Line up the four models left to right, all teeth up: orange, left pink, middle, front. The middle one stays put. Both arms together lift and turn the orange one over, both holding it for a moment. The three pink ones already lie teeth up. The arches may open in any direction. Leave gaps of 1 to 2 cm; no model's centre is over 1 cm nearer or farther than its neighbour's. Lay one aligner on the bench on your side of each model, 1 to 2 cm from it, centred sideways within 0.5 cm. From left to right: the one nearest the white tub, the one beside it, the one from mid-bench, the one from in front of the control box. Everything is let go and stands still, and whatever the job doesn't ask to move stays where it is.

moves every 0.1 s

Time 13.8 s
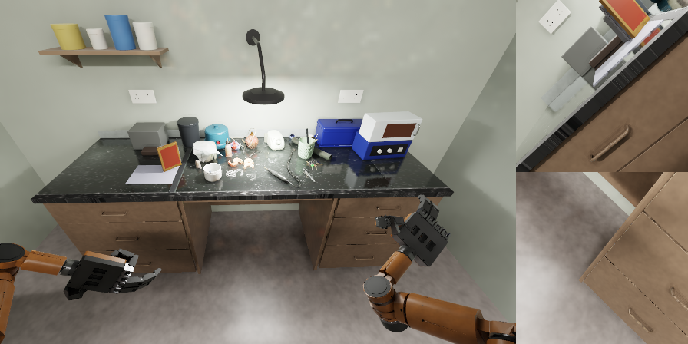C536 R632662393485569571401492487150e631634284 L374691369470537588595506529151e361638274 E500536

L502500500e500500501 B500500499
L507502501500502501500e502500502
L514504502500505503500e503499505
L522506503500507504500e504499507
L528507504500510505500e506499509
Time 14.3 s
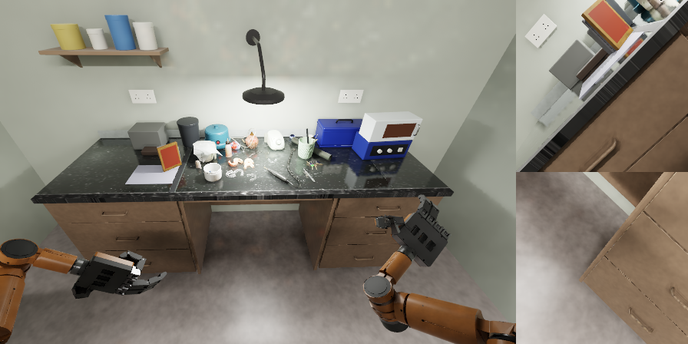C536 R633662393485569571401492487150e631634284 L379693369475536590597510523151e363638275 E500536

L533507504501512506500e508499511
L537507504502514507500e509498511
L542507504503516508500e509498513
L544506504504518510500e510497514
L546504504505520512500e511496515
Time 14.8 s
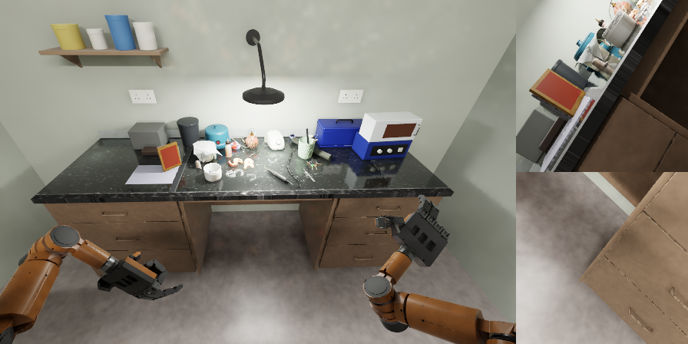C536 R633662393485569571401492487150e631634284 L400698371497530595596526495151e367637282 E500536

L547502505507521513500e511495516
L547500505509523513500e511494516
L546497505511524514500e511493517
L545493506513525516500e511492517
L544489507516527517500e511491518
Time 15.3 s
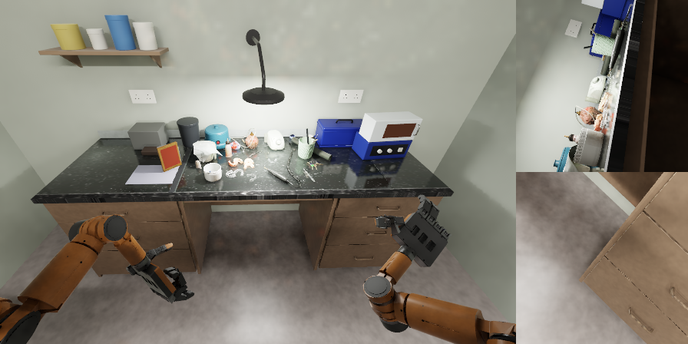C536 R633662393485569571401492487150e631634284 L428697375538514591571559461151e374633293 E500536

L542485510518528517500e510490519
L541482511519528517500e510489520
L540478512521528518500e509488520
L539473513523529518500e508487520
L540468513525529518500e507486519
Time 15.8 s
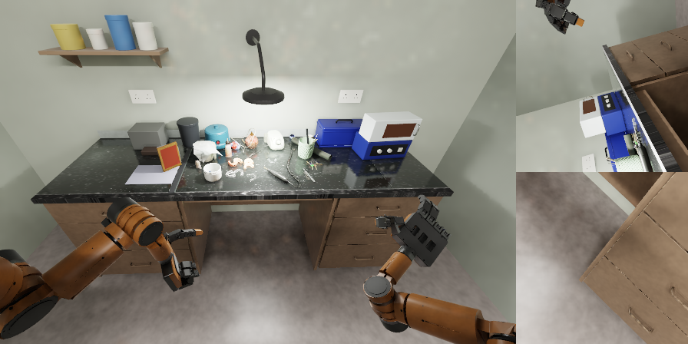C536 R633662393485569571401492487150e631634284 L450685381579504561521592467151e378627303 E500536

L539465512527528518500e506485519
L539462510527529518500e505484520
L539459507528528518500e505483520
L539457504529527517500e504483519
L539456500529527517500e503482519
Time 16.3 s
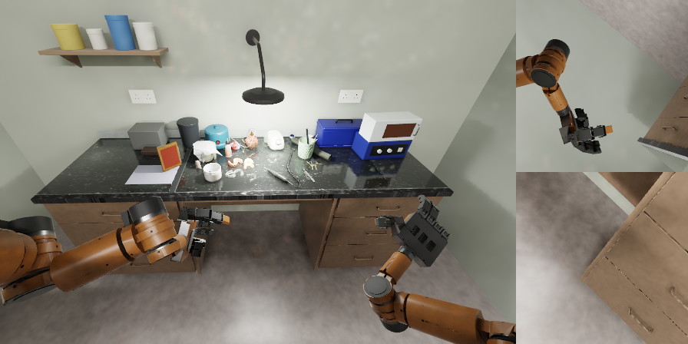C536 R633662393485569571401492487150e631634284 L471664385598516515481596521151e381618313 E500536

L537456496529526517500e503481519
L535458491529524516500e502481518
L534460486529523515500e502481517
L532463482528522515500e501481516
L528467480527521514500e500481515
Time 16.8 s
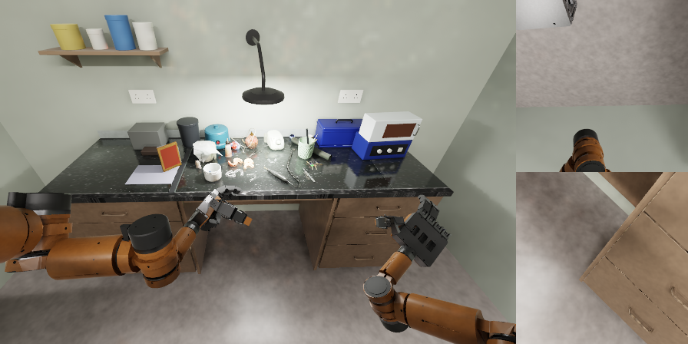C536 R633662393485569571401492487150e631634284 L488644380590543490477565573151e382609322 E500536

L524471478525520512500e499481515
L520475476523518511500e500481513
L518479476522516511500e501482512
L515483477521514510500e501484510
L511486478518513508500e500485509
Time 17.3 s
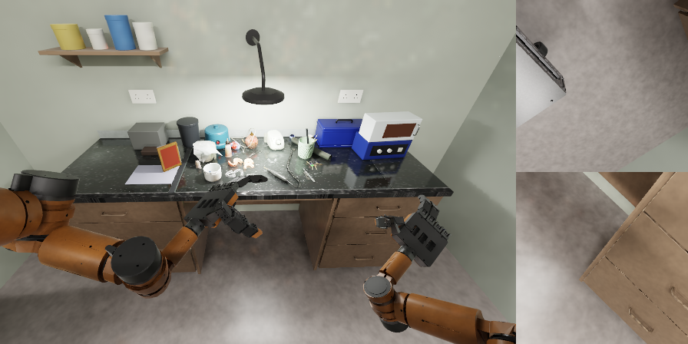C536 R633662393485569571401492487150e631634284 L499631367573567487497522598151e382599329 E500536

L509489480515511507500e499486508
L506492484513509506500e500489506
L504495486510507504500e499491505
L503497491507505503500e500494503
L502498495504503502500e499496502
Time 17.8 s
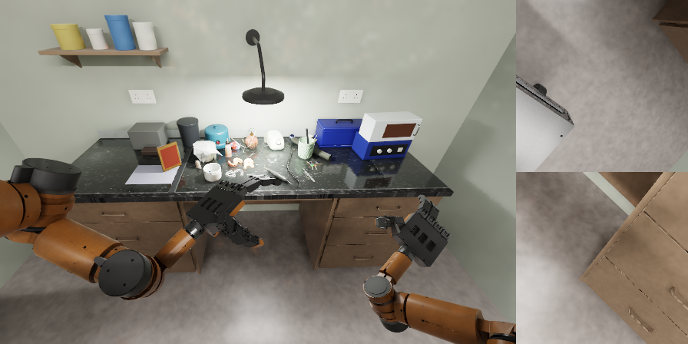C536 R633662393485569571401492487150e631634284 L502627358563577492512500599151e381594332 E500536

L500499498e500498501
hold
hold
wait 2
R499500501e500500500
R497501504500499503500e501499501
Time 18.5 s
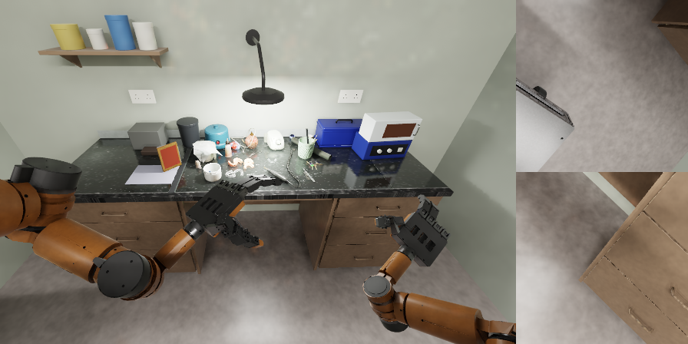C536 R632662393484569571401491487150e631634285 L502627358563577493513499599151e381594332 E500536

R495503508501497506500e502499502
R492504511501496508500e502499503
R489505514501495510500e502498505
R485505517501494513500e503497507
R482506519501494516500e503497508
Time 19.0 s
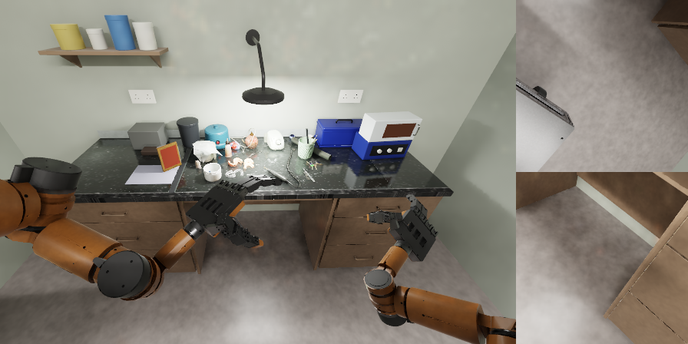C536 R626665401464562570407471477150e633633287 L502627358563577493513499599151e381594332 E500536

R478506521502493518500e503497509
R474505521502492520500e504496509
R471504521502492523500e505496510
R468503521502492526500e506495511
R464500520501491528500e506495511
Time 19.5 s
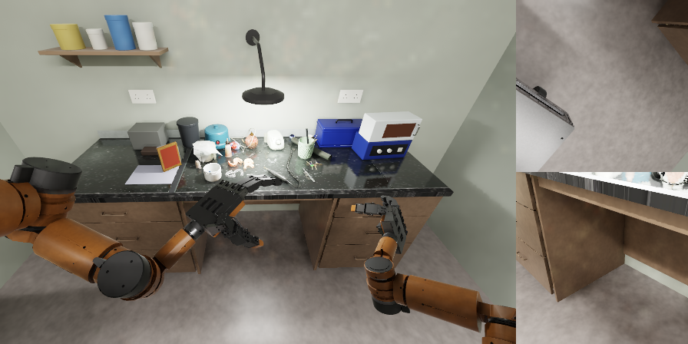C536 R609668412430534563435434463150e635631293 L502627358563577493513499599151e381594332 E500536

R461497518501492530500e507494511
R460495515501493533500e506493512
R457493513499492535500e507493512
R456490510497493536500e507492513
R456487507496495538500e506492513
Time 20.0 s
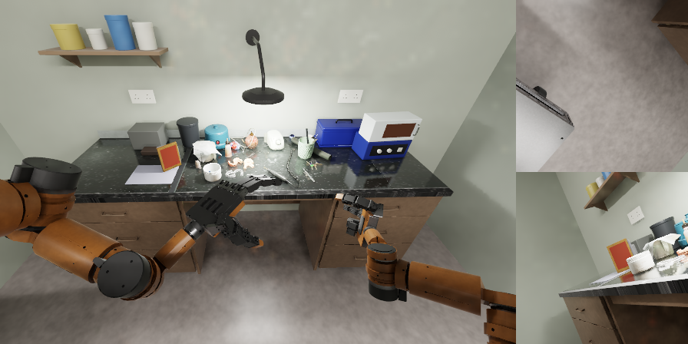C536 R585664419418479553498408460150e639627299 L502627358563577493513499599151e381594332 E500536

R457485504495496539500e507491513
R459484501493496540500e508491513
R461484498490497541500e508490512
R464484495487498541500e508490513
R465485493484498541500e508490512
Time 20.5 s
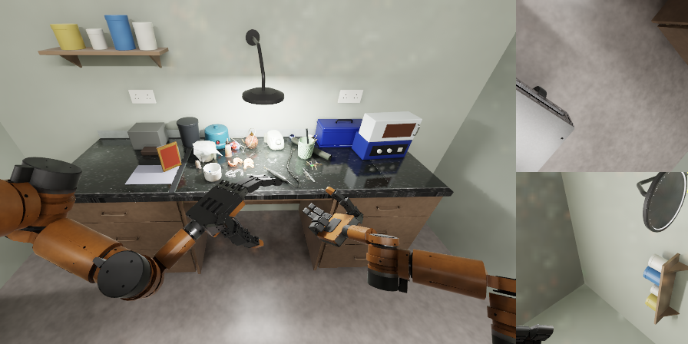C536 R563656418454435560570432479150e643622306 L502627358563577493513499599151e381594332 E500536

R468486490481499541500e508489512
R471487488479500540500e508489512
R473489486477501539500e508489511
R475491483475501538500e508488511
R477493481473500537500e508488510
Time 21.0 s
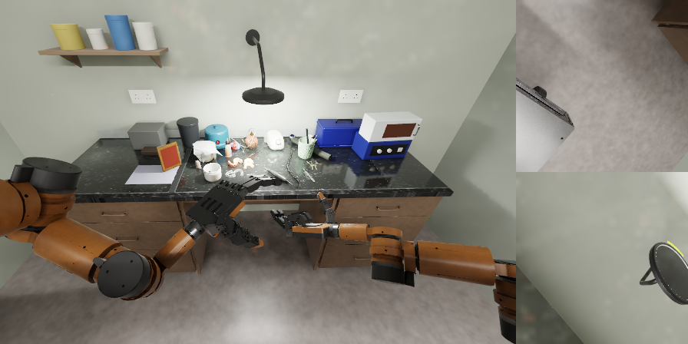C536 R548651410504455589600498494150e648616312 L502627358563577493513499599151e381594332 E500536

R479493480471501536500e508488510
R481494479470501534500e507489509
R483494478469501532500e508487510
R486493478468501531500e508487509
R488491478469501530500e508488507
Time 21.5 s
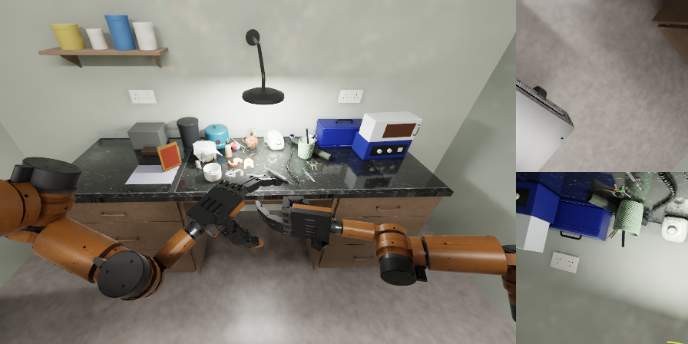C536 R538647397515525596581552474150e652609317 L502627358563577493513499599151e381594332 E500536

R491490479469501528500e508489506
R494489481469501528500e507489506
R497488484471502526500e507489506
R500487486473503524500e507490505
R502486489474503524500e506490504
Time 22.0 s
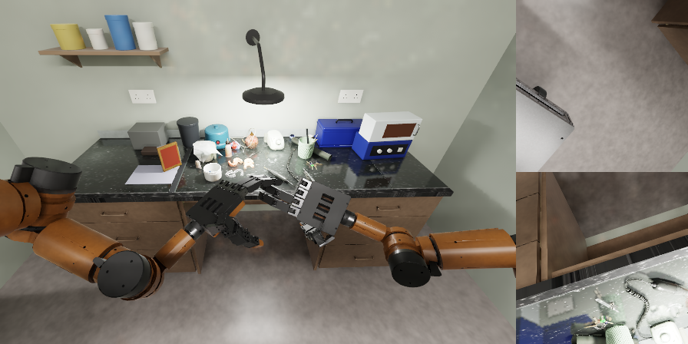C536 R536641387490577563548560436150e656604320 L502627358563577493513499599151e381594332 E500536

R505486492475503523500e506491504
R508485496477504521500e506491503
R510486498480504520500e506492503
R512487500482504518500e505492503
R513489502483504516500e505493502
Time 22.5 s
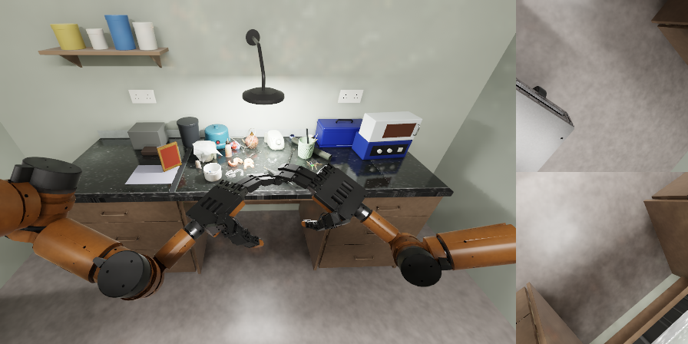C536 R541633385459586529521540411150e659599321 L503627358563577493513499599151e381594332 E500536

R513490503486504515500e504494502
R513492504488504513500e503495502
R512493504490504511500e503495501
R511494504492504509500e502496501
R509496504494503507500e502497501
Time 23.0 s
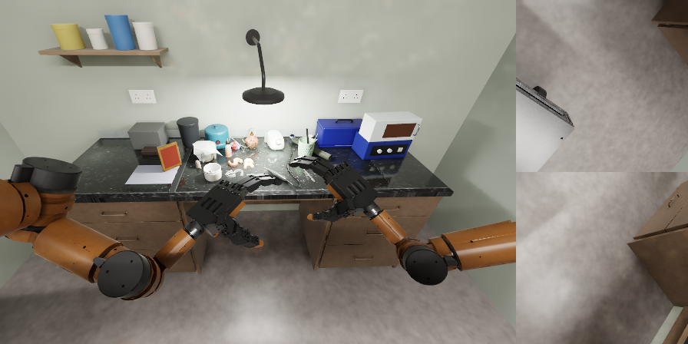C536 R547629386442580515507524403150e661597322 L503627358563577493513499599151e381594332 E500536

R507497503496502505500e501498501
R504498502498501503500e501499500
Re500500500
hold
hold
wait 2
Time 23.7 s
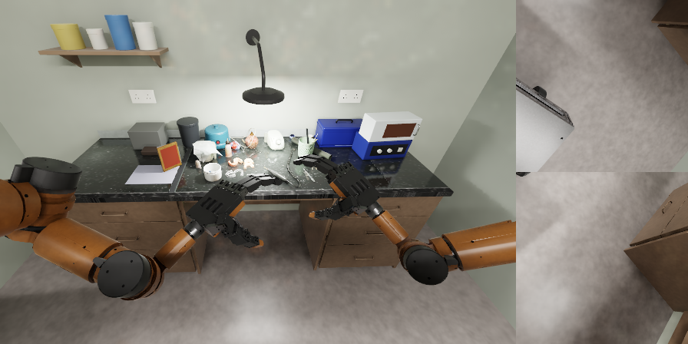C536 R549628387439578514505521402150e661597322 L503627358563577493513499599151e380594332 E500536

R497502488501501501487 L489500496502503495470
R494504477501502503487 L477500492503505490470
R490507463502503505476 L471503492504506490466
R487509453503504507476 L470503491505507489466
R485511448502503508474 L469503490505506489466
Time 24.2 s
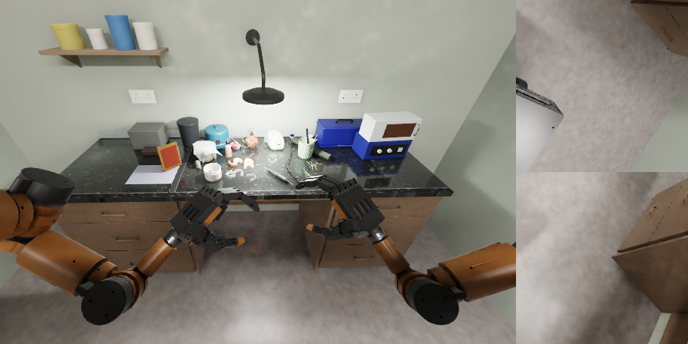C536 R545631369433571522497526404100e656607316 L490626353577563490523488597070e371599329 E500536

R485511446502503507475 L470503490504506489466
R485511446502503507474 L474503491503506490475
R485511446503504507474e475536465 L477504492504505492475
R485511448503504507477e473532463 L488503496502502496500
R486510452502503507477 L498502500
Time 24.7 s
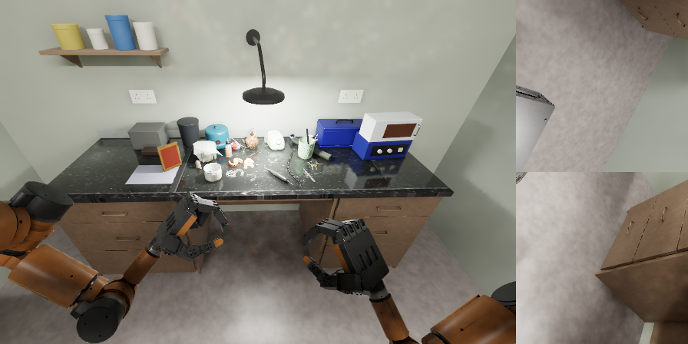C536 R538636343427561531486531406039e644624301 L479627349584553486528480594029e366604325 E500536

R489507463502502505490
R493505474501501503490
R496503488
R499501497
hold
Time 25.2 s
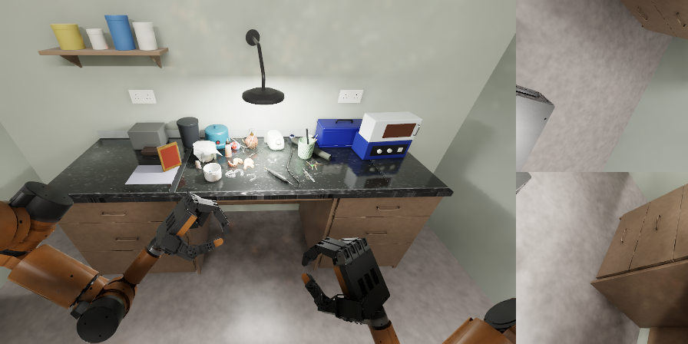C536 R535638332424556533483532407029e637629293 L479627349584552486528480594029e366604325 E500538

hold
hold
E490622
E490622
E496577
E499520
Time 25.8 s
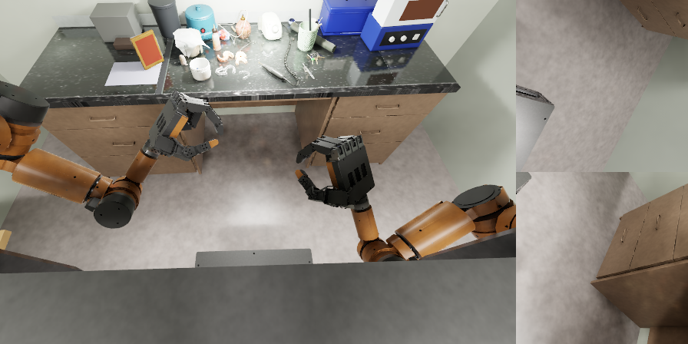C561 R526634329423556531485532406029e630625294 L470623345584552489525480595029e358600317 E498560

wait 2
B505500500
B510500501
B515500501
B519500502
B521501502
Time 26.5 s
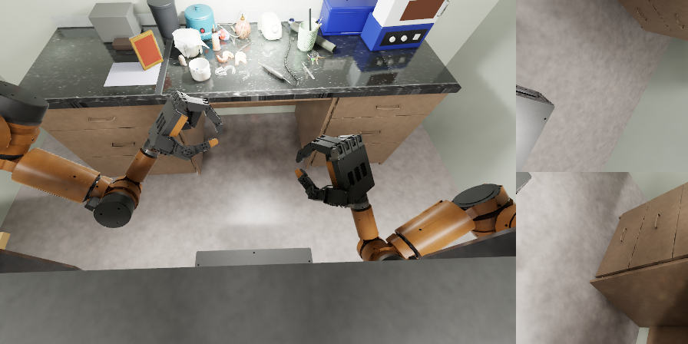C560 R530632330423556531485532406029e634624294 L474622346584552488526480595029e362598318 E498560

B521501502
B521501502
B521501502
B521501503
B521501503
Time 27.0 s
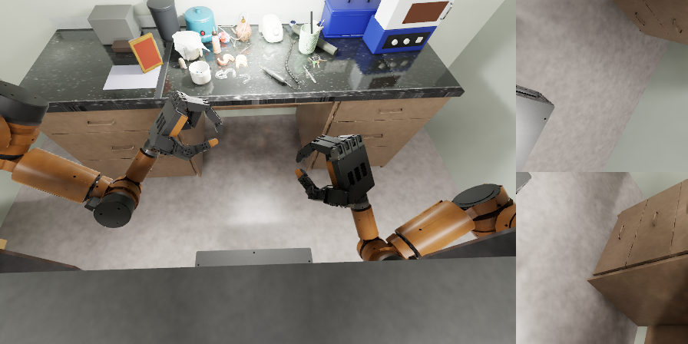C560 R535634334424556532485532406029e639626298 L479624350584552488526480594029e367600323 E498560

B521501503
B521501503
B521502502
B521502502
B521502503
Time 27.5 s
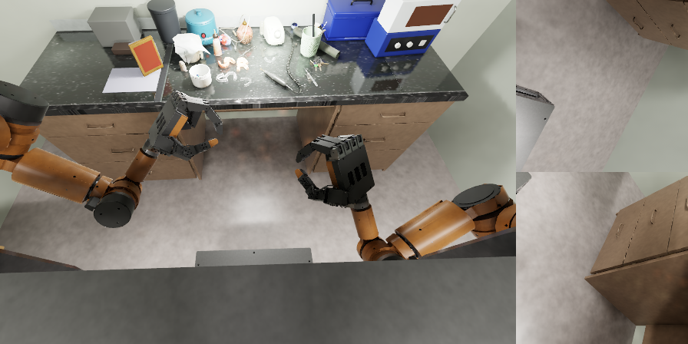C561 R530632333423556531485532406029e634624297 L474622349584552488526480595029e362598322 E498560

B521502503
B521502503
B521502503
B521502503
B521502503
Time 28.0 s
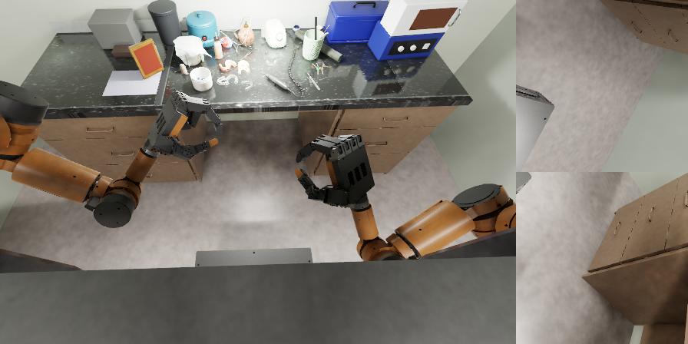C560 R530631334424556532485532406029e633623298 L474621351584552488526480594029e361597324 E498560

B521502502
B521502502
B521502502
B521502503
B521502503
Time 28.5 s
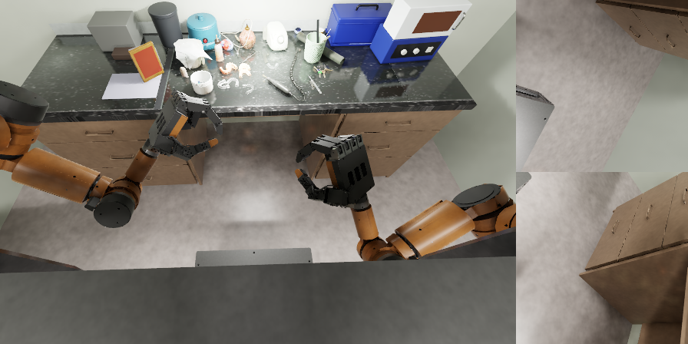C560 R532628330423556531486532406029e636619295 L476617346584552489525480595029e364594318 E498560

B521502503
B521502503
B521502503
B521502503
B521502503
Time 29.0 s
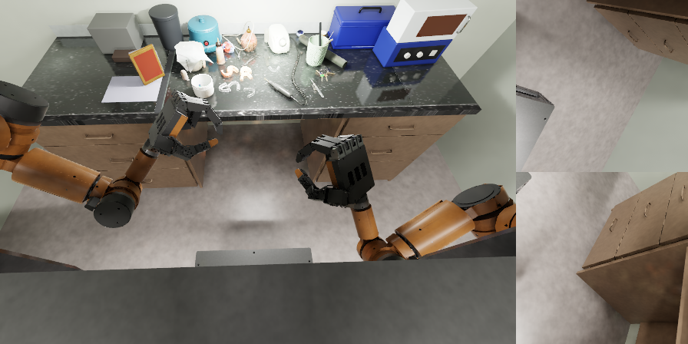C560 R525633335424556531485532406029e629625299 L469623351584552488526480594029e357599324 E498560

B521502502
B521502502
B521502502
B521502503
B521502503
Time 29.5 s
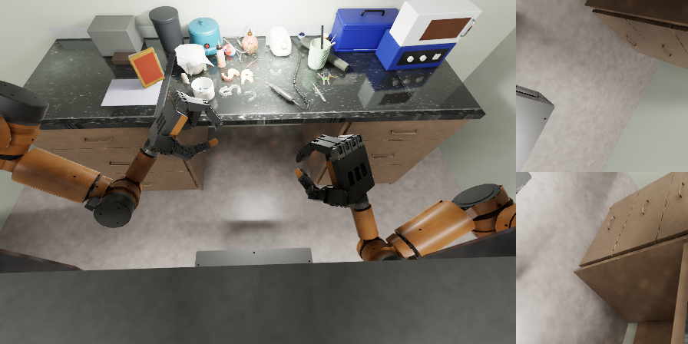C560 R530635333423556531486532406029e633627298 L473625349584552489525480595029e361601321 E498560

B521502503
B521502503
B521502503
B521502503
B521502502
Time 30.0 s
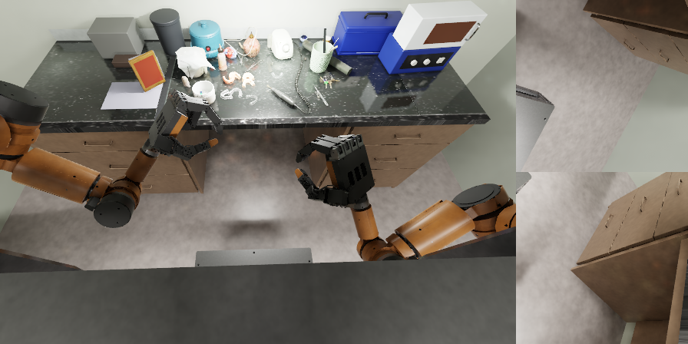C560 R533632329423556531486532406029e637624294 L477622345584552489525480595029e365598317 E498560

B521502502
B521502503
B521502503
B521502503
B521502503
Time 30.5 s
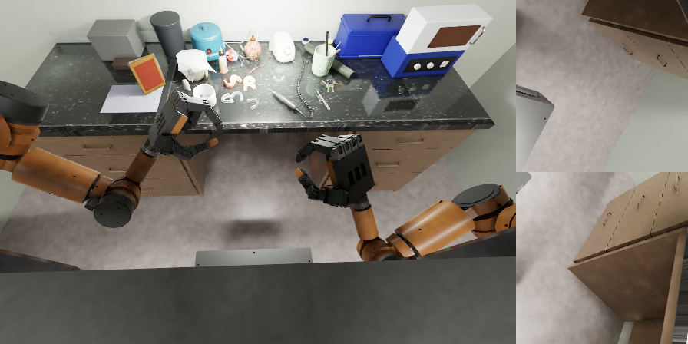C560 R530631335423556530486532406029e633622300 L473620350585552489524480595029e361597321 E498560

B521502503
B521502502
B521502502
B521502503
B521502503
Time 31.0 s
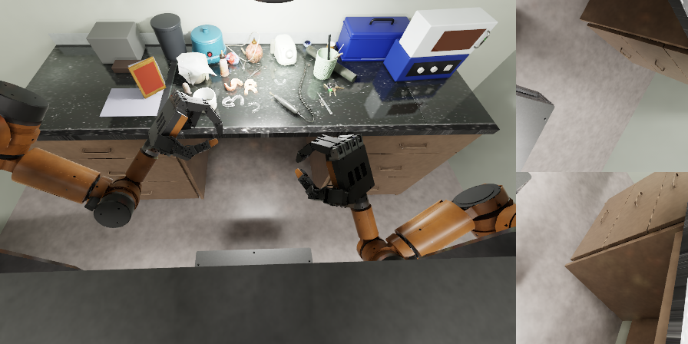C560 R526631335423556531486532406029e630622300 L470620351584552489525480595029e358597323 E498560

B521502503
B521502503
B521502503
B521502503
B521502502
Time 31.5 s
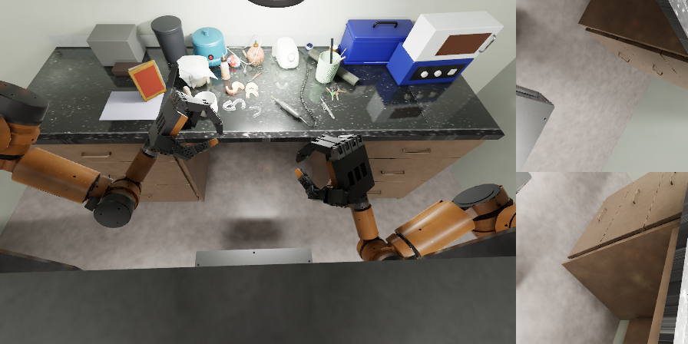C560 R531631334424556532484532406029e634623298 L474621351584552488526480594029e362597324 E498560

B521502502
B521502503
B521502503
B521502503
B521502503
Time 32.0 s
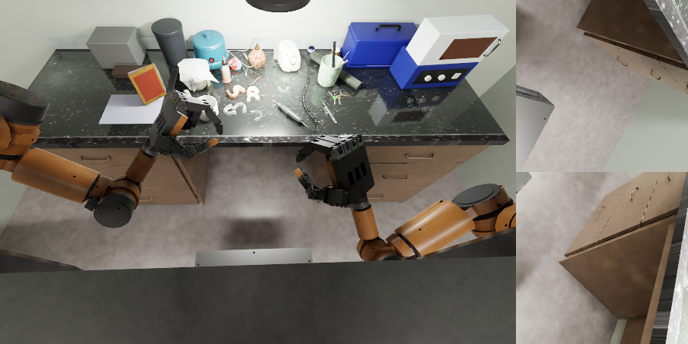C560 R532631331423556530487532406029e635623298 L475621347585552490524480595029e363597317 E498560

B521502502
B521502502
B521502503
B521502503
B521503503
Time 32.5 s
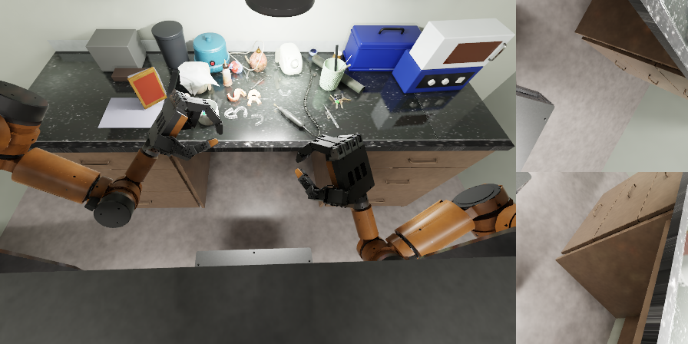C560 R530630332424556531485532406029e634621297 L474619349584552488526480594029e362596322 E498560

B521503503
B521502503
B521502503
B521502503
B522502502
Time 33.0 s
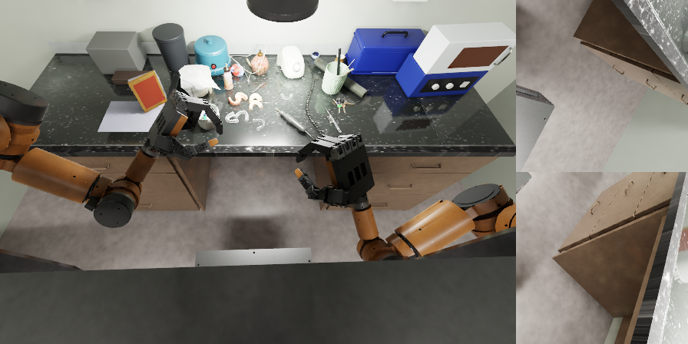C561 R530633329423556531485532406029e633625293 L473623345584552488525480595029e361600317 E498560

B522502502
B522502502
B521502503
B521502503
B521502503
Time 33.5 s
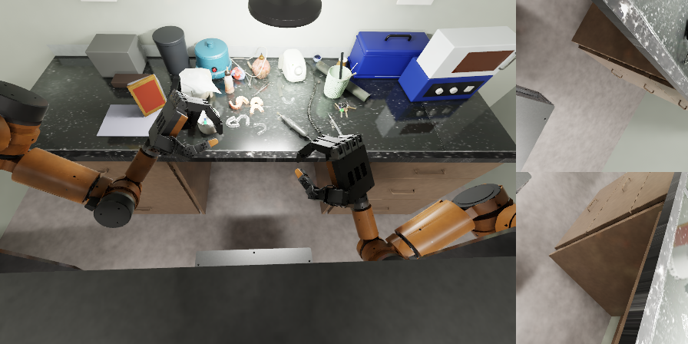C561 R528632332424556531485532406029e631624297 L471622349584552488526480595029e359598321 E498560

B521502503
B521502503
B521502502
B521502503
B521502503
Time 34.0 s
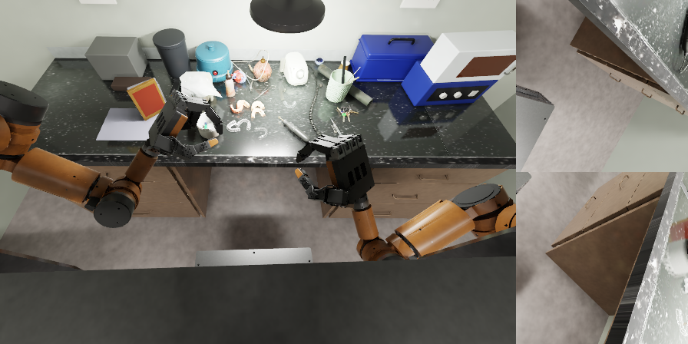C560 R529631335424556532484532406029e632623298 L473621351584552488526480594029e360597325 E498560

B521502503
B521502503
B521502503
B521502502
B521502502
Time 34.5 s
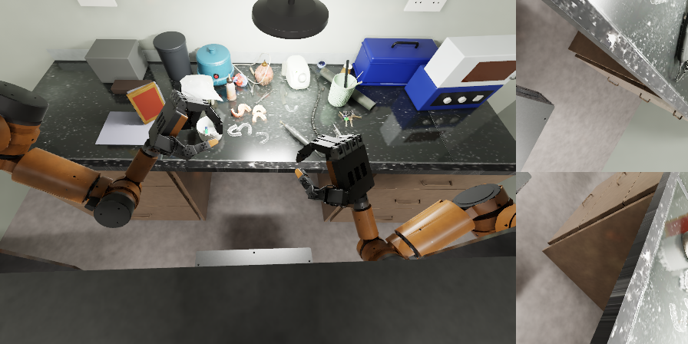C560 R530632333424556531485532406029e634623297 L474621349584552488526480594029e362598322 E498560

B521502503
B521502503
B521502503
B521502503
B521502503
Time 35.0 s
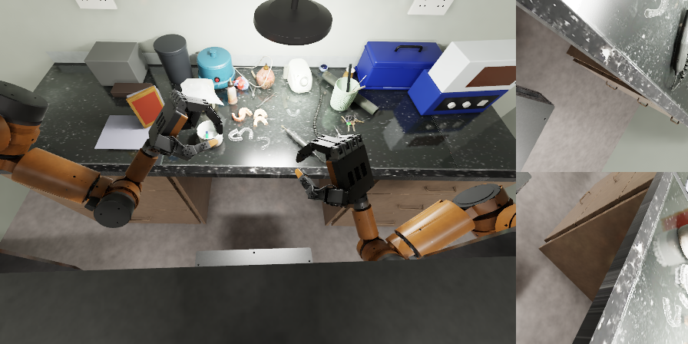C560 R535628336423556530487532406029e639619302 L479617351585552490524480595029e367594322 E498560

B521502502
B521502502
B521502502
B521502503
B521502503
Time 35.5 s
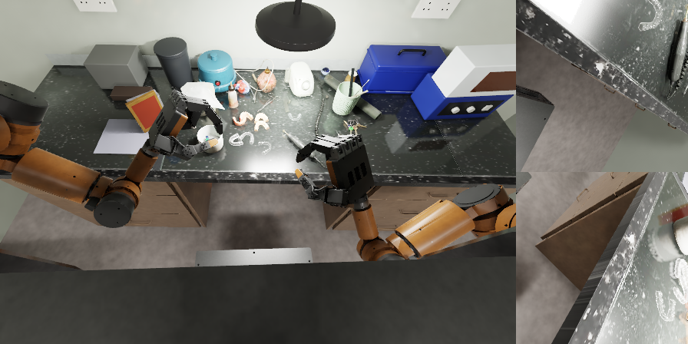C560 R531630333424556532484532407029e634621297 L475619350584552488526480594029e363596323 E498560

B522502503
B522502503
B522502503
B521502502
B521502503
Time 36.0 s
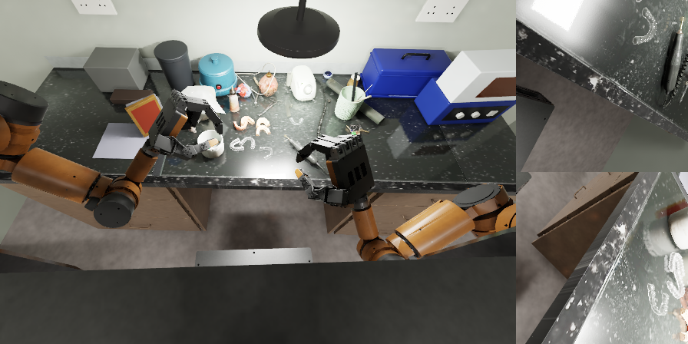C561 R528634330423556531485532406029e632625295 L472623346584552489525480595029e360600318 E498560

B521502503
B521502503
B521502503
B521502502
B521502502
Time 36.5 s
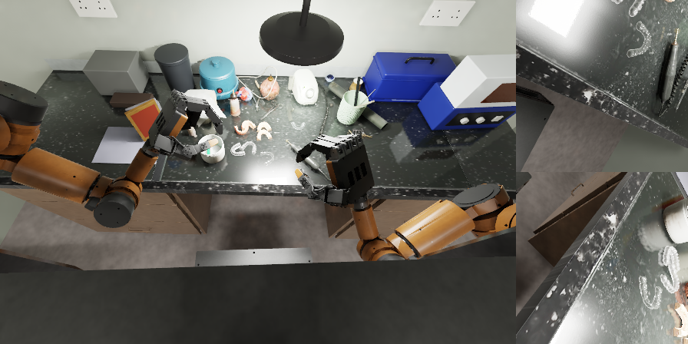C560 R527628334424556532484532407029e630620297 L471618351584552487527480594029e358594324 E498560

B521502503
B521502503
B521502503
B521502503
B521502502
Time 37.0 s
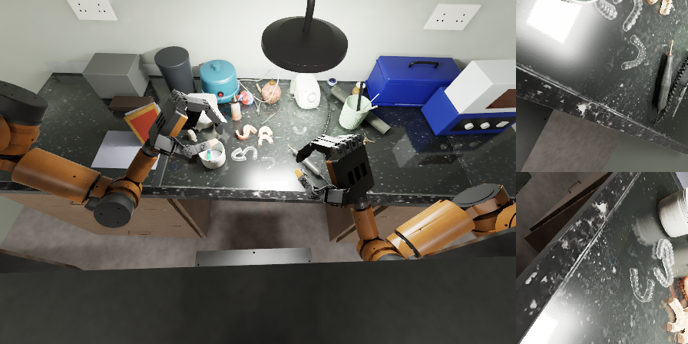C561 R528632333424556531485532406029e632623297 L472621349584552488526480594029e360598322 E498560

B521502502
B521502503
B521502503
B521502503
B521502503
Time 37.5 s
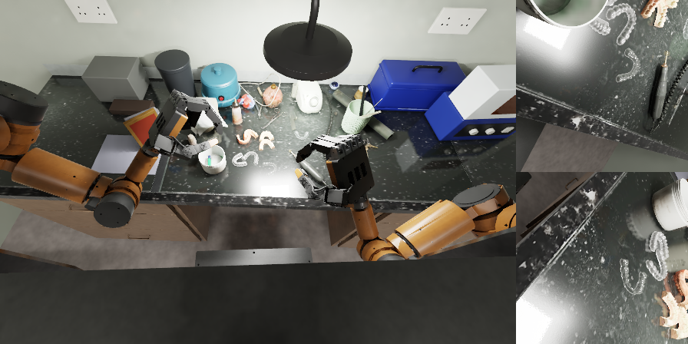C560 R530633332424556531485532406029e633624297 L473622349584552488526480594029e361599322 E498560

B521502503
B521502503
B522502502
B522502503
B522502503
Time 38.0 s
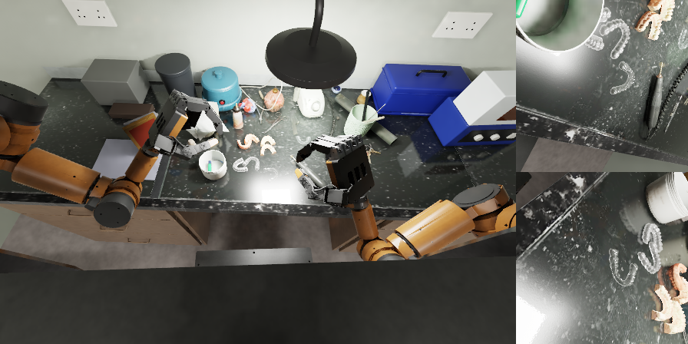C561 R529632334423556531485532406029e633623299 L473621351584552488526480595029e361598323 E498560

B521502503
B521502503
B521502502
B521502502
B521502503
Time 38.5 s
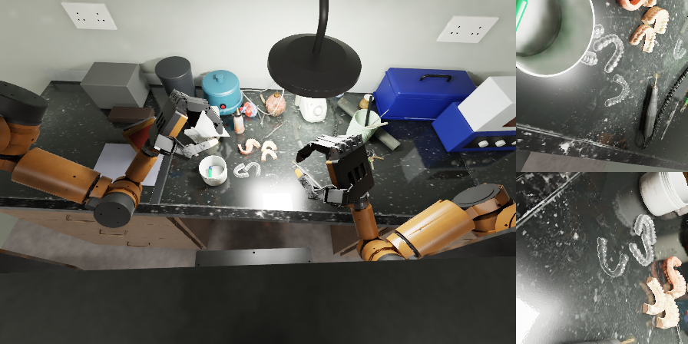C561 R529632333424556531485532406029e632624297 L472622349584552488526480594028e360598322 E498560

B521502503
B521502503
B521502503
B521502503
B521502502
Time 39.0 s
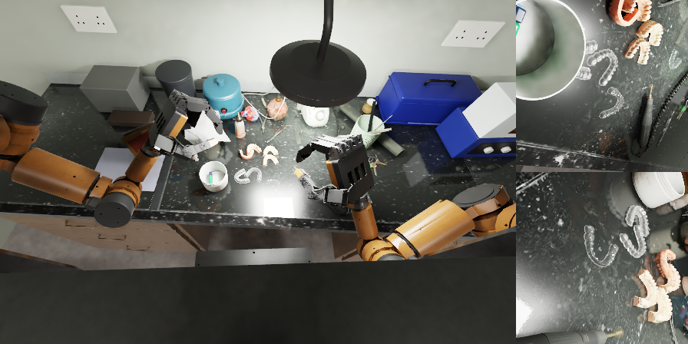C560 R529633334424556532485532406029e632624298 L473622350584552488526480594028e361599323 E498560

B521502502
B521502502
B521502503
B522502503
B522502503
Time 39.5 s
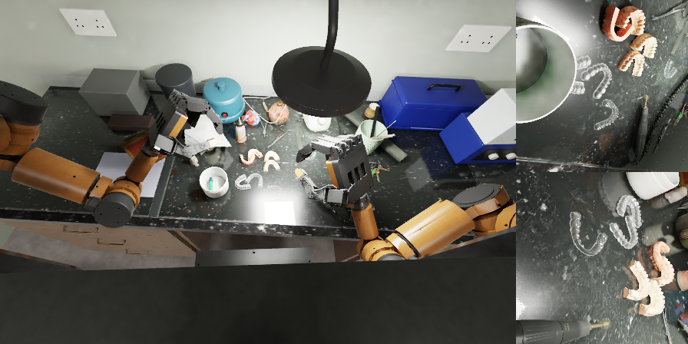C561 R532632331423556530486532406029e636623297 L475621347585552489525480595028e364598318 E498560

B522502503
B521502503
B521502503
B521502503
B521502503
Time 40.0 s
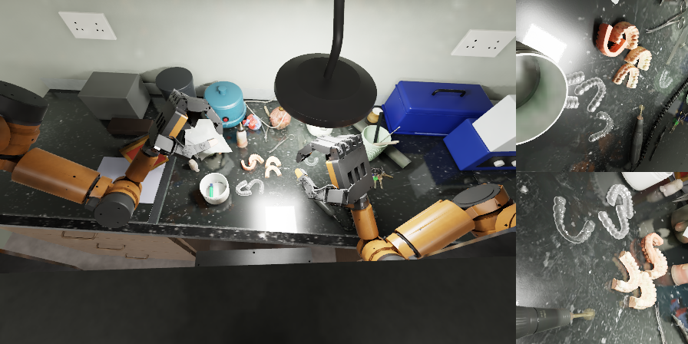C561 R533633333423556531486532406029e637624298 L477622349584552489525480595028e365599321 E498560

B521502502
B521502502
B521502502
B521502503
B521502503
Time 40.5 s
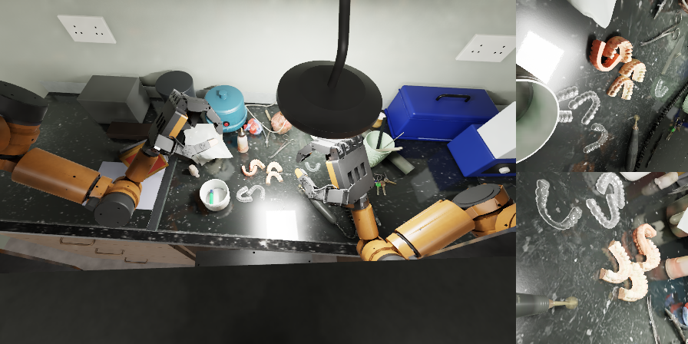C560 R530630334423556530486532406029e634622300 L473620350585552489524480595028e362596320 E498560

B516501502
B511501502
B507501501
hold
hold
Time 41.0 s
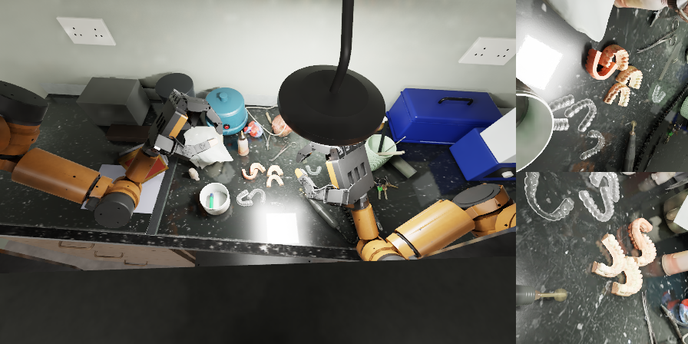C560 R530635334423556531486532406029e633627299 L473625350584552489525480595028e361601321 E498560

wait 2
R503507504497503497500
R507515508493506493500
R511523512489509489500
R514529516486511486500
R515530517485511485500
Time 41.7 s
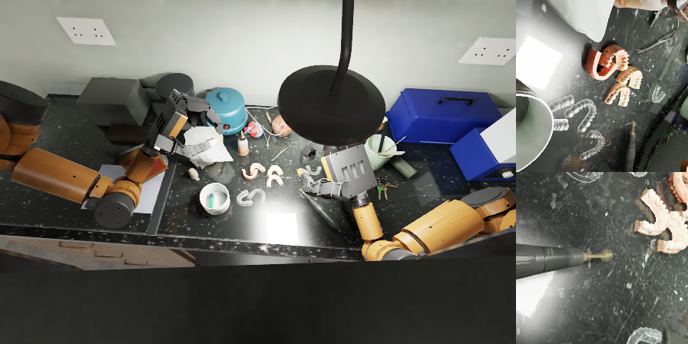C560 R535648340442576529476518405029e636627297 L473625350584552489525480595028e361601321 E498560

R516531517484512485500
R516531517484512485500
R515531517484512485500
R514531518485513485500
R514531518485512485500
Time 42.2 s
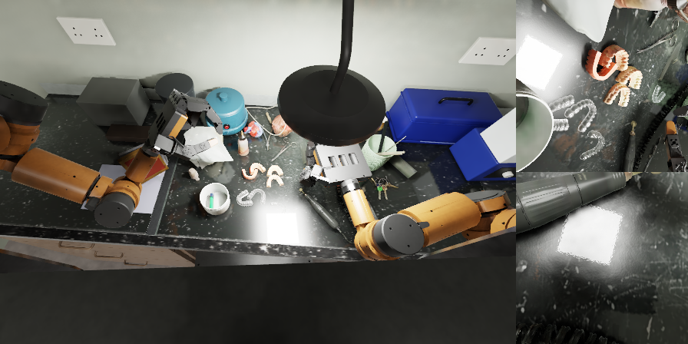C560 R544665349473595515458502409029e632628297 L473625350584552489525480595028e361601321 E498560

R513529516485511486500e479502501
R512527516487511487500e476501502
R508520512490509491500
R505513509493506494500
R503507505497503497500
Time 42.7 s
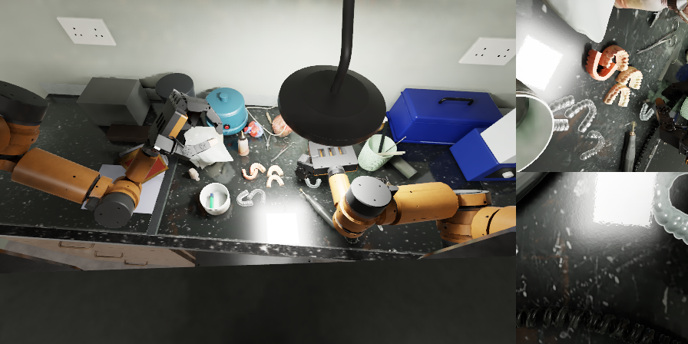C560 R550678356496600495441493419029e621627299 L473625350584552489525480595028e361601321 E498560

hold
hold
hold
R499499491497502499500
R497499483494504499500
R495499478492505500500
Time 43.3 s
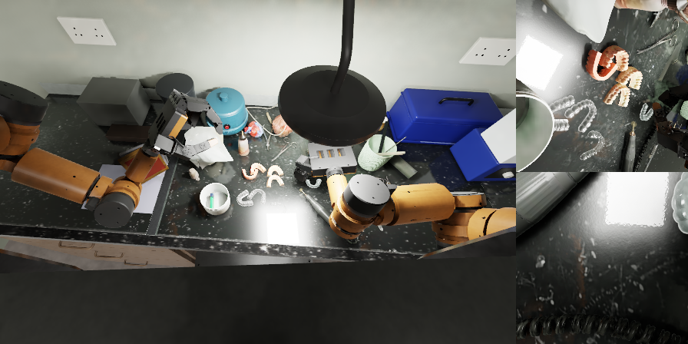C560 R550678352497599489437489423029e618628298 L473625350584552489525480595028e361601321 E498560

R495499474491506499500
R495499479493505499500
R496499485495504500500e486496504
R498499492498502500500e492496506
hold
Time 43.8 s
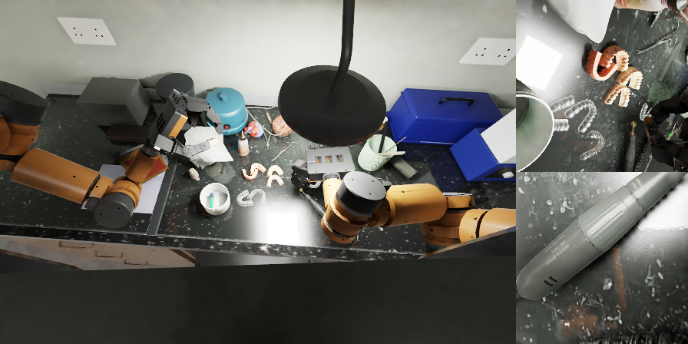C560 R548678343497598480432483429029e611627297 L473625350584552489525480595028e361601321 E498560

hold
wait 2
R501507501
R501514502
R502513501500500500489
R502510499499500500490
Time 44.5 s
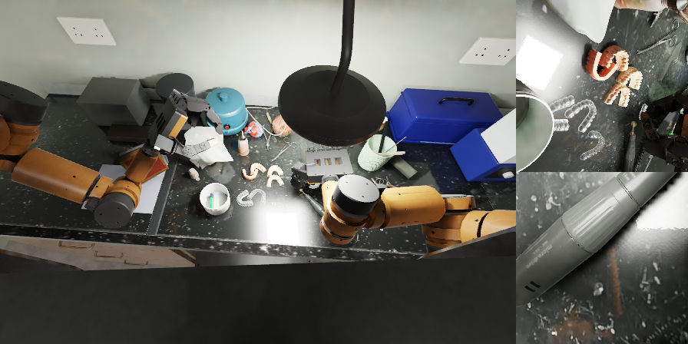C560 R548682344497598479432483429018e611627297 L473625350584552489525480595028e361601321 E498560

R501507500500500500494e498497506
R500504500500500500494e497496508
hold
hold
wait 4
R495500507500498500500
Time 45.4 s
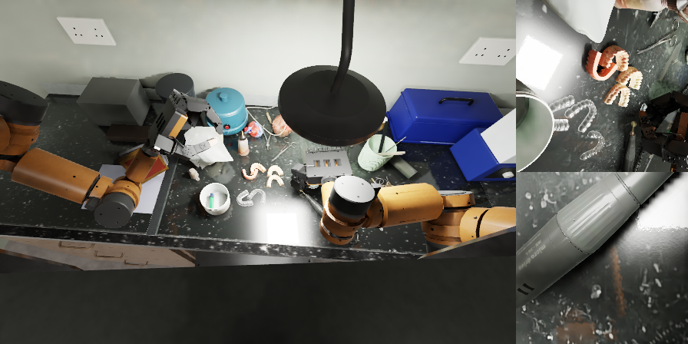C560 R548684344497598479433483428012e611627299 L473625350584552489525480595028e361601321 E498560

R490500515500496500500
R484500510500495500500
R478500501500494500500
R477500494500493500500
R478500489500493500500e486494505
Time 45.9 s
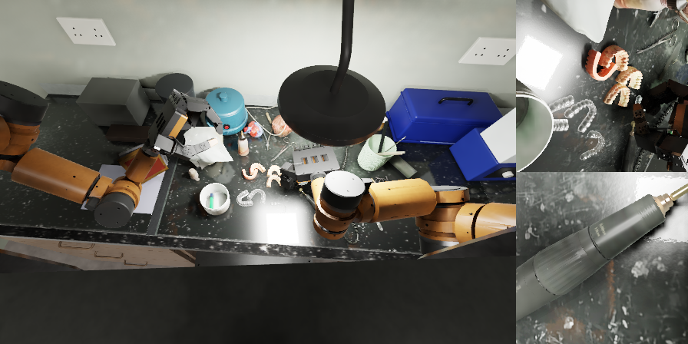C560 R538684345499598479441482421012e607625301 L473625350584552489525480595028e361601321 E498560

R482500488500495500500e487494505
R487499489501496499500
R493500493
R498501499
hold
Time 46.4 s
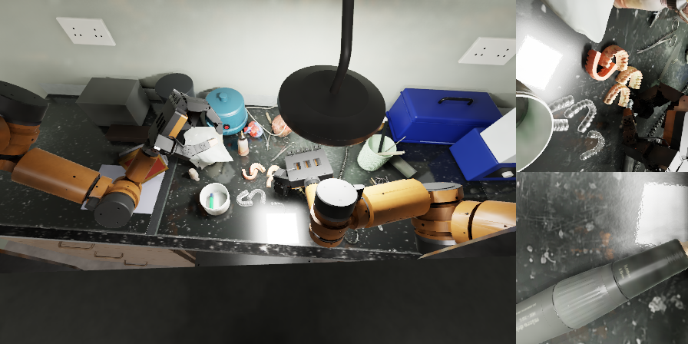C560 R533684342501598479445483418012e603624301 L473625350584552489525480595028e361601321 E498560

hold
hold
R500495500
R500490500
R500487500
R500486500
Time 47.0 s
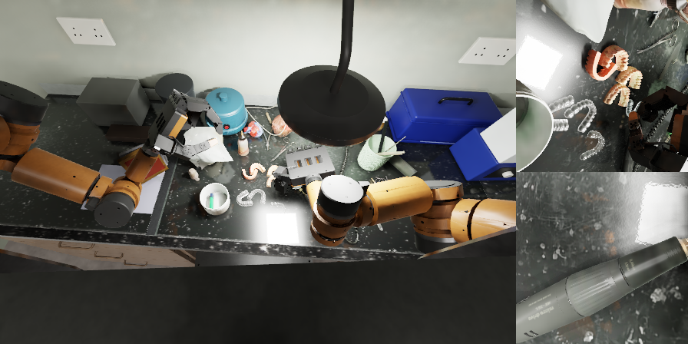C560 R533680342501598479445483418012e604623302 L473625350584552489525480595028e361601321 E498560

R492485495501495502512
R485483490502490503512
R482486488504482504526e515496515
R479490486506475505522e526495520
R481494487507474504530
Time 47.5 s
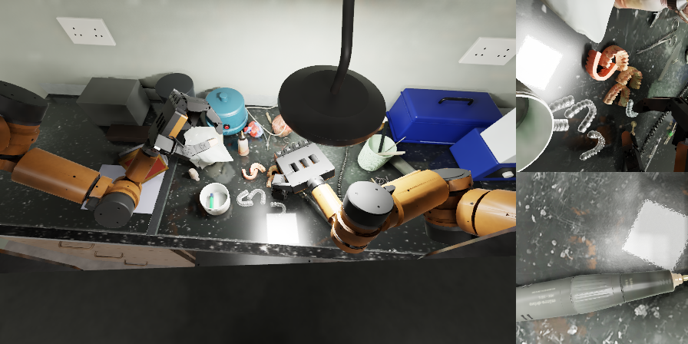C560 R523672335499599487475487404056e611621309 L473625350584552489525480595028e361601321 E498560

R482496487506475505523
R485501489504483503506
R487506491503491501500
R492504495501496501500
hold
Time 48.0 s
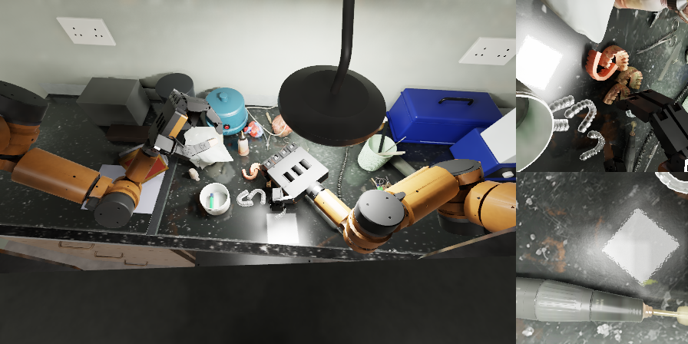C560 R516673331497600492499492400071e617620313 L473625350584552489525480595028e361601321 E498560

hold
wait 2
R500506501
R500512501
R501512500
R500510500
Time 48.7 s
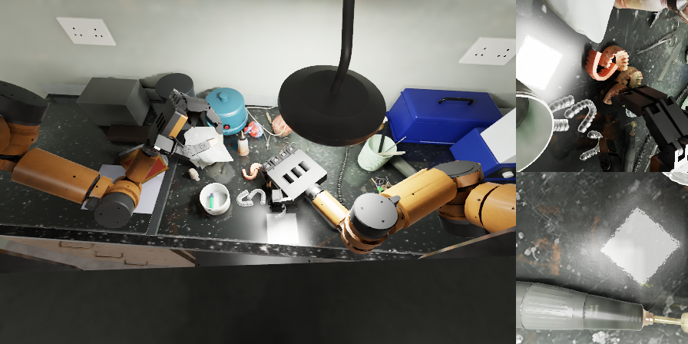C560 R516677331497600492498492400070e617620312 L473625350584552489525480595028e361601321 E498560

R500505500
hold
hold
hold
R500501490
R501501480500499500500
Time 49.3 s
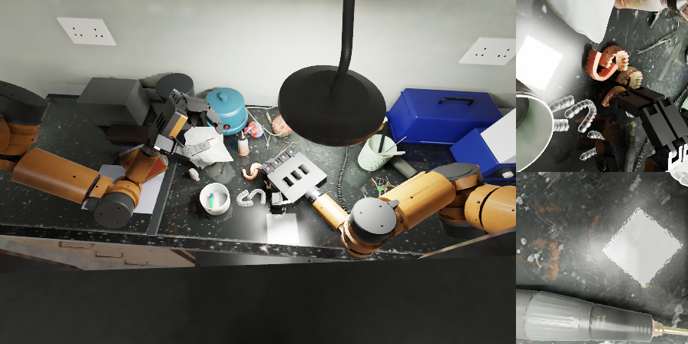C560 R517678328497600492499492400070e616621310 L473625350584552489525480595028e361601321 E498560

R501500472500498500500
R501500468500498500500
R500501474
R500501481500498500500
R500500490
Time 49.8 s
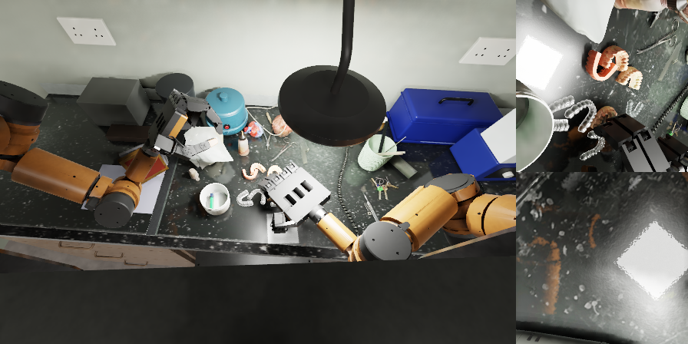C560 R517678316497600492502492400070e616624305 L473625350584552489525480595028e361601321 E498560

R500500498
hold
hold
R500496500
R500492500
R500489500
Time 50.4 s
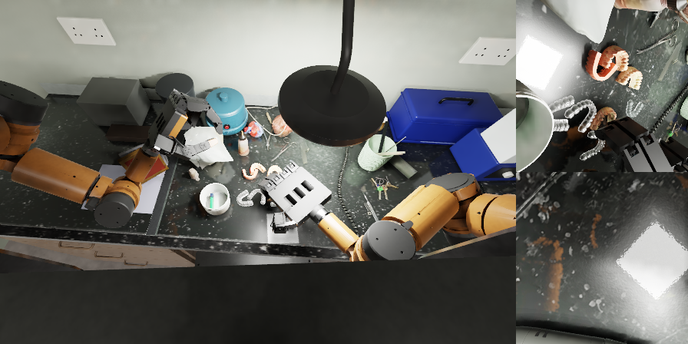C560 R517675315497600492502492400070e616624306 L473625350584552489525480595028e361601321 E498560

R500487500
R498494512500498500489
R497501523500497499489
R498503535501495498483
R497504542502493499483e516485524
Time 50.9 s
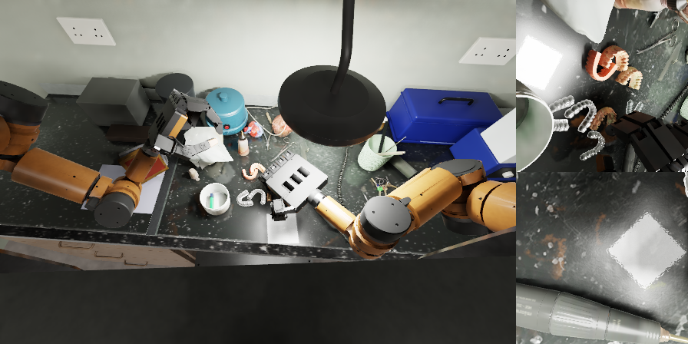C560 R515674326500600492509492401043e619619313 L473625350584552489525480595028e361601321 E498560

R499503535502496499492e513489516
R500502525501497499492
R499501512
R501500504
hold
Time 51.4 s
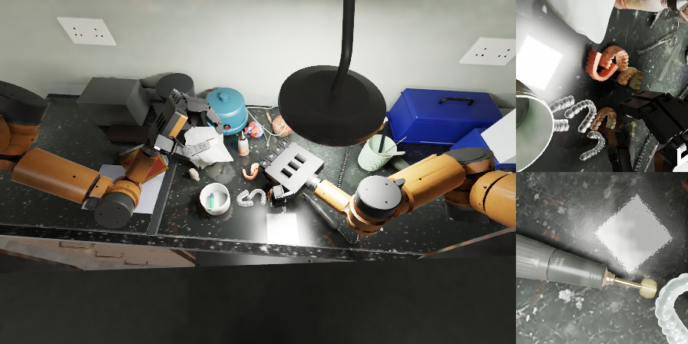C560 R515675335501600494514494401035e622616318 L473625350584552489525480595028e361601321 E498560

hold
R499507499
R499514499
R500513500
R500510500
R500508502500500500491
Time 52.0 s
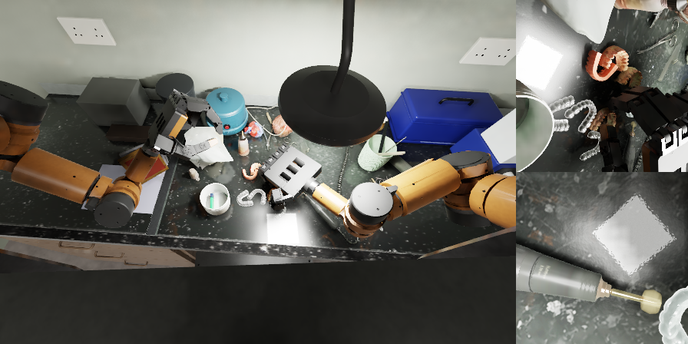C560 R515680335501600494514494401035e622617317 L473625350584552489525480595028e361601321 E498560

R500506504500500500491
R500504503500500500484
R500504502500500500485
R500502501
hold
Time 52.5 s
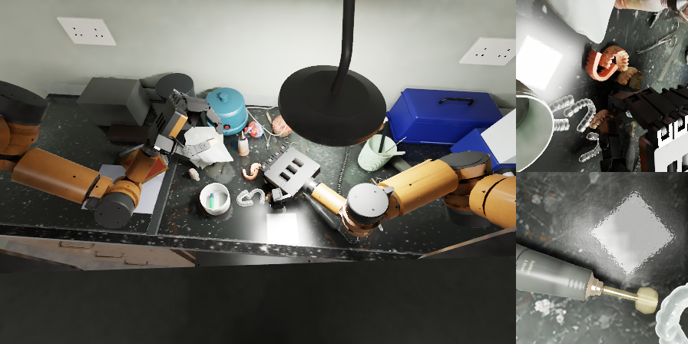C560 R515683336501600494514494401012e621617316 L473625350584552489525480595028e361601321 E498560

R500497500
R500494500
R500496500
hold
hold
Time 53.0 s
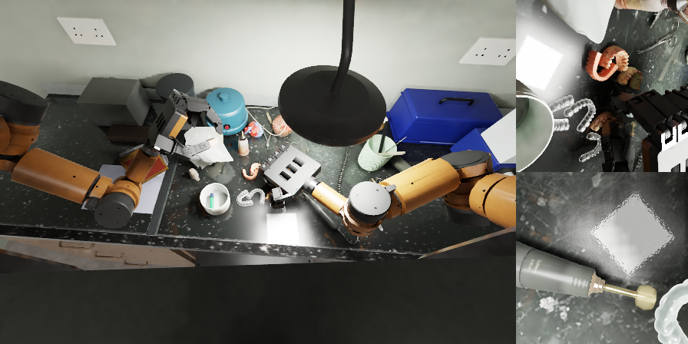C560 R515681336501600494514494401012e622617317 L473625350584552489525480595028e361601321 E498560

hold
R501489502
R502478503
R512485516500502500500
R522496528500504500500
R526500532500505500500
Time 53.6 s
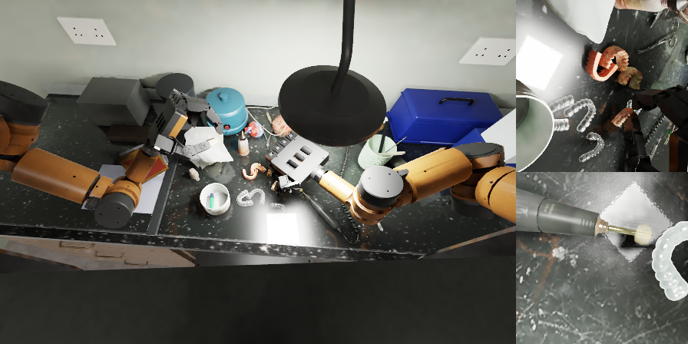C560 R520675343501600494511494401011e627614321 L473625350584552489525480595028e361601321 E498560

R526500532500504500500
R526500532500504500500
R527500533500504500500
R522504527500504500500
R517508521500503499500e512500497
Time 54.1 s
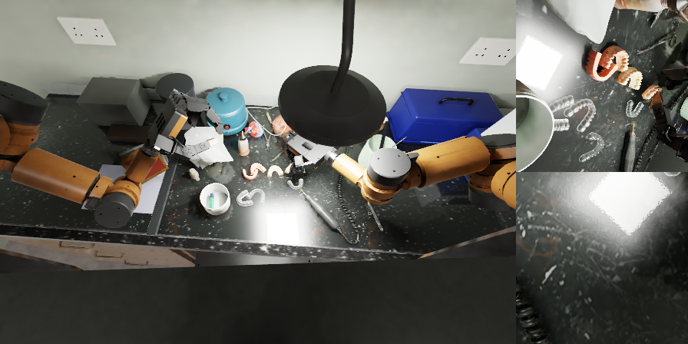C560 R533676359500600493503493400011e638609324 L473625350584552489525480595028e361601321 E498560

R509514510
R503518503
R500511500
R500502499
hold
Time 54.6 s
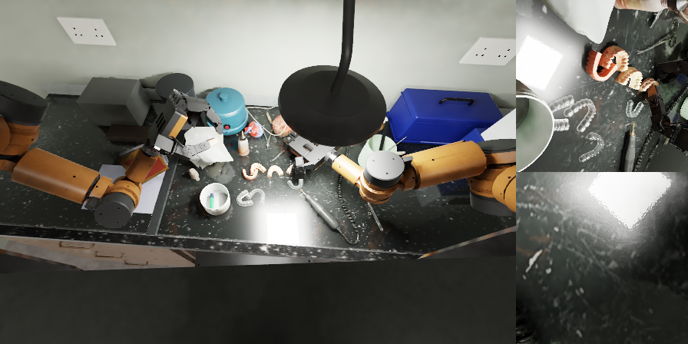C560 R536681362500600493502493400012e639611322 L473625350584552489525480595028e361601321 E498560

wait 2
R499501500500494500500
R497500500500488500500
R499500502501488500500
R499500503501488500500
R500502502500493500515
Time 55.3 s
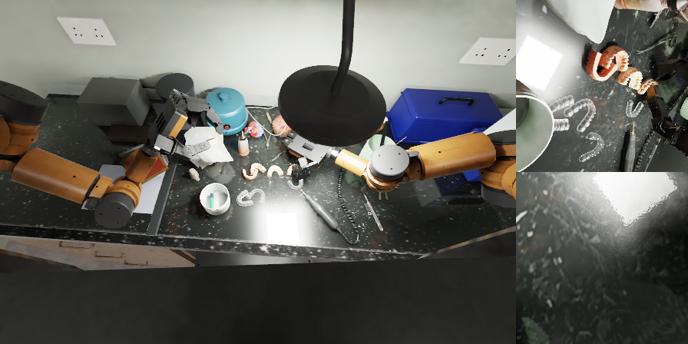C560 R534682362501600493522493403017e643606325 L473625350584552489525480595028e361601321 E498560

R501502502500499500515
R500502499
R500502497
R500502496500499500510
R500502496500499500510
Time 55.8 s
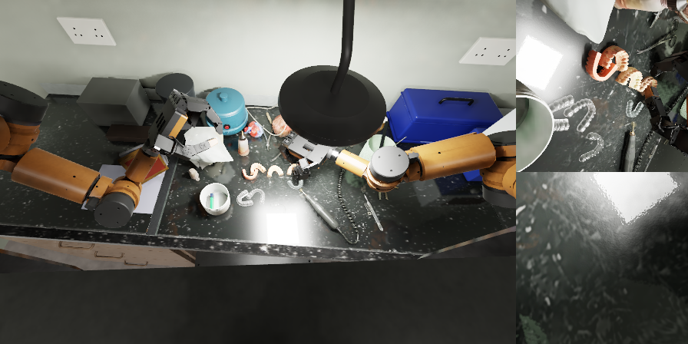C560 R534682361501600494523494403032e644607324 L473625350584552489525480595028e361601321 E498560

R500502496500500500505
R500502497
R500499496
R501496495
R501490497
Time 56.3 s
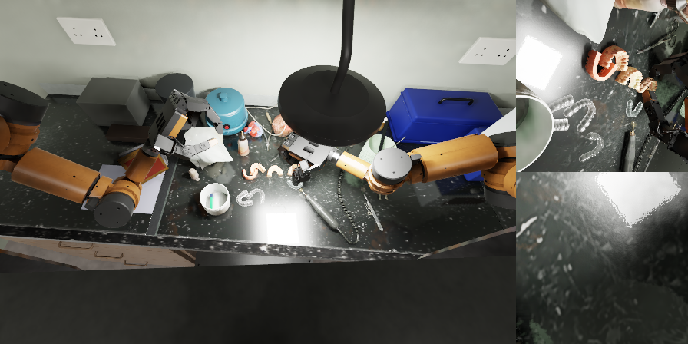C560 R535681359501600494523494403037e645606324 L473625350584552489525480595028e361601321 E498560

R500486499
R499483500
R499480500
R500488500
R500497501
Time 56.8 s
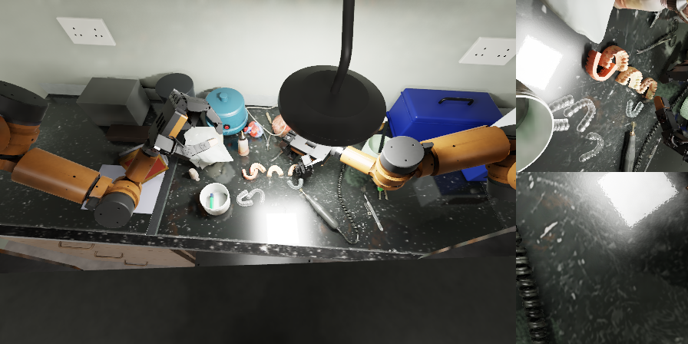C560 R535674359501600494523494403037e646603326 L473625350584552489525480595028e361601321 E498560

hold
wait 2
R492495494
R485490489
R473490481499498501514
R464493475499496501514
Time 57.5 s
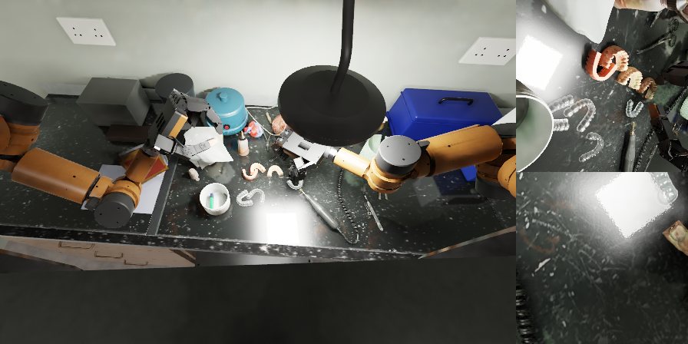C560 R526671353501600493524493403049e640604327 L473625350584552489525480595028e361601321 E498560

R460495472499496501515
R458496470499496501510
R461499472499496501511
R464501475499497501508e469512491
R475504482e478511490
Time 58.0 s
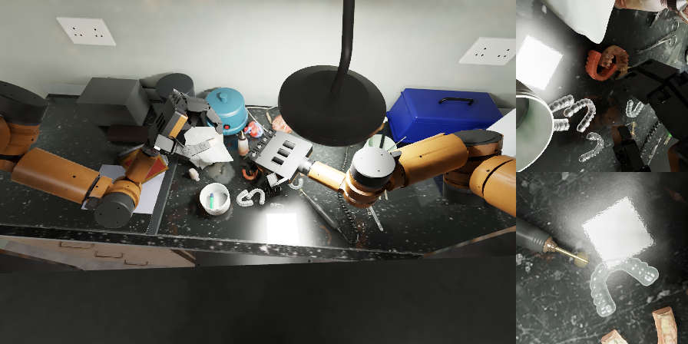C560 R506670339500600492530492405071e623609326 L473625350584552489525480595028e361601321 E498560

R484507487
R492505494
R498501498
hold
hold
R501506501500498500500
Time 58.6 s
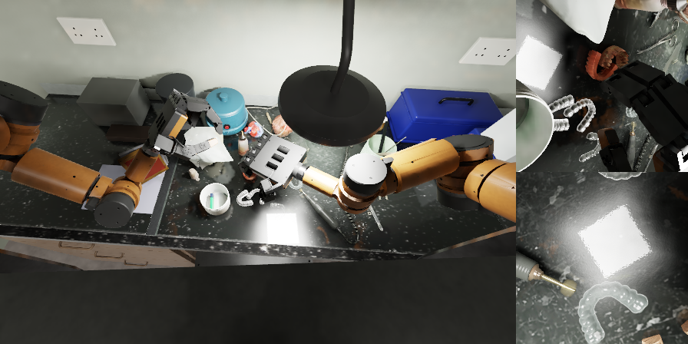C560 R503672337500600491531492405071e619611324 L473625350584552489525480595028e361601321 E498560

R501512501500496500500
R501512501
R501510501
R501506500
R500502499
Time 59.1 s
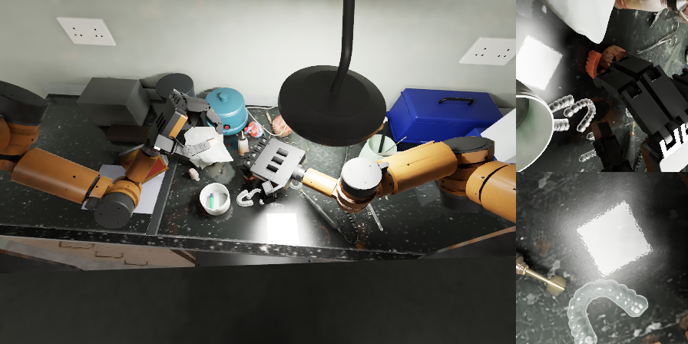C560 R503677337500600492534492406071e619612323 L473625350584552489525480595028e361601321 E498560

hold
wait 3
R500500497500505500500
R499501494500510499500
R494501488499515500500
R490500485499519501500
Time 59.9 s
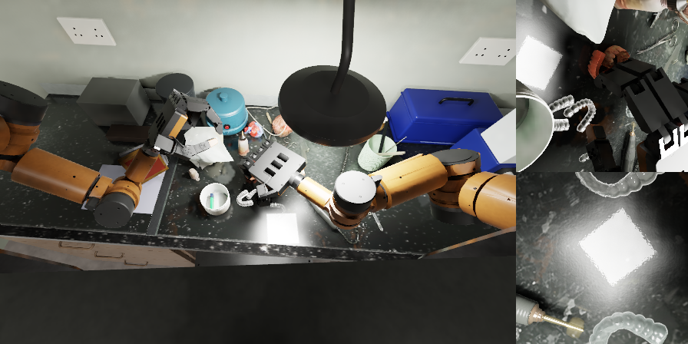C560 R503677336499600492519492402071e614616317 L473625350585552489525480595028e361601321 E498560

R489500484499518500500
R489500485500517500500
R491500489500513500500
R494500491499509500500
R497500496500504500500
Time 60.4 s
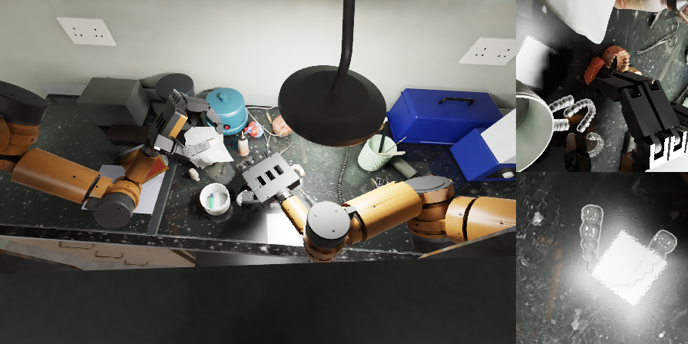C560 R498677330497600492489492401071e596621302 L473625350585552489525480595028e361601321 E498560

R498500498
hold
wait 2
R500496500
R500492500
R500489500
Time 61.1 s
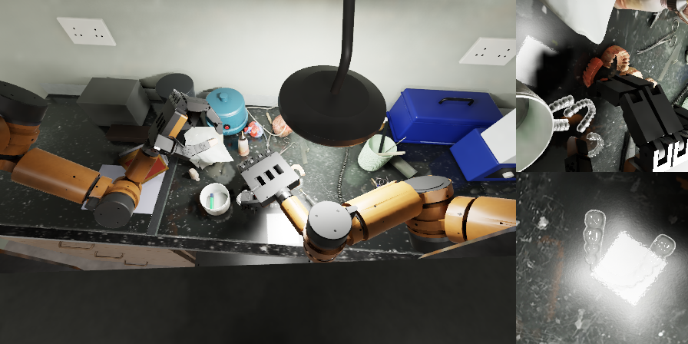C560 R498675329497600492489492401071e597620303 L473625350585552489525480595028e361601321 E498560

R500487500
R499492504501495501500
R499498507502489501500
R501501512503483500500e527489533
R501501516504478501500e532483540
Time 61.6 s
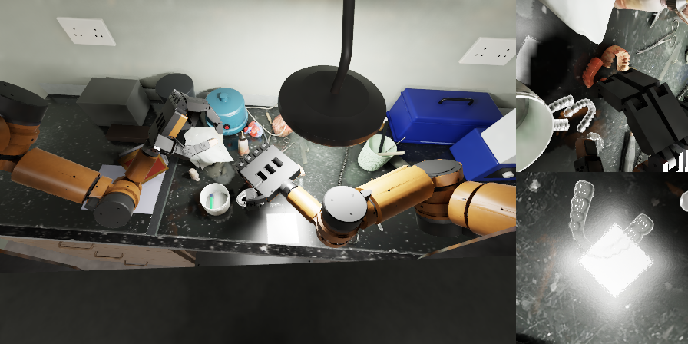C560 R497672332497600494511495401071e605617313 L473625350585552489525480595028e361601321 E498560

R502501519505477501500
R502502520506476500500
R501501520506475500500
R501501520506476500500
R502502520506478500492
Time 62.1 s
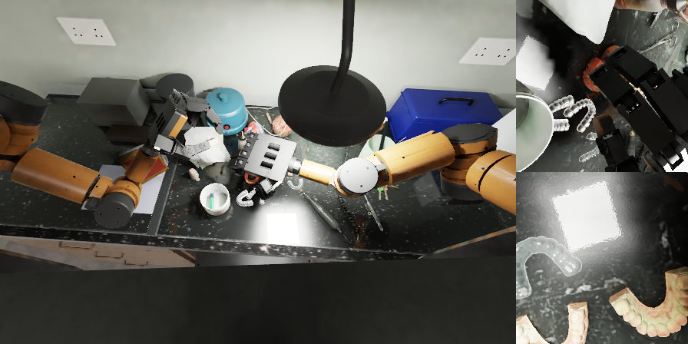C560 R496672341495600502556504417067e619606328 L473625350585552489525480595028e361601321 E498560

R502502518505479500492
R502502514504484500500
R502502511504490500500
R501501506503495500500
R501501503
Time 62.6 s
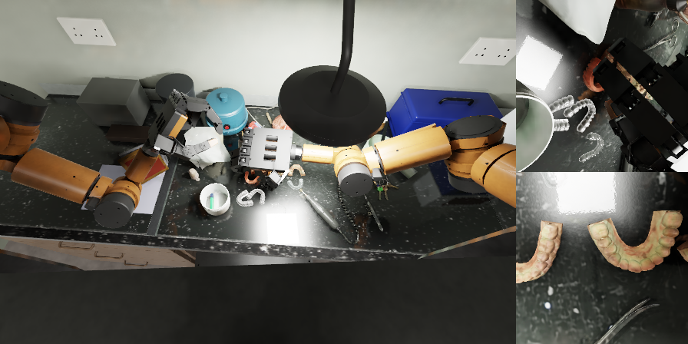C560 R496673346494600506573509432063e621604330 L473625350585552489525480595028e361601321 E498560

hold
hold
R500508500500502500500
R500516499500504500500
R499515498500503500500
R499512499499502500500
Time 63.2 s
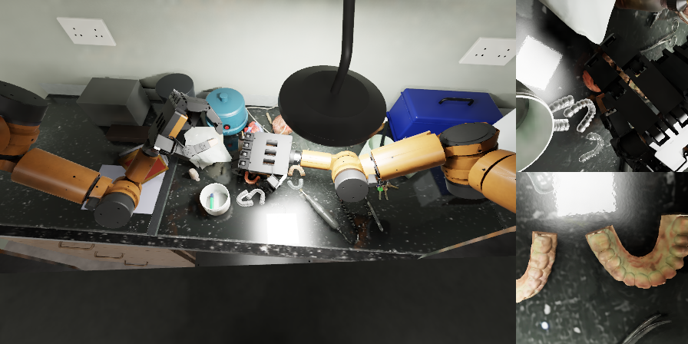C560 R496678346494600506570509429063e620607328 L473625350585552489525480595028e361601321 E498560

R499509500500501500494
R498507500500500500494
R499504500500500500486
R499502500501500500487
hold
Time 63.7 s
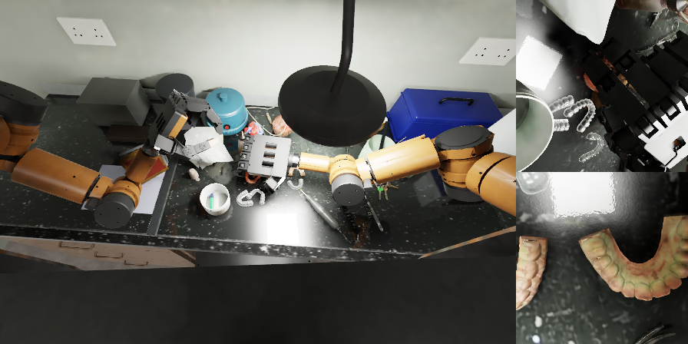C560 R496681346494600507569509429044e618608327 L473625350585552489525480595028e361601321 E498560

hold
R500493500
R500486500
R500480501
R500477501
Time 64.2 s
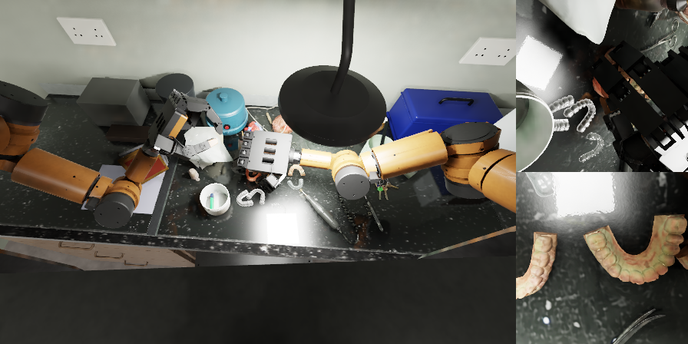C560 R496674346494600507569509429045e621606328 L473625350585552489525480595028e361601321 E498560

R500486500
R500496500e503503497
Re502504497
hold
hold
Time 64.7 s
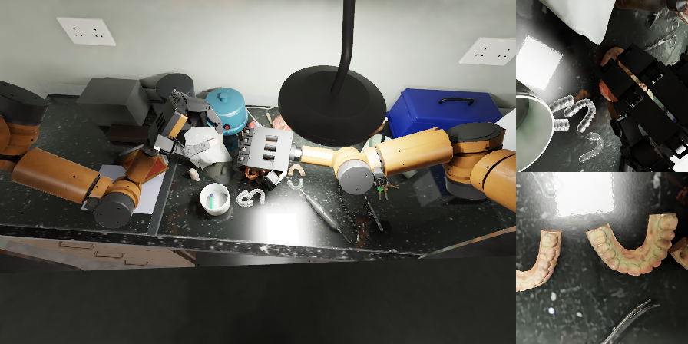C560 R496672346494600507569509429045e623606329 L473625350585552489525480595028e361601321 E498560

hold
R499488499
R499476498
R497477495492503503500
R496483492486505505500
R496485488478508508500
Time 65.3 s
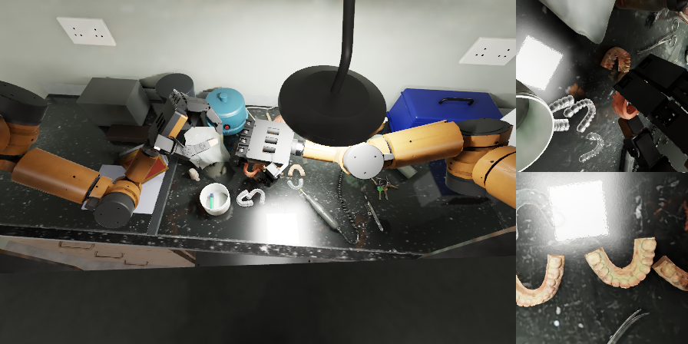C560 R495663344490599496566504425045e625604330 L473625350585552489525480595028e361601321 E498560

R495485485471511510500
R493485483469512511500
R492483480468513512500
R493484480468513512500
R493484480467512512500
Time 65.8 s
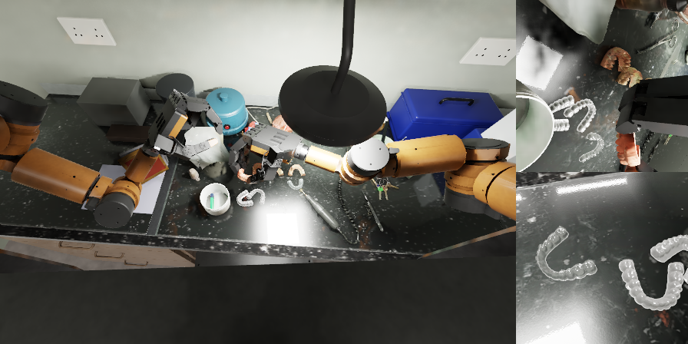C560 R491653333460571442549463421045e627612322 L473625350585552489525480595028e361602321 E498560

R493484479467512511500 L500497486505498501500
R492484479467513512500 L501495472510496502500
R492484479467513512500 L502492457514494502506
R493484479467512511500 L502489445518492502506
R492483479467513512500 L502489440518492502500
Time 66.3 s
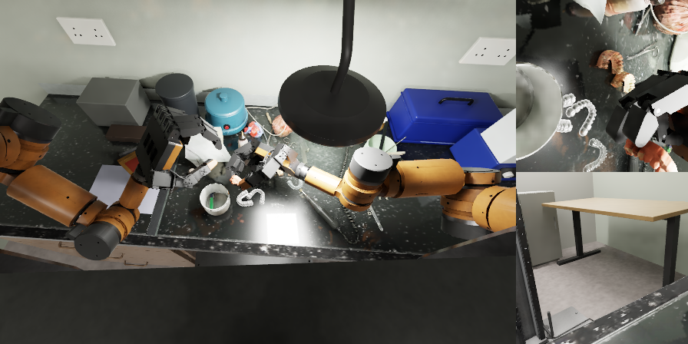C560 R487644321432513428545429446045e626622309 L474620329581556515514455588035e363609316 E498560

R492484479467513512500 L502489440519492503500
R493486480471511511500 L502490441518492503510
R494487483475510509500e491518455 L502490444517492502510
R495490487481507507500e492514459 L501492457512495502500
R497493492486505505500 L501495470508497501500
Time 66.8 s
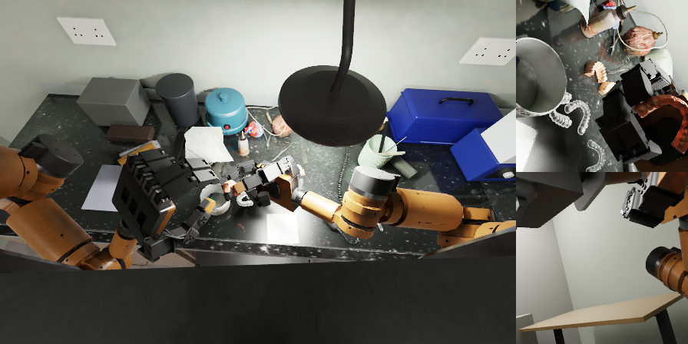C560 R484637313422471444550418473045e621631290 L474615303574551543506431572046e366619305 E498560

R499497496493503502500 L501498486504498500500
Re499502493 L500500497
hold
hold
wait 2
L502509507499500499500
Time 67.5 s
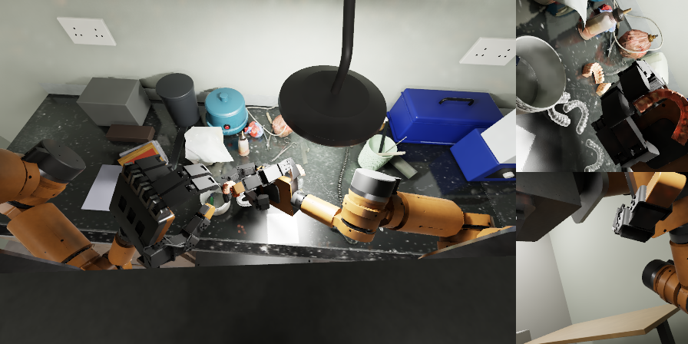C560 R483636312421466449551417477045e621632286 L474616300574550545505429570045e368621302 E498560

L503518514498499498500
L503523518497497498500
L504526520496497497500
L506523518496498498500
L507520516497498498500
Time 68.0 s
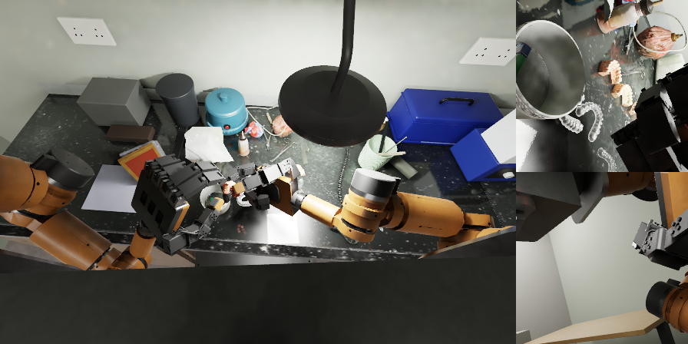C560 R483636312421466449551417477045e621632286 L477628310575549544499434575045e374624297 E498560

L509514513
L511509510
L511506509
L511505509
L507501509500500500485
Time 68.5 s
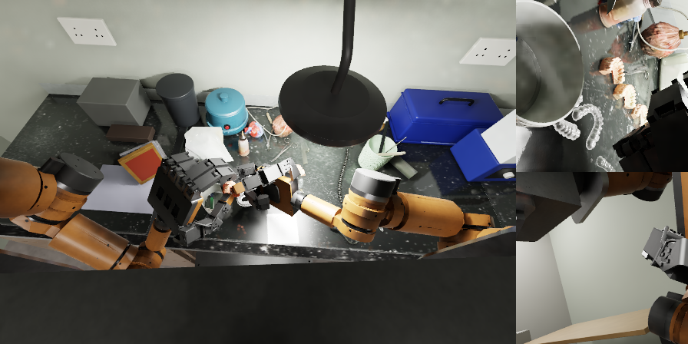C560 R483636312421466449551417477045e621632286 L482633315575549545498434575038e381625295 E498560

L503496508500500500485
L501496506500500500478
L500497504500499500478
L500498502
hold
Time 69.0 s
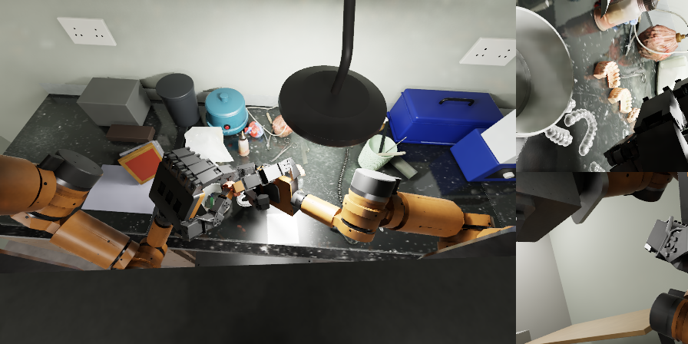C560 R483636312421466449551417477045e621632286 L483631317575549545498434575008e381624296 E498560

hold
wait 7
R500500500500499500521
R500500500500499500521
R500501500500500500506
hold
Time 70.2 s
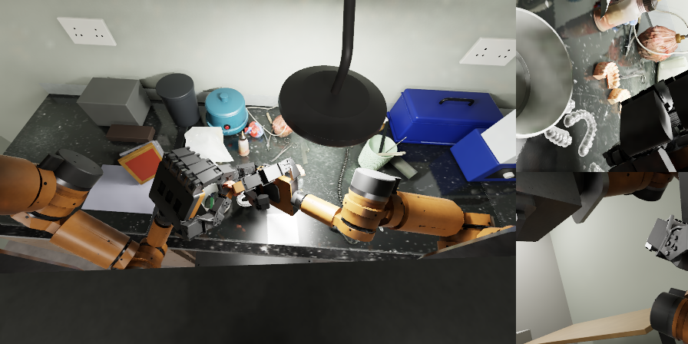C560 R483637312422466448551417477066e621632287 L483631317574549545498434575008e381624296 E498560

hold
hold
hold
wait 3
R506503505
R513507509
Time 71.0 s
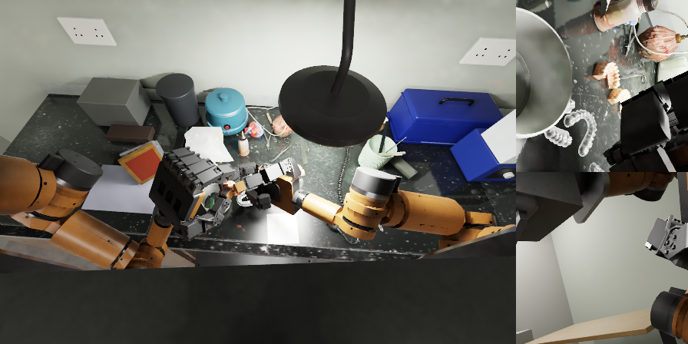C560 R484637313422466448551417477066e622632287 L483631317574549545498434575008e381624296 E498560

R519506514 L495497497
R523503517e522500498 L490495493
R521502516e520500495 L489495492
R518501514 L490495493
R510500507 L494496507495504500500
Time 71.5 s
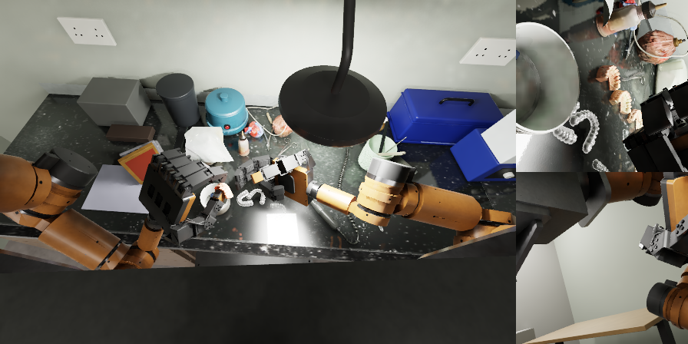C560 R495639321422466448551417477066e632631288 L478628315575550543498436577008e375622299 E498560

R503500502 L497497521489508499500
L496494536484511498500
L496493546479514497500
Re499502494 L495492548479514497500
Re499502493 L495492547480514497500
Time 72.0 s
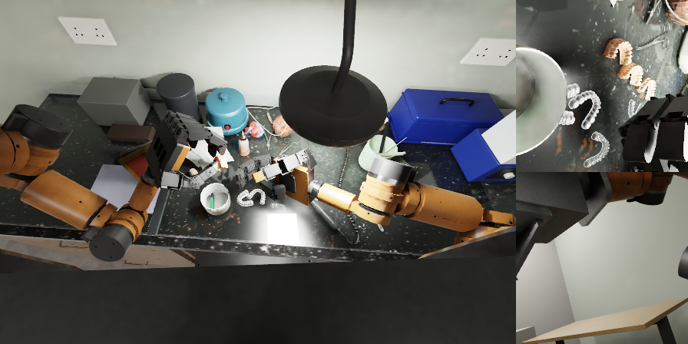C560 R495639321422466448551417477066e633631287 L476626336584554502518468593008e367609316 E498560

L496493536485510498500
L497495526491506499500
L498498513496503500500
L499499503
hold
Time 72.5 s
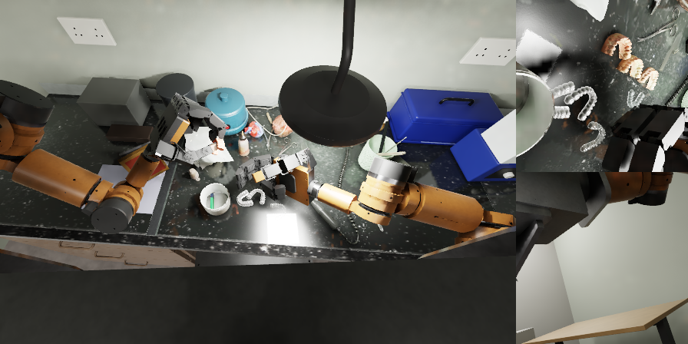C560 R496639321422466448551417477066e633631287 L475624345585552488526479594008e363602322 E498560

hold
hold
hold
R502504501506497498500
R504507503511494496500
R507510506516491493500
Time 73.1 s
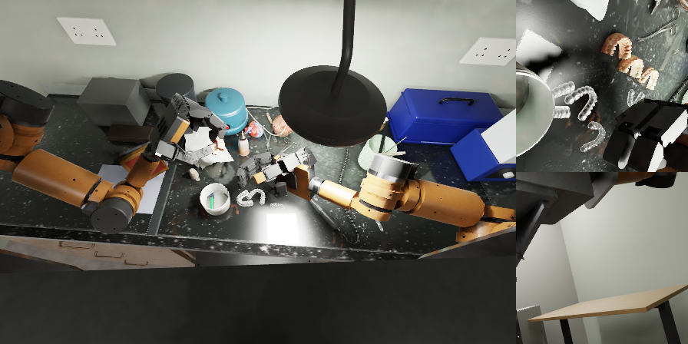C560 R497641322424476439549418470066e635629292 L475624345585552488526479594008e363602322 E498560

R509513507521488492500
R510514508523488492506
R511515508523488491506e511479538
R511514508523487491500e509476539
R510515508524487490500
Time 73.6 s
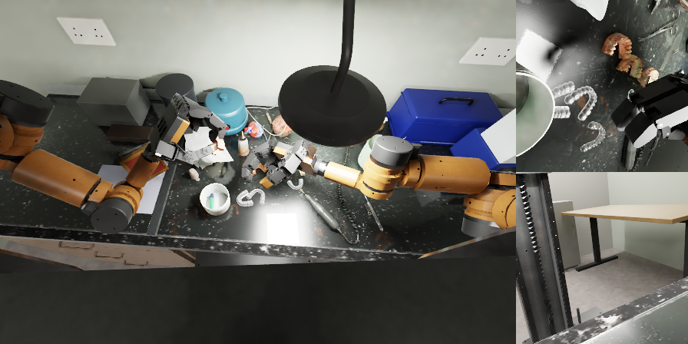C560 R502649325442520421547429448072e641620310 L475624345585552488526479594008e363602322 E498560

R510515508523487491500
R510514508523487491500
R510514508523488491507
R510513508523487492507
R510513508523487491500
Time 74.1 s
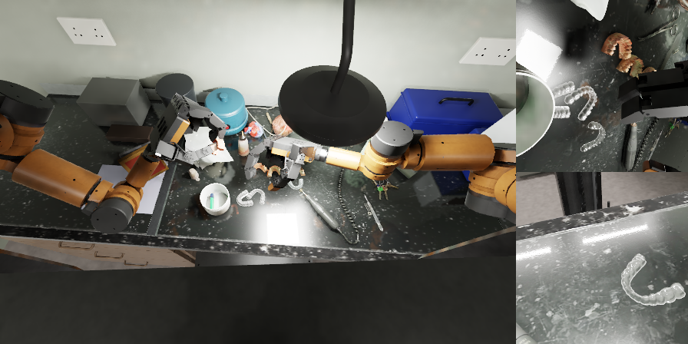C560 R508657329469563429552448432079e642610322 L475624345584552488526479594008e363602322 E498560

R510513508523488491500e497479521
R510513507523487491500
R510514507523487491500
R509513507522487492511
R509514506522487491511
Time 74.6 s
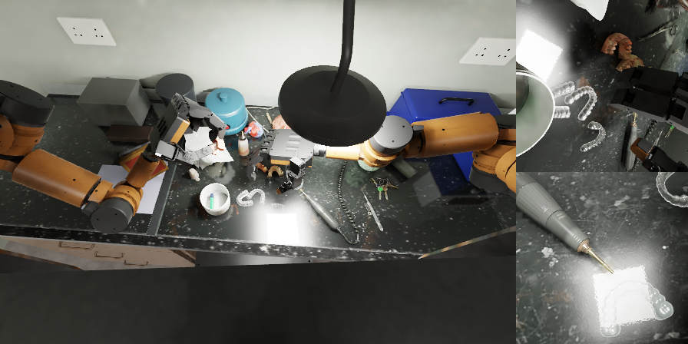C560 R513665333497592460563471428089e640599331 L475624345584552488526479594008e363602322 E498560

R509513507522488491500
R509512506521488492500
R507509505516491494500
R505506503511493496500
R502503501506496498500
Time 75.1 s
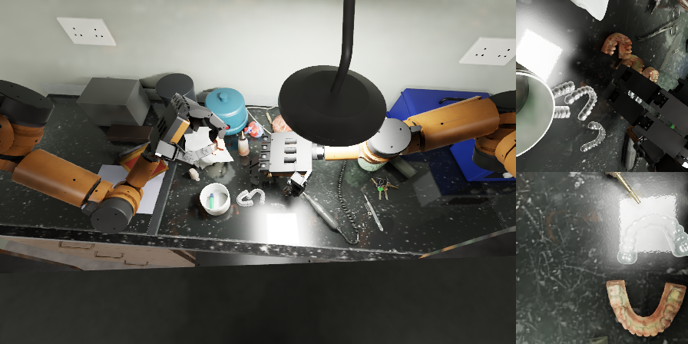C560 R517670335513599491572485433090e636591337 L475624345584552488526479594008e363602322 E498560

hold
hold
hold
R500510500
R499520501
R499518500
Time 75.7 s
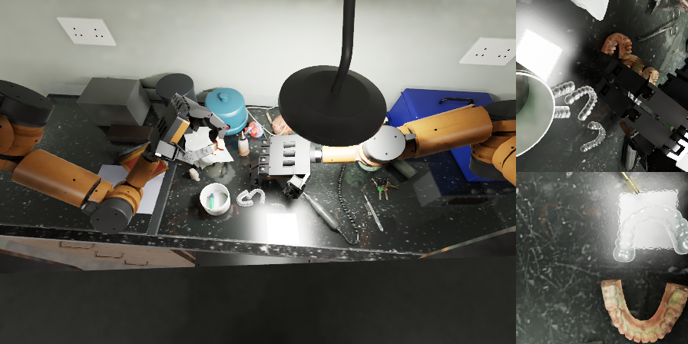C560 R517675336513599492573485433090e635596335 L475624345584552488526479594008e363602322 E498560

R500513499
R495507500500505500500
R490502500500509500500
R489500500500509500500
R488500501499510500500
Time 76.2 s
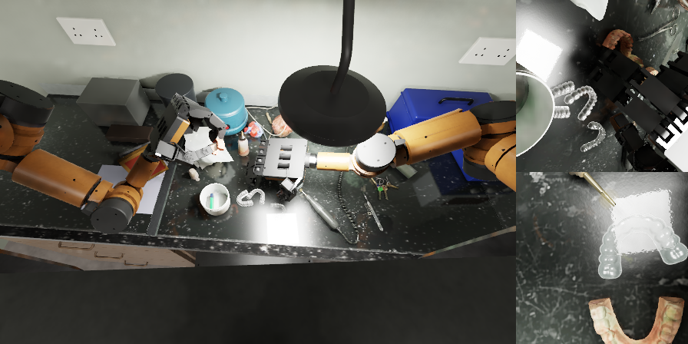C560 R513678336512599490563485424090e629597335 L475624345584552488526479594008e363602322 E498560

R488500502499510500500
R488499502500510500500e487509495
R488500503500510500500e487512492
R488500503499511500500
R489500504500511500500
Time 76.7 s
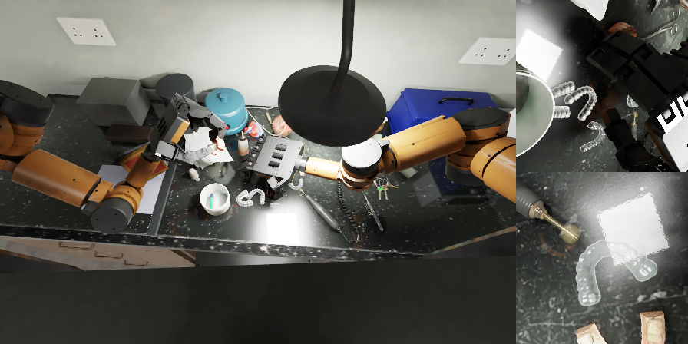C560 R506678339510599488546485412090e621601332 L475624345585552488526479594008e363602322 E498560

R488499505500511500500
R489500505500512500500
R489500506500512500500e486517485
R490500506499512500500e487518483
R491500506499513501500
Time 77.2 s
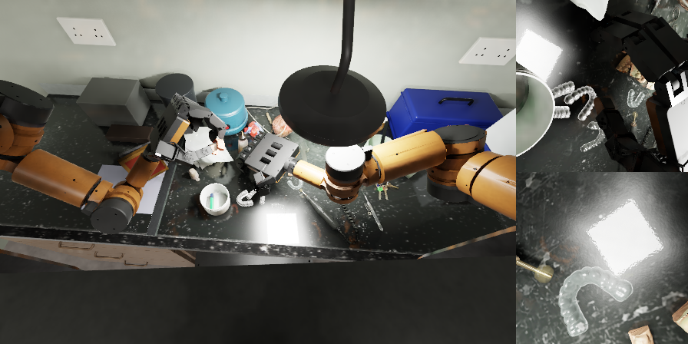C560 R501678343507599486523485404090e611607326 L475624345585552488526479594008e363602322 E498560

R492500508500513500500
R492500508500513500500
R493499507500511501500e485514481
R495500506500510500500e489514480
R497496500499506500500
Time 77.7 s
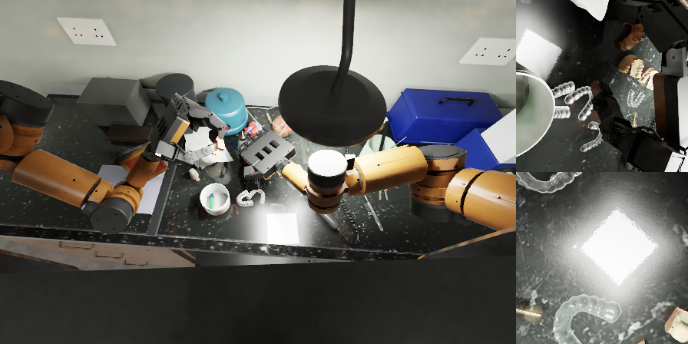C560 R498677347504599485502485401090e603612318 L475624345585552488526479594008e363602322 E498560

R496489494
R498483497
R498479498e504503498
R499488499e503505496
R499498499
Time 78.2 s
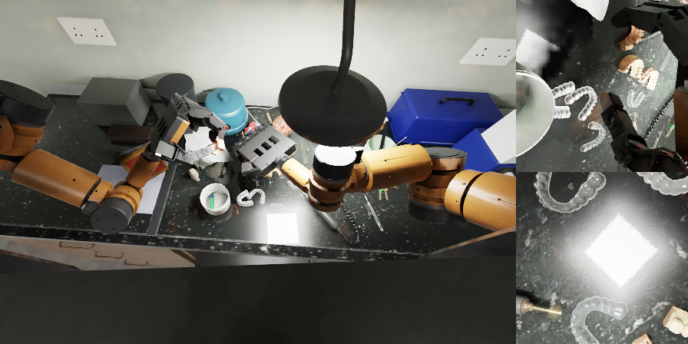C560 R497670346503599485502485401090e603613318 L475624345585552488526479594008e363602321 E498560

hold
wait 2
Le491509491
Le483517482
L498501502e483519479
Le483521475
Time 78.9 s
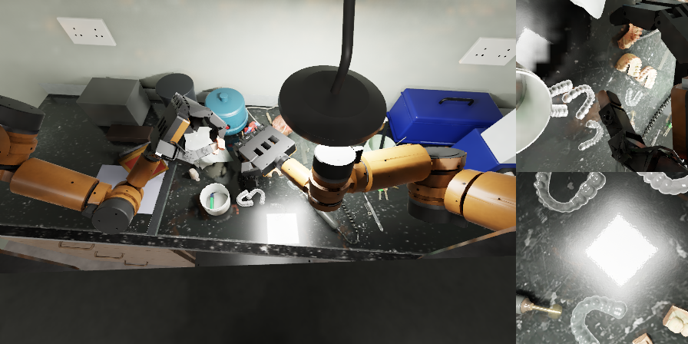C560 R497670346503599485502485401090e602613318 L476623345585551488526479594008e358607316 E498560

L499502500e482524471
L498503500e483525467
L497503502e485526464
L496503503
L496503504
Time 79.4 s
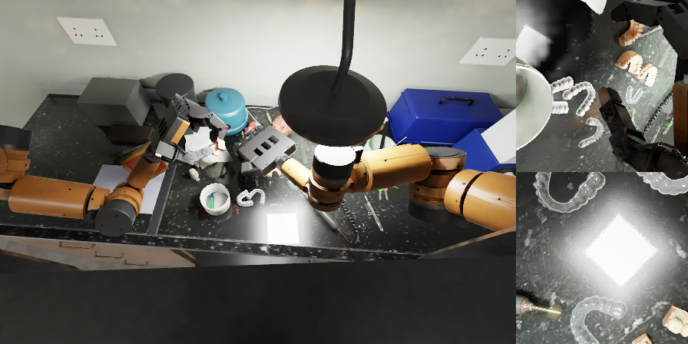C560 R497670346503599485502485401090e603613318 L476624344585551488526480594008e354615306 E498560

L498502503
L499501502
L499500503
L499499503
L499499502
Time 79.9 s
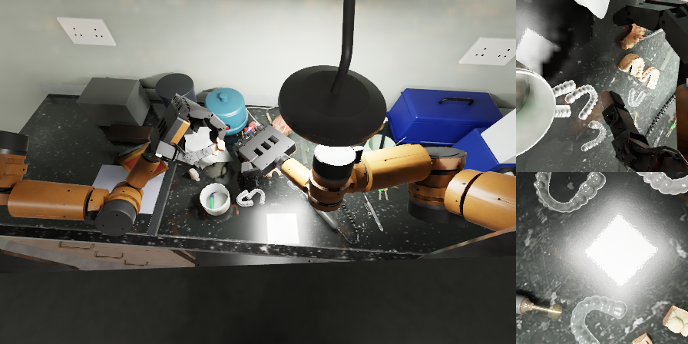C560 R497670346503599485502485401090e602613318 L475624344584552488526479594008e353616304 E498560

hold
hold
hold
hold
R508492496503500506500
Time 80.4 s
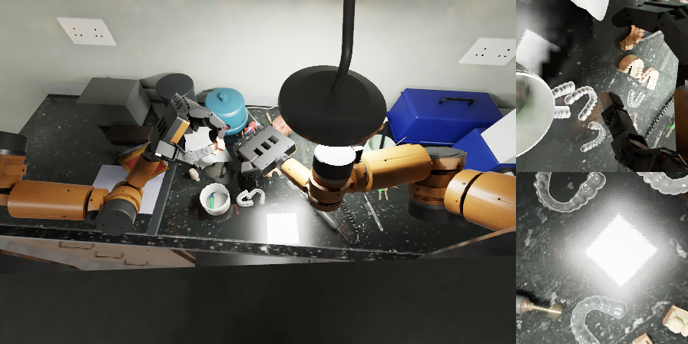C560 R497669346501599486502486401090e605614317 L475624345585552488526479594008e353617303 E498560

R515485492506501512500
R525479488509502517500 L510506498500500503500
R531472484512502521500 L520513496500500506500
R534472482513502522500 L526521495500500513500
R535472482513502523500 L530528494500500521500
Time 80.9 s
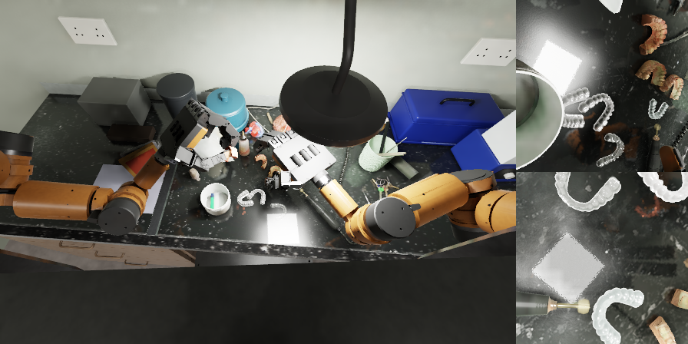C560 R512653339462592508499508400090e626623307 L485633343574566489529483594008e357617304 E498560

R535472482513502523500 L533532493500500524500
R534472481513502523500 L536535492499500525500
R532473482513502522500 L538535491499501525500
R530474484512502521500e509507477 L538535491499501525500
R522481488509501516500e504505483 L538534492499500525500
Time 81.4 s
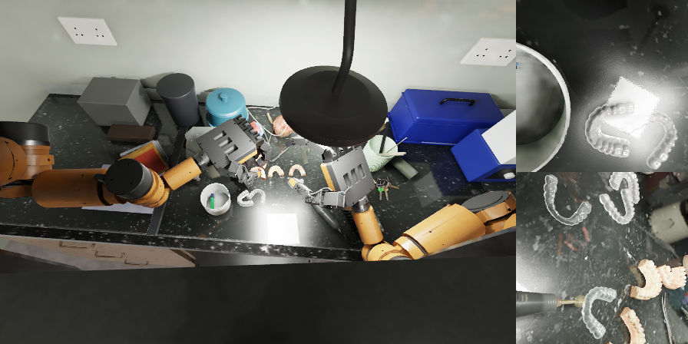C560 R529637330427562529487529405090e637628295 L504655339530595490533500595008e372616308 E498560

R515488491506501510500 L539533492499500525500
R507493496503500505500 L536531492499500520500
L531530492500501515500
L521525494500501511500
L515517496500500506500
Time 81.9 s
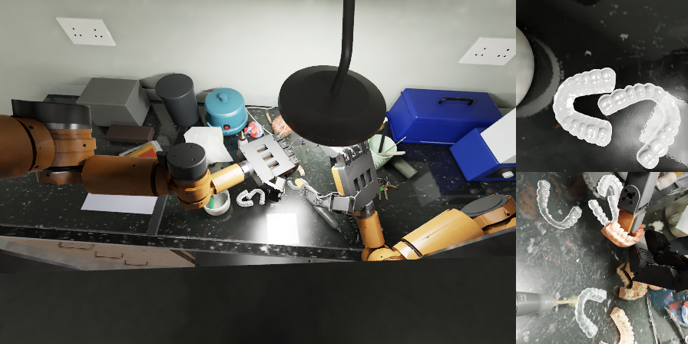C560 R532634329423556531485532406090e637628293 L519672336498599489531511594008e399607312 E498560

L507514498
L502513499
L500513500
L500512499
L500506500
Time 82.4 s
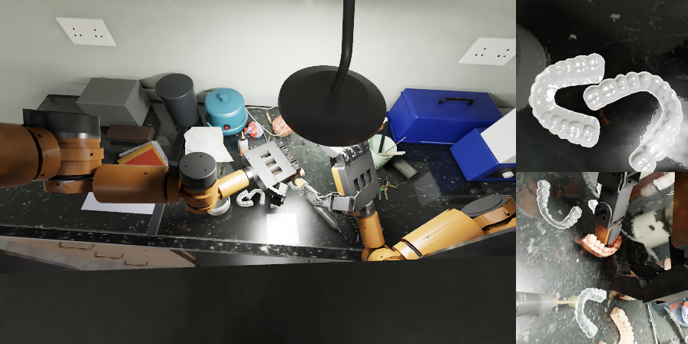C560 R532634329423556531485532406090e637628293 L520679336497599489531511595008e403609308 E498560

hold
hold
hold
L500506499
L499512498
L499510498500500501515
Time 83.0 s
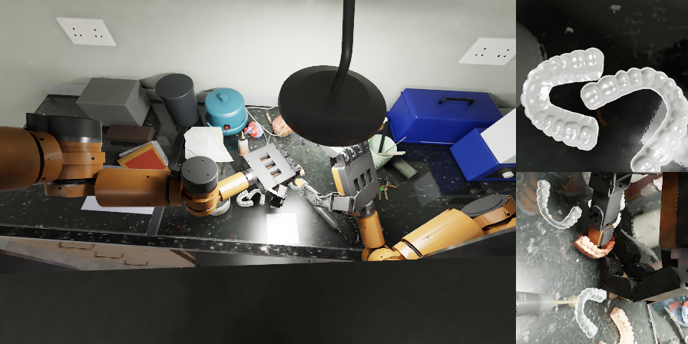C560 R532634329423556531485532406090e637628293 L520681336497599489531511595008e403610307 E498560

L500506498500500501515
L500503498
L499502497
L500502497500500500509
L500502497500500500510
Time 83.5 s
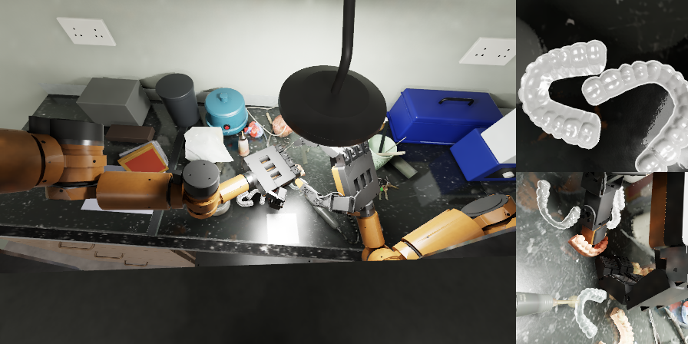C560 R532634329423556531485532406090e637628293 L520683335496599490530511595027e403611305 E498560

L499502496499500500505e497506495
L499502496e496506494
L499500496
L499496496
L499491497
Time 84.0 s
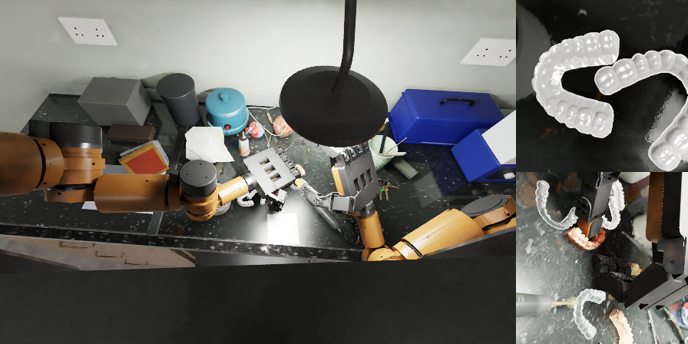C560 R532634329423556531485532406090e637628293 L519682333496599489531512595032e402613304 E498560

L499487499
L500484500
L500481500
L500489500
L501498500
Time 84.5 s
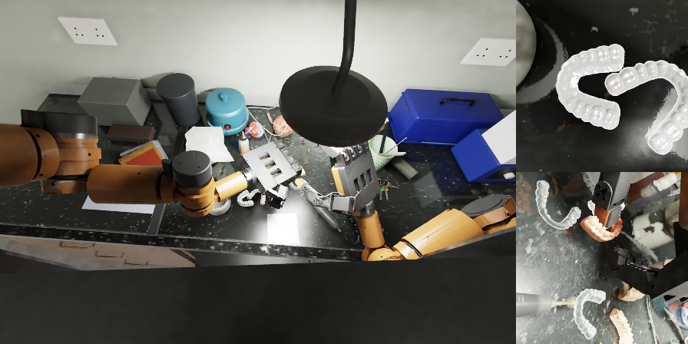C560 R532634329423556531485532406090e637628293 L519675332496599489531512594032e401610308 E498560

hold
hold
hold
L500507504501500499500
L501515507503500499500
L501517506503500500494
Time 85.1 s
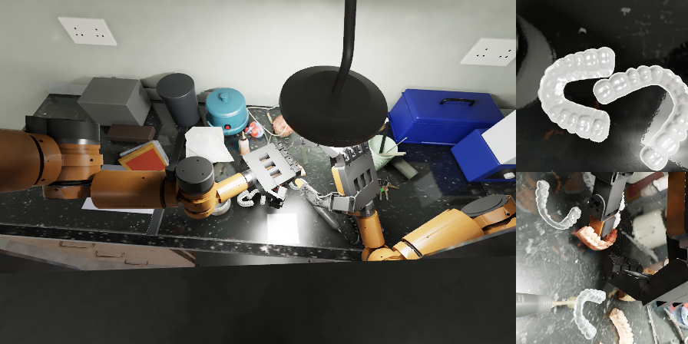C560 R532634329423556531485532406090e637628293 L520679335497600492531509595030e401612306 E498560

L501515505501500500494
L500510502
L500506499
L500504498
L500503498
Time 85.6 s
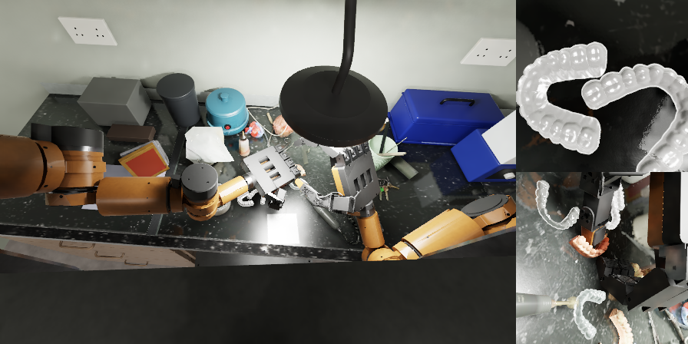C560 R532634329423556531485532406090e637628293 L520683335497600492531508595026e403614302 E498560

L500503498
L499503497
L499502497501500502500
L500501498501500505500
L501500498501500507500
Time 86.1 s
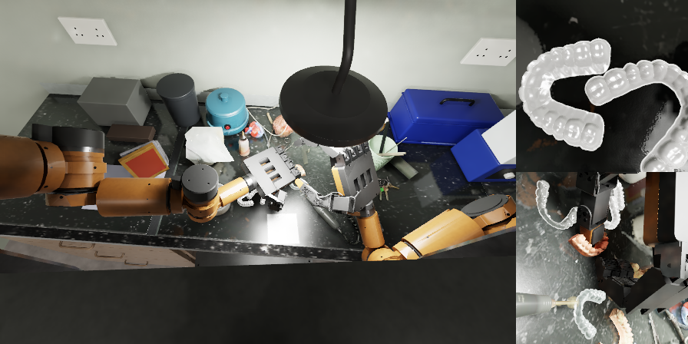C560 R532634329423556531485532406090e637628293 L520684335495600494531507595027e403614302 E498560

L500500500500500500500
L500500500500500500500
hold
L501502504
L500503504
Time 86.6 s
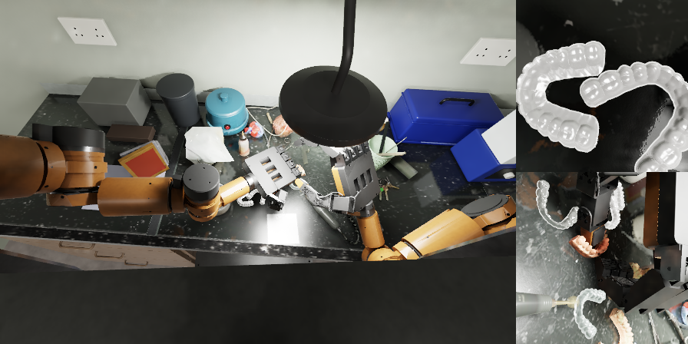C560 R532634329423556531485532406090e637628293 L520684335495600494531507595026e404614302 E498560

hold
L499504504
L499504504
hold
L500500501
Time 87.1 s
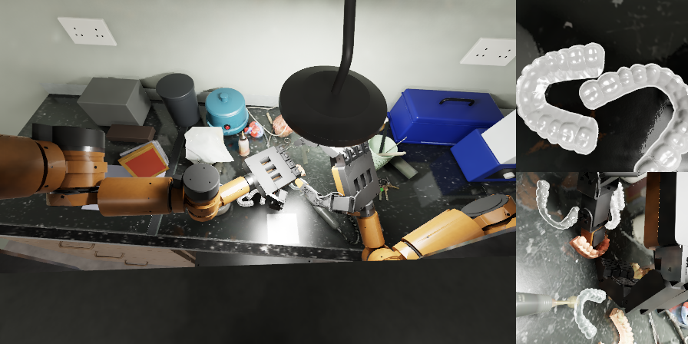C560 R532634329423556531485532406090e637628293 L520684335495600494531507595026e404614302 E498560

hold
hold
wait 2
L500500498
L499500497
L499499496
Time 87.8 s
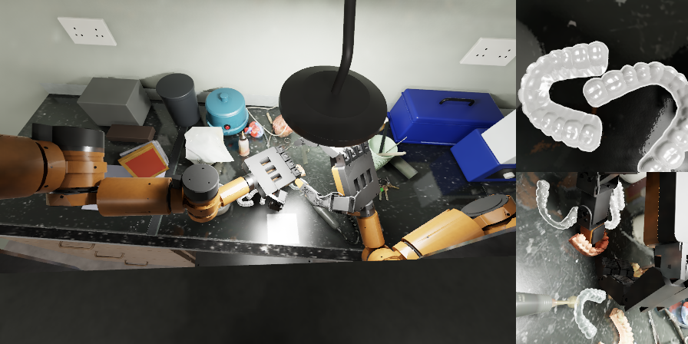C560 R532634329423556531485532406090e637628293 L520684335495600494531507595027e403614302 E498560

L499499496
L499499496500500500505
L499499495500500500505
L500499497
hold
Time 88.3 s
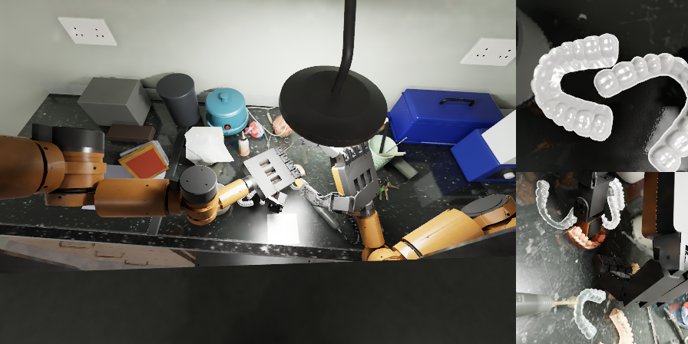C560 R532634329423556531485532406090e637629292 L519683333495600495531507595032e403614302 E498560

hold
hold
R504506492496502496500 L501501502500497500500
R507511484491504493500 L502501505500494500500
R512517475485506489500 L503501504500495500500
R515522468481508486500 L503501503500495500500
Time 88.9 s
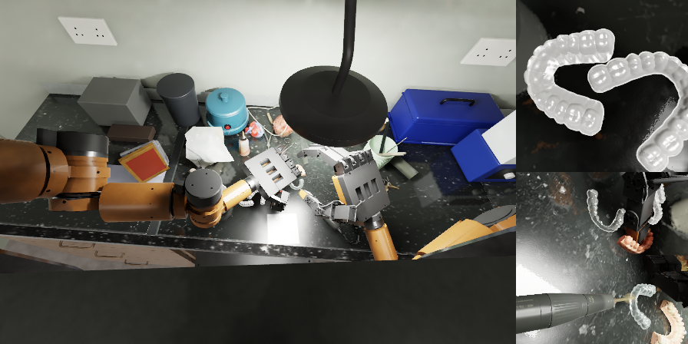C560 R535639322433569528482521404090e641629287 L520683334495600494525507597031e405615299 E498560

R513525467480508486500 L501500502500497500500
R511527468479508485500
R502533472479508485500e489504455
R493539477479508485500e476504457
R488540484481508486500
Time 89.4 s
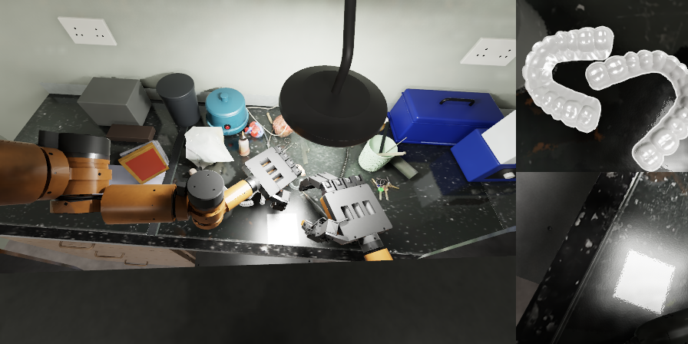C560 R538660306464593501466489407090e636632264 L520683335495600494522507597032e407615298 E498560

R483538489483507488500
R482529494490505493500
R482520499496502498500
R485517501
R486514502
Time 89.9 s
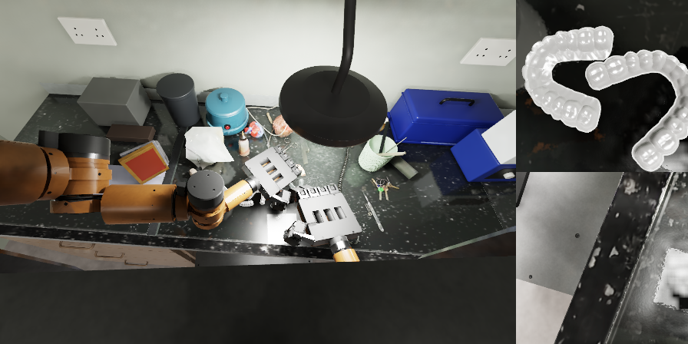C560 R529674304473596490460480411090e621632261 L520683335495600494522507597032e407615298 E498560

R491511502e487500510 Le499504495
R496508501e492501512 Le499504495
R497507501
R497508500
R498504500
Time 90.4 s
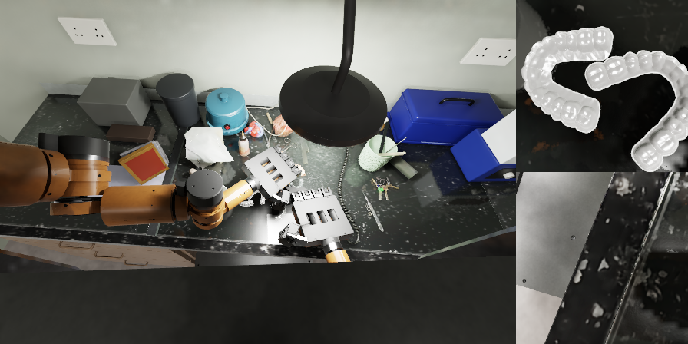C560 R527678304473596490459480411090e617632263 L520683335495600494522507597032e406615297 E498560

R500500500
R500500500
R502495500
R502495500
hold
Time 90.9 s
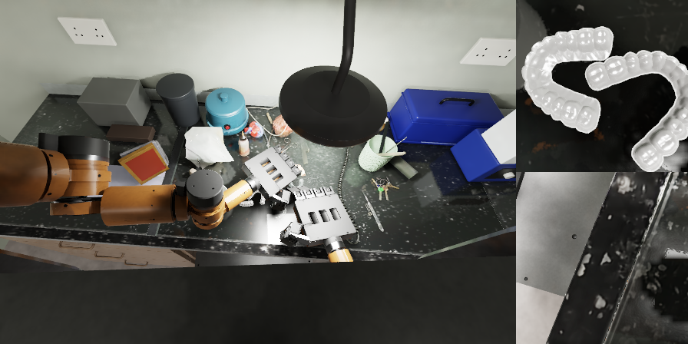C560 R528677304473596490460480411090e618633264 L520683335495600494522507597032e406615297 E498560

hold
hold
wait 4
R499501500502500502500 L500498500
R498501501504500504500 L500496500
R498501501504500504500 L500495500
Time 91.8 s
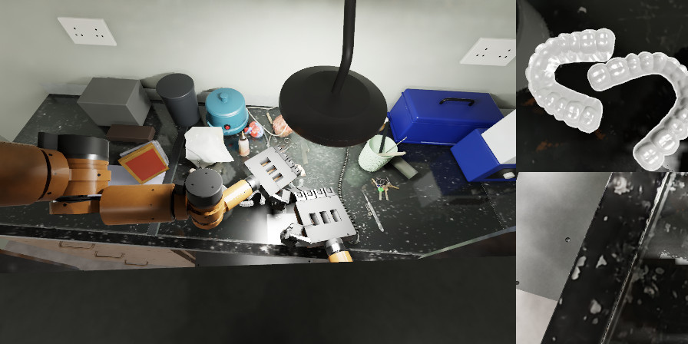C560 R527677304470595494460481410090e618633264 L520683335495600494522507597032e406615298 E498560

R498501501503499505500 L501495500
R499501503502499503500e500501510 L501497499
R500501504e497500511 L500498497
R499499505 L499499496
R499499505 L499499497
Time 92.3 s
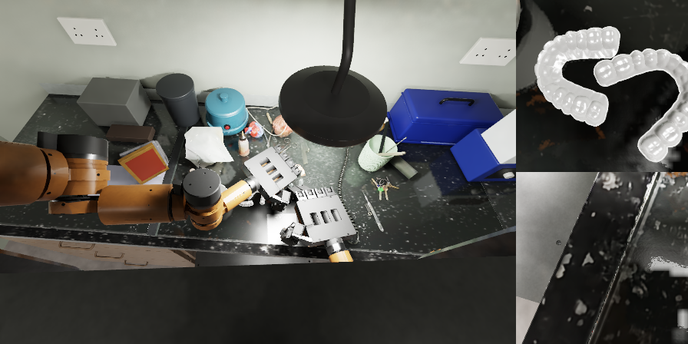C560 R527678306467594495461482410090e618633267 L520681334495600494522507597032e405616298 E498560

R500500503 L500499497500500500509
L500499496500500500509
L500499496
Re496500507 L500499497
Re496500507 L500499498
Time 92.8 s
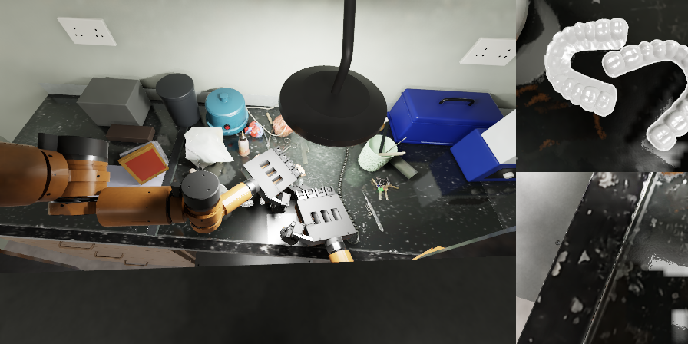C560 R527678306466594495461482410090e618633268 L519681332495600494522507597042e405616298 E498560

hold
hold
hold
hold
hold
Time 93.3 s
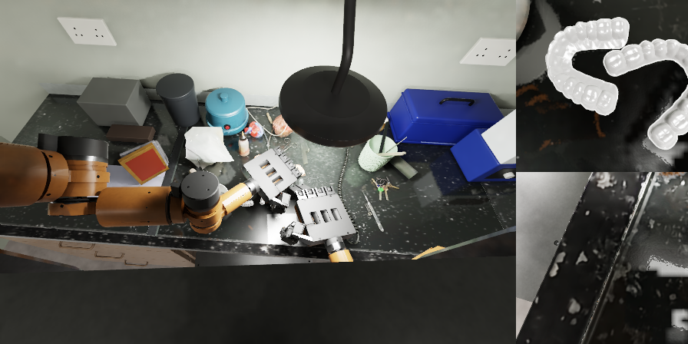C560 R527678307466594496462482409090e618633269 L520681332495600494522507597042e404616298 E498560

hold
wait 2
R501494499 L498494499
R503487497 L497487499
R501486499500497498500 L494483499
R498487502500494496500 L491482500
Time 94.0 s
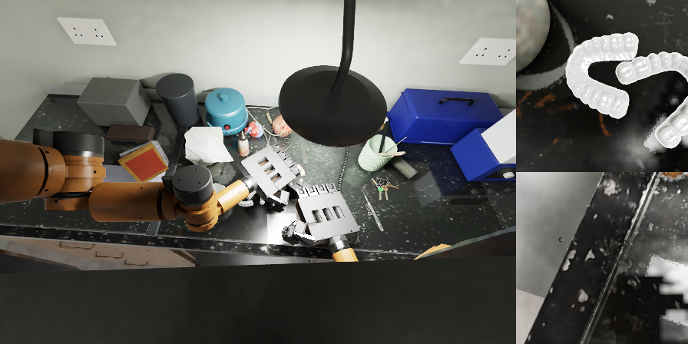C560 R527673306469595495464483408090e620633270 L517675331495600494522507597041e401616301 E498560

R499493502500497498500 L492485500
L493487500
L487483503500501493500
Re496500505 L482478506500502487500
R494492505501492494490e500499520 L472471510500502481500
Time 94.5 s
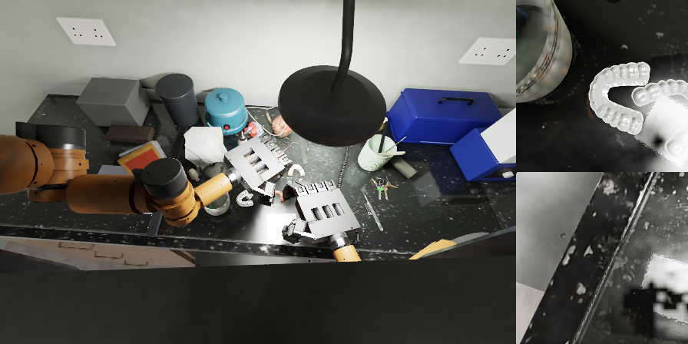C560 R527671307473596493468484407086e620633274 L510664333511599493525504597041e387617305 E498560

R487485511502483488490 L465463512500502475500
R483494517502483488490 L460463513501502474500
R481505520502485489490 L459462513500502474500
R485507517501489491500 L459462513500502475509e456498491
R489507514501492494500 L460462513501502474509e468491503
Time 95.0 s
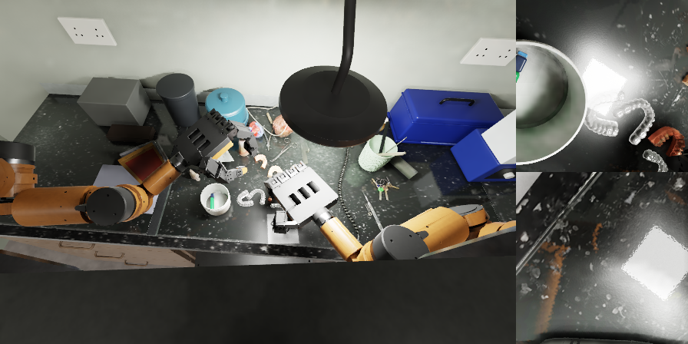C560 R518671314495600492493491401070e619630289 L490639340561578490528491596050e358621299 E498560

R494504508501495497500 L463462512502503475500
R500500503 L466465511502502477500
L475474508501501482500
L483483506501501488500
L492491503500501495500
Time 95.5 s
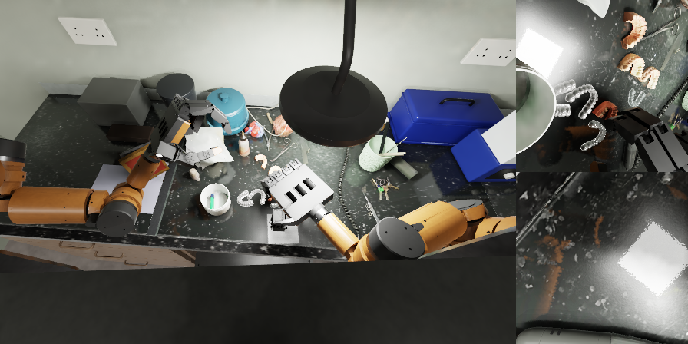C560 R517672316497600492495492400070e619630292 L476624344584552488526480594051e352619300 E498560

hold
hold
hold
hold
R498503498500505500500
R497506496500510500500
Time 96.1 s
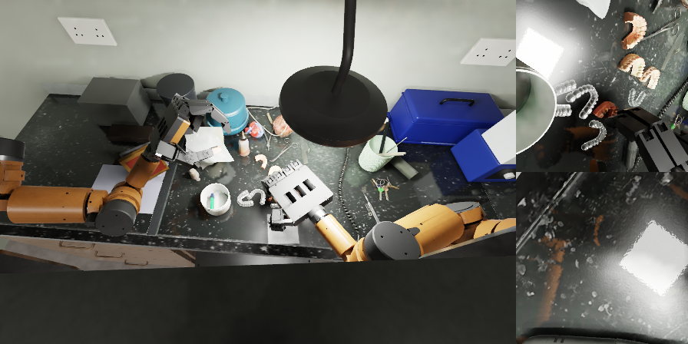C560 R517673316497600493489492401070e617630290 L476624344584552488526480594051e352619300 E498560

R496507495500507500500
R497507497500503500500
R500508499
R500508500
R500505500
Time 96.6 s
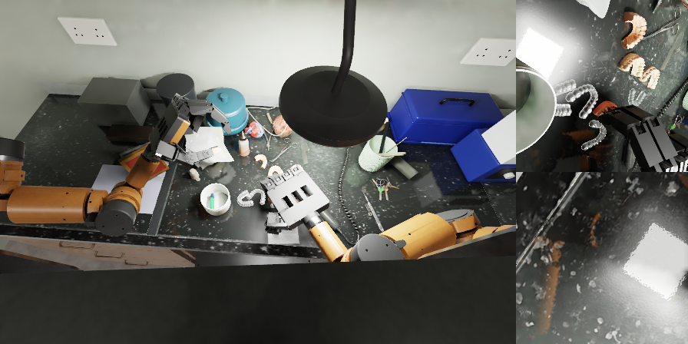C560 R516677315496600493485492401070e613631286 L476624344584552488526480594051e352619300 E498560

hold
R500500506500499500500e500497511
R499500512500498500500e503496517
R499499514500497500500
R499500514500497500500
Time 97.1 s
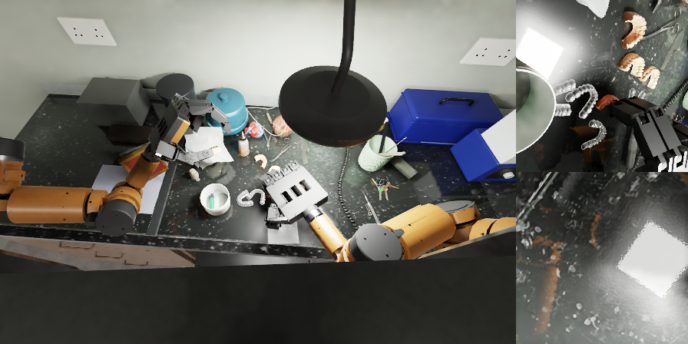C560 R516677319497600492488492401070e614629292 L476624344584552488526480594051e352619300 E498560

R499500515500497500500
R498500515
R498499514500498500500
R498499513500497500500
R499500508
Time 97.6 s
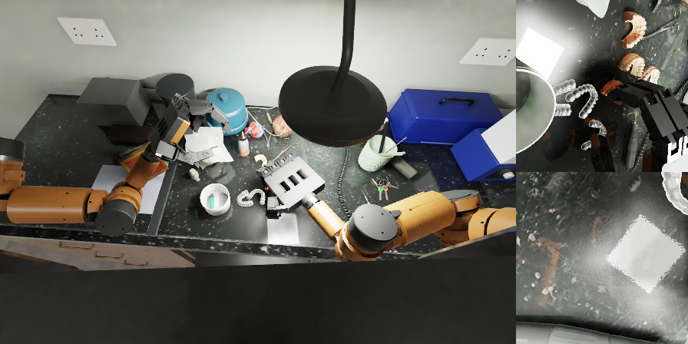C560 R515677326497600492493492401070e616628298 L476624344584552488526480594051e352619300 E498560

R500500502
hold
hold
R493500503500499500500
R486500507500497500500
R483500507500497500500
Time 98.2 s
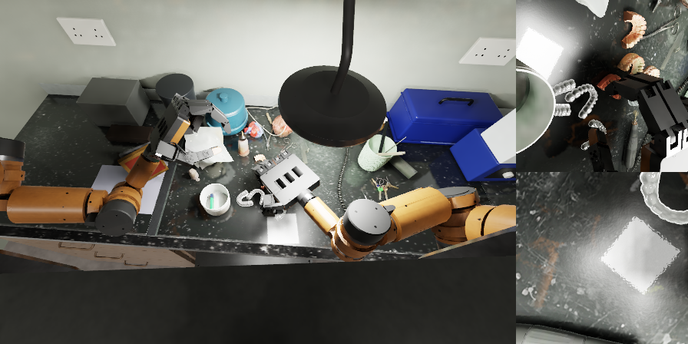C560 R511677328497600492495492400070e615627299 L476624344584552488526480594051e352619300 E498560

R482499506500497500500
R482499505500496500500
R482499505501496500500
R482499506501495500500
R483500506500494500500e490489516
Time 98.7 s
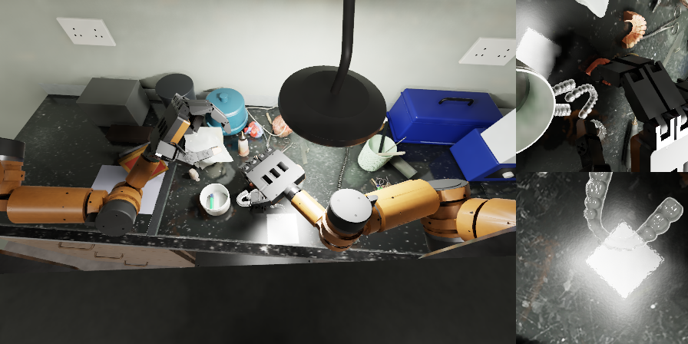C560 R500677331498600492505492400070e609624303 L476624344584552488526480594051e352619300 E498560

R484500507500495500500e490489516
R485499507501495500500
R492499504
R498500501
R500500500
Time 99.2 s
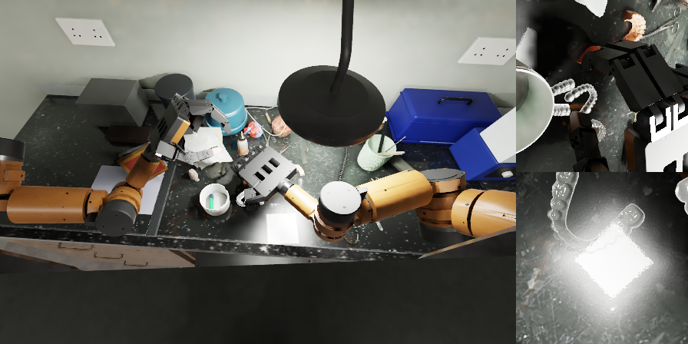C560 R496677333498600492510493401070e605621308 L476624344584552488526480594051e352619300 E498560

hold
hold
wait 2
R493500502499498499500
R487500504499496499500
R487499506500496500500
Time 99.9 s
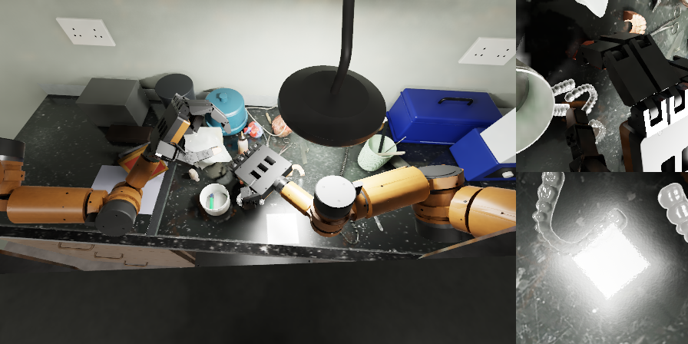C560 R493677333499600491513491401070e604619309 L476624344584552488526480594051e352619300 E498560

R489499506500496500500
R490499507
R491499508500498500500
R492499507e493491508
R492499508500499500500
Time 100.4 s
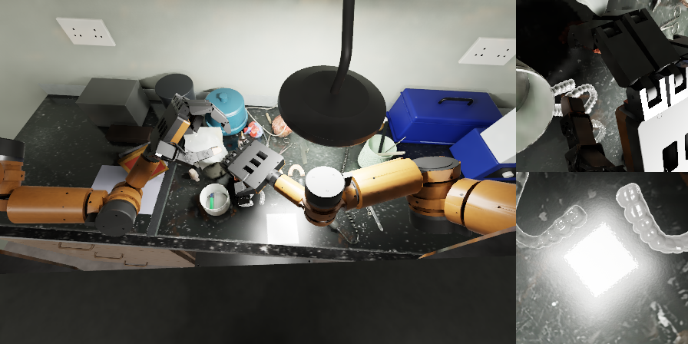C560 R487677337500600491518491402070e600616313 L476624344584552488526480594051e352619300 E498560

R495499504
R499500501
hold
hold
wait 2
R500496500
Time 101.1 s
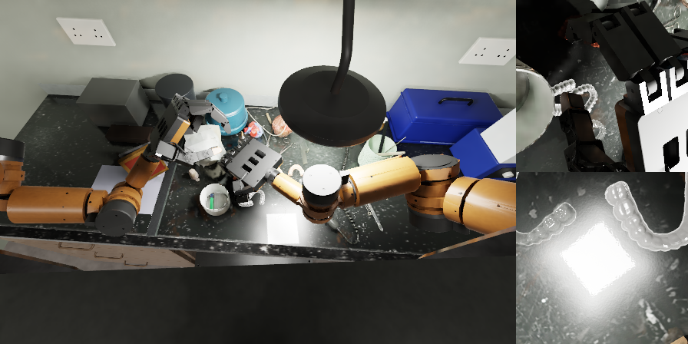C560 R486677338500600491519491402070e600615314 L476624344584552488526480594051e352619300 E498560

R500491500501499501500
R500488500
R501487500
R511492506499495500500
R521497512499490499500
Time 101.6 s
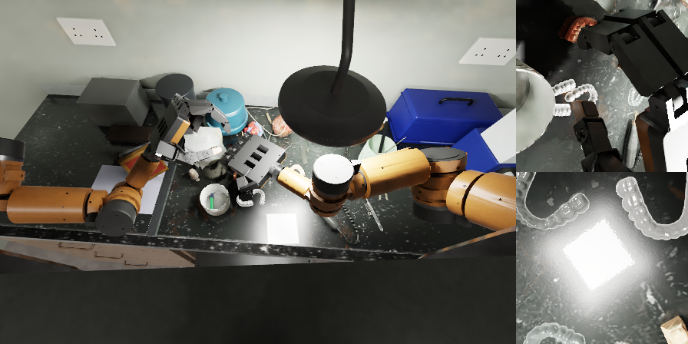C560 R489672339500600491526491404070e606612319 L476624344584552488526480594051e352619300 E498560

R536498521500485498500
R546497525499480497500
R549498528499481497500
R546497528499482497500
R535498522500486497500
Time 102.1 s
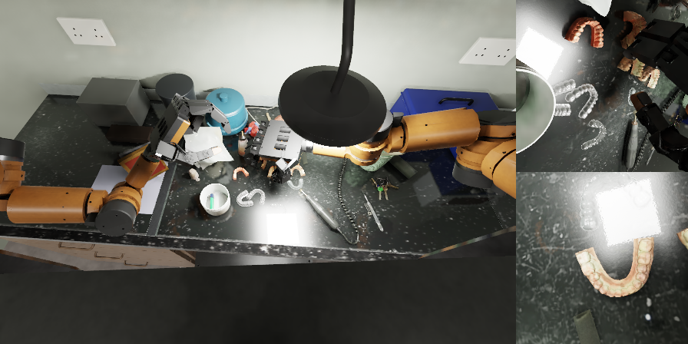C560 R511671350508599489558487420070e632600333 L476624344584552488526480594051e352619300 E498560

R524498517501491499500
R511499507500496500500
R503500503
hold
hold
R500506500500498500500
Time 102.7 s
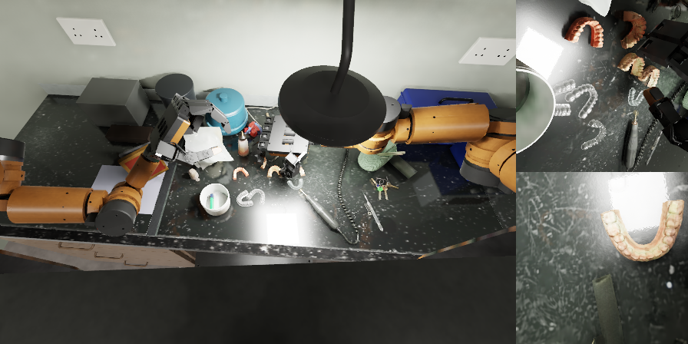C560 R516670353510599490562486423070e637598333 L476624344584552488526480594051e352619300 E498560

R499511501500497500500
R499511500
R500510500
R500505500
hold
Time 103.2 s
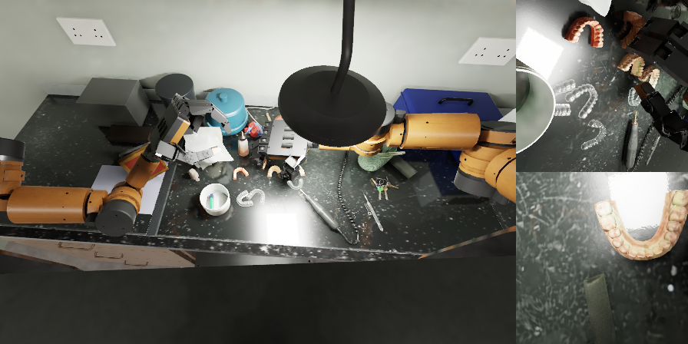C560 R516675353510599491564486425070e635604330 L476624344584552488526480594051e352619300 E498560

R497500496500504500500
R494500492500508500500
R494500489500508500500
R493500488500509500500
R493500488500509500500e489499502
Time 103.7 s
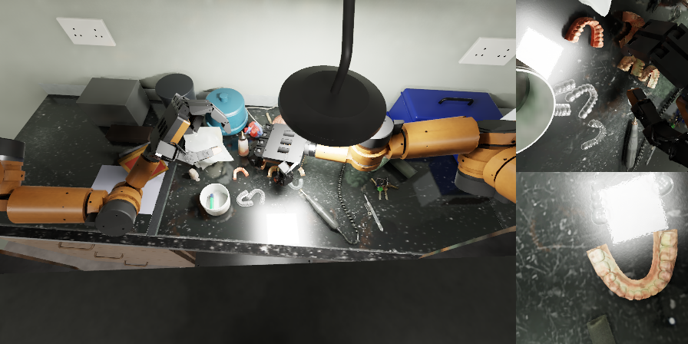C560 R513675349508599489551487415070e633604330 L476624344584552488526480594051e352619300 E498560

R493500488499509500500e487501501
R492500489500509500500
R491500488500509500500
R492500488500510500500
R492499489500510500500
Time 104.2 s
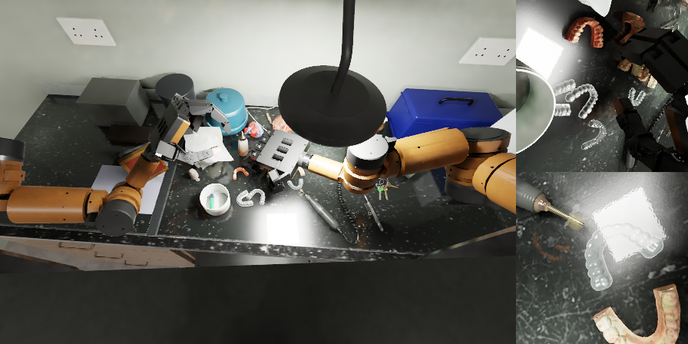C560 R509675344506599488536487407070e626607327 L476624344584552488526480594051e352619300 E498560

R492500489499509500500
R492500490499508501500
R496499494500504500500
R499500498
hold
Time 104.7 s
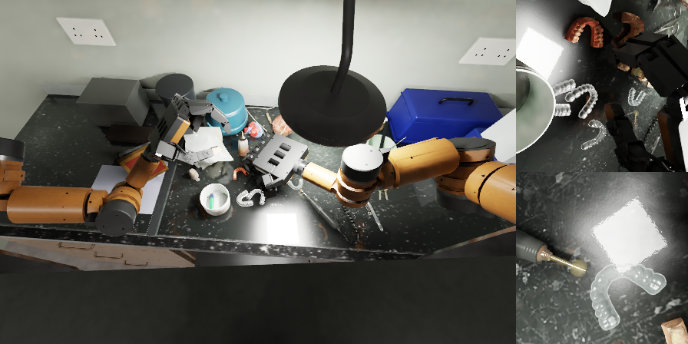C560 R507675341505599487525486404070e620611324 L476624344584552488526480594051e352619300 E498560

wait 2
R500495500
R500490500
R500488500
R500488500
R507493508503502498506
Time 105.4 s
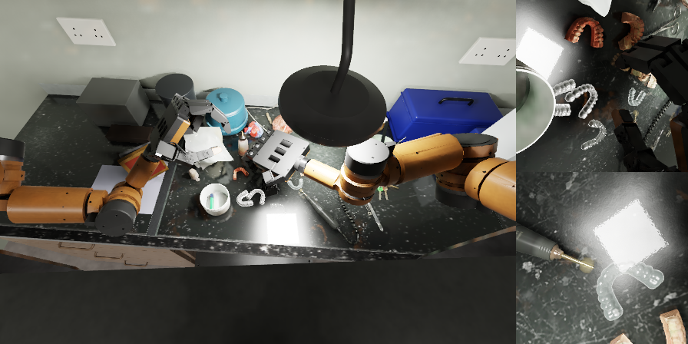C560 R508671341506599488524487404072e621610325 L476624344584552488526480594051e352619300 E498560

R514499516506504495506
R521502522508506492515
R526502527510508490513e501506494
R520501521508506493500e502508492
R513501513505504496500
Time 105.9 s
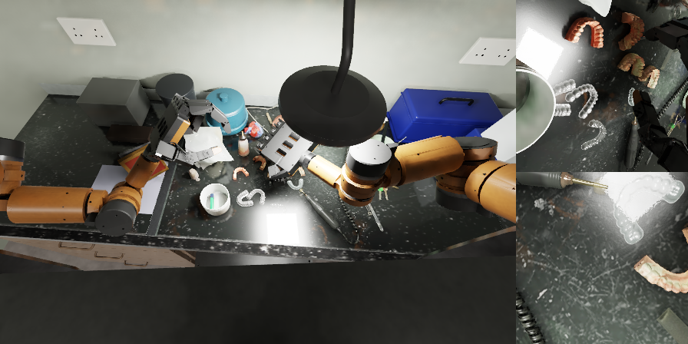C560 R518671352518598501513499401090e621611324 L476624344584552488526480594051e352619300 E498560

R507501507503502497500
hold
hold
hold
R499508500
R499515500
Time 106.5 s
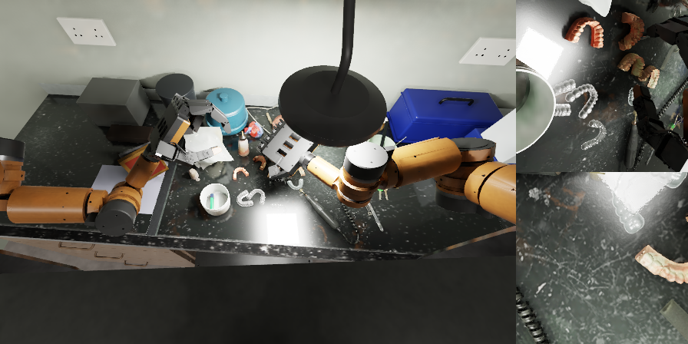C560 R519674354521598503511501401090e620612323 L476624344584552488526480594051e352619300 E498560

R500513498
R500510497
R498505494e500508491
R496501491e499509490
R496500490
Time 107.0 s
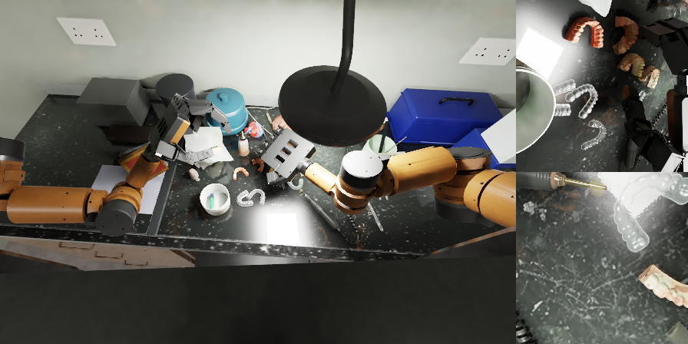C560 R518677351521598504511501401090e619615319 L476624344584552488526480594051e352619300 E498560

R496500491
R496500491
R496500491
R496500491
R496500491
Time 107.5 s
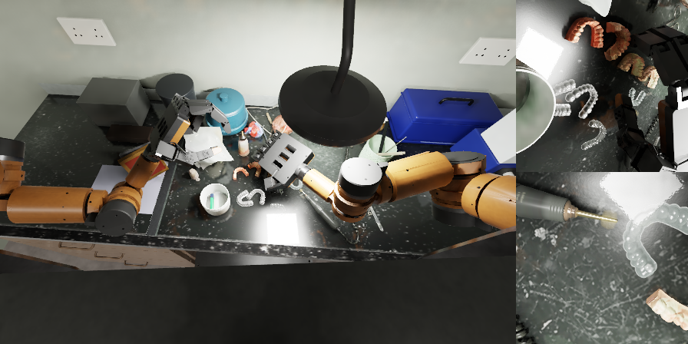C560 R516677346521598504511501401090e617617317 L476624344584552488526480594051e352619300 E498560

R496500491e499507491
R497500490e499507490
R498501494
hold
hold
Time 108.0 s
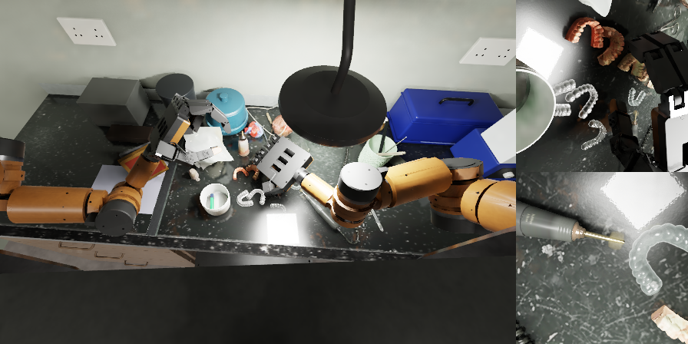C560 R515677344521598503511501401090e616619315 L476624344584552488526480594051e352619300 E498560

hold
R501495502
R502491505
R502487505
R501483503
R493485505500497503500
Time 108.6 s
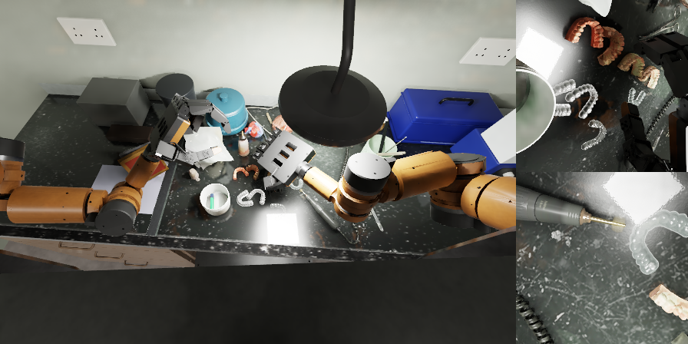C560 R515671345520598504513501401090e618617317 L476624344584552488526480594051e352619300 E498560

R485488508500493505500e508496506
R481495512500486507483
R478500514500480510483
R482503516502481510489
R483505516502483509489
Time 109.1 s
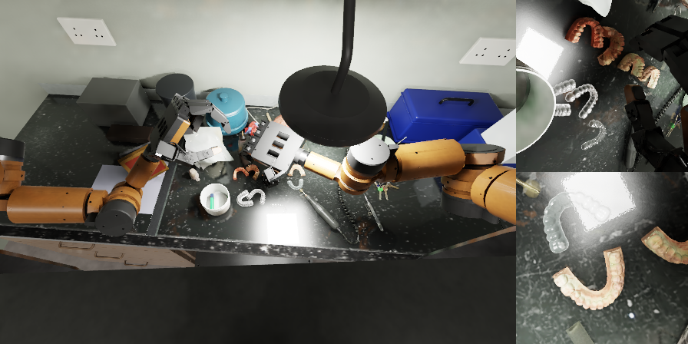C560 R503669351500600507542506410062e626614321 L476624344584552488526480594051e352619300 E498560

R486510512501488505500
R490513510501493503500
R494507504500497502500
R500503501
hold
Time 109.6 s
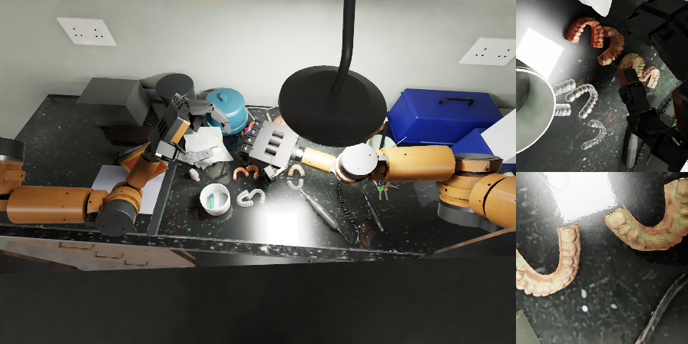C560 R499673354495600508551509414062e625617317 L476624344584552488526480594051e352619300 E498560

hold
R500508500
R500516500
R500515500
R500512500
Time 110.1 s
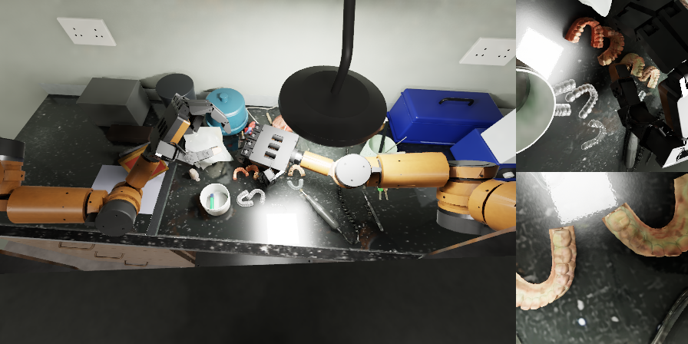C560 R499678354495600507550509414062e624619314 L476624344584552488526480594051e352619300 E498560

R499509501500500499494
R498507502501500499494
R498504502501500500485
R499502501500500500487
hold
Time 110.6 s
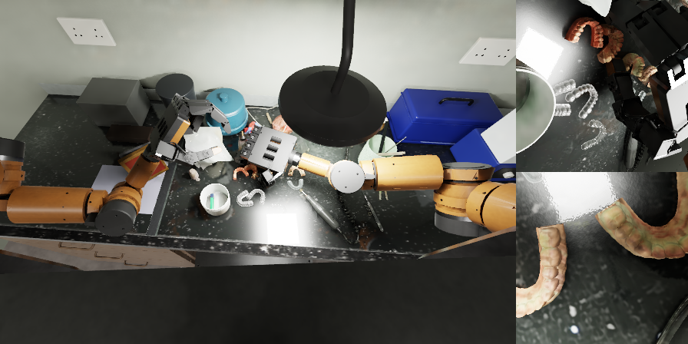C560 R498681355495600508550509414043e622620313 L476624344584552488526480594051e352619300 E498560

hold
R500498500
R500496500
R500497500
hold
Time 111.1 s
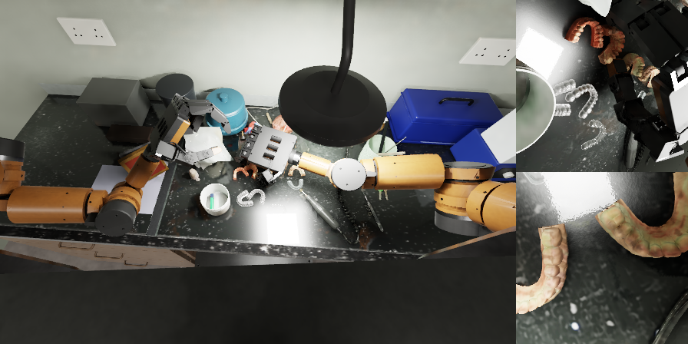C560 R498680355495600508550509414044e622620313 L476624344584552488526480594051e352619300 E498560

hold
hold
R502500500500506500500
R504500499500512500500
R504500495499515501500
R505500495499516501500
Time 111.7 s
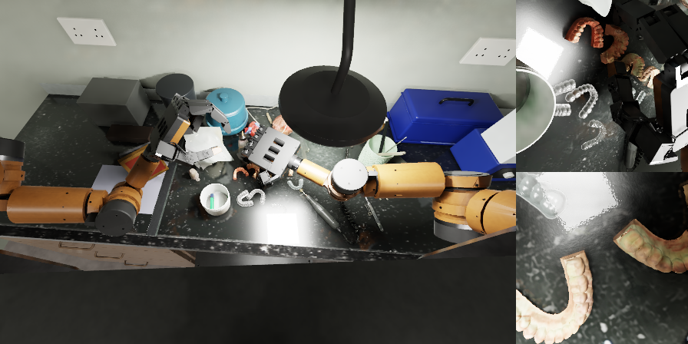C560 R501680355497599510533510406044e620623308 L476624344584552488526480594051e352619300 E498560

R504500495499516501500
R504500495499517500500
R504500494499517500500
R503500495499517501500
R502500496499513501500e479500489
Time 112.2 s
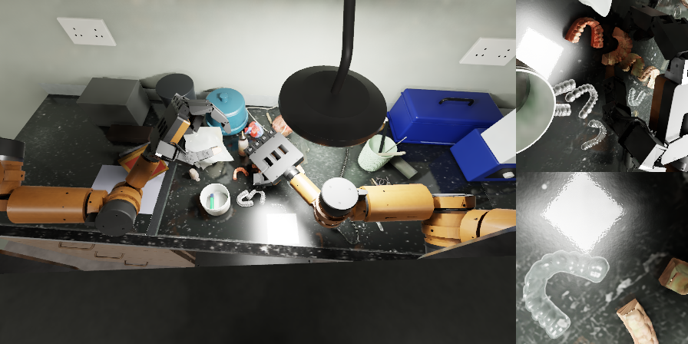C560 R504680353500600509501509400044e611627297 L476624344584552488526480594051e352619300 E498560

R501500496500510500500e482497496
R501500498501505500500
R499500498
hold
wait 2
R500502500499501499500
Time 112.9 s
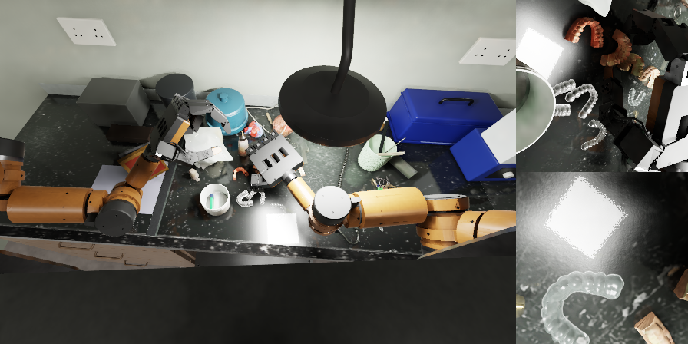C560 R504680353501600509494509401044e607627296 L476624344584552488526480594051e352619300 E498560

R500504500
hold
hold
R500499498500500500519
R500498497500500500519
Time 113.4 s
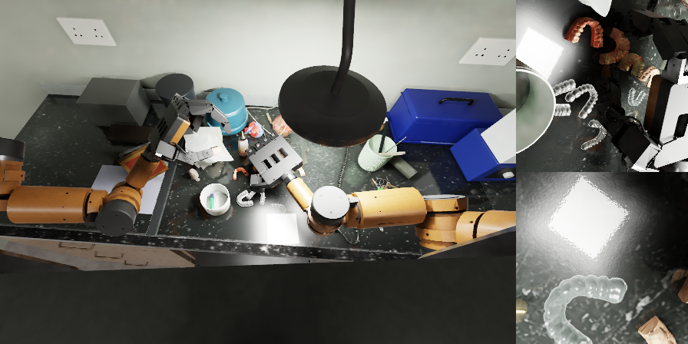C560 R504681352501600509493509401057e606627296 L476624344584552488526480594051e352619300 E498560

R500499498500500500505e499496508
Re498496508
R500493500
R500487499
R500483500
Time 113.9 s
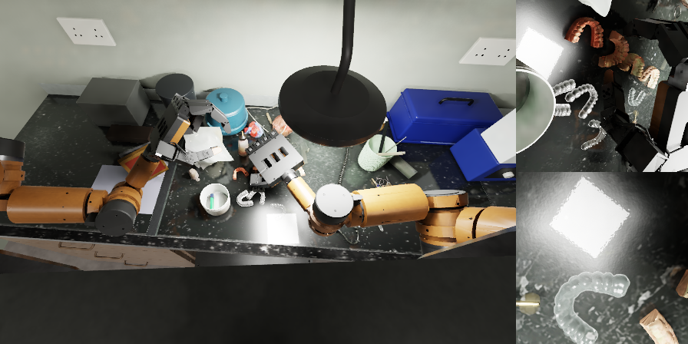C560 R504677352501600509494509401062e608626298 L476624344584552488526480594051e352619300 E498560

R500481501
R511488498504498500508e515498512
R522495495508495501508e529500510
R534497493513492500516
R543497491516491499513
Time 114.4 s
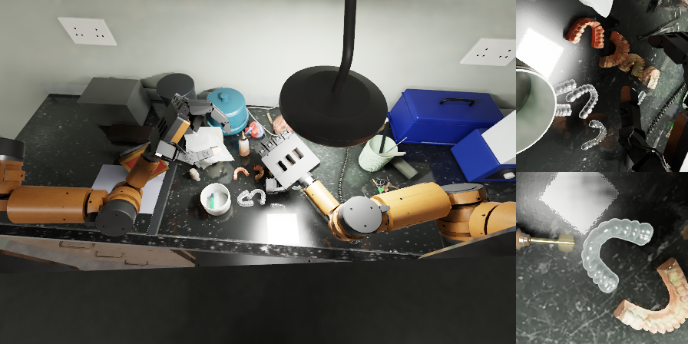C560 R515671349498597524502524403082e620626301 L476624344584552488526480594051e352619300 E498560

R535499492512493499509
R525500494508495499506
R512500497504498500500
R503501500
hold
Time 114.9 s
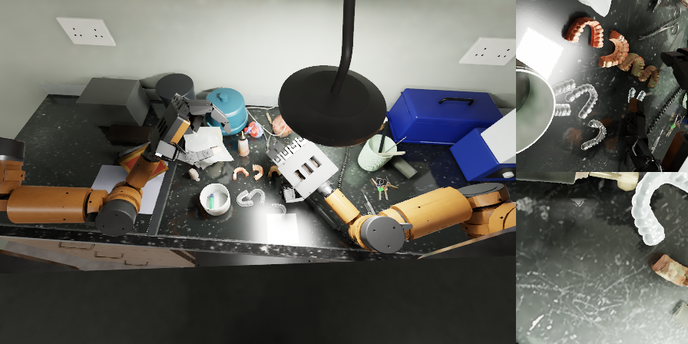C560 R524671347497594534508534406091e632626301 L476624344584552488526480594051e352619300 E498560

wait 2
R499508500
R499516500
R499514500
R500509500
R502505500
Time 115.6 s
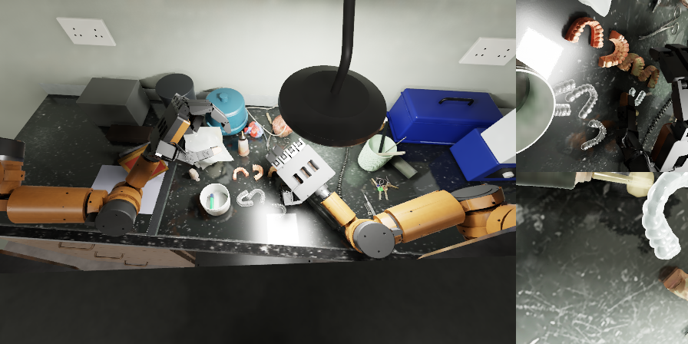C560 R524676347497594534508534406091e630627300 L476624344584552488526480594051e352619300 E498560

R503504500
R504502500
R505500500
R505500500
R505500500
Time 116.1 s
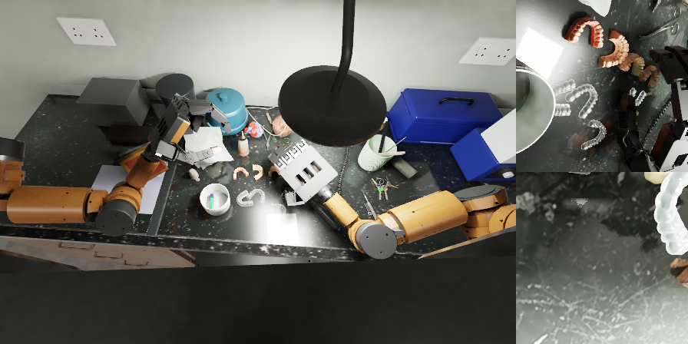C560 R526677347497594534508534406091e631627300 L476624344584552488526480594051e352619300 E498560

R503500500
hold
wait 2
R497496500
R495491500
R496486500
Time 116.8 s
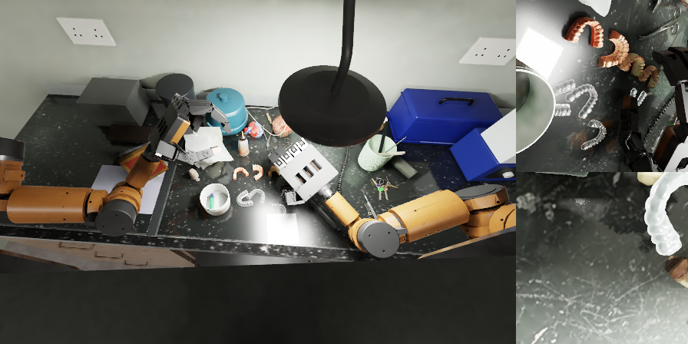C560 R525674347497594534508534406091e631626300 L476624344584552488526480594051e352619300 E498560

R498483500
R486490503499498500500
R474498506499496500500
R463498508500494500500
R454498509501493500500
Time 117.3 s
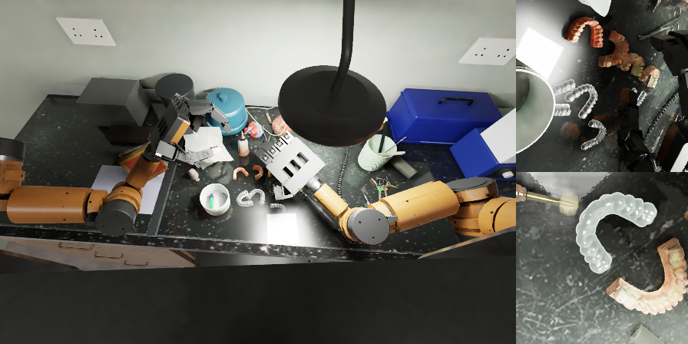C560 R512671350495594533515533407091e625625304 L476624344584552488526480594051e352619300 E498560

R463498508501495500500
R474498506500497500500
R487499503
R497499500
hold
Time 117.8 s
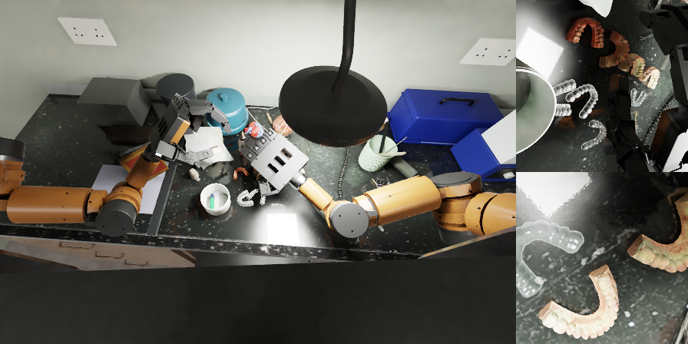C560 R503671352494594533519534408091e616624306 L476624344584552488526480594051e352619300 E498560

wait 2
R501507500
R501514501
R501513500
R501509500
R499505501
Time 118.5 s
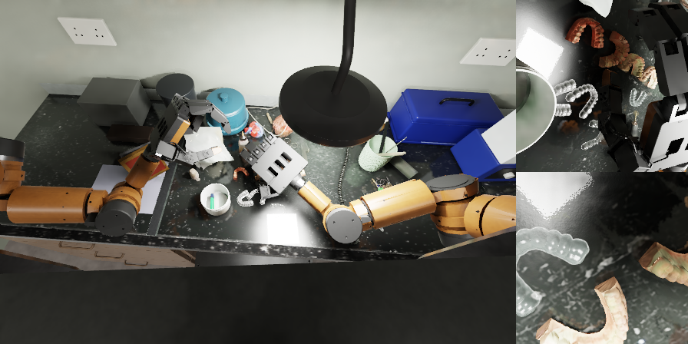C560 R503676352494594533519534408091e615624305 L476624344584552488526480594051e352619300 E498560

R497503502
R497501503
R497500503
R496500503
R496499503
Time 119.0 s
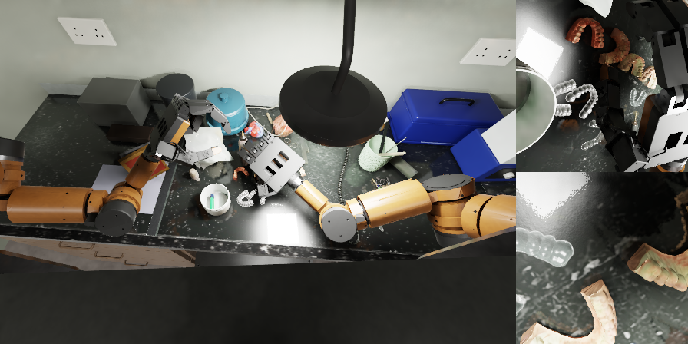C560 R501677353494594533519534408091e613624305 L476624344584552488526480594051e352619300 E498560

R498499502
hold
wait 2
R502495498
R503491496
R503486498
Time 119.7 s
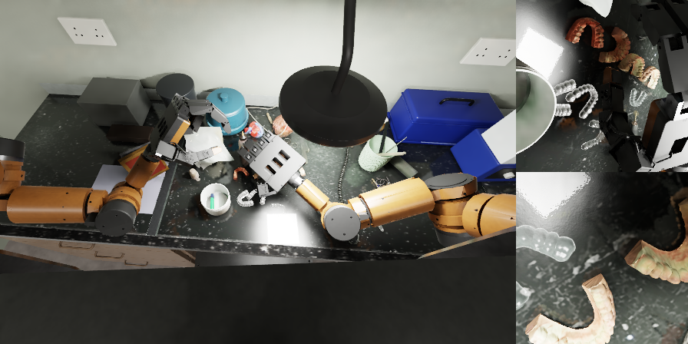C560 R502674353494594533519534408091e614624305 L476624344584552488526480594051e352619300 E498560

R502482499
R499490490499501500500
R496500480499503500500
R494503470498505500500
R493503463497506500500
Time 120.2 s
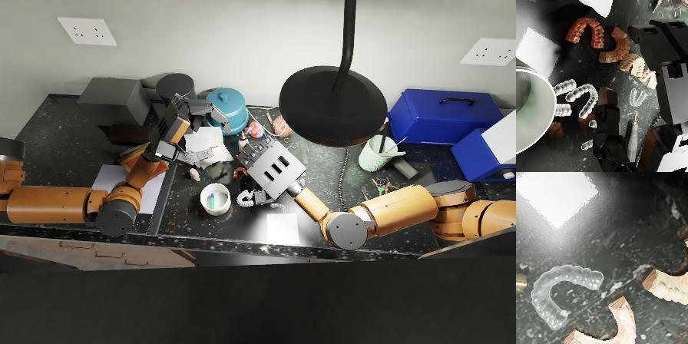C560 R501671343496595532513532406091e612626301 L476624344584552488526480594051e352619300 E498560

R494503470498505501500
R495502478499503500500
R498501489e493499498
R499500497e497498504
hold
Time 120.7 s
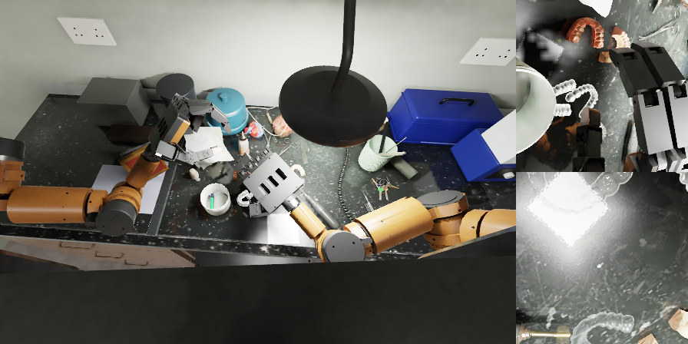C560 R499672335498595530509531405091e607627295 L476624344584552488526480594051e352619300 E498560

hold
hold
R500507500
R500514500
R500512500
R500509500
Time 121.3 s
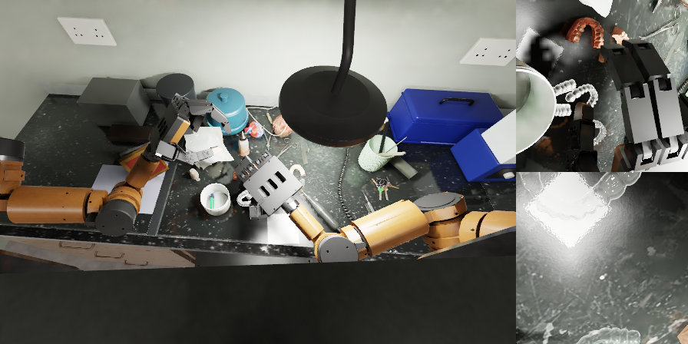C560 R499676336498595530509531405091e606627294 L476624344584552488526480594051e352619300 E498560

R505505503
R509501505
R510500506
R510500506e507497511
R510501506e507497511
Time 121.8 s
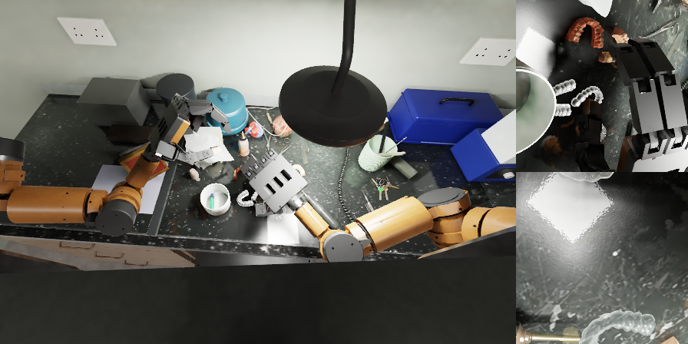C560 R503677338498595530509530405091e609627297 L476624344584552488526480594051e352619300 E498560

R510500507
R510500507
R510500506
R505500503
hold
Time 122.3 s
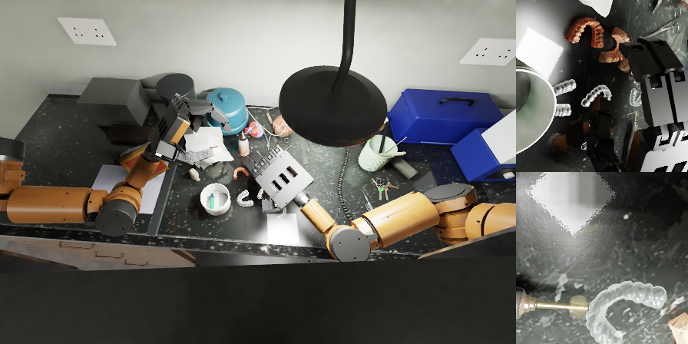C560 R508677341498595531509531405091e614626300 L476624344584552488526480594051e352619300 E498560

hold
hold
R499496498
R497492496
R497488498
R499484499
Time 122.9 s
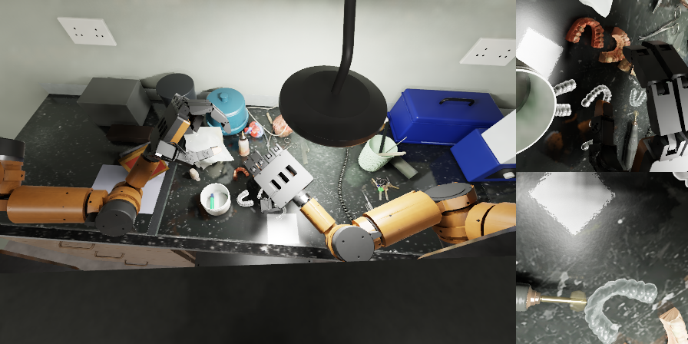C560 R507673340498595531509531405091e613626300 L476624344584552488526480594051e352619300 E498560

R492491491501497501492
R484499482502494501492
R477501474503492500488
R472501469504490501488
R478501475503492501494
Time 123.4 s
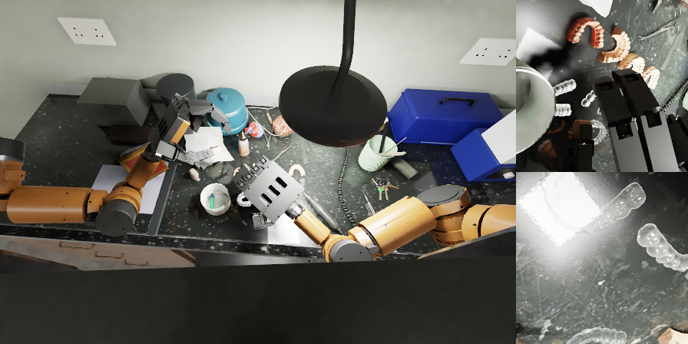C560 R496672328492593535521535409068e609626298 L476624344584552488526480594051e352619300 E498560

R485501482502494500495
R492500491501497500500
R499500499
hold
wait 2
R500506500
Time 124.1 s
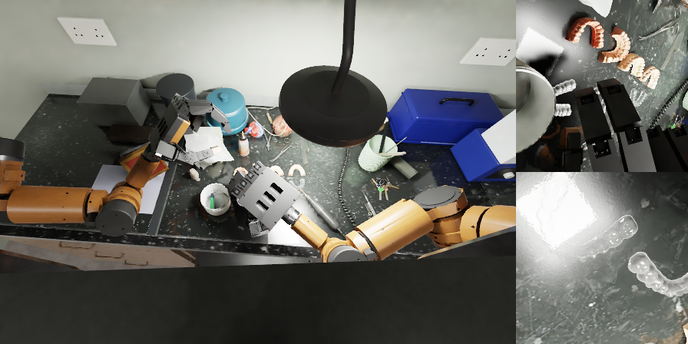C560 R493673325490593535525537410066e607626297 L476624344584552488526480594051e352619300 E498560

R500513500
R500513500
R500510500
R500505505
R499501510
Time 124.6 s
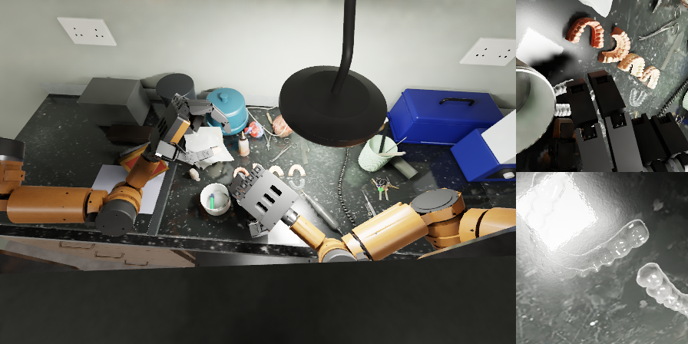C560 R493678326490593535525537410066e605626296 L476624344584552488526480594051e352619300 E498560

R499500513
R500500513
R500500513
R500500512
R500499512
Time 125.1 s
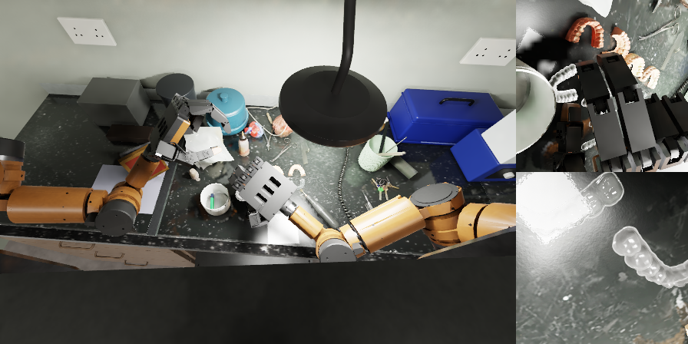C560 R493678333490593535525537410066e605625299 L476624344584552488526480594051e352619300 E498560

R500499512
R500500507
Re497497504
Re497498504
hold
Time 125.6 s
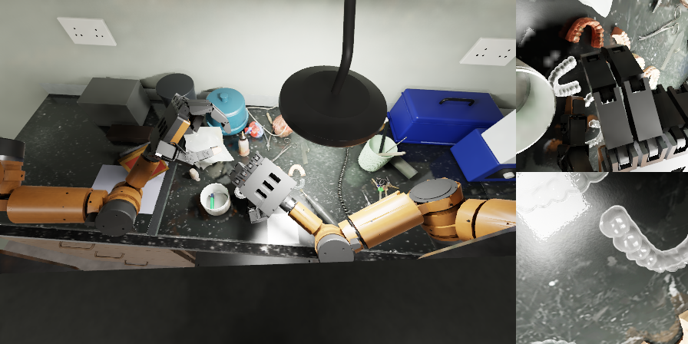C560 R493678335490593535525537410066e605624301 L476624344584552488526480594051e352619300 E498560

hold
hold
R501500504
R503500509
R503495505
R502491498
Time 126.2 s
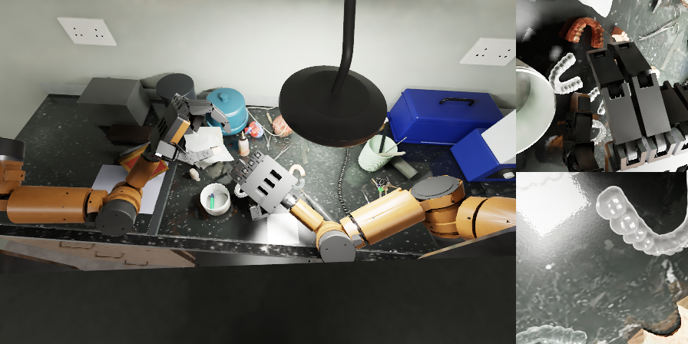C560 R494676337491593536525537410066e606623303 L476624344584552488526480594051e352619300 E498560

R501490497
R501489499
R504492497495497498500
R506497495490494495500
R510497493485491492513
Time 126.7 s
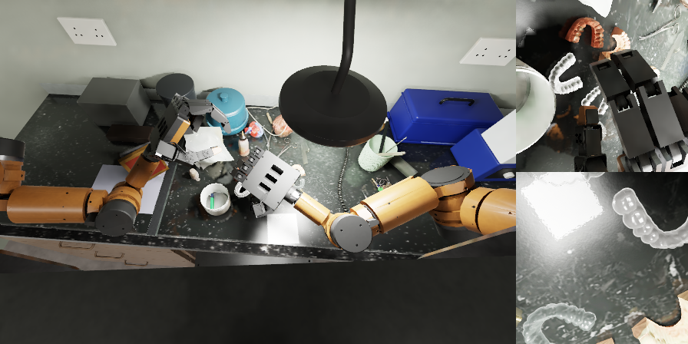C560 R495673335493596528531528409066e612622308 L476624344584552488526480594051e352619300 E498560

R513495491481488491513
R514493493480488491515
R513494494481489491511
R509494496486492494500
R507496499491495495500
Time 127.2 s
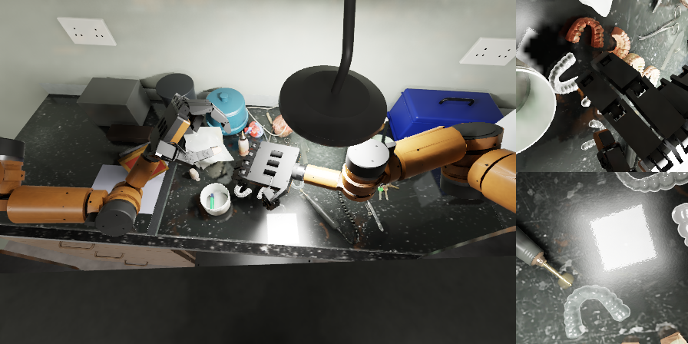C560 R502672329509599491552487416091e622606329 L476624344584552488526480594051e352619300 E498560

R503499500496497497500
R500499502
hold
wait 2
R500508499500502500500
R500517498
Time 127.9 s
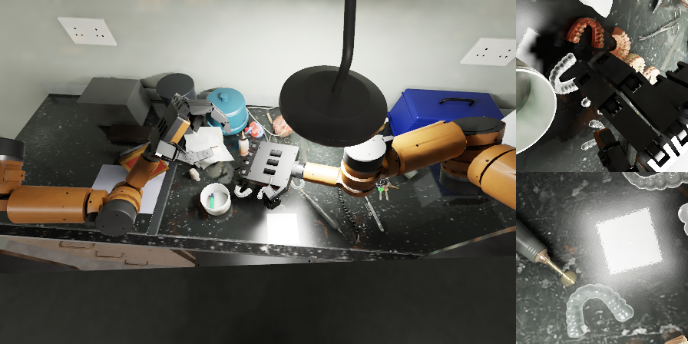C560 R503673329510599489552485416091e621604331 L476624344584552488526480594051e352619300 E498560

R500515498
R500511499
R498506503500495500500
R496502506500490500500
R495500508501491500500
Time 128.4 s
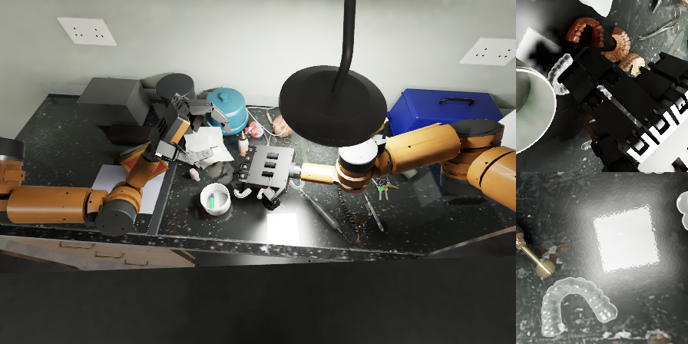C560 R501678330511599490560485421091e621604330 L476624344584552488526480594051e352619300 E498560

R494500506501491500500
R497500503500495500500
R500499502
hold
hold
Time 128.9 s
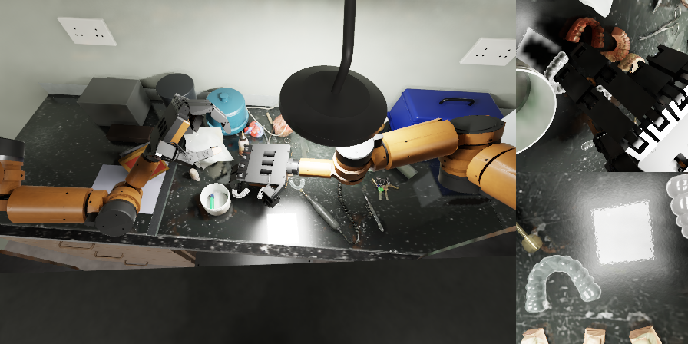C560 R500678331512599490564485425091e620603331 L476624344584552488526480594051e352619300 E498560

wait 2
R501495500
R502490501
R502487501
R501485501
R498491502504504502500
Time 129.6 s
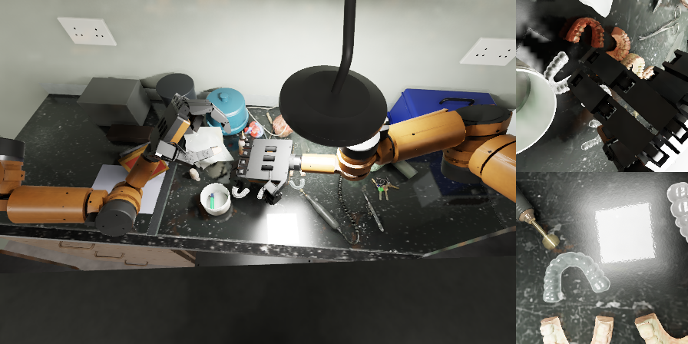C560 R501672331512599490564485425091e621598334 L476624344584552488526480594051e352619300 E498560

R496498504507507504500
R494501502510511506490
R493502504514515508490
R492503502514515509493
R491504502515516509493e481532458
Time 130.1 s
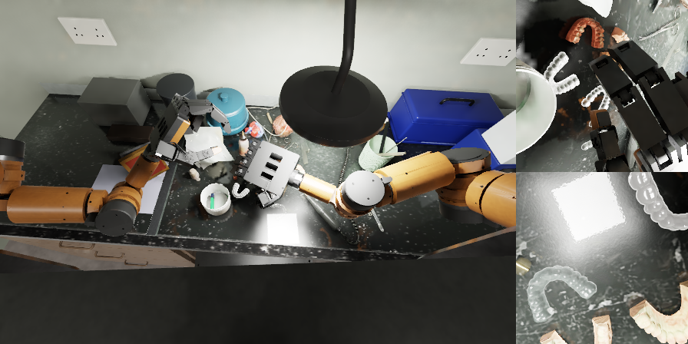C560 R497672336498599516541516410074e619617317 L476624344584552488526480594051e352619300 E498560

R491504502515515508491e474525460
R491503501514513508492
R494502500510509506500
R495502499506506503500
R498501500503504502500
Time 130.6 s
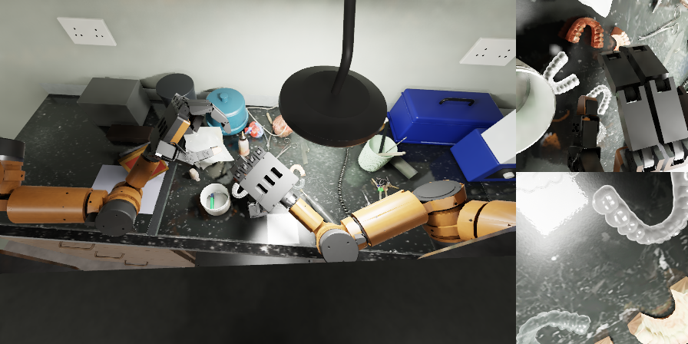C560 R494673338492593537520538410066e606625300 L476624344584552488526480594051e352619300 E498560

R499500498
hold
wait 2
R500507500
R500513500
R500511502
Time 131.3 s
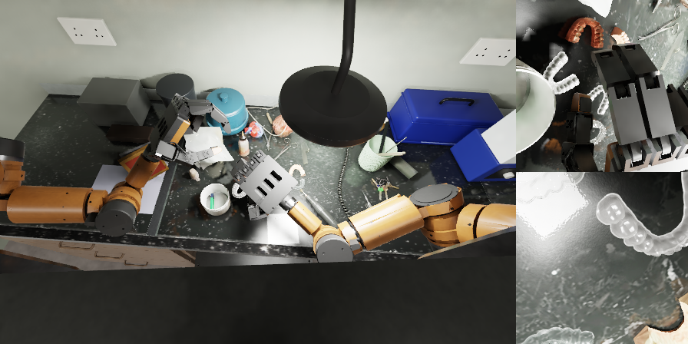C560 R494676338492593537519538410066e605625298 L476624344584552488526480594051e352619300 E498560

R500508503
R500504505
R499500508
R499499509
R500500508
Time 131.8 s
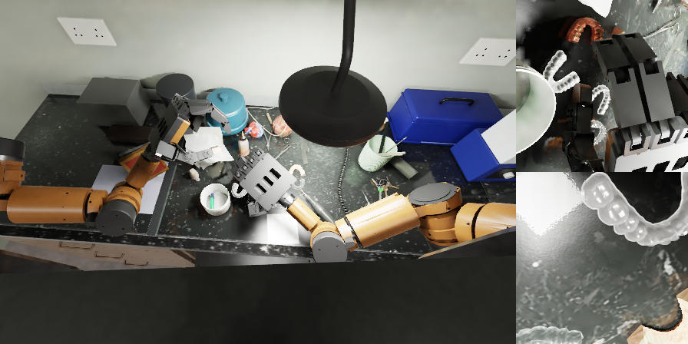C560 R494678341492593537520538410065e603625299 L476624344584552488526480594051e352619300 E498560

R500500505
Re497497504
hold
hold
hold
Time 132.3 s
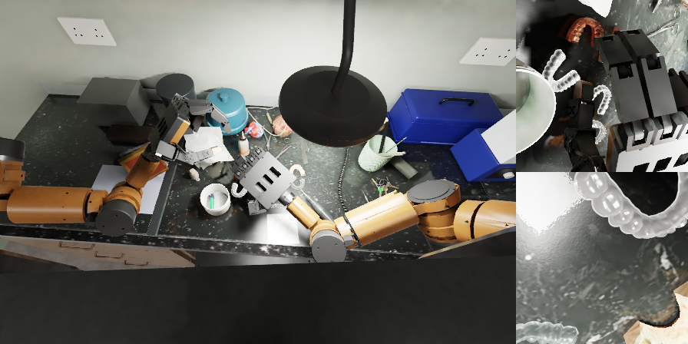C560 R494678342492592537519538410065e603624300 L476624344584552488526480594051e352619300 E498560

hold
R501497498
R501493496
R501490496
R501488497
R502493497496497498500
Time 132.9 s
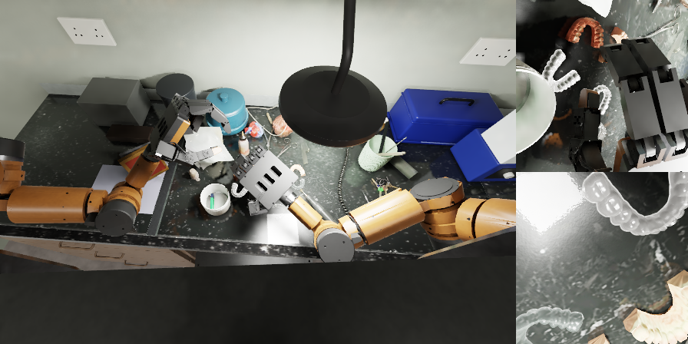C560 R494674340492593536521537409065e606623303 L476624344584552488526480594051e352619300 E498560

R503498495492494496500
R506497494489490494510
R508496492486487493510
R509495492484486493509
R508495492483485492506
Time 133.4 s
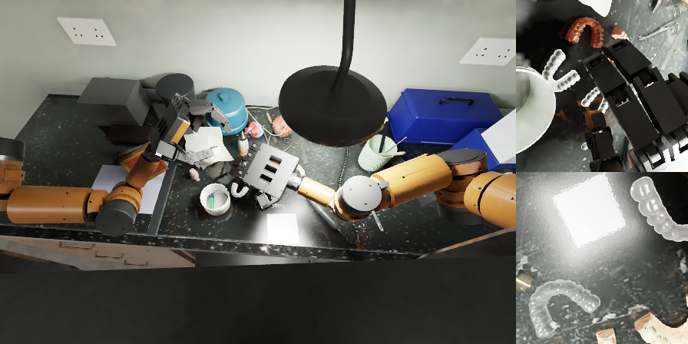C560 R498673334500600509546508411081e618614319 L476624344584552488526480594051e352619300 E498560

R508495494485486492510e509462540
R507495495487487493508
R505496497491491494500
R504497500494494496500
R502499499497497499500
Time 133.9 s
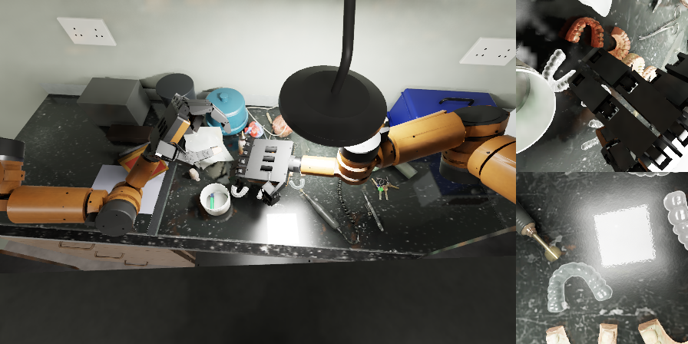C560 R501671331511599490561485422091e620599334 L476624344584552488526480594051e352619300 E498560

hold
hold
hold
hold
R499507500
R499515500
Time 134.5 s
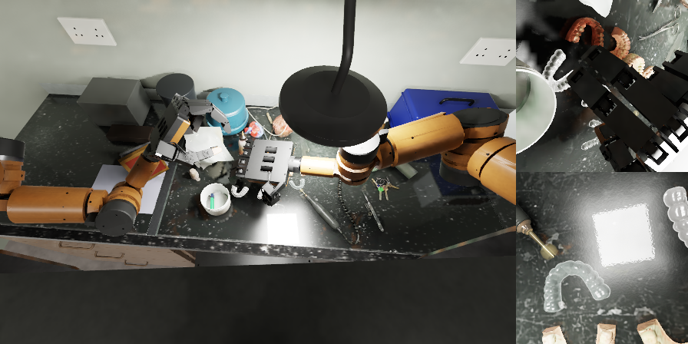C560 R500674331511599490561485422091e620600333 L476624344584552488526480594051e352619300 E498560

R500514500
R500511500
R502506500500499499500
R504502499
R505501500500498500500
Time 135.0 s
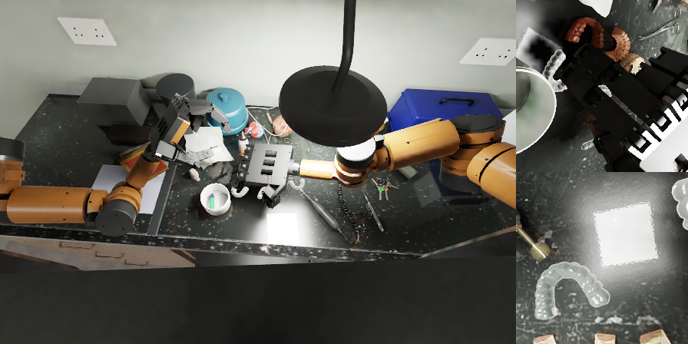C560 R501678331512599490562485423091e621603331 L476624344584552488526480594051e352619300 E498560

R506501501500497500500
R503500501
hold
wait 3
R501500501500498500500
R503500502500496500500
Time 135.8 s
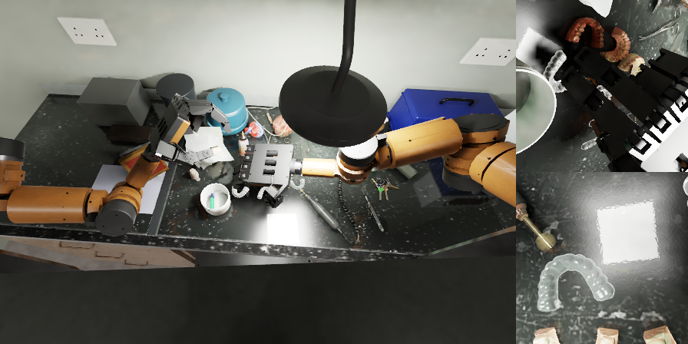C560 R503678331512599491565485426091e622602332 L476624344584552488526480594051e352619300 E498560

R502500503
hold
R499495500
R498491501
R499486501
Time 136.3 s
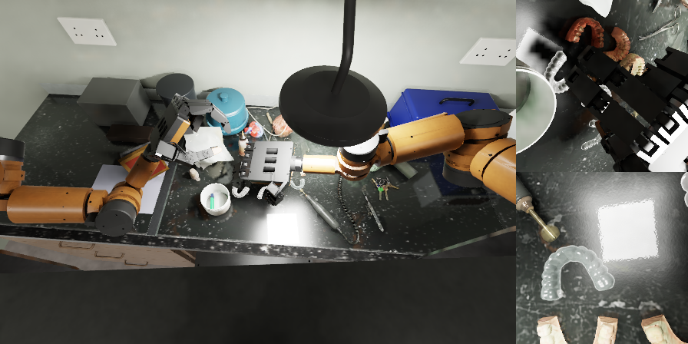C560 R503675332512599491566485426091e623601333 L476624344584552488526480594051e352619300 E498560

R500482500
R501490502503503502500
R502498504507507504500
R504501502510512506500
R505502503513515508500
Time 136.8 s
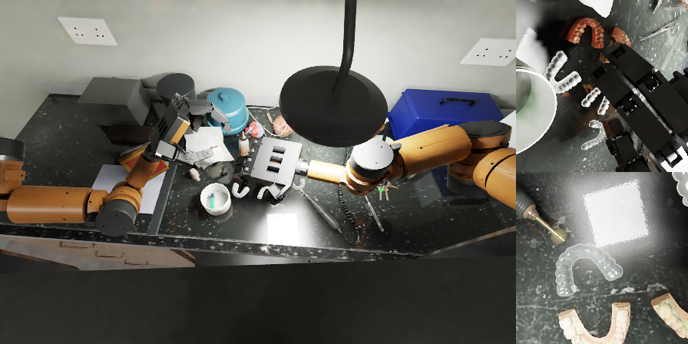C560 R504671335504600504554501416091e625607327 L476624344584552488526480594051e352619300 E498560

R505503502513516509500
R506503502514517509500e496536458
R505503501513516508500e489528462
R504504500512514507500
R502503500509510505500
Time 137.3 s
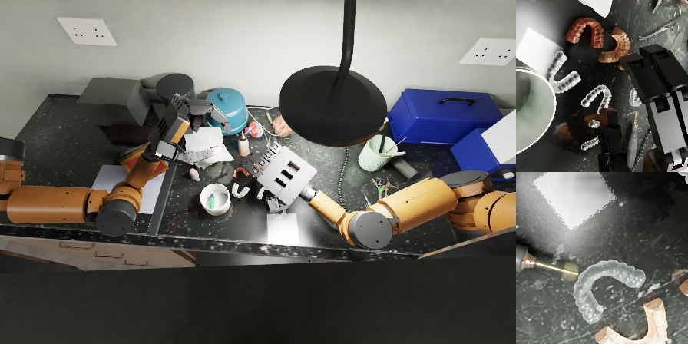C560 R507672338494595530523530408091e622624307 L476624344584552488526480594051e352619300 E498560

R500503498506507503500
R500501499503503502500
R499501498
hold
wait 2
R498507500500498499500
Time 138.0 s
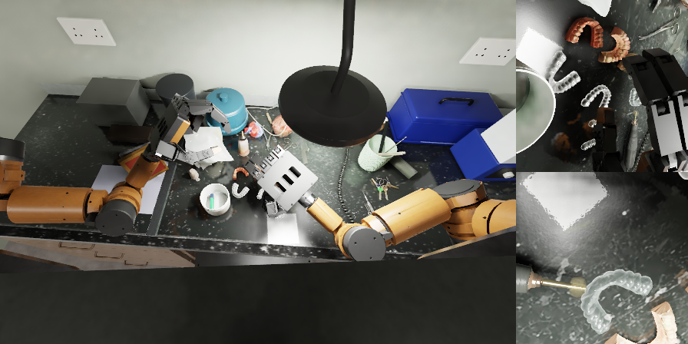C560 R507673338493594534519534408091e619626302 L476624344584552488526480594051e352619300 E498560

R497514500500496499500
R497511501501497500500
R497508503
R494504505500498500500
R492500507500496500500
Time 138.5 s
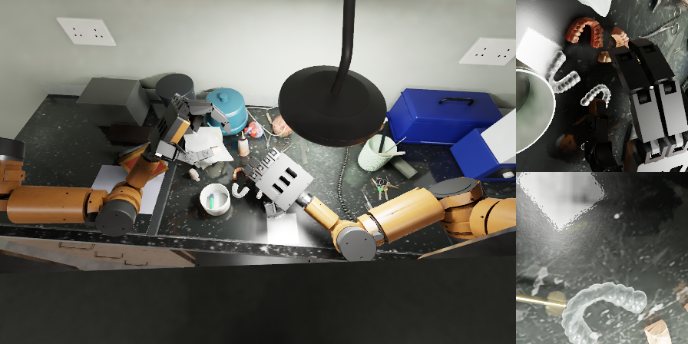C560 R505677339491594533523534409091e618625303 L476624344584552488526480594051e352619300 E498560

R491500508500496500500
R491500507500496500500
R491500505501492500500
R491500504501489499500
R492500504500490499500
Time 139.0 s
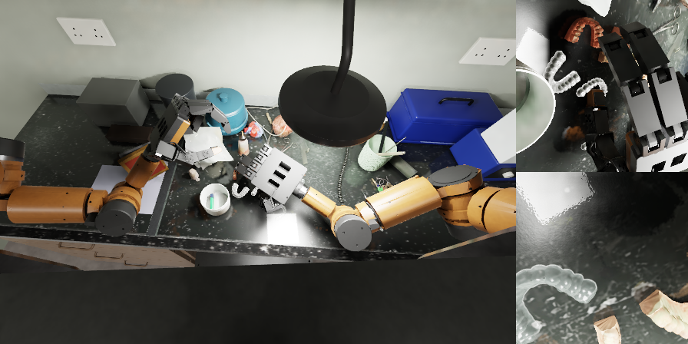C560 R499677341487594531536534413091e618622309 L476624344584552488526480594051e352619300 E498560

R493499503500490500500
R497500502501494500500
R500501502
hold
hold
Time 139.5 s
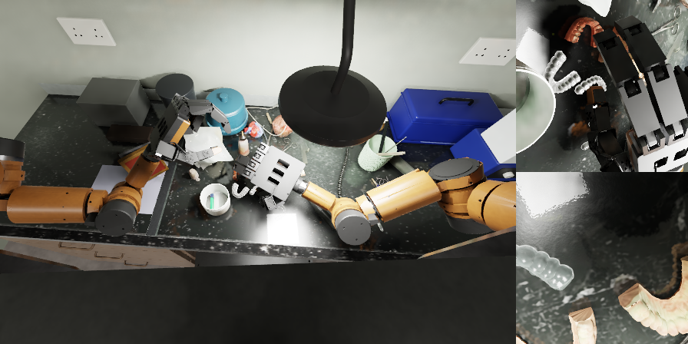C560 R498677342484594531542535416091e618620313 L476624344584552488526480594051e352619300 E498560

hold
R498500500
R496500501
R497500501
hold
R501496497500501500500
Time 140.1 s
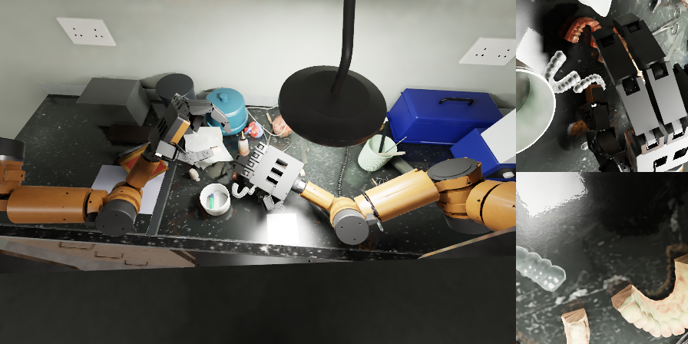C560 R497677342484594531542535416091e617620312 L476624344584552488526480594051e352619300 E498560

R502491494500502500500
R504491490500508500500
R507493487499513500500
R507497482498516501500
R508500481499519500500
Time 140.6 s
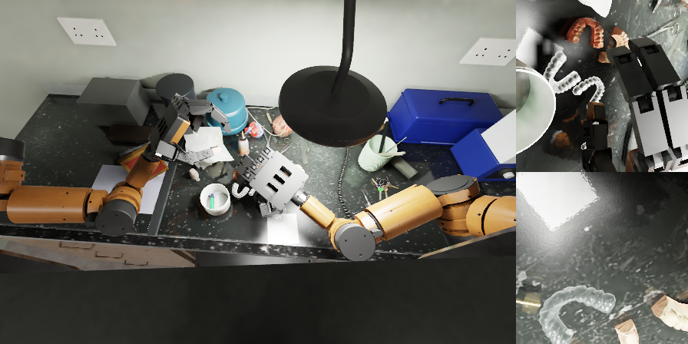C560 R501673336493594534522535409091e615625303 L476624344584552488526480594051e352619300 E498560

R506504483499514500500
R503505488499508501500
R501508494500503500500
R500511497
R501506499
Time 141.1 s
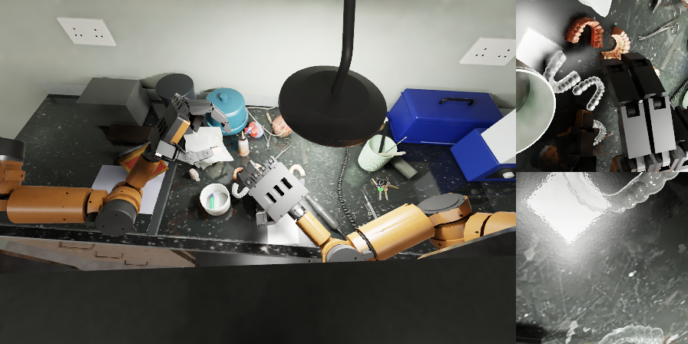C560 R503677332496594534512535407091e609628294 L476624344584552488526480594051e352619300 E498560

hold
hold
hold
R501500503
R503500506
R504500507
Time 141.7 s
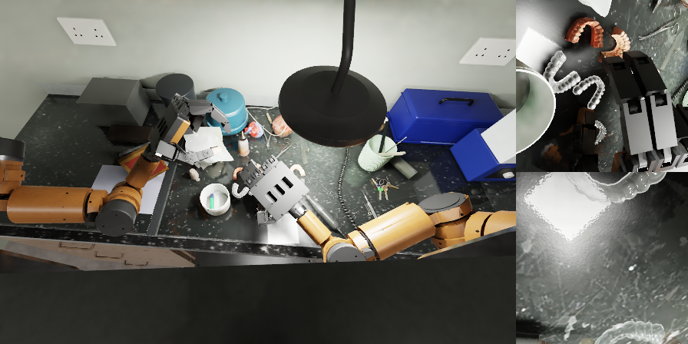C560 R503677334496594534512535407091e610628294 L476624344584552488526480594051e352619300 E498560

R504500507
R503500507
R502500508
R501500505
hold
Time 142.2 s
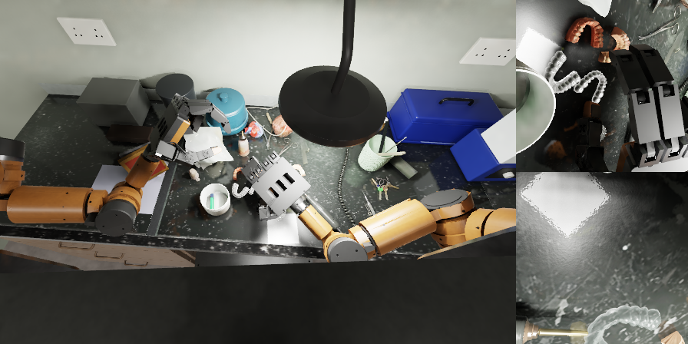C560 R505677337496594534512535407091e612627296 L476624344584552488526480594051e352619300 E498560

hold
hold
R501496498500501500500
R501493495
R500490495
R501488497
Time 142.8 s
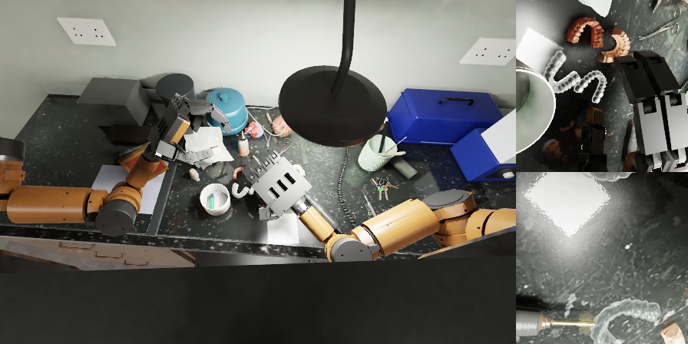C560 R505674335496594535511535407091e613628296 L476624344584552488526480594051e352619300 E498560

R505493490499498501500
R509498484499495501500
R516500476500491500500
R521501468500489499500
R521502468500489499500
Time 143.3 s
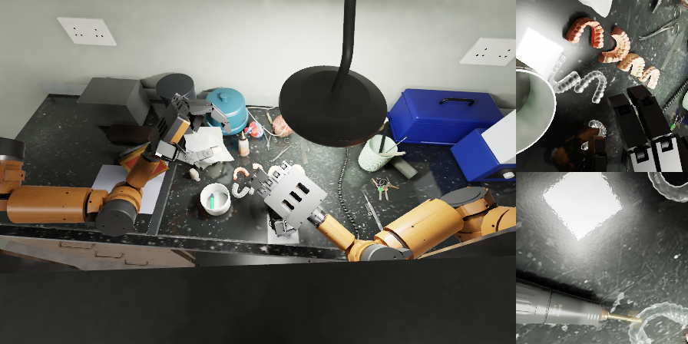C560 R512672322491594533524534409091e625628298 L476624344584552488526480594051e352619300 E498560

R519501470500490500500
R515501478500493500500
R510501485500495500500
R505500493500497500500
hold
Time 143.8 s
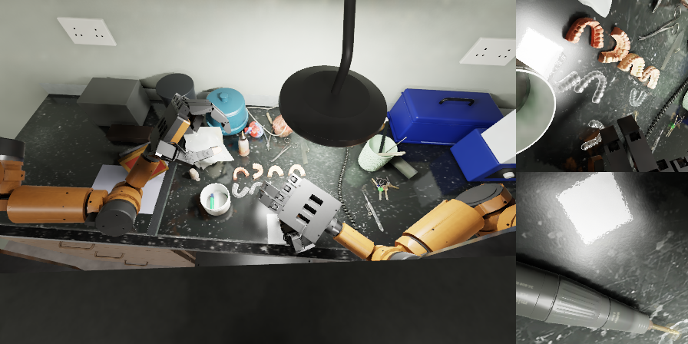C560 R518672314487594532534534412091e634627299 L476624344584552488526480594051e352619300 E498560

hold
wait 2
R500507499
R500513498
R500511501
R499508504
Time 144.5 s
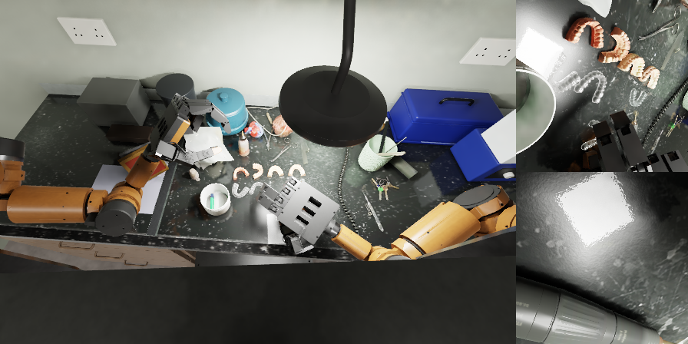C560 R518677314487594532534534412091e633627298 L476624344584552488526480594051e352619300 E498560

R497503508
R496500511500498500500
R495500513
R495500515500499499500
R495499515500498500500
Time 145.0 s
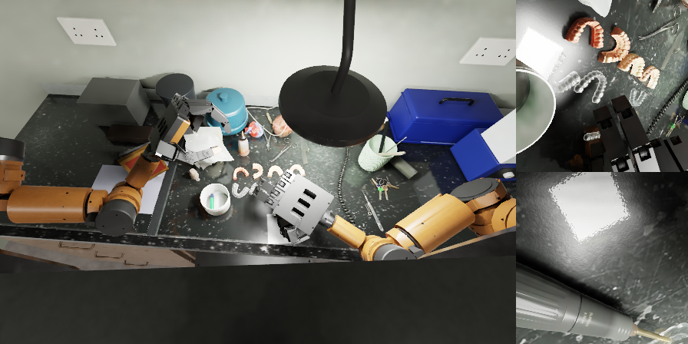C560 R515677320487594531536534413091e632625303 L476624344584552488526480594051e352619300 E498560

R496499515
R496500515501498500500
R496500515
R498500516500499499500
R499499515
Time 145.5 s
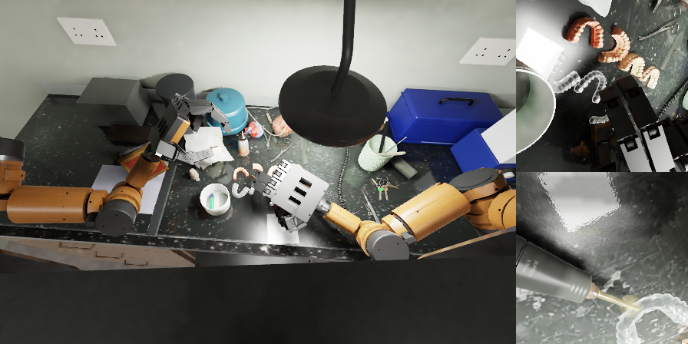C560 R513677327486594530539534414091e631623307 L476624344584552488526480594051e352619300 E498560

R499499509
R500500502
hold
hold
R500500504500498500500
R500500508
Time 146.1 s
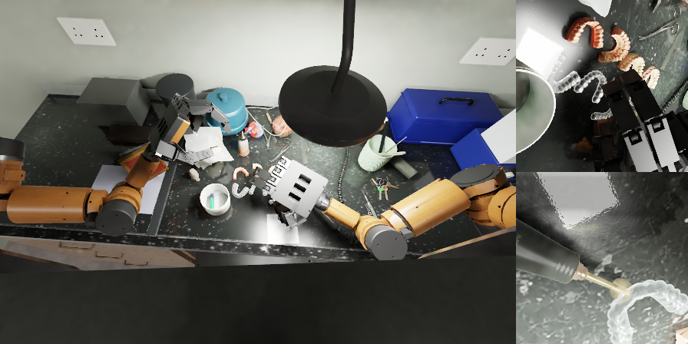C560 R513677330485594530541534415091e632622310 L476624344584552488526480594051e352619300 E498560

R501500510501498500500
R501500509
R502500510501498500500
R501500509
R501500506
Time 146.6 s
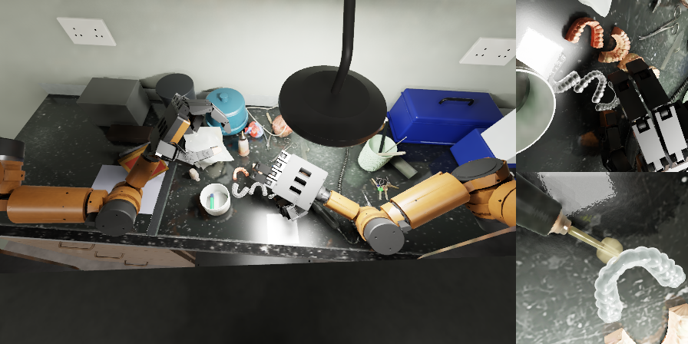C560 R514677335484594531543535417091e633620313 L476624344584552488526480594051e352619300 E498560

hold
hold
hold
R498499494500497500500
R496497489500495500500
R488498489500492500500
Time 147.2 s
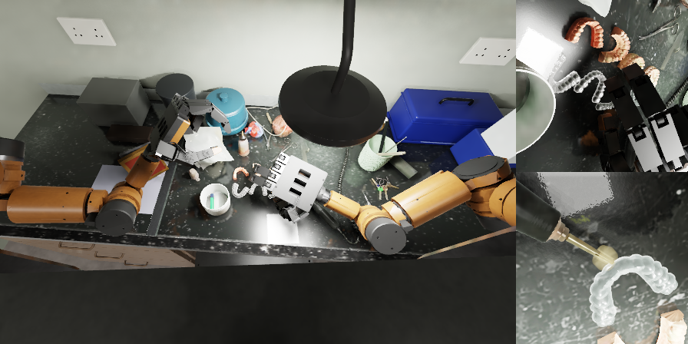C560 R512677332482594530548534419091e632619314 L476624344584552488526480594051e352619300 E498560

R481499489500489500500
R481499493500490500500
R481500496500491500500
R485501501501492500500
R488502505501494500500
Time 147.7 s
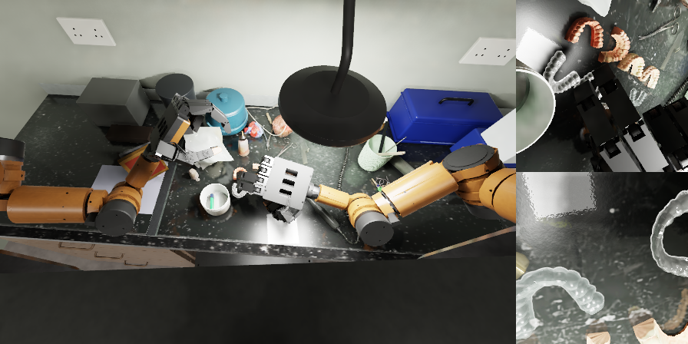C560 R502677330477594526561534429091e626616319 L476624344584552488526480594051e352619300 E498560

R494501504
hold
R502500502
R504500504
R505500505
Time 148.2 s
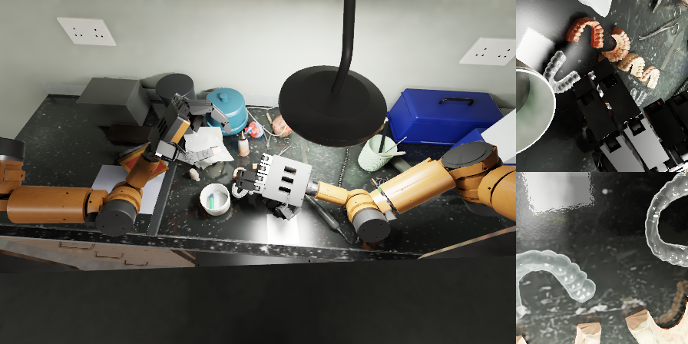C560 R502677331477594526562535430091e626615320 L476624344584552488526480594051e352619300 E498560

R505500504
R505500504
R505500505
R502500503
hold
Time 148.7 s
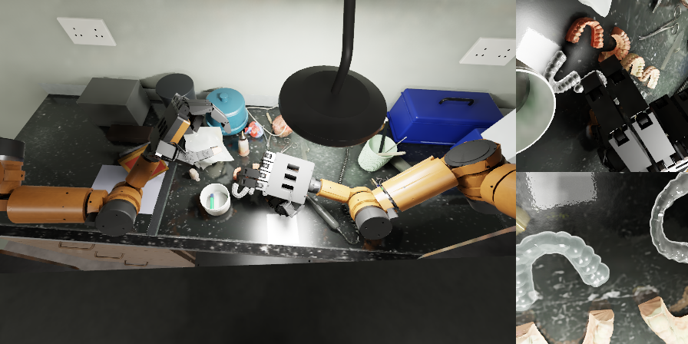C560 R504677333477594526562535430091e627614321 L476624344584552488526480594051e352619300 E498560

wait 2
R500496497
R499492494500501500500
R499488495
R500485496
R506483498498503505500
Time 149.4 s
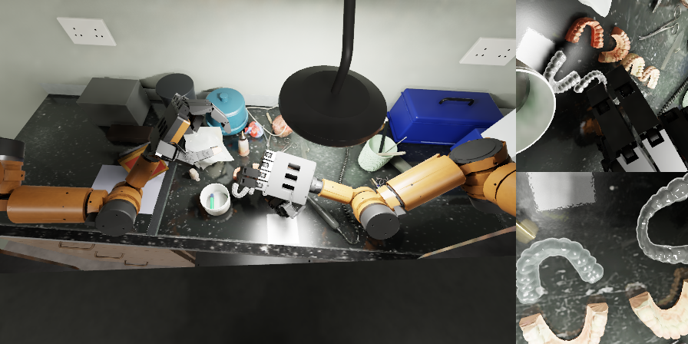C560 R504672331477594526562535430091e630613321 L476624344584552488526480594051e352619300 E498560

R511482498496506510500
R519476497495510516500
R524470497493513520500
R526470496492513521500
R526468497493513522500
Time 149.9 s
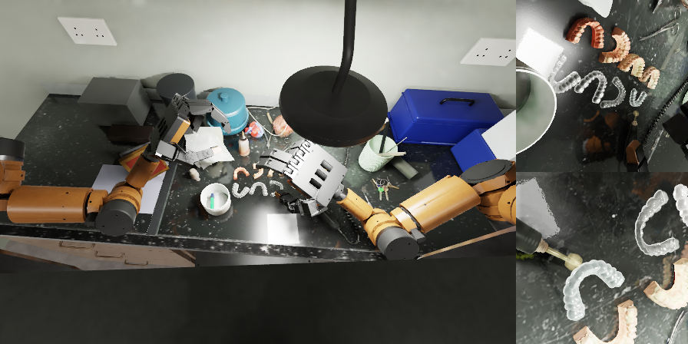C560 R515657330452585523533542416091e638620311 L476624344584552488526480594051e352619300 E498560

R526468496493513522500
R526467496493513522500
R524469496493513521500
R522471496493512520500
R516478497495509515500
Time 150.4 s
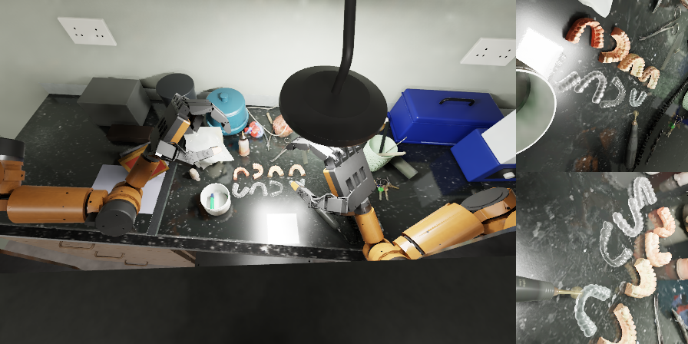C560 R530637329426561530491535407091e637627296 L476624344584552488526480594051e352619300 E498560

R511485498496506510500
R505492499498503505500
hold
hold
hold
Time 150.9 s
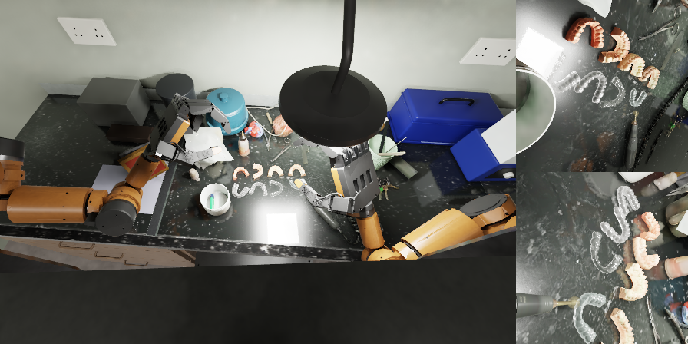C560 R532634328424556531485532406091e636628293 L476624344584552488526480594051e352619300 E498560

hold
hold
hold
hold
hold
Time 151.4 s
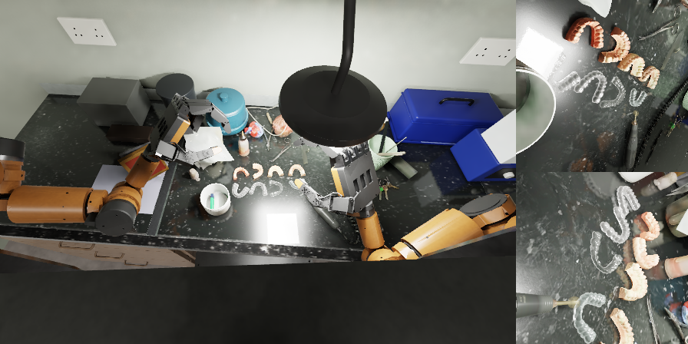C560 R532634328424556532485532406091e636628293 L476624344584552488526480594051e352619300 E498560

hold
hold
hold
hold
hold
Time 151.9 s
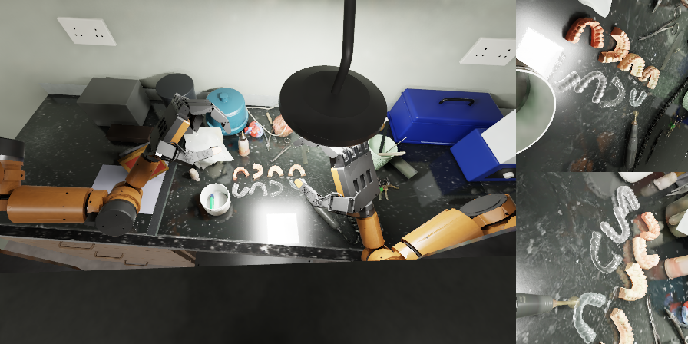C560 R532634328424556532485532406091e636628293 L476624344584552488526480594051e352619300 E498560

done
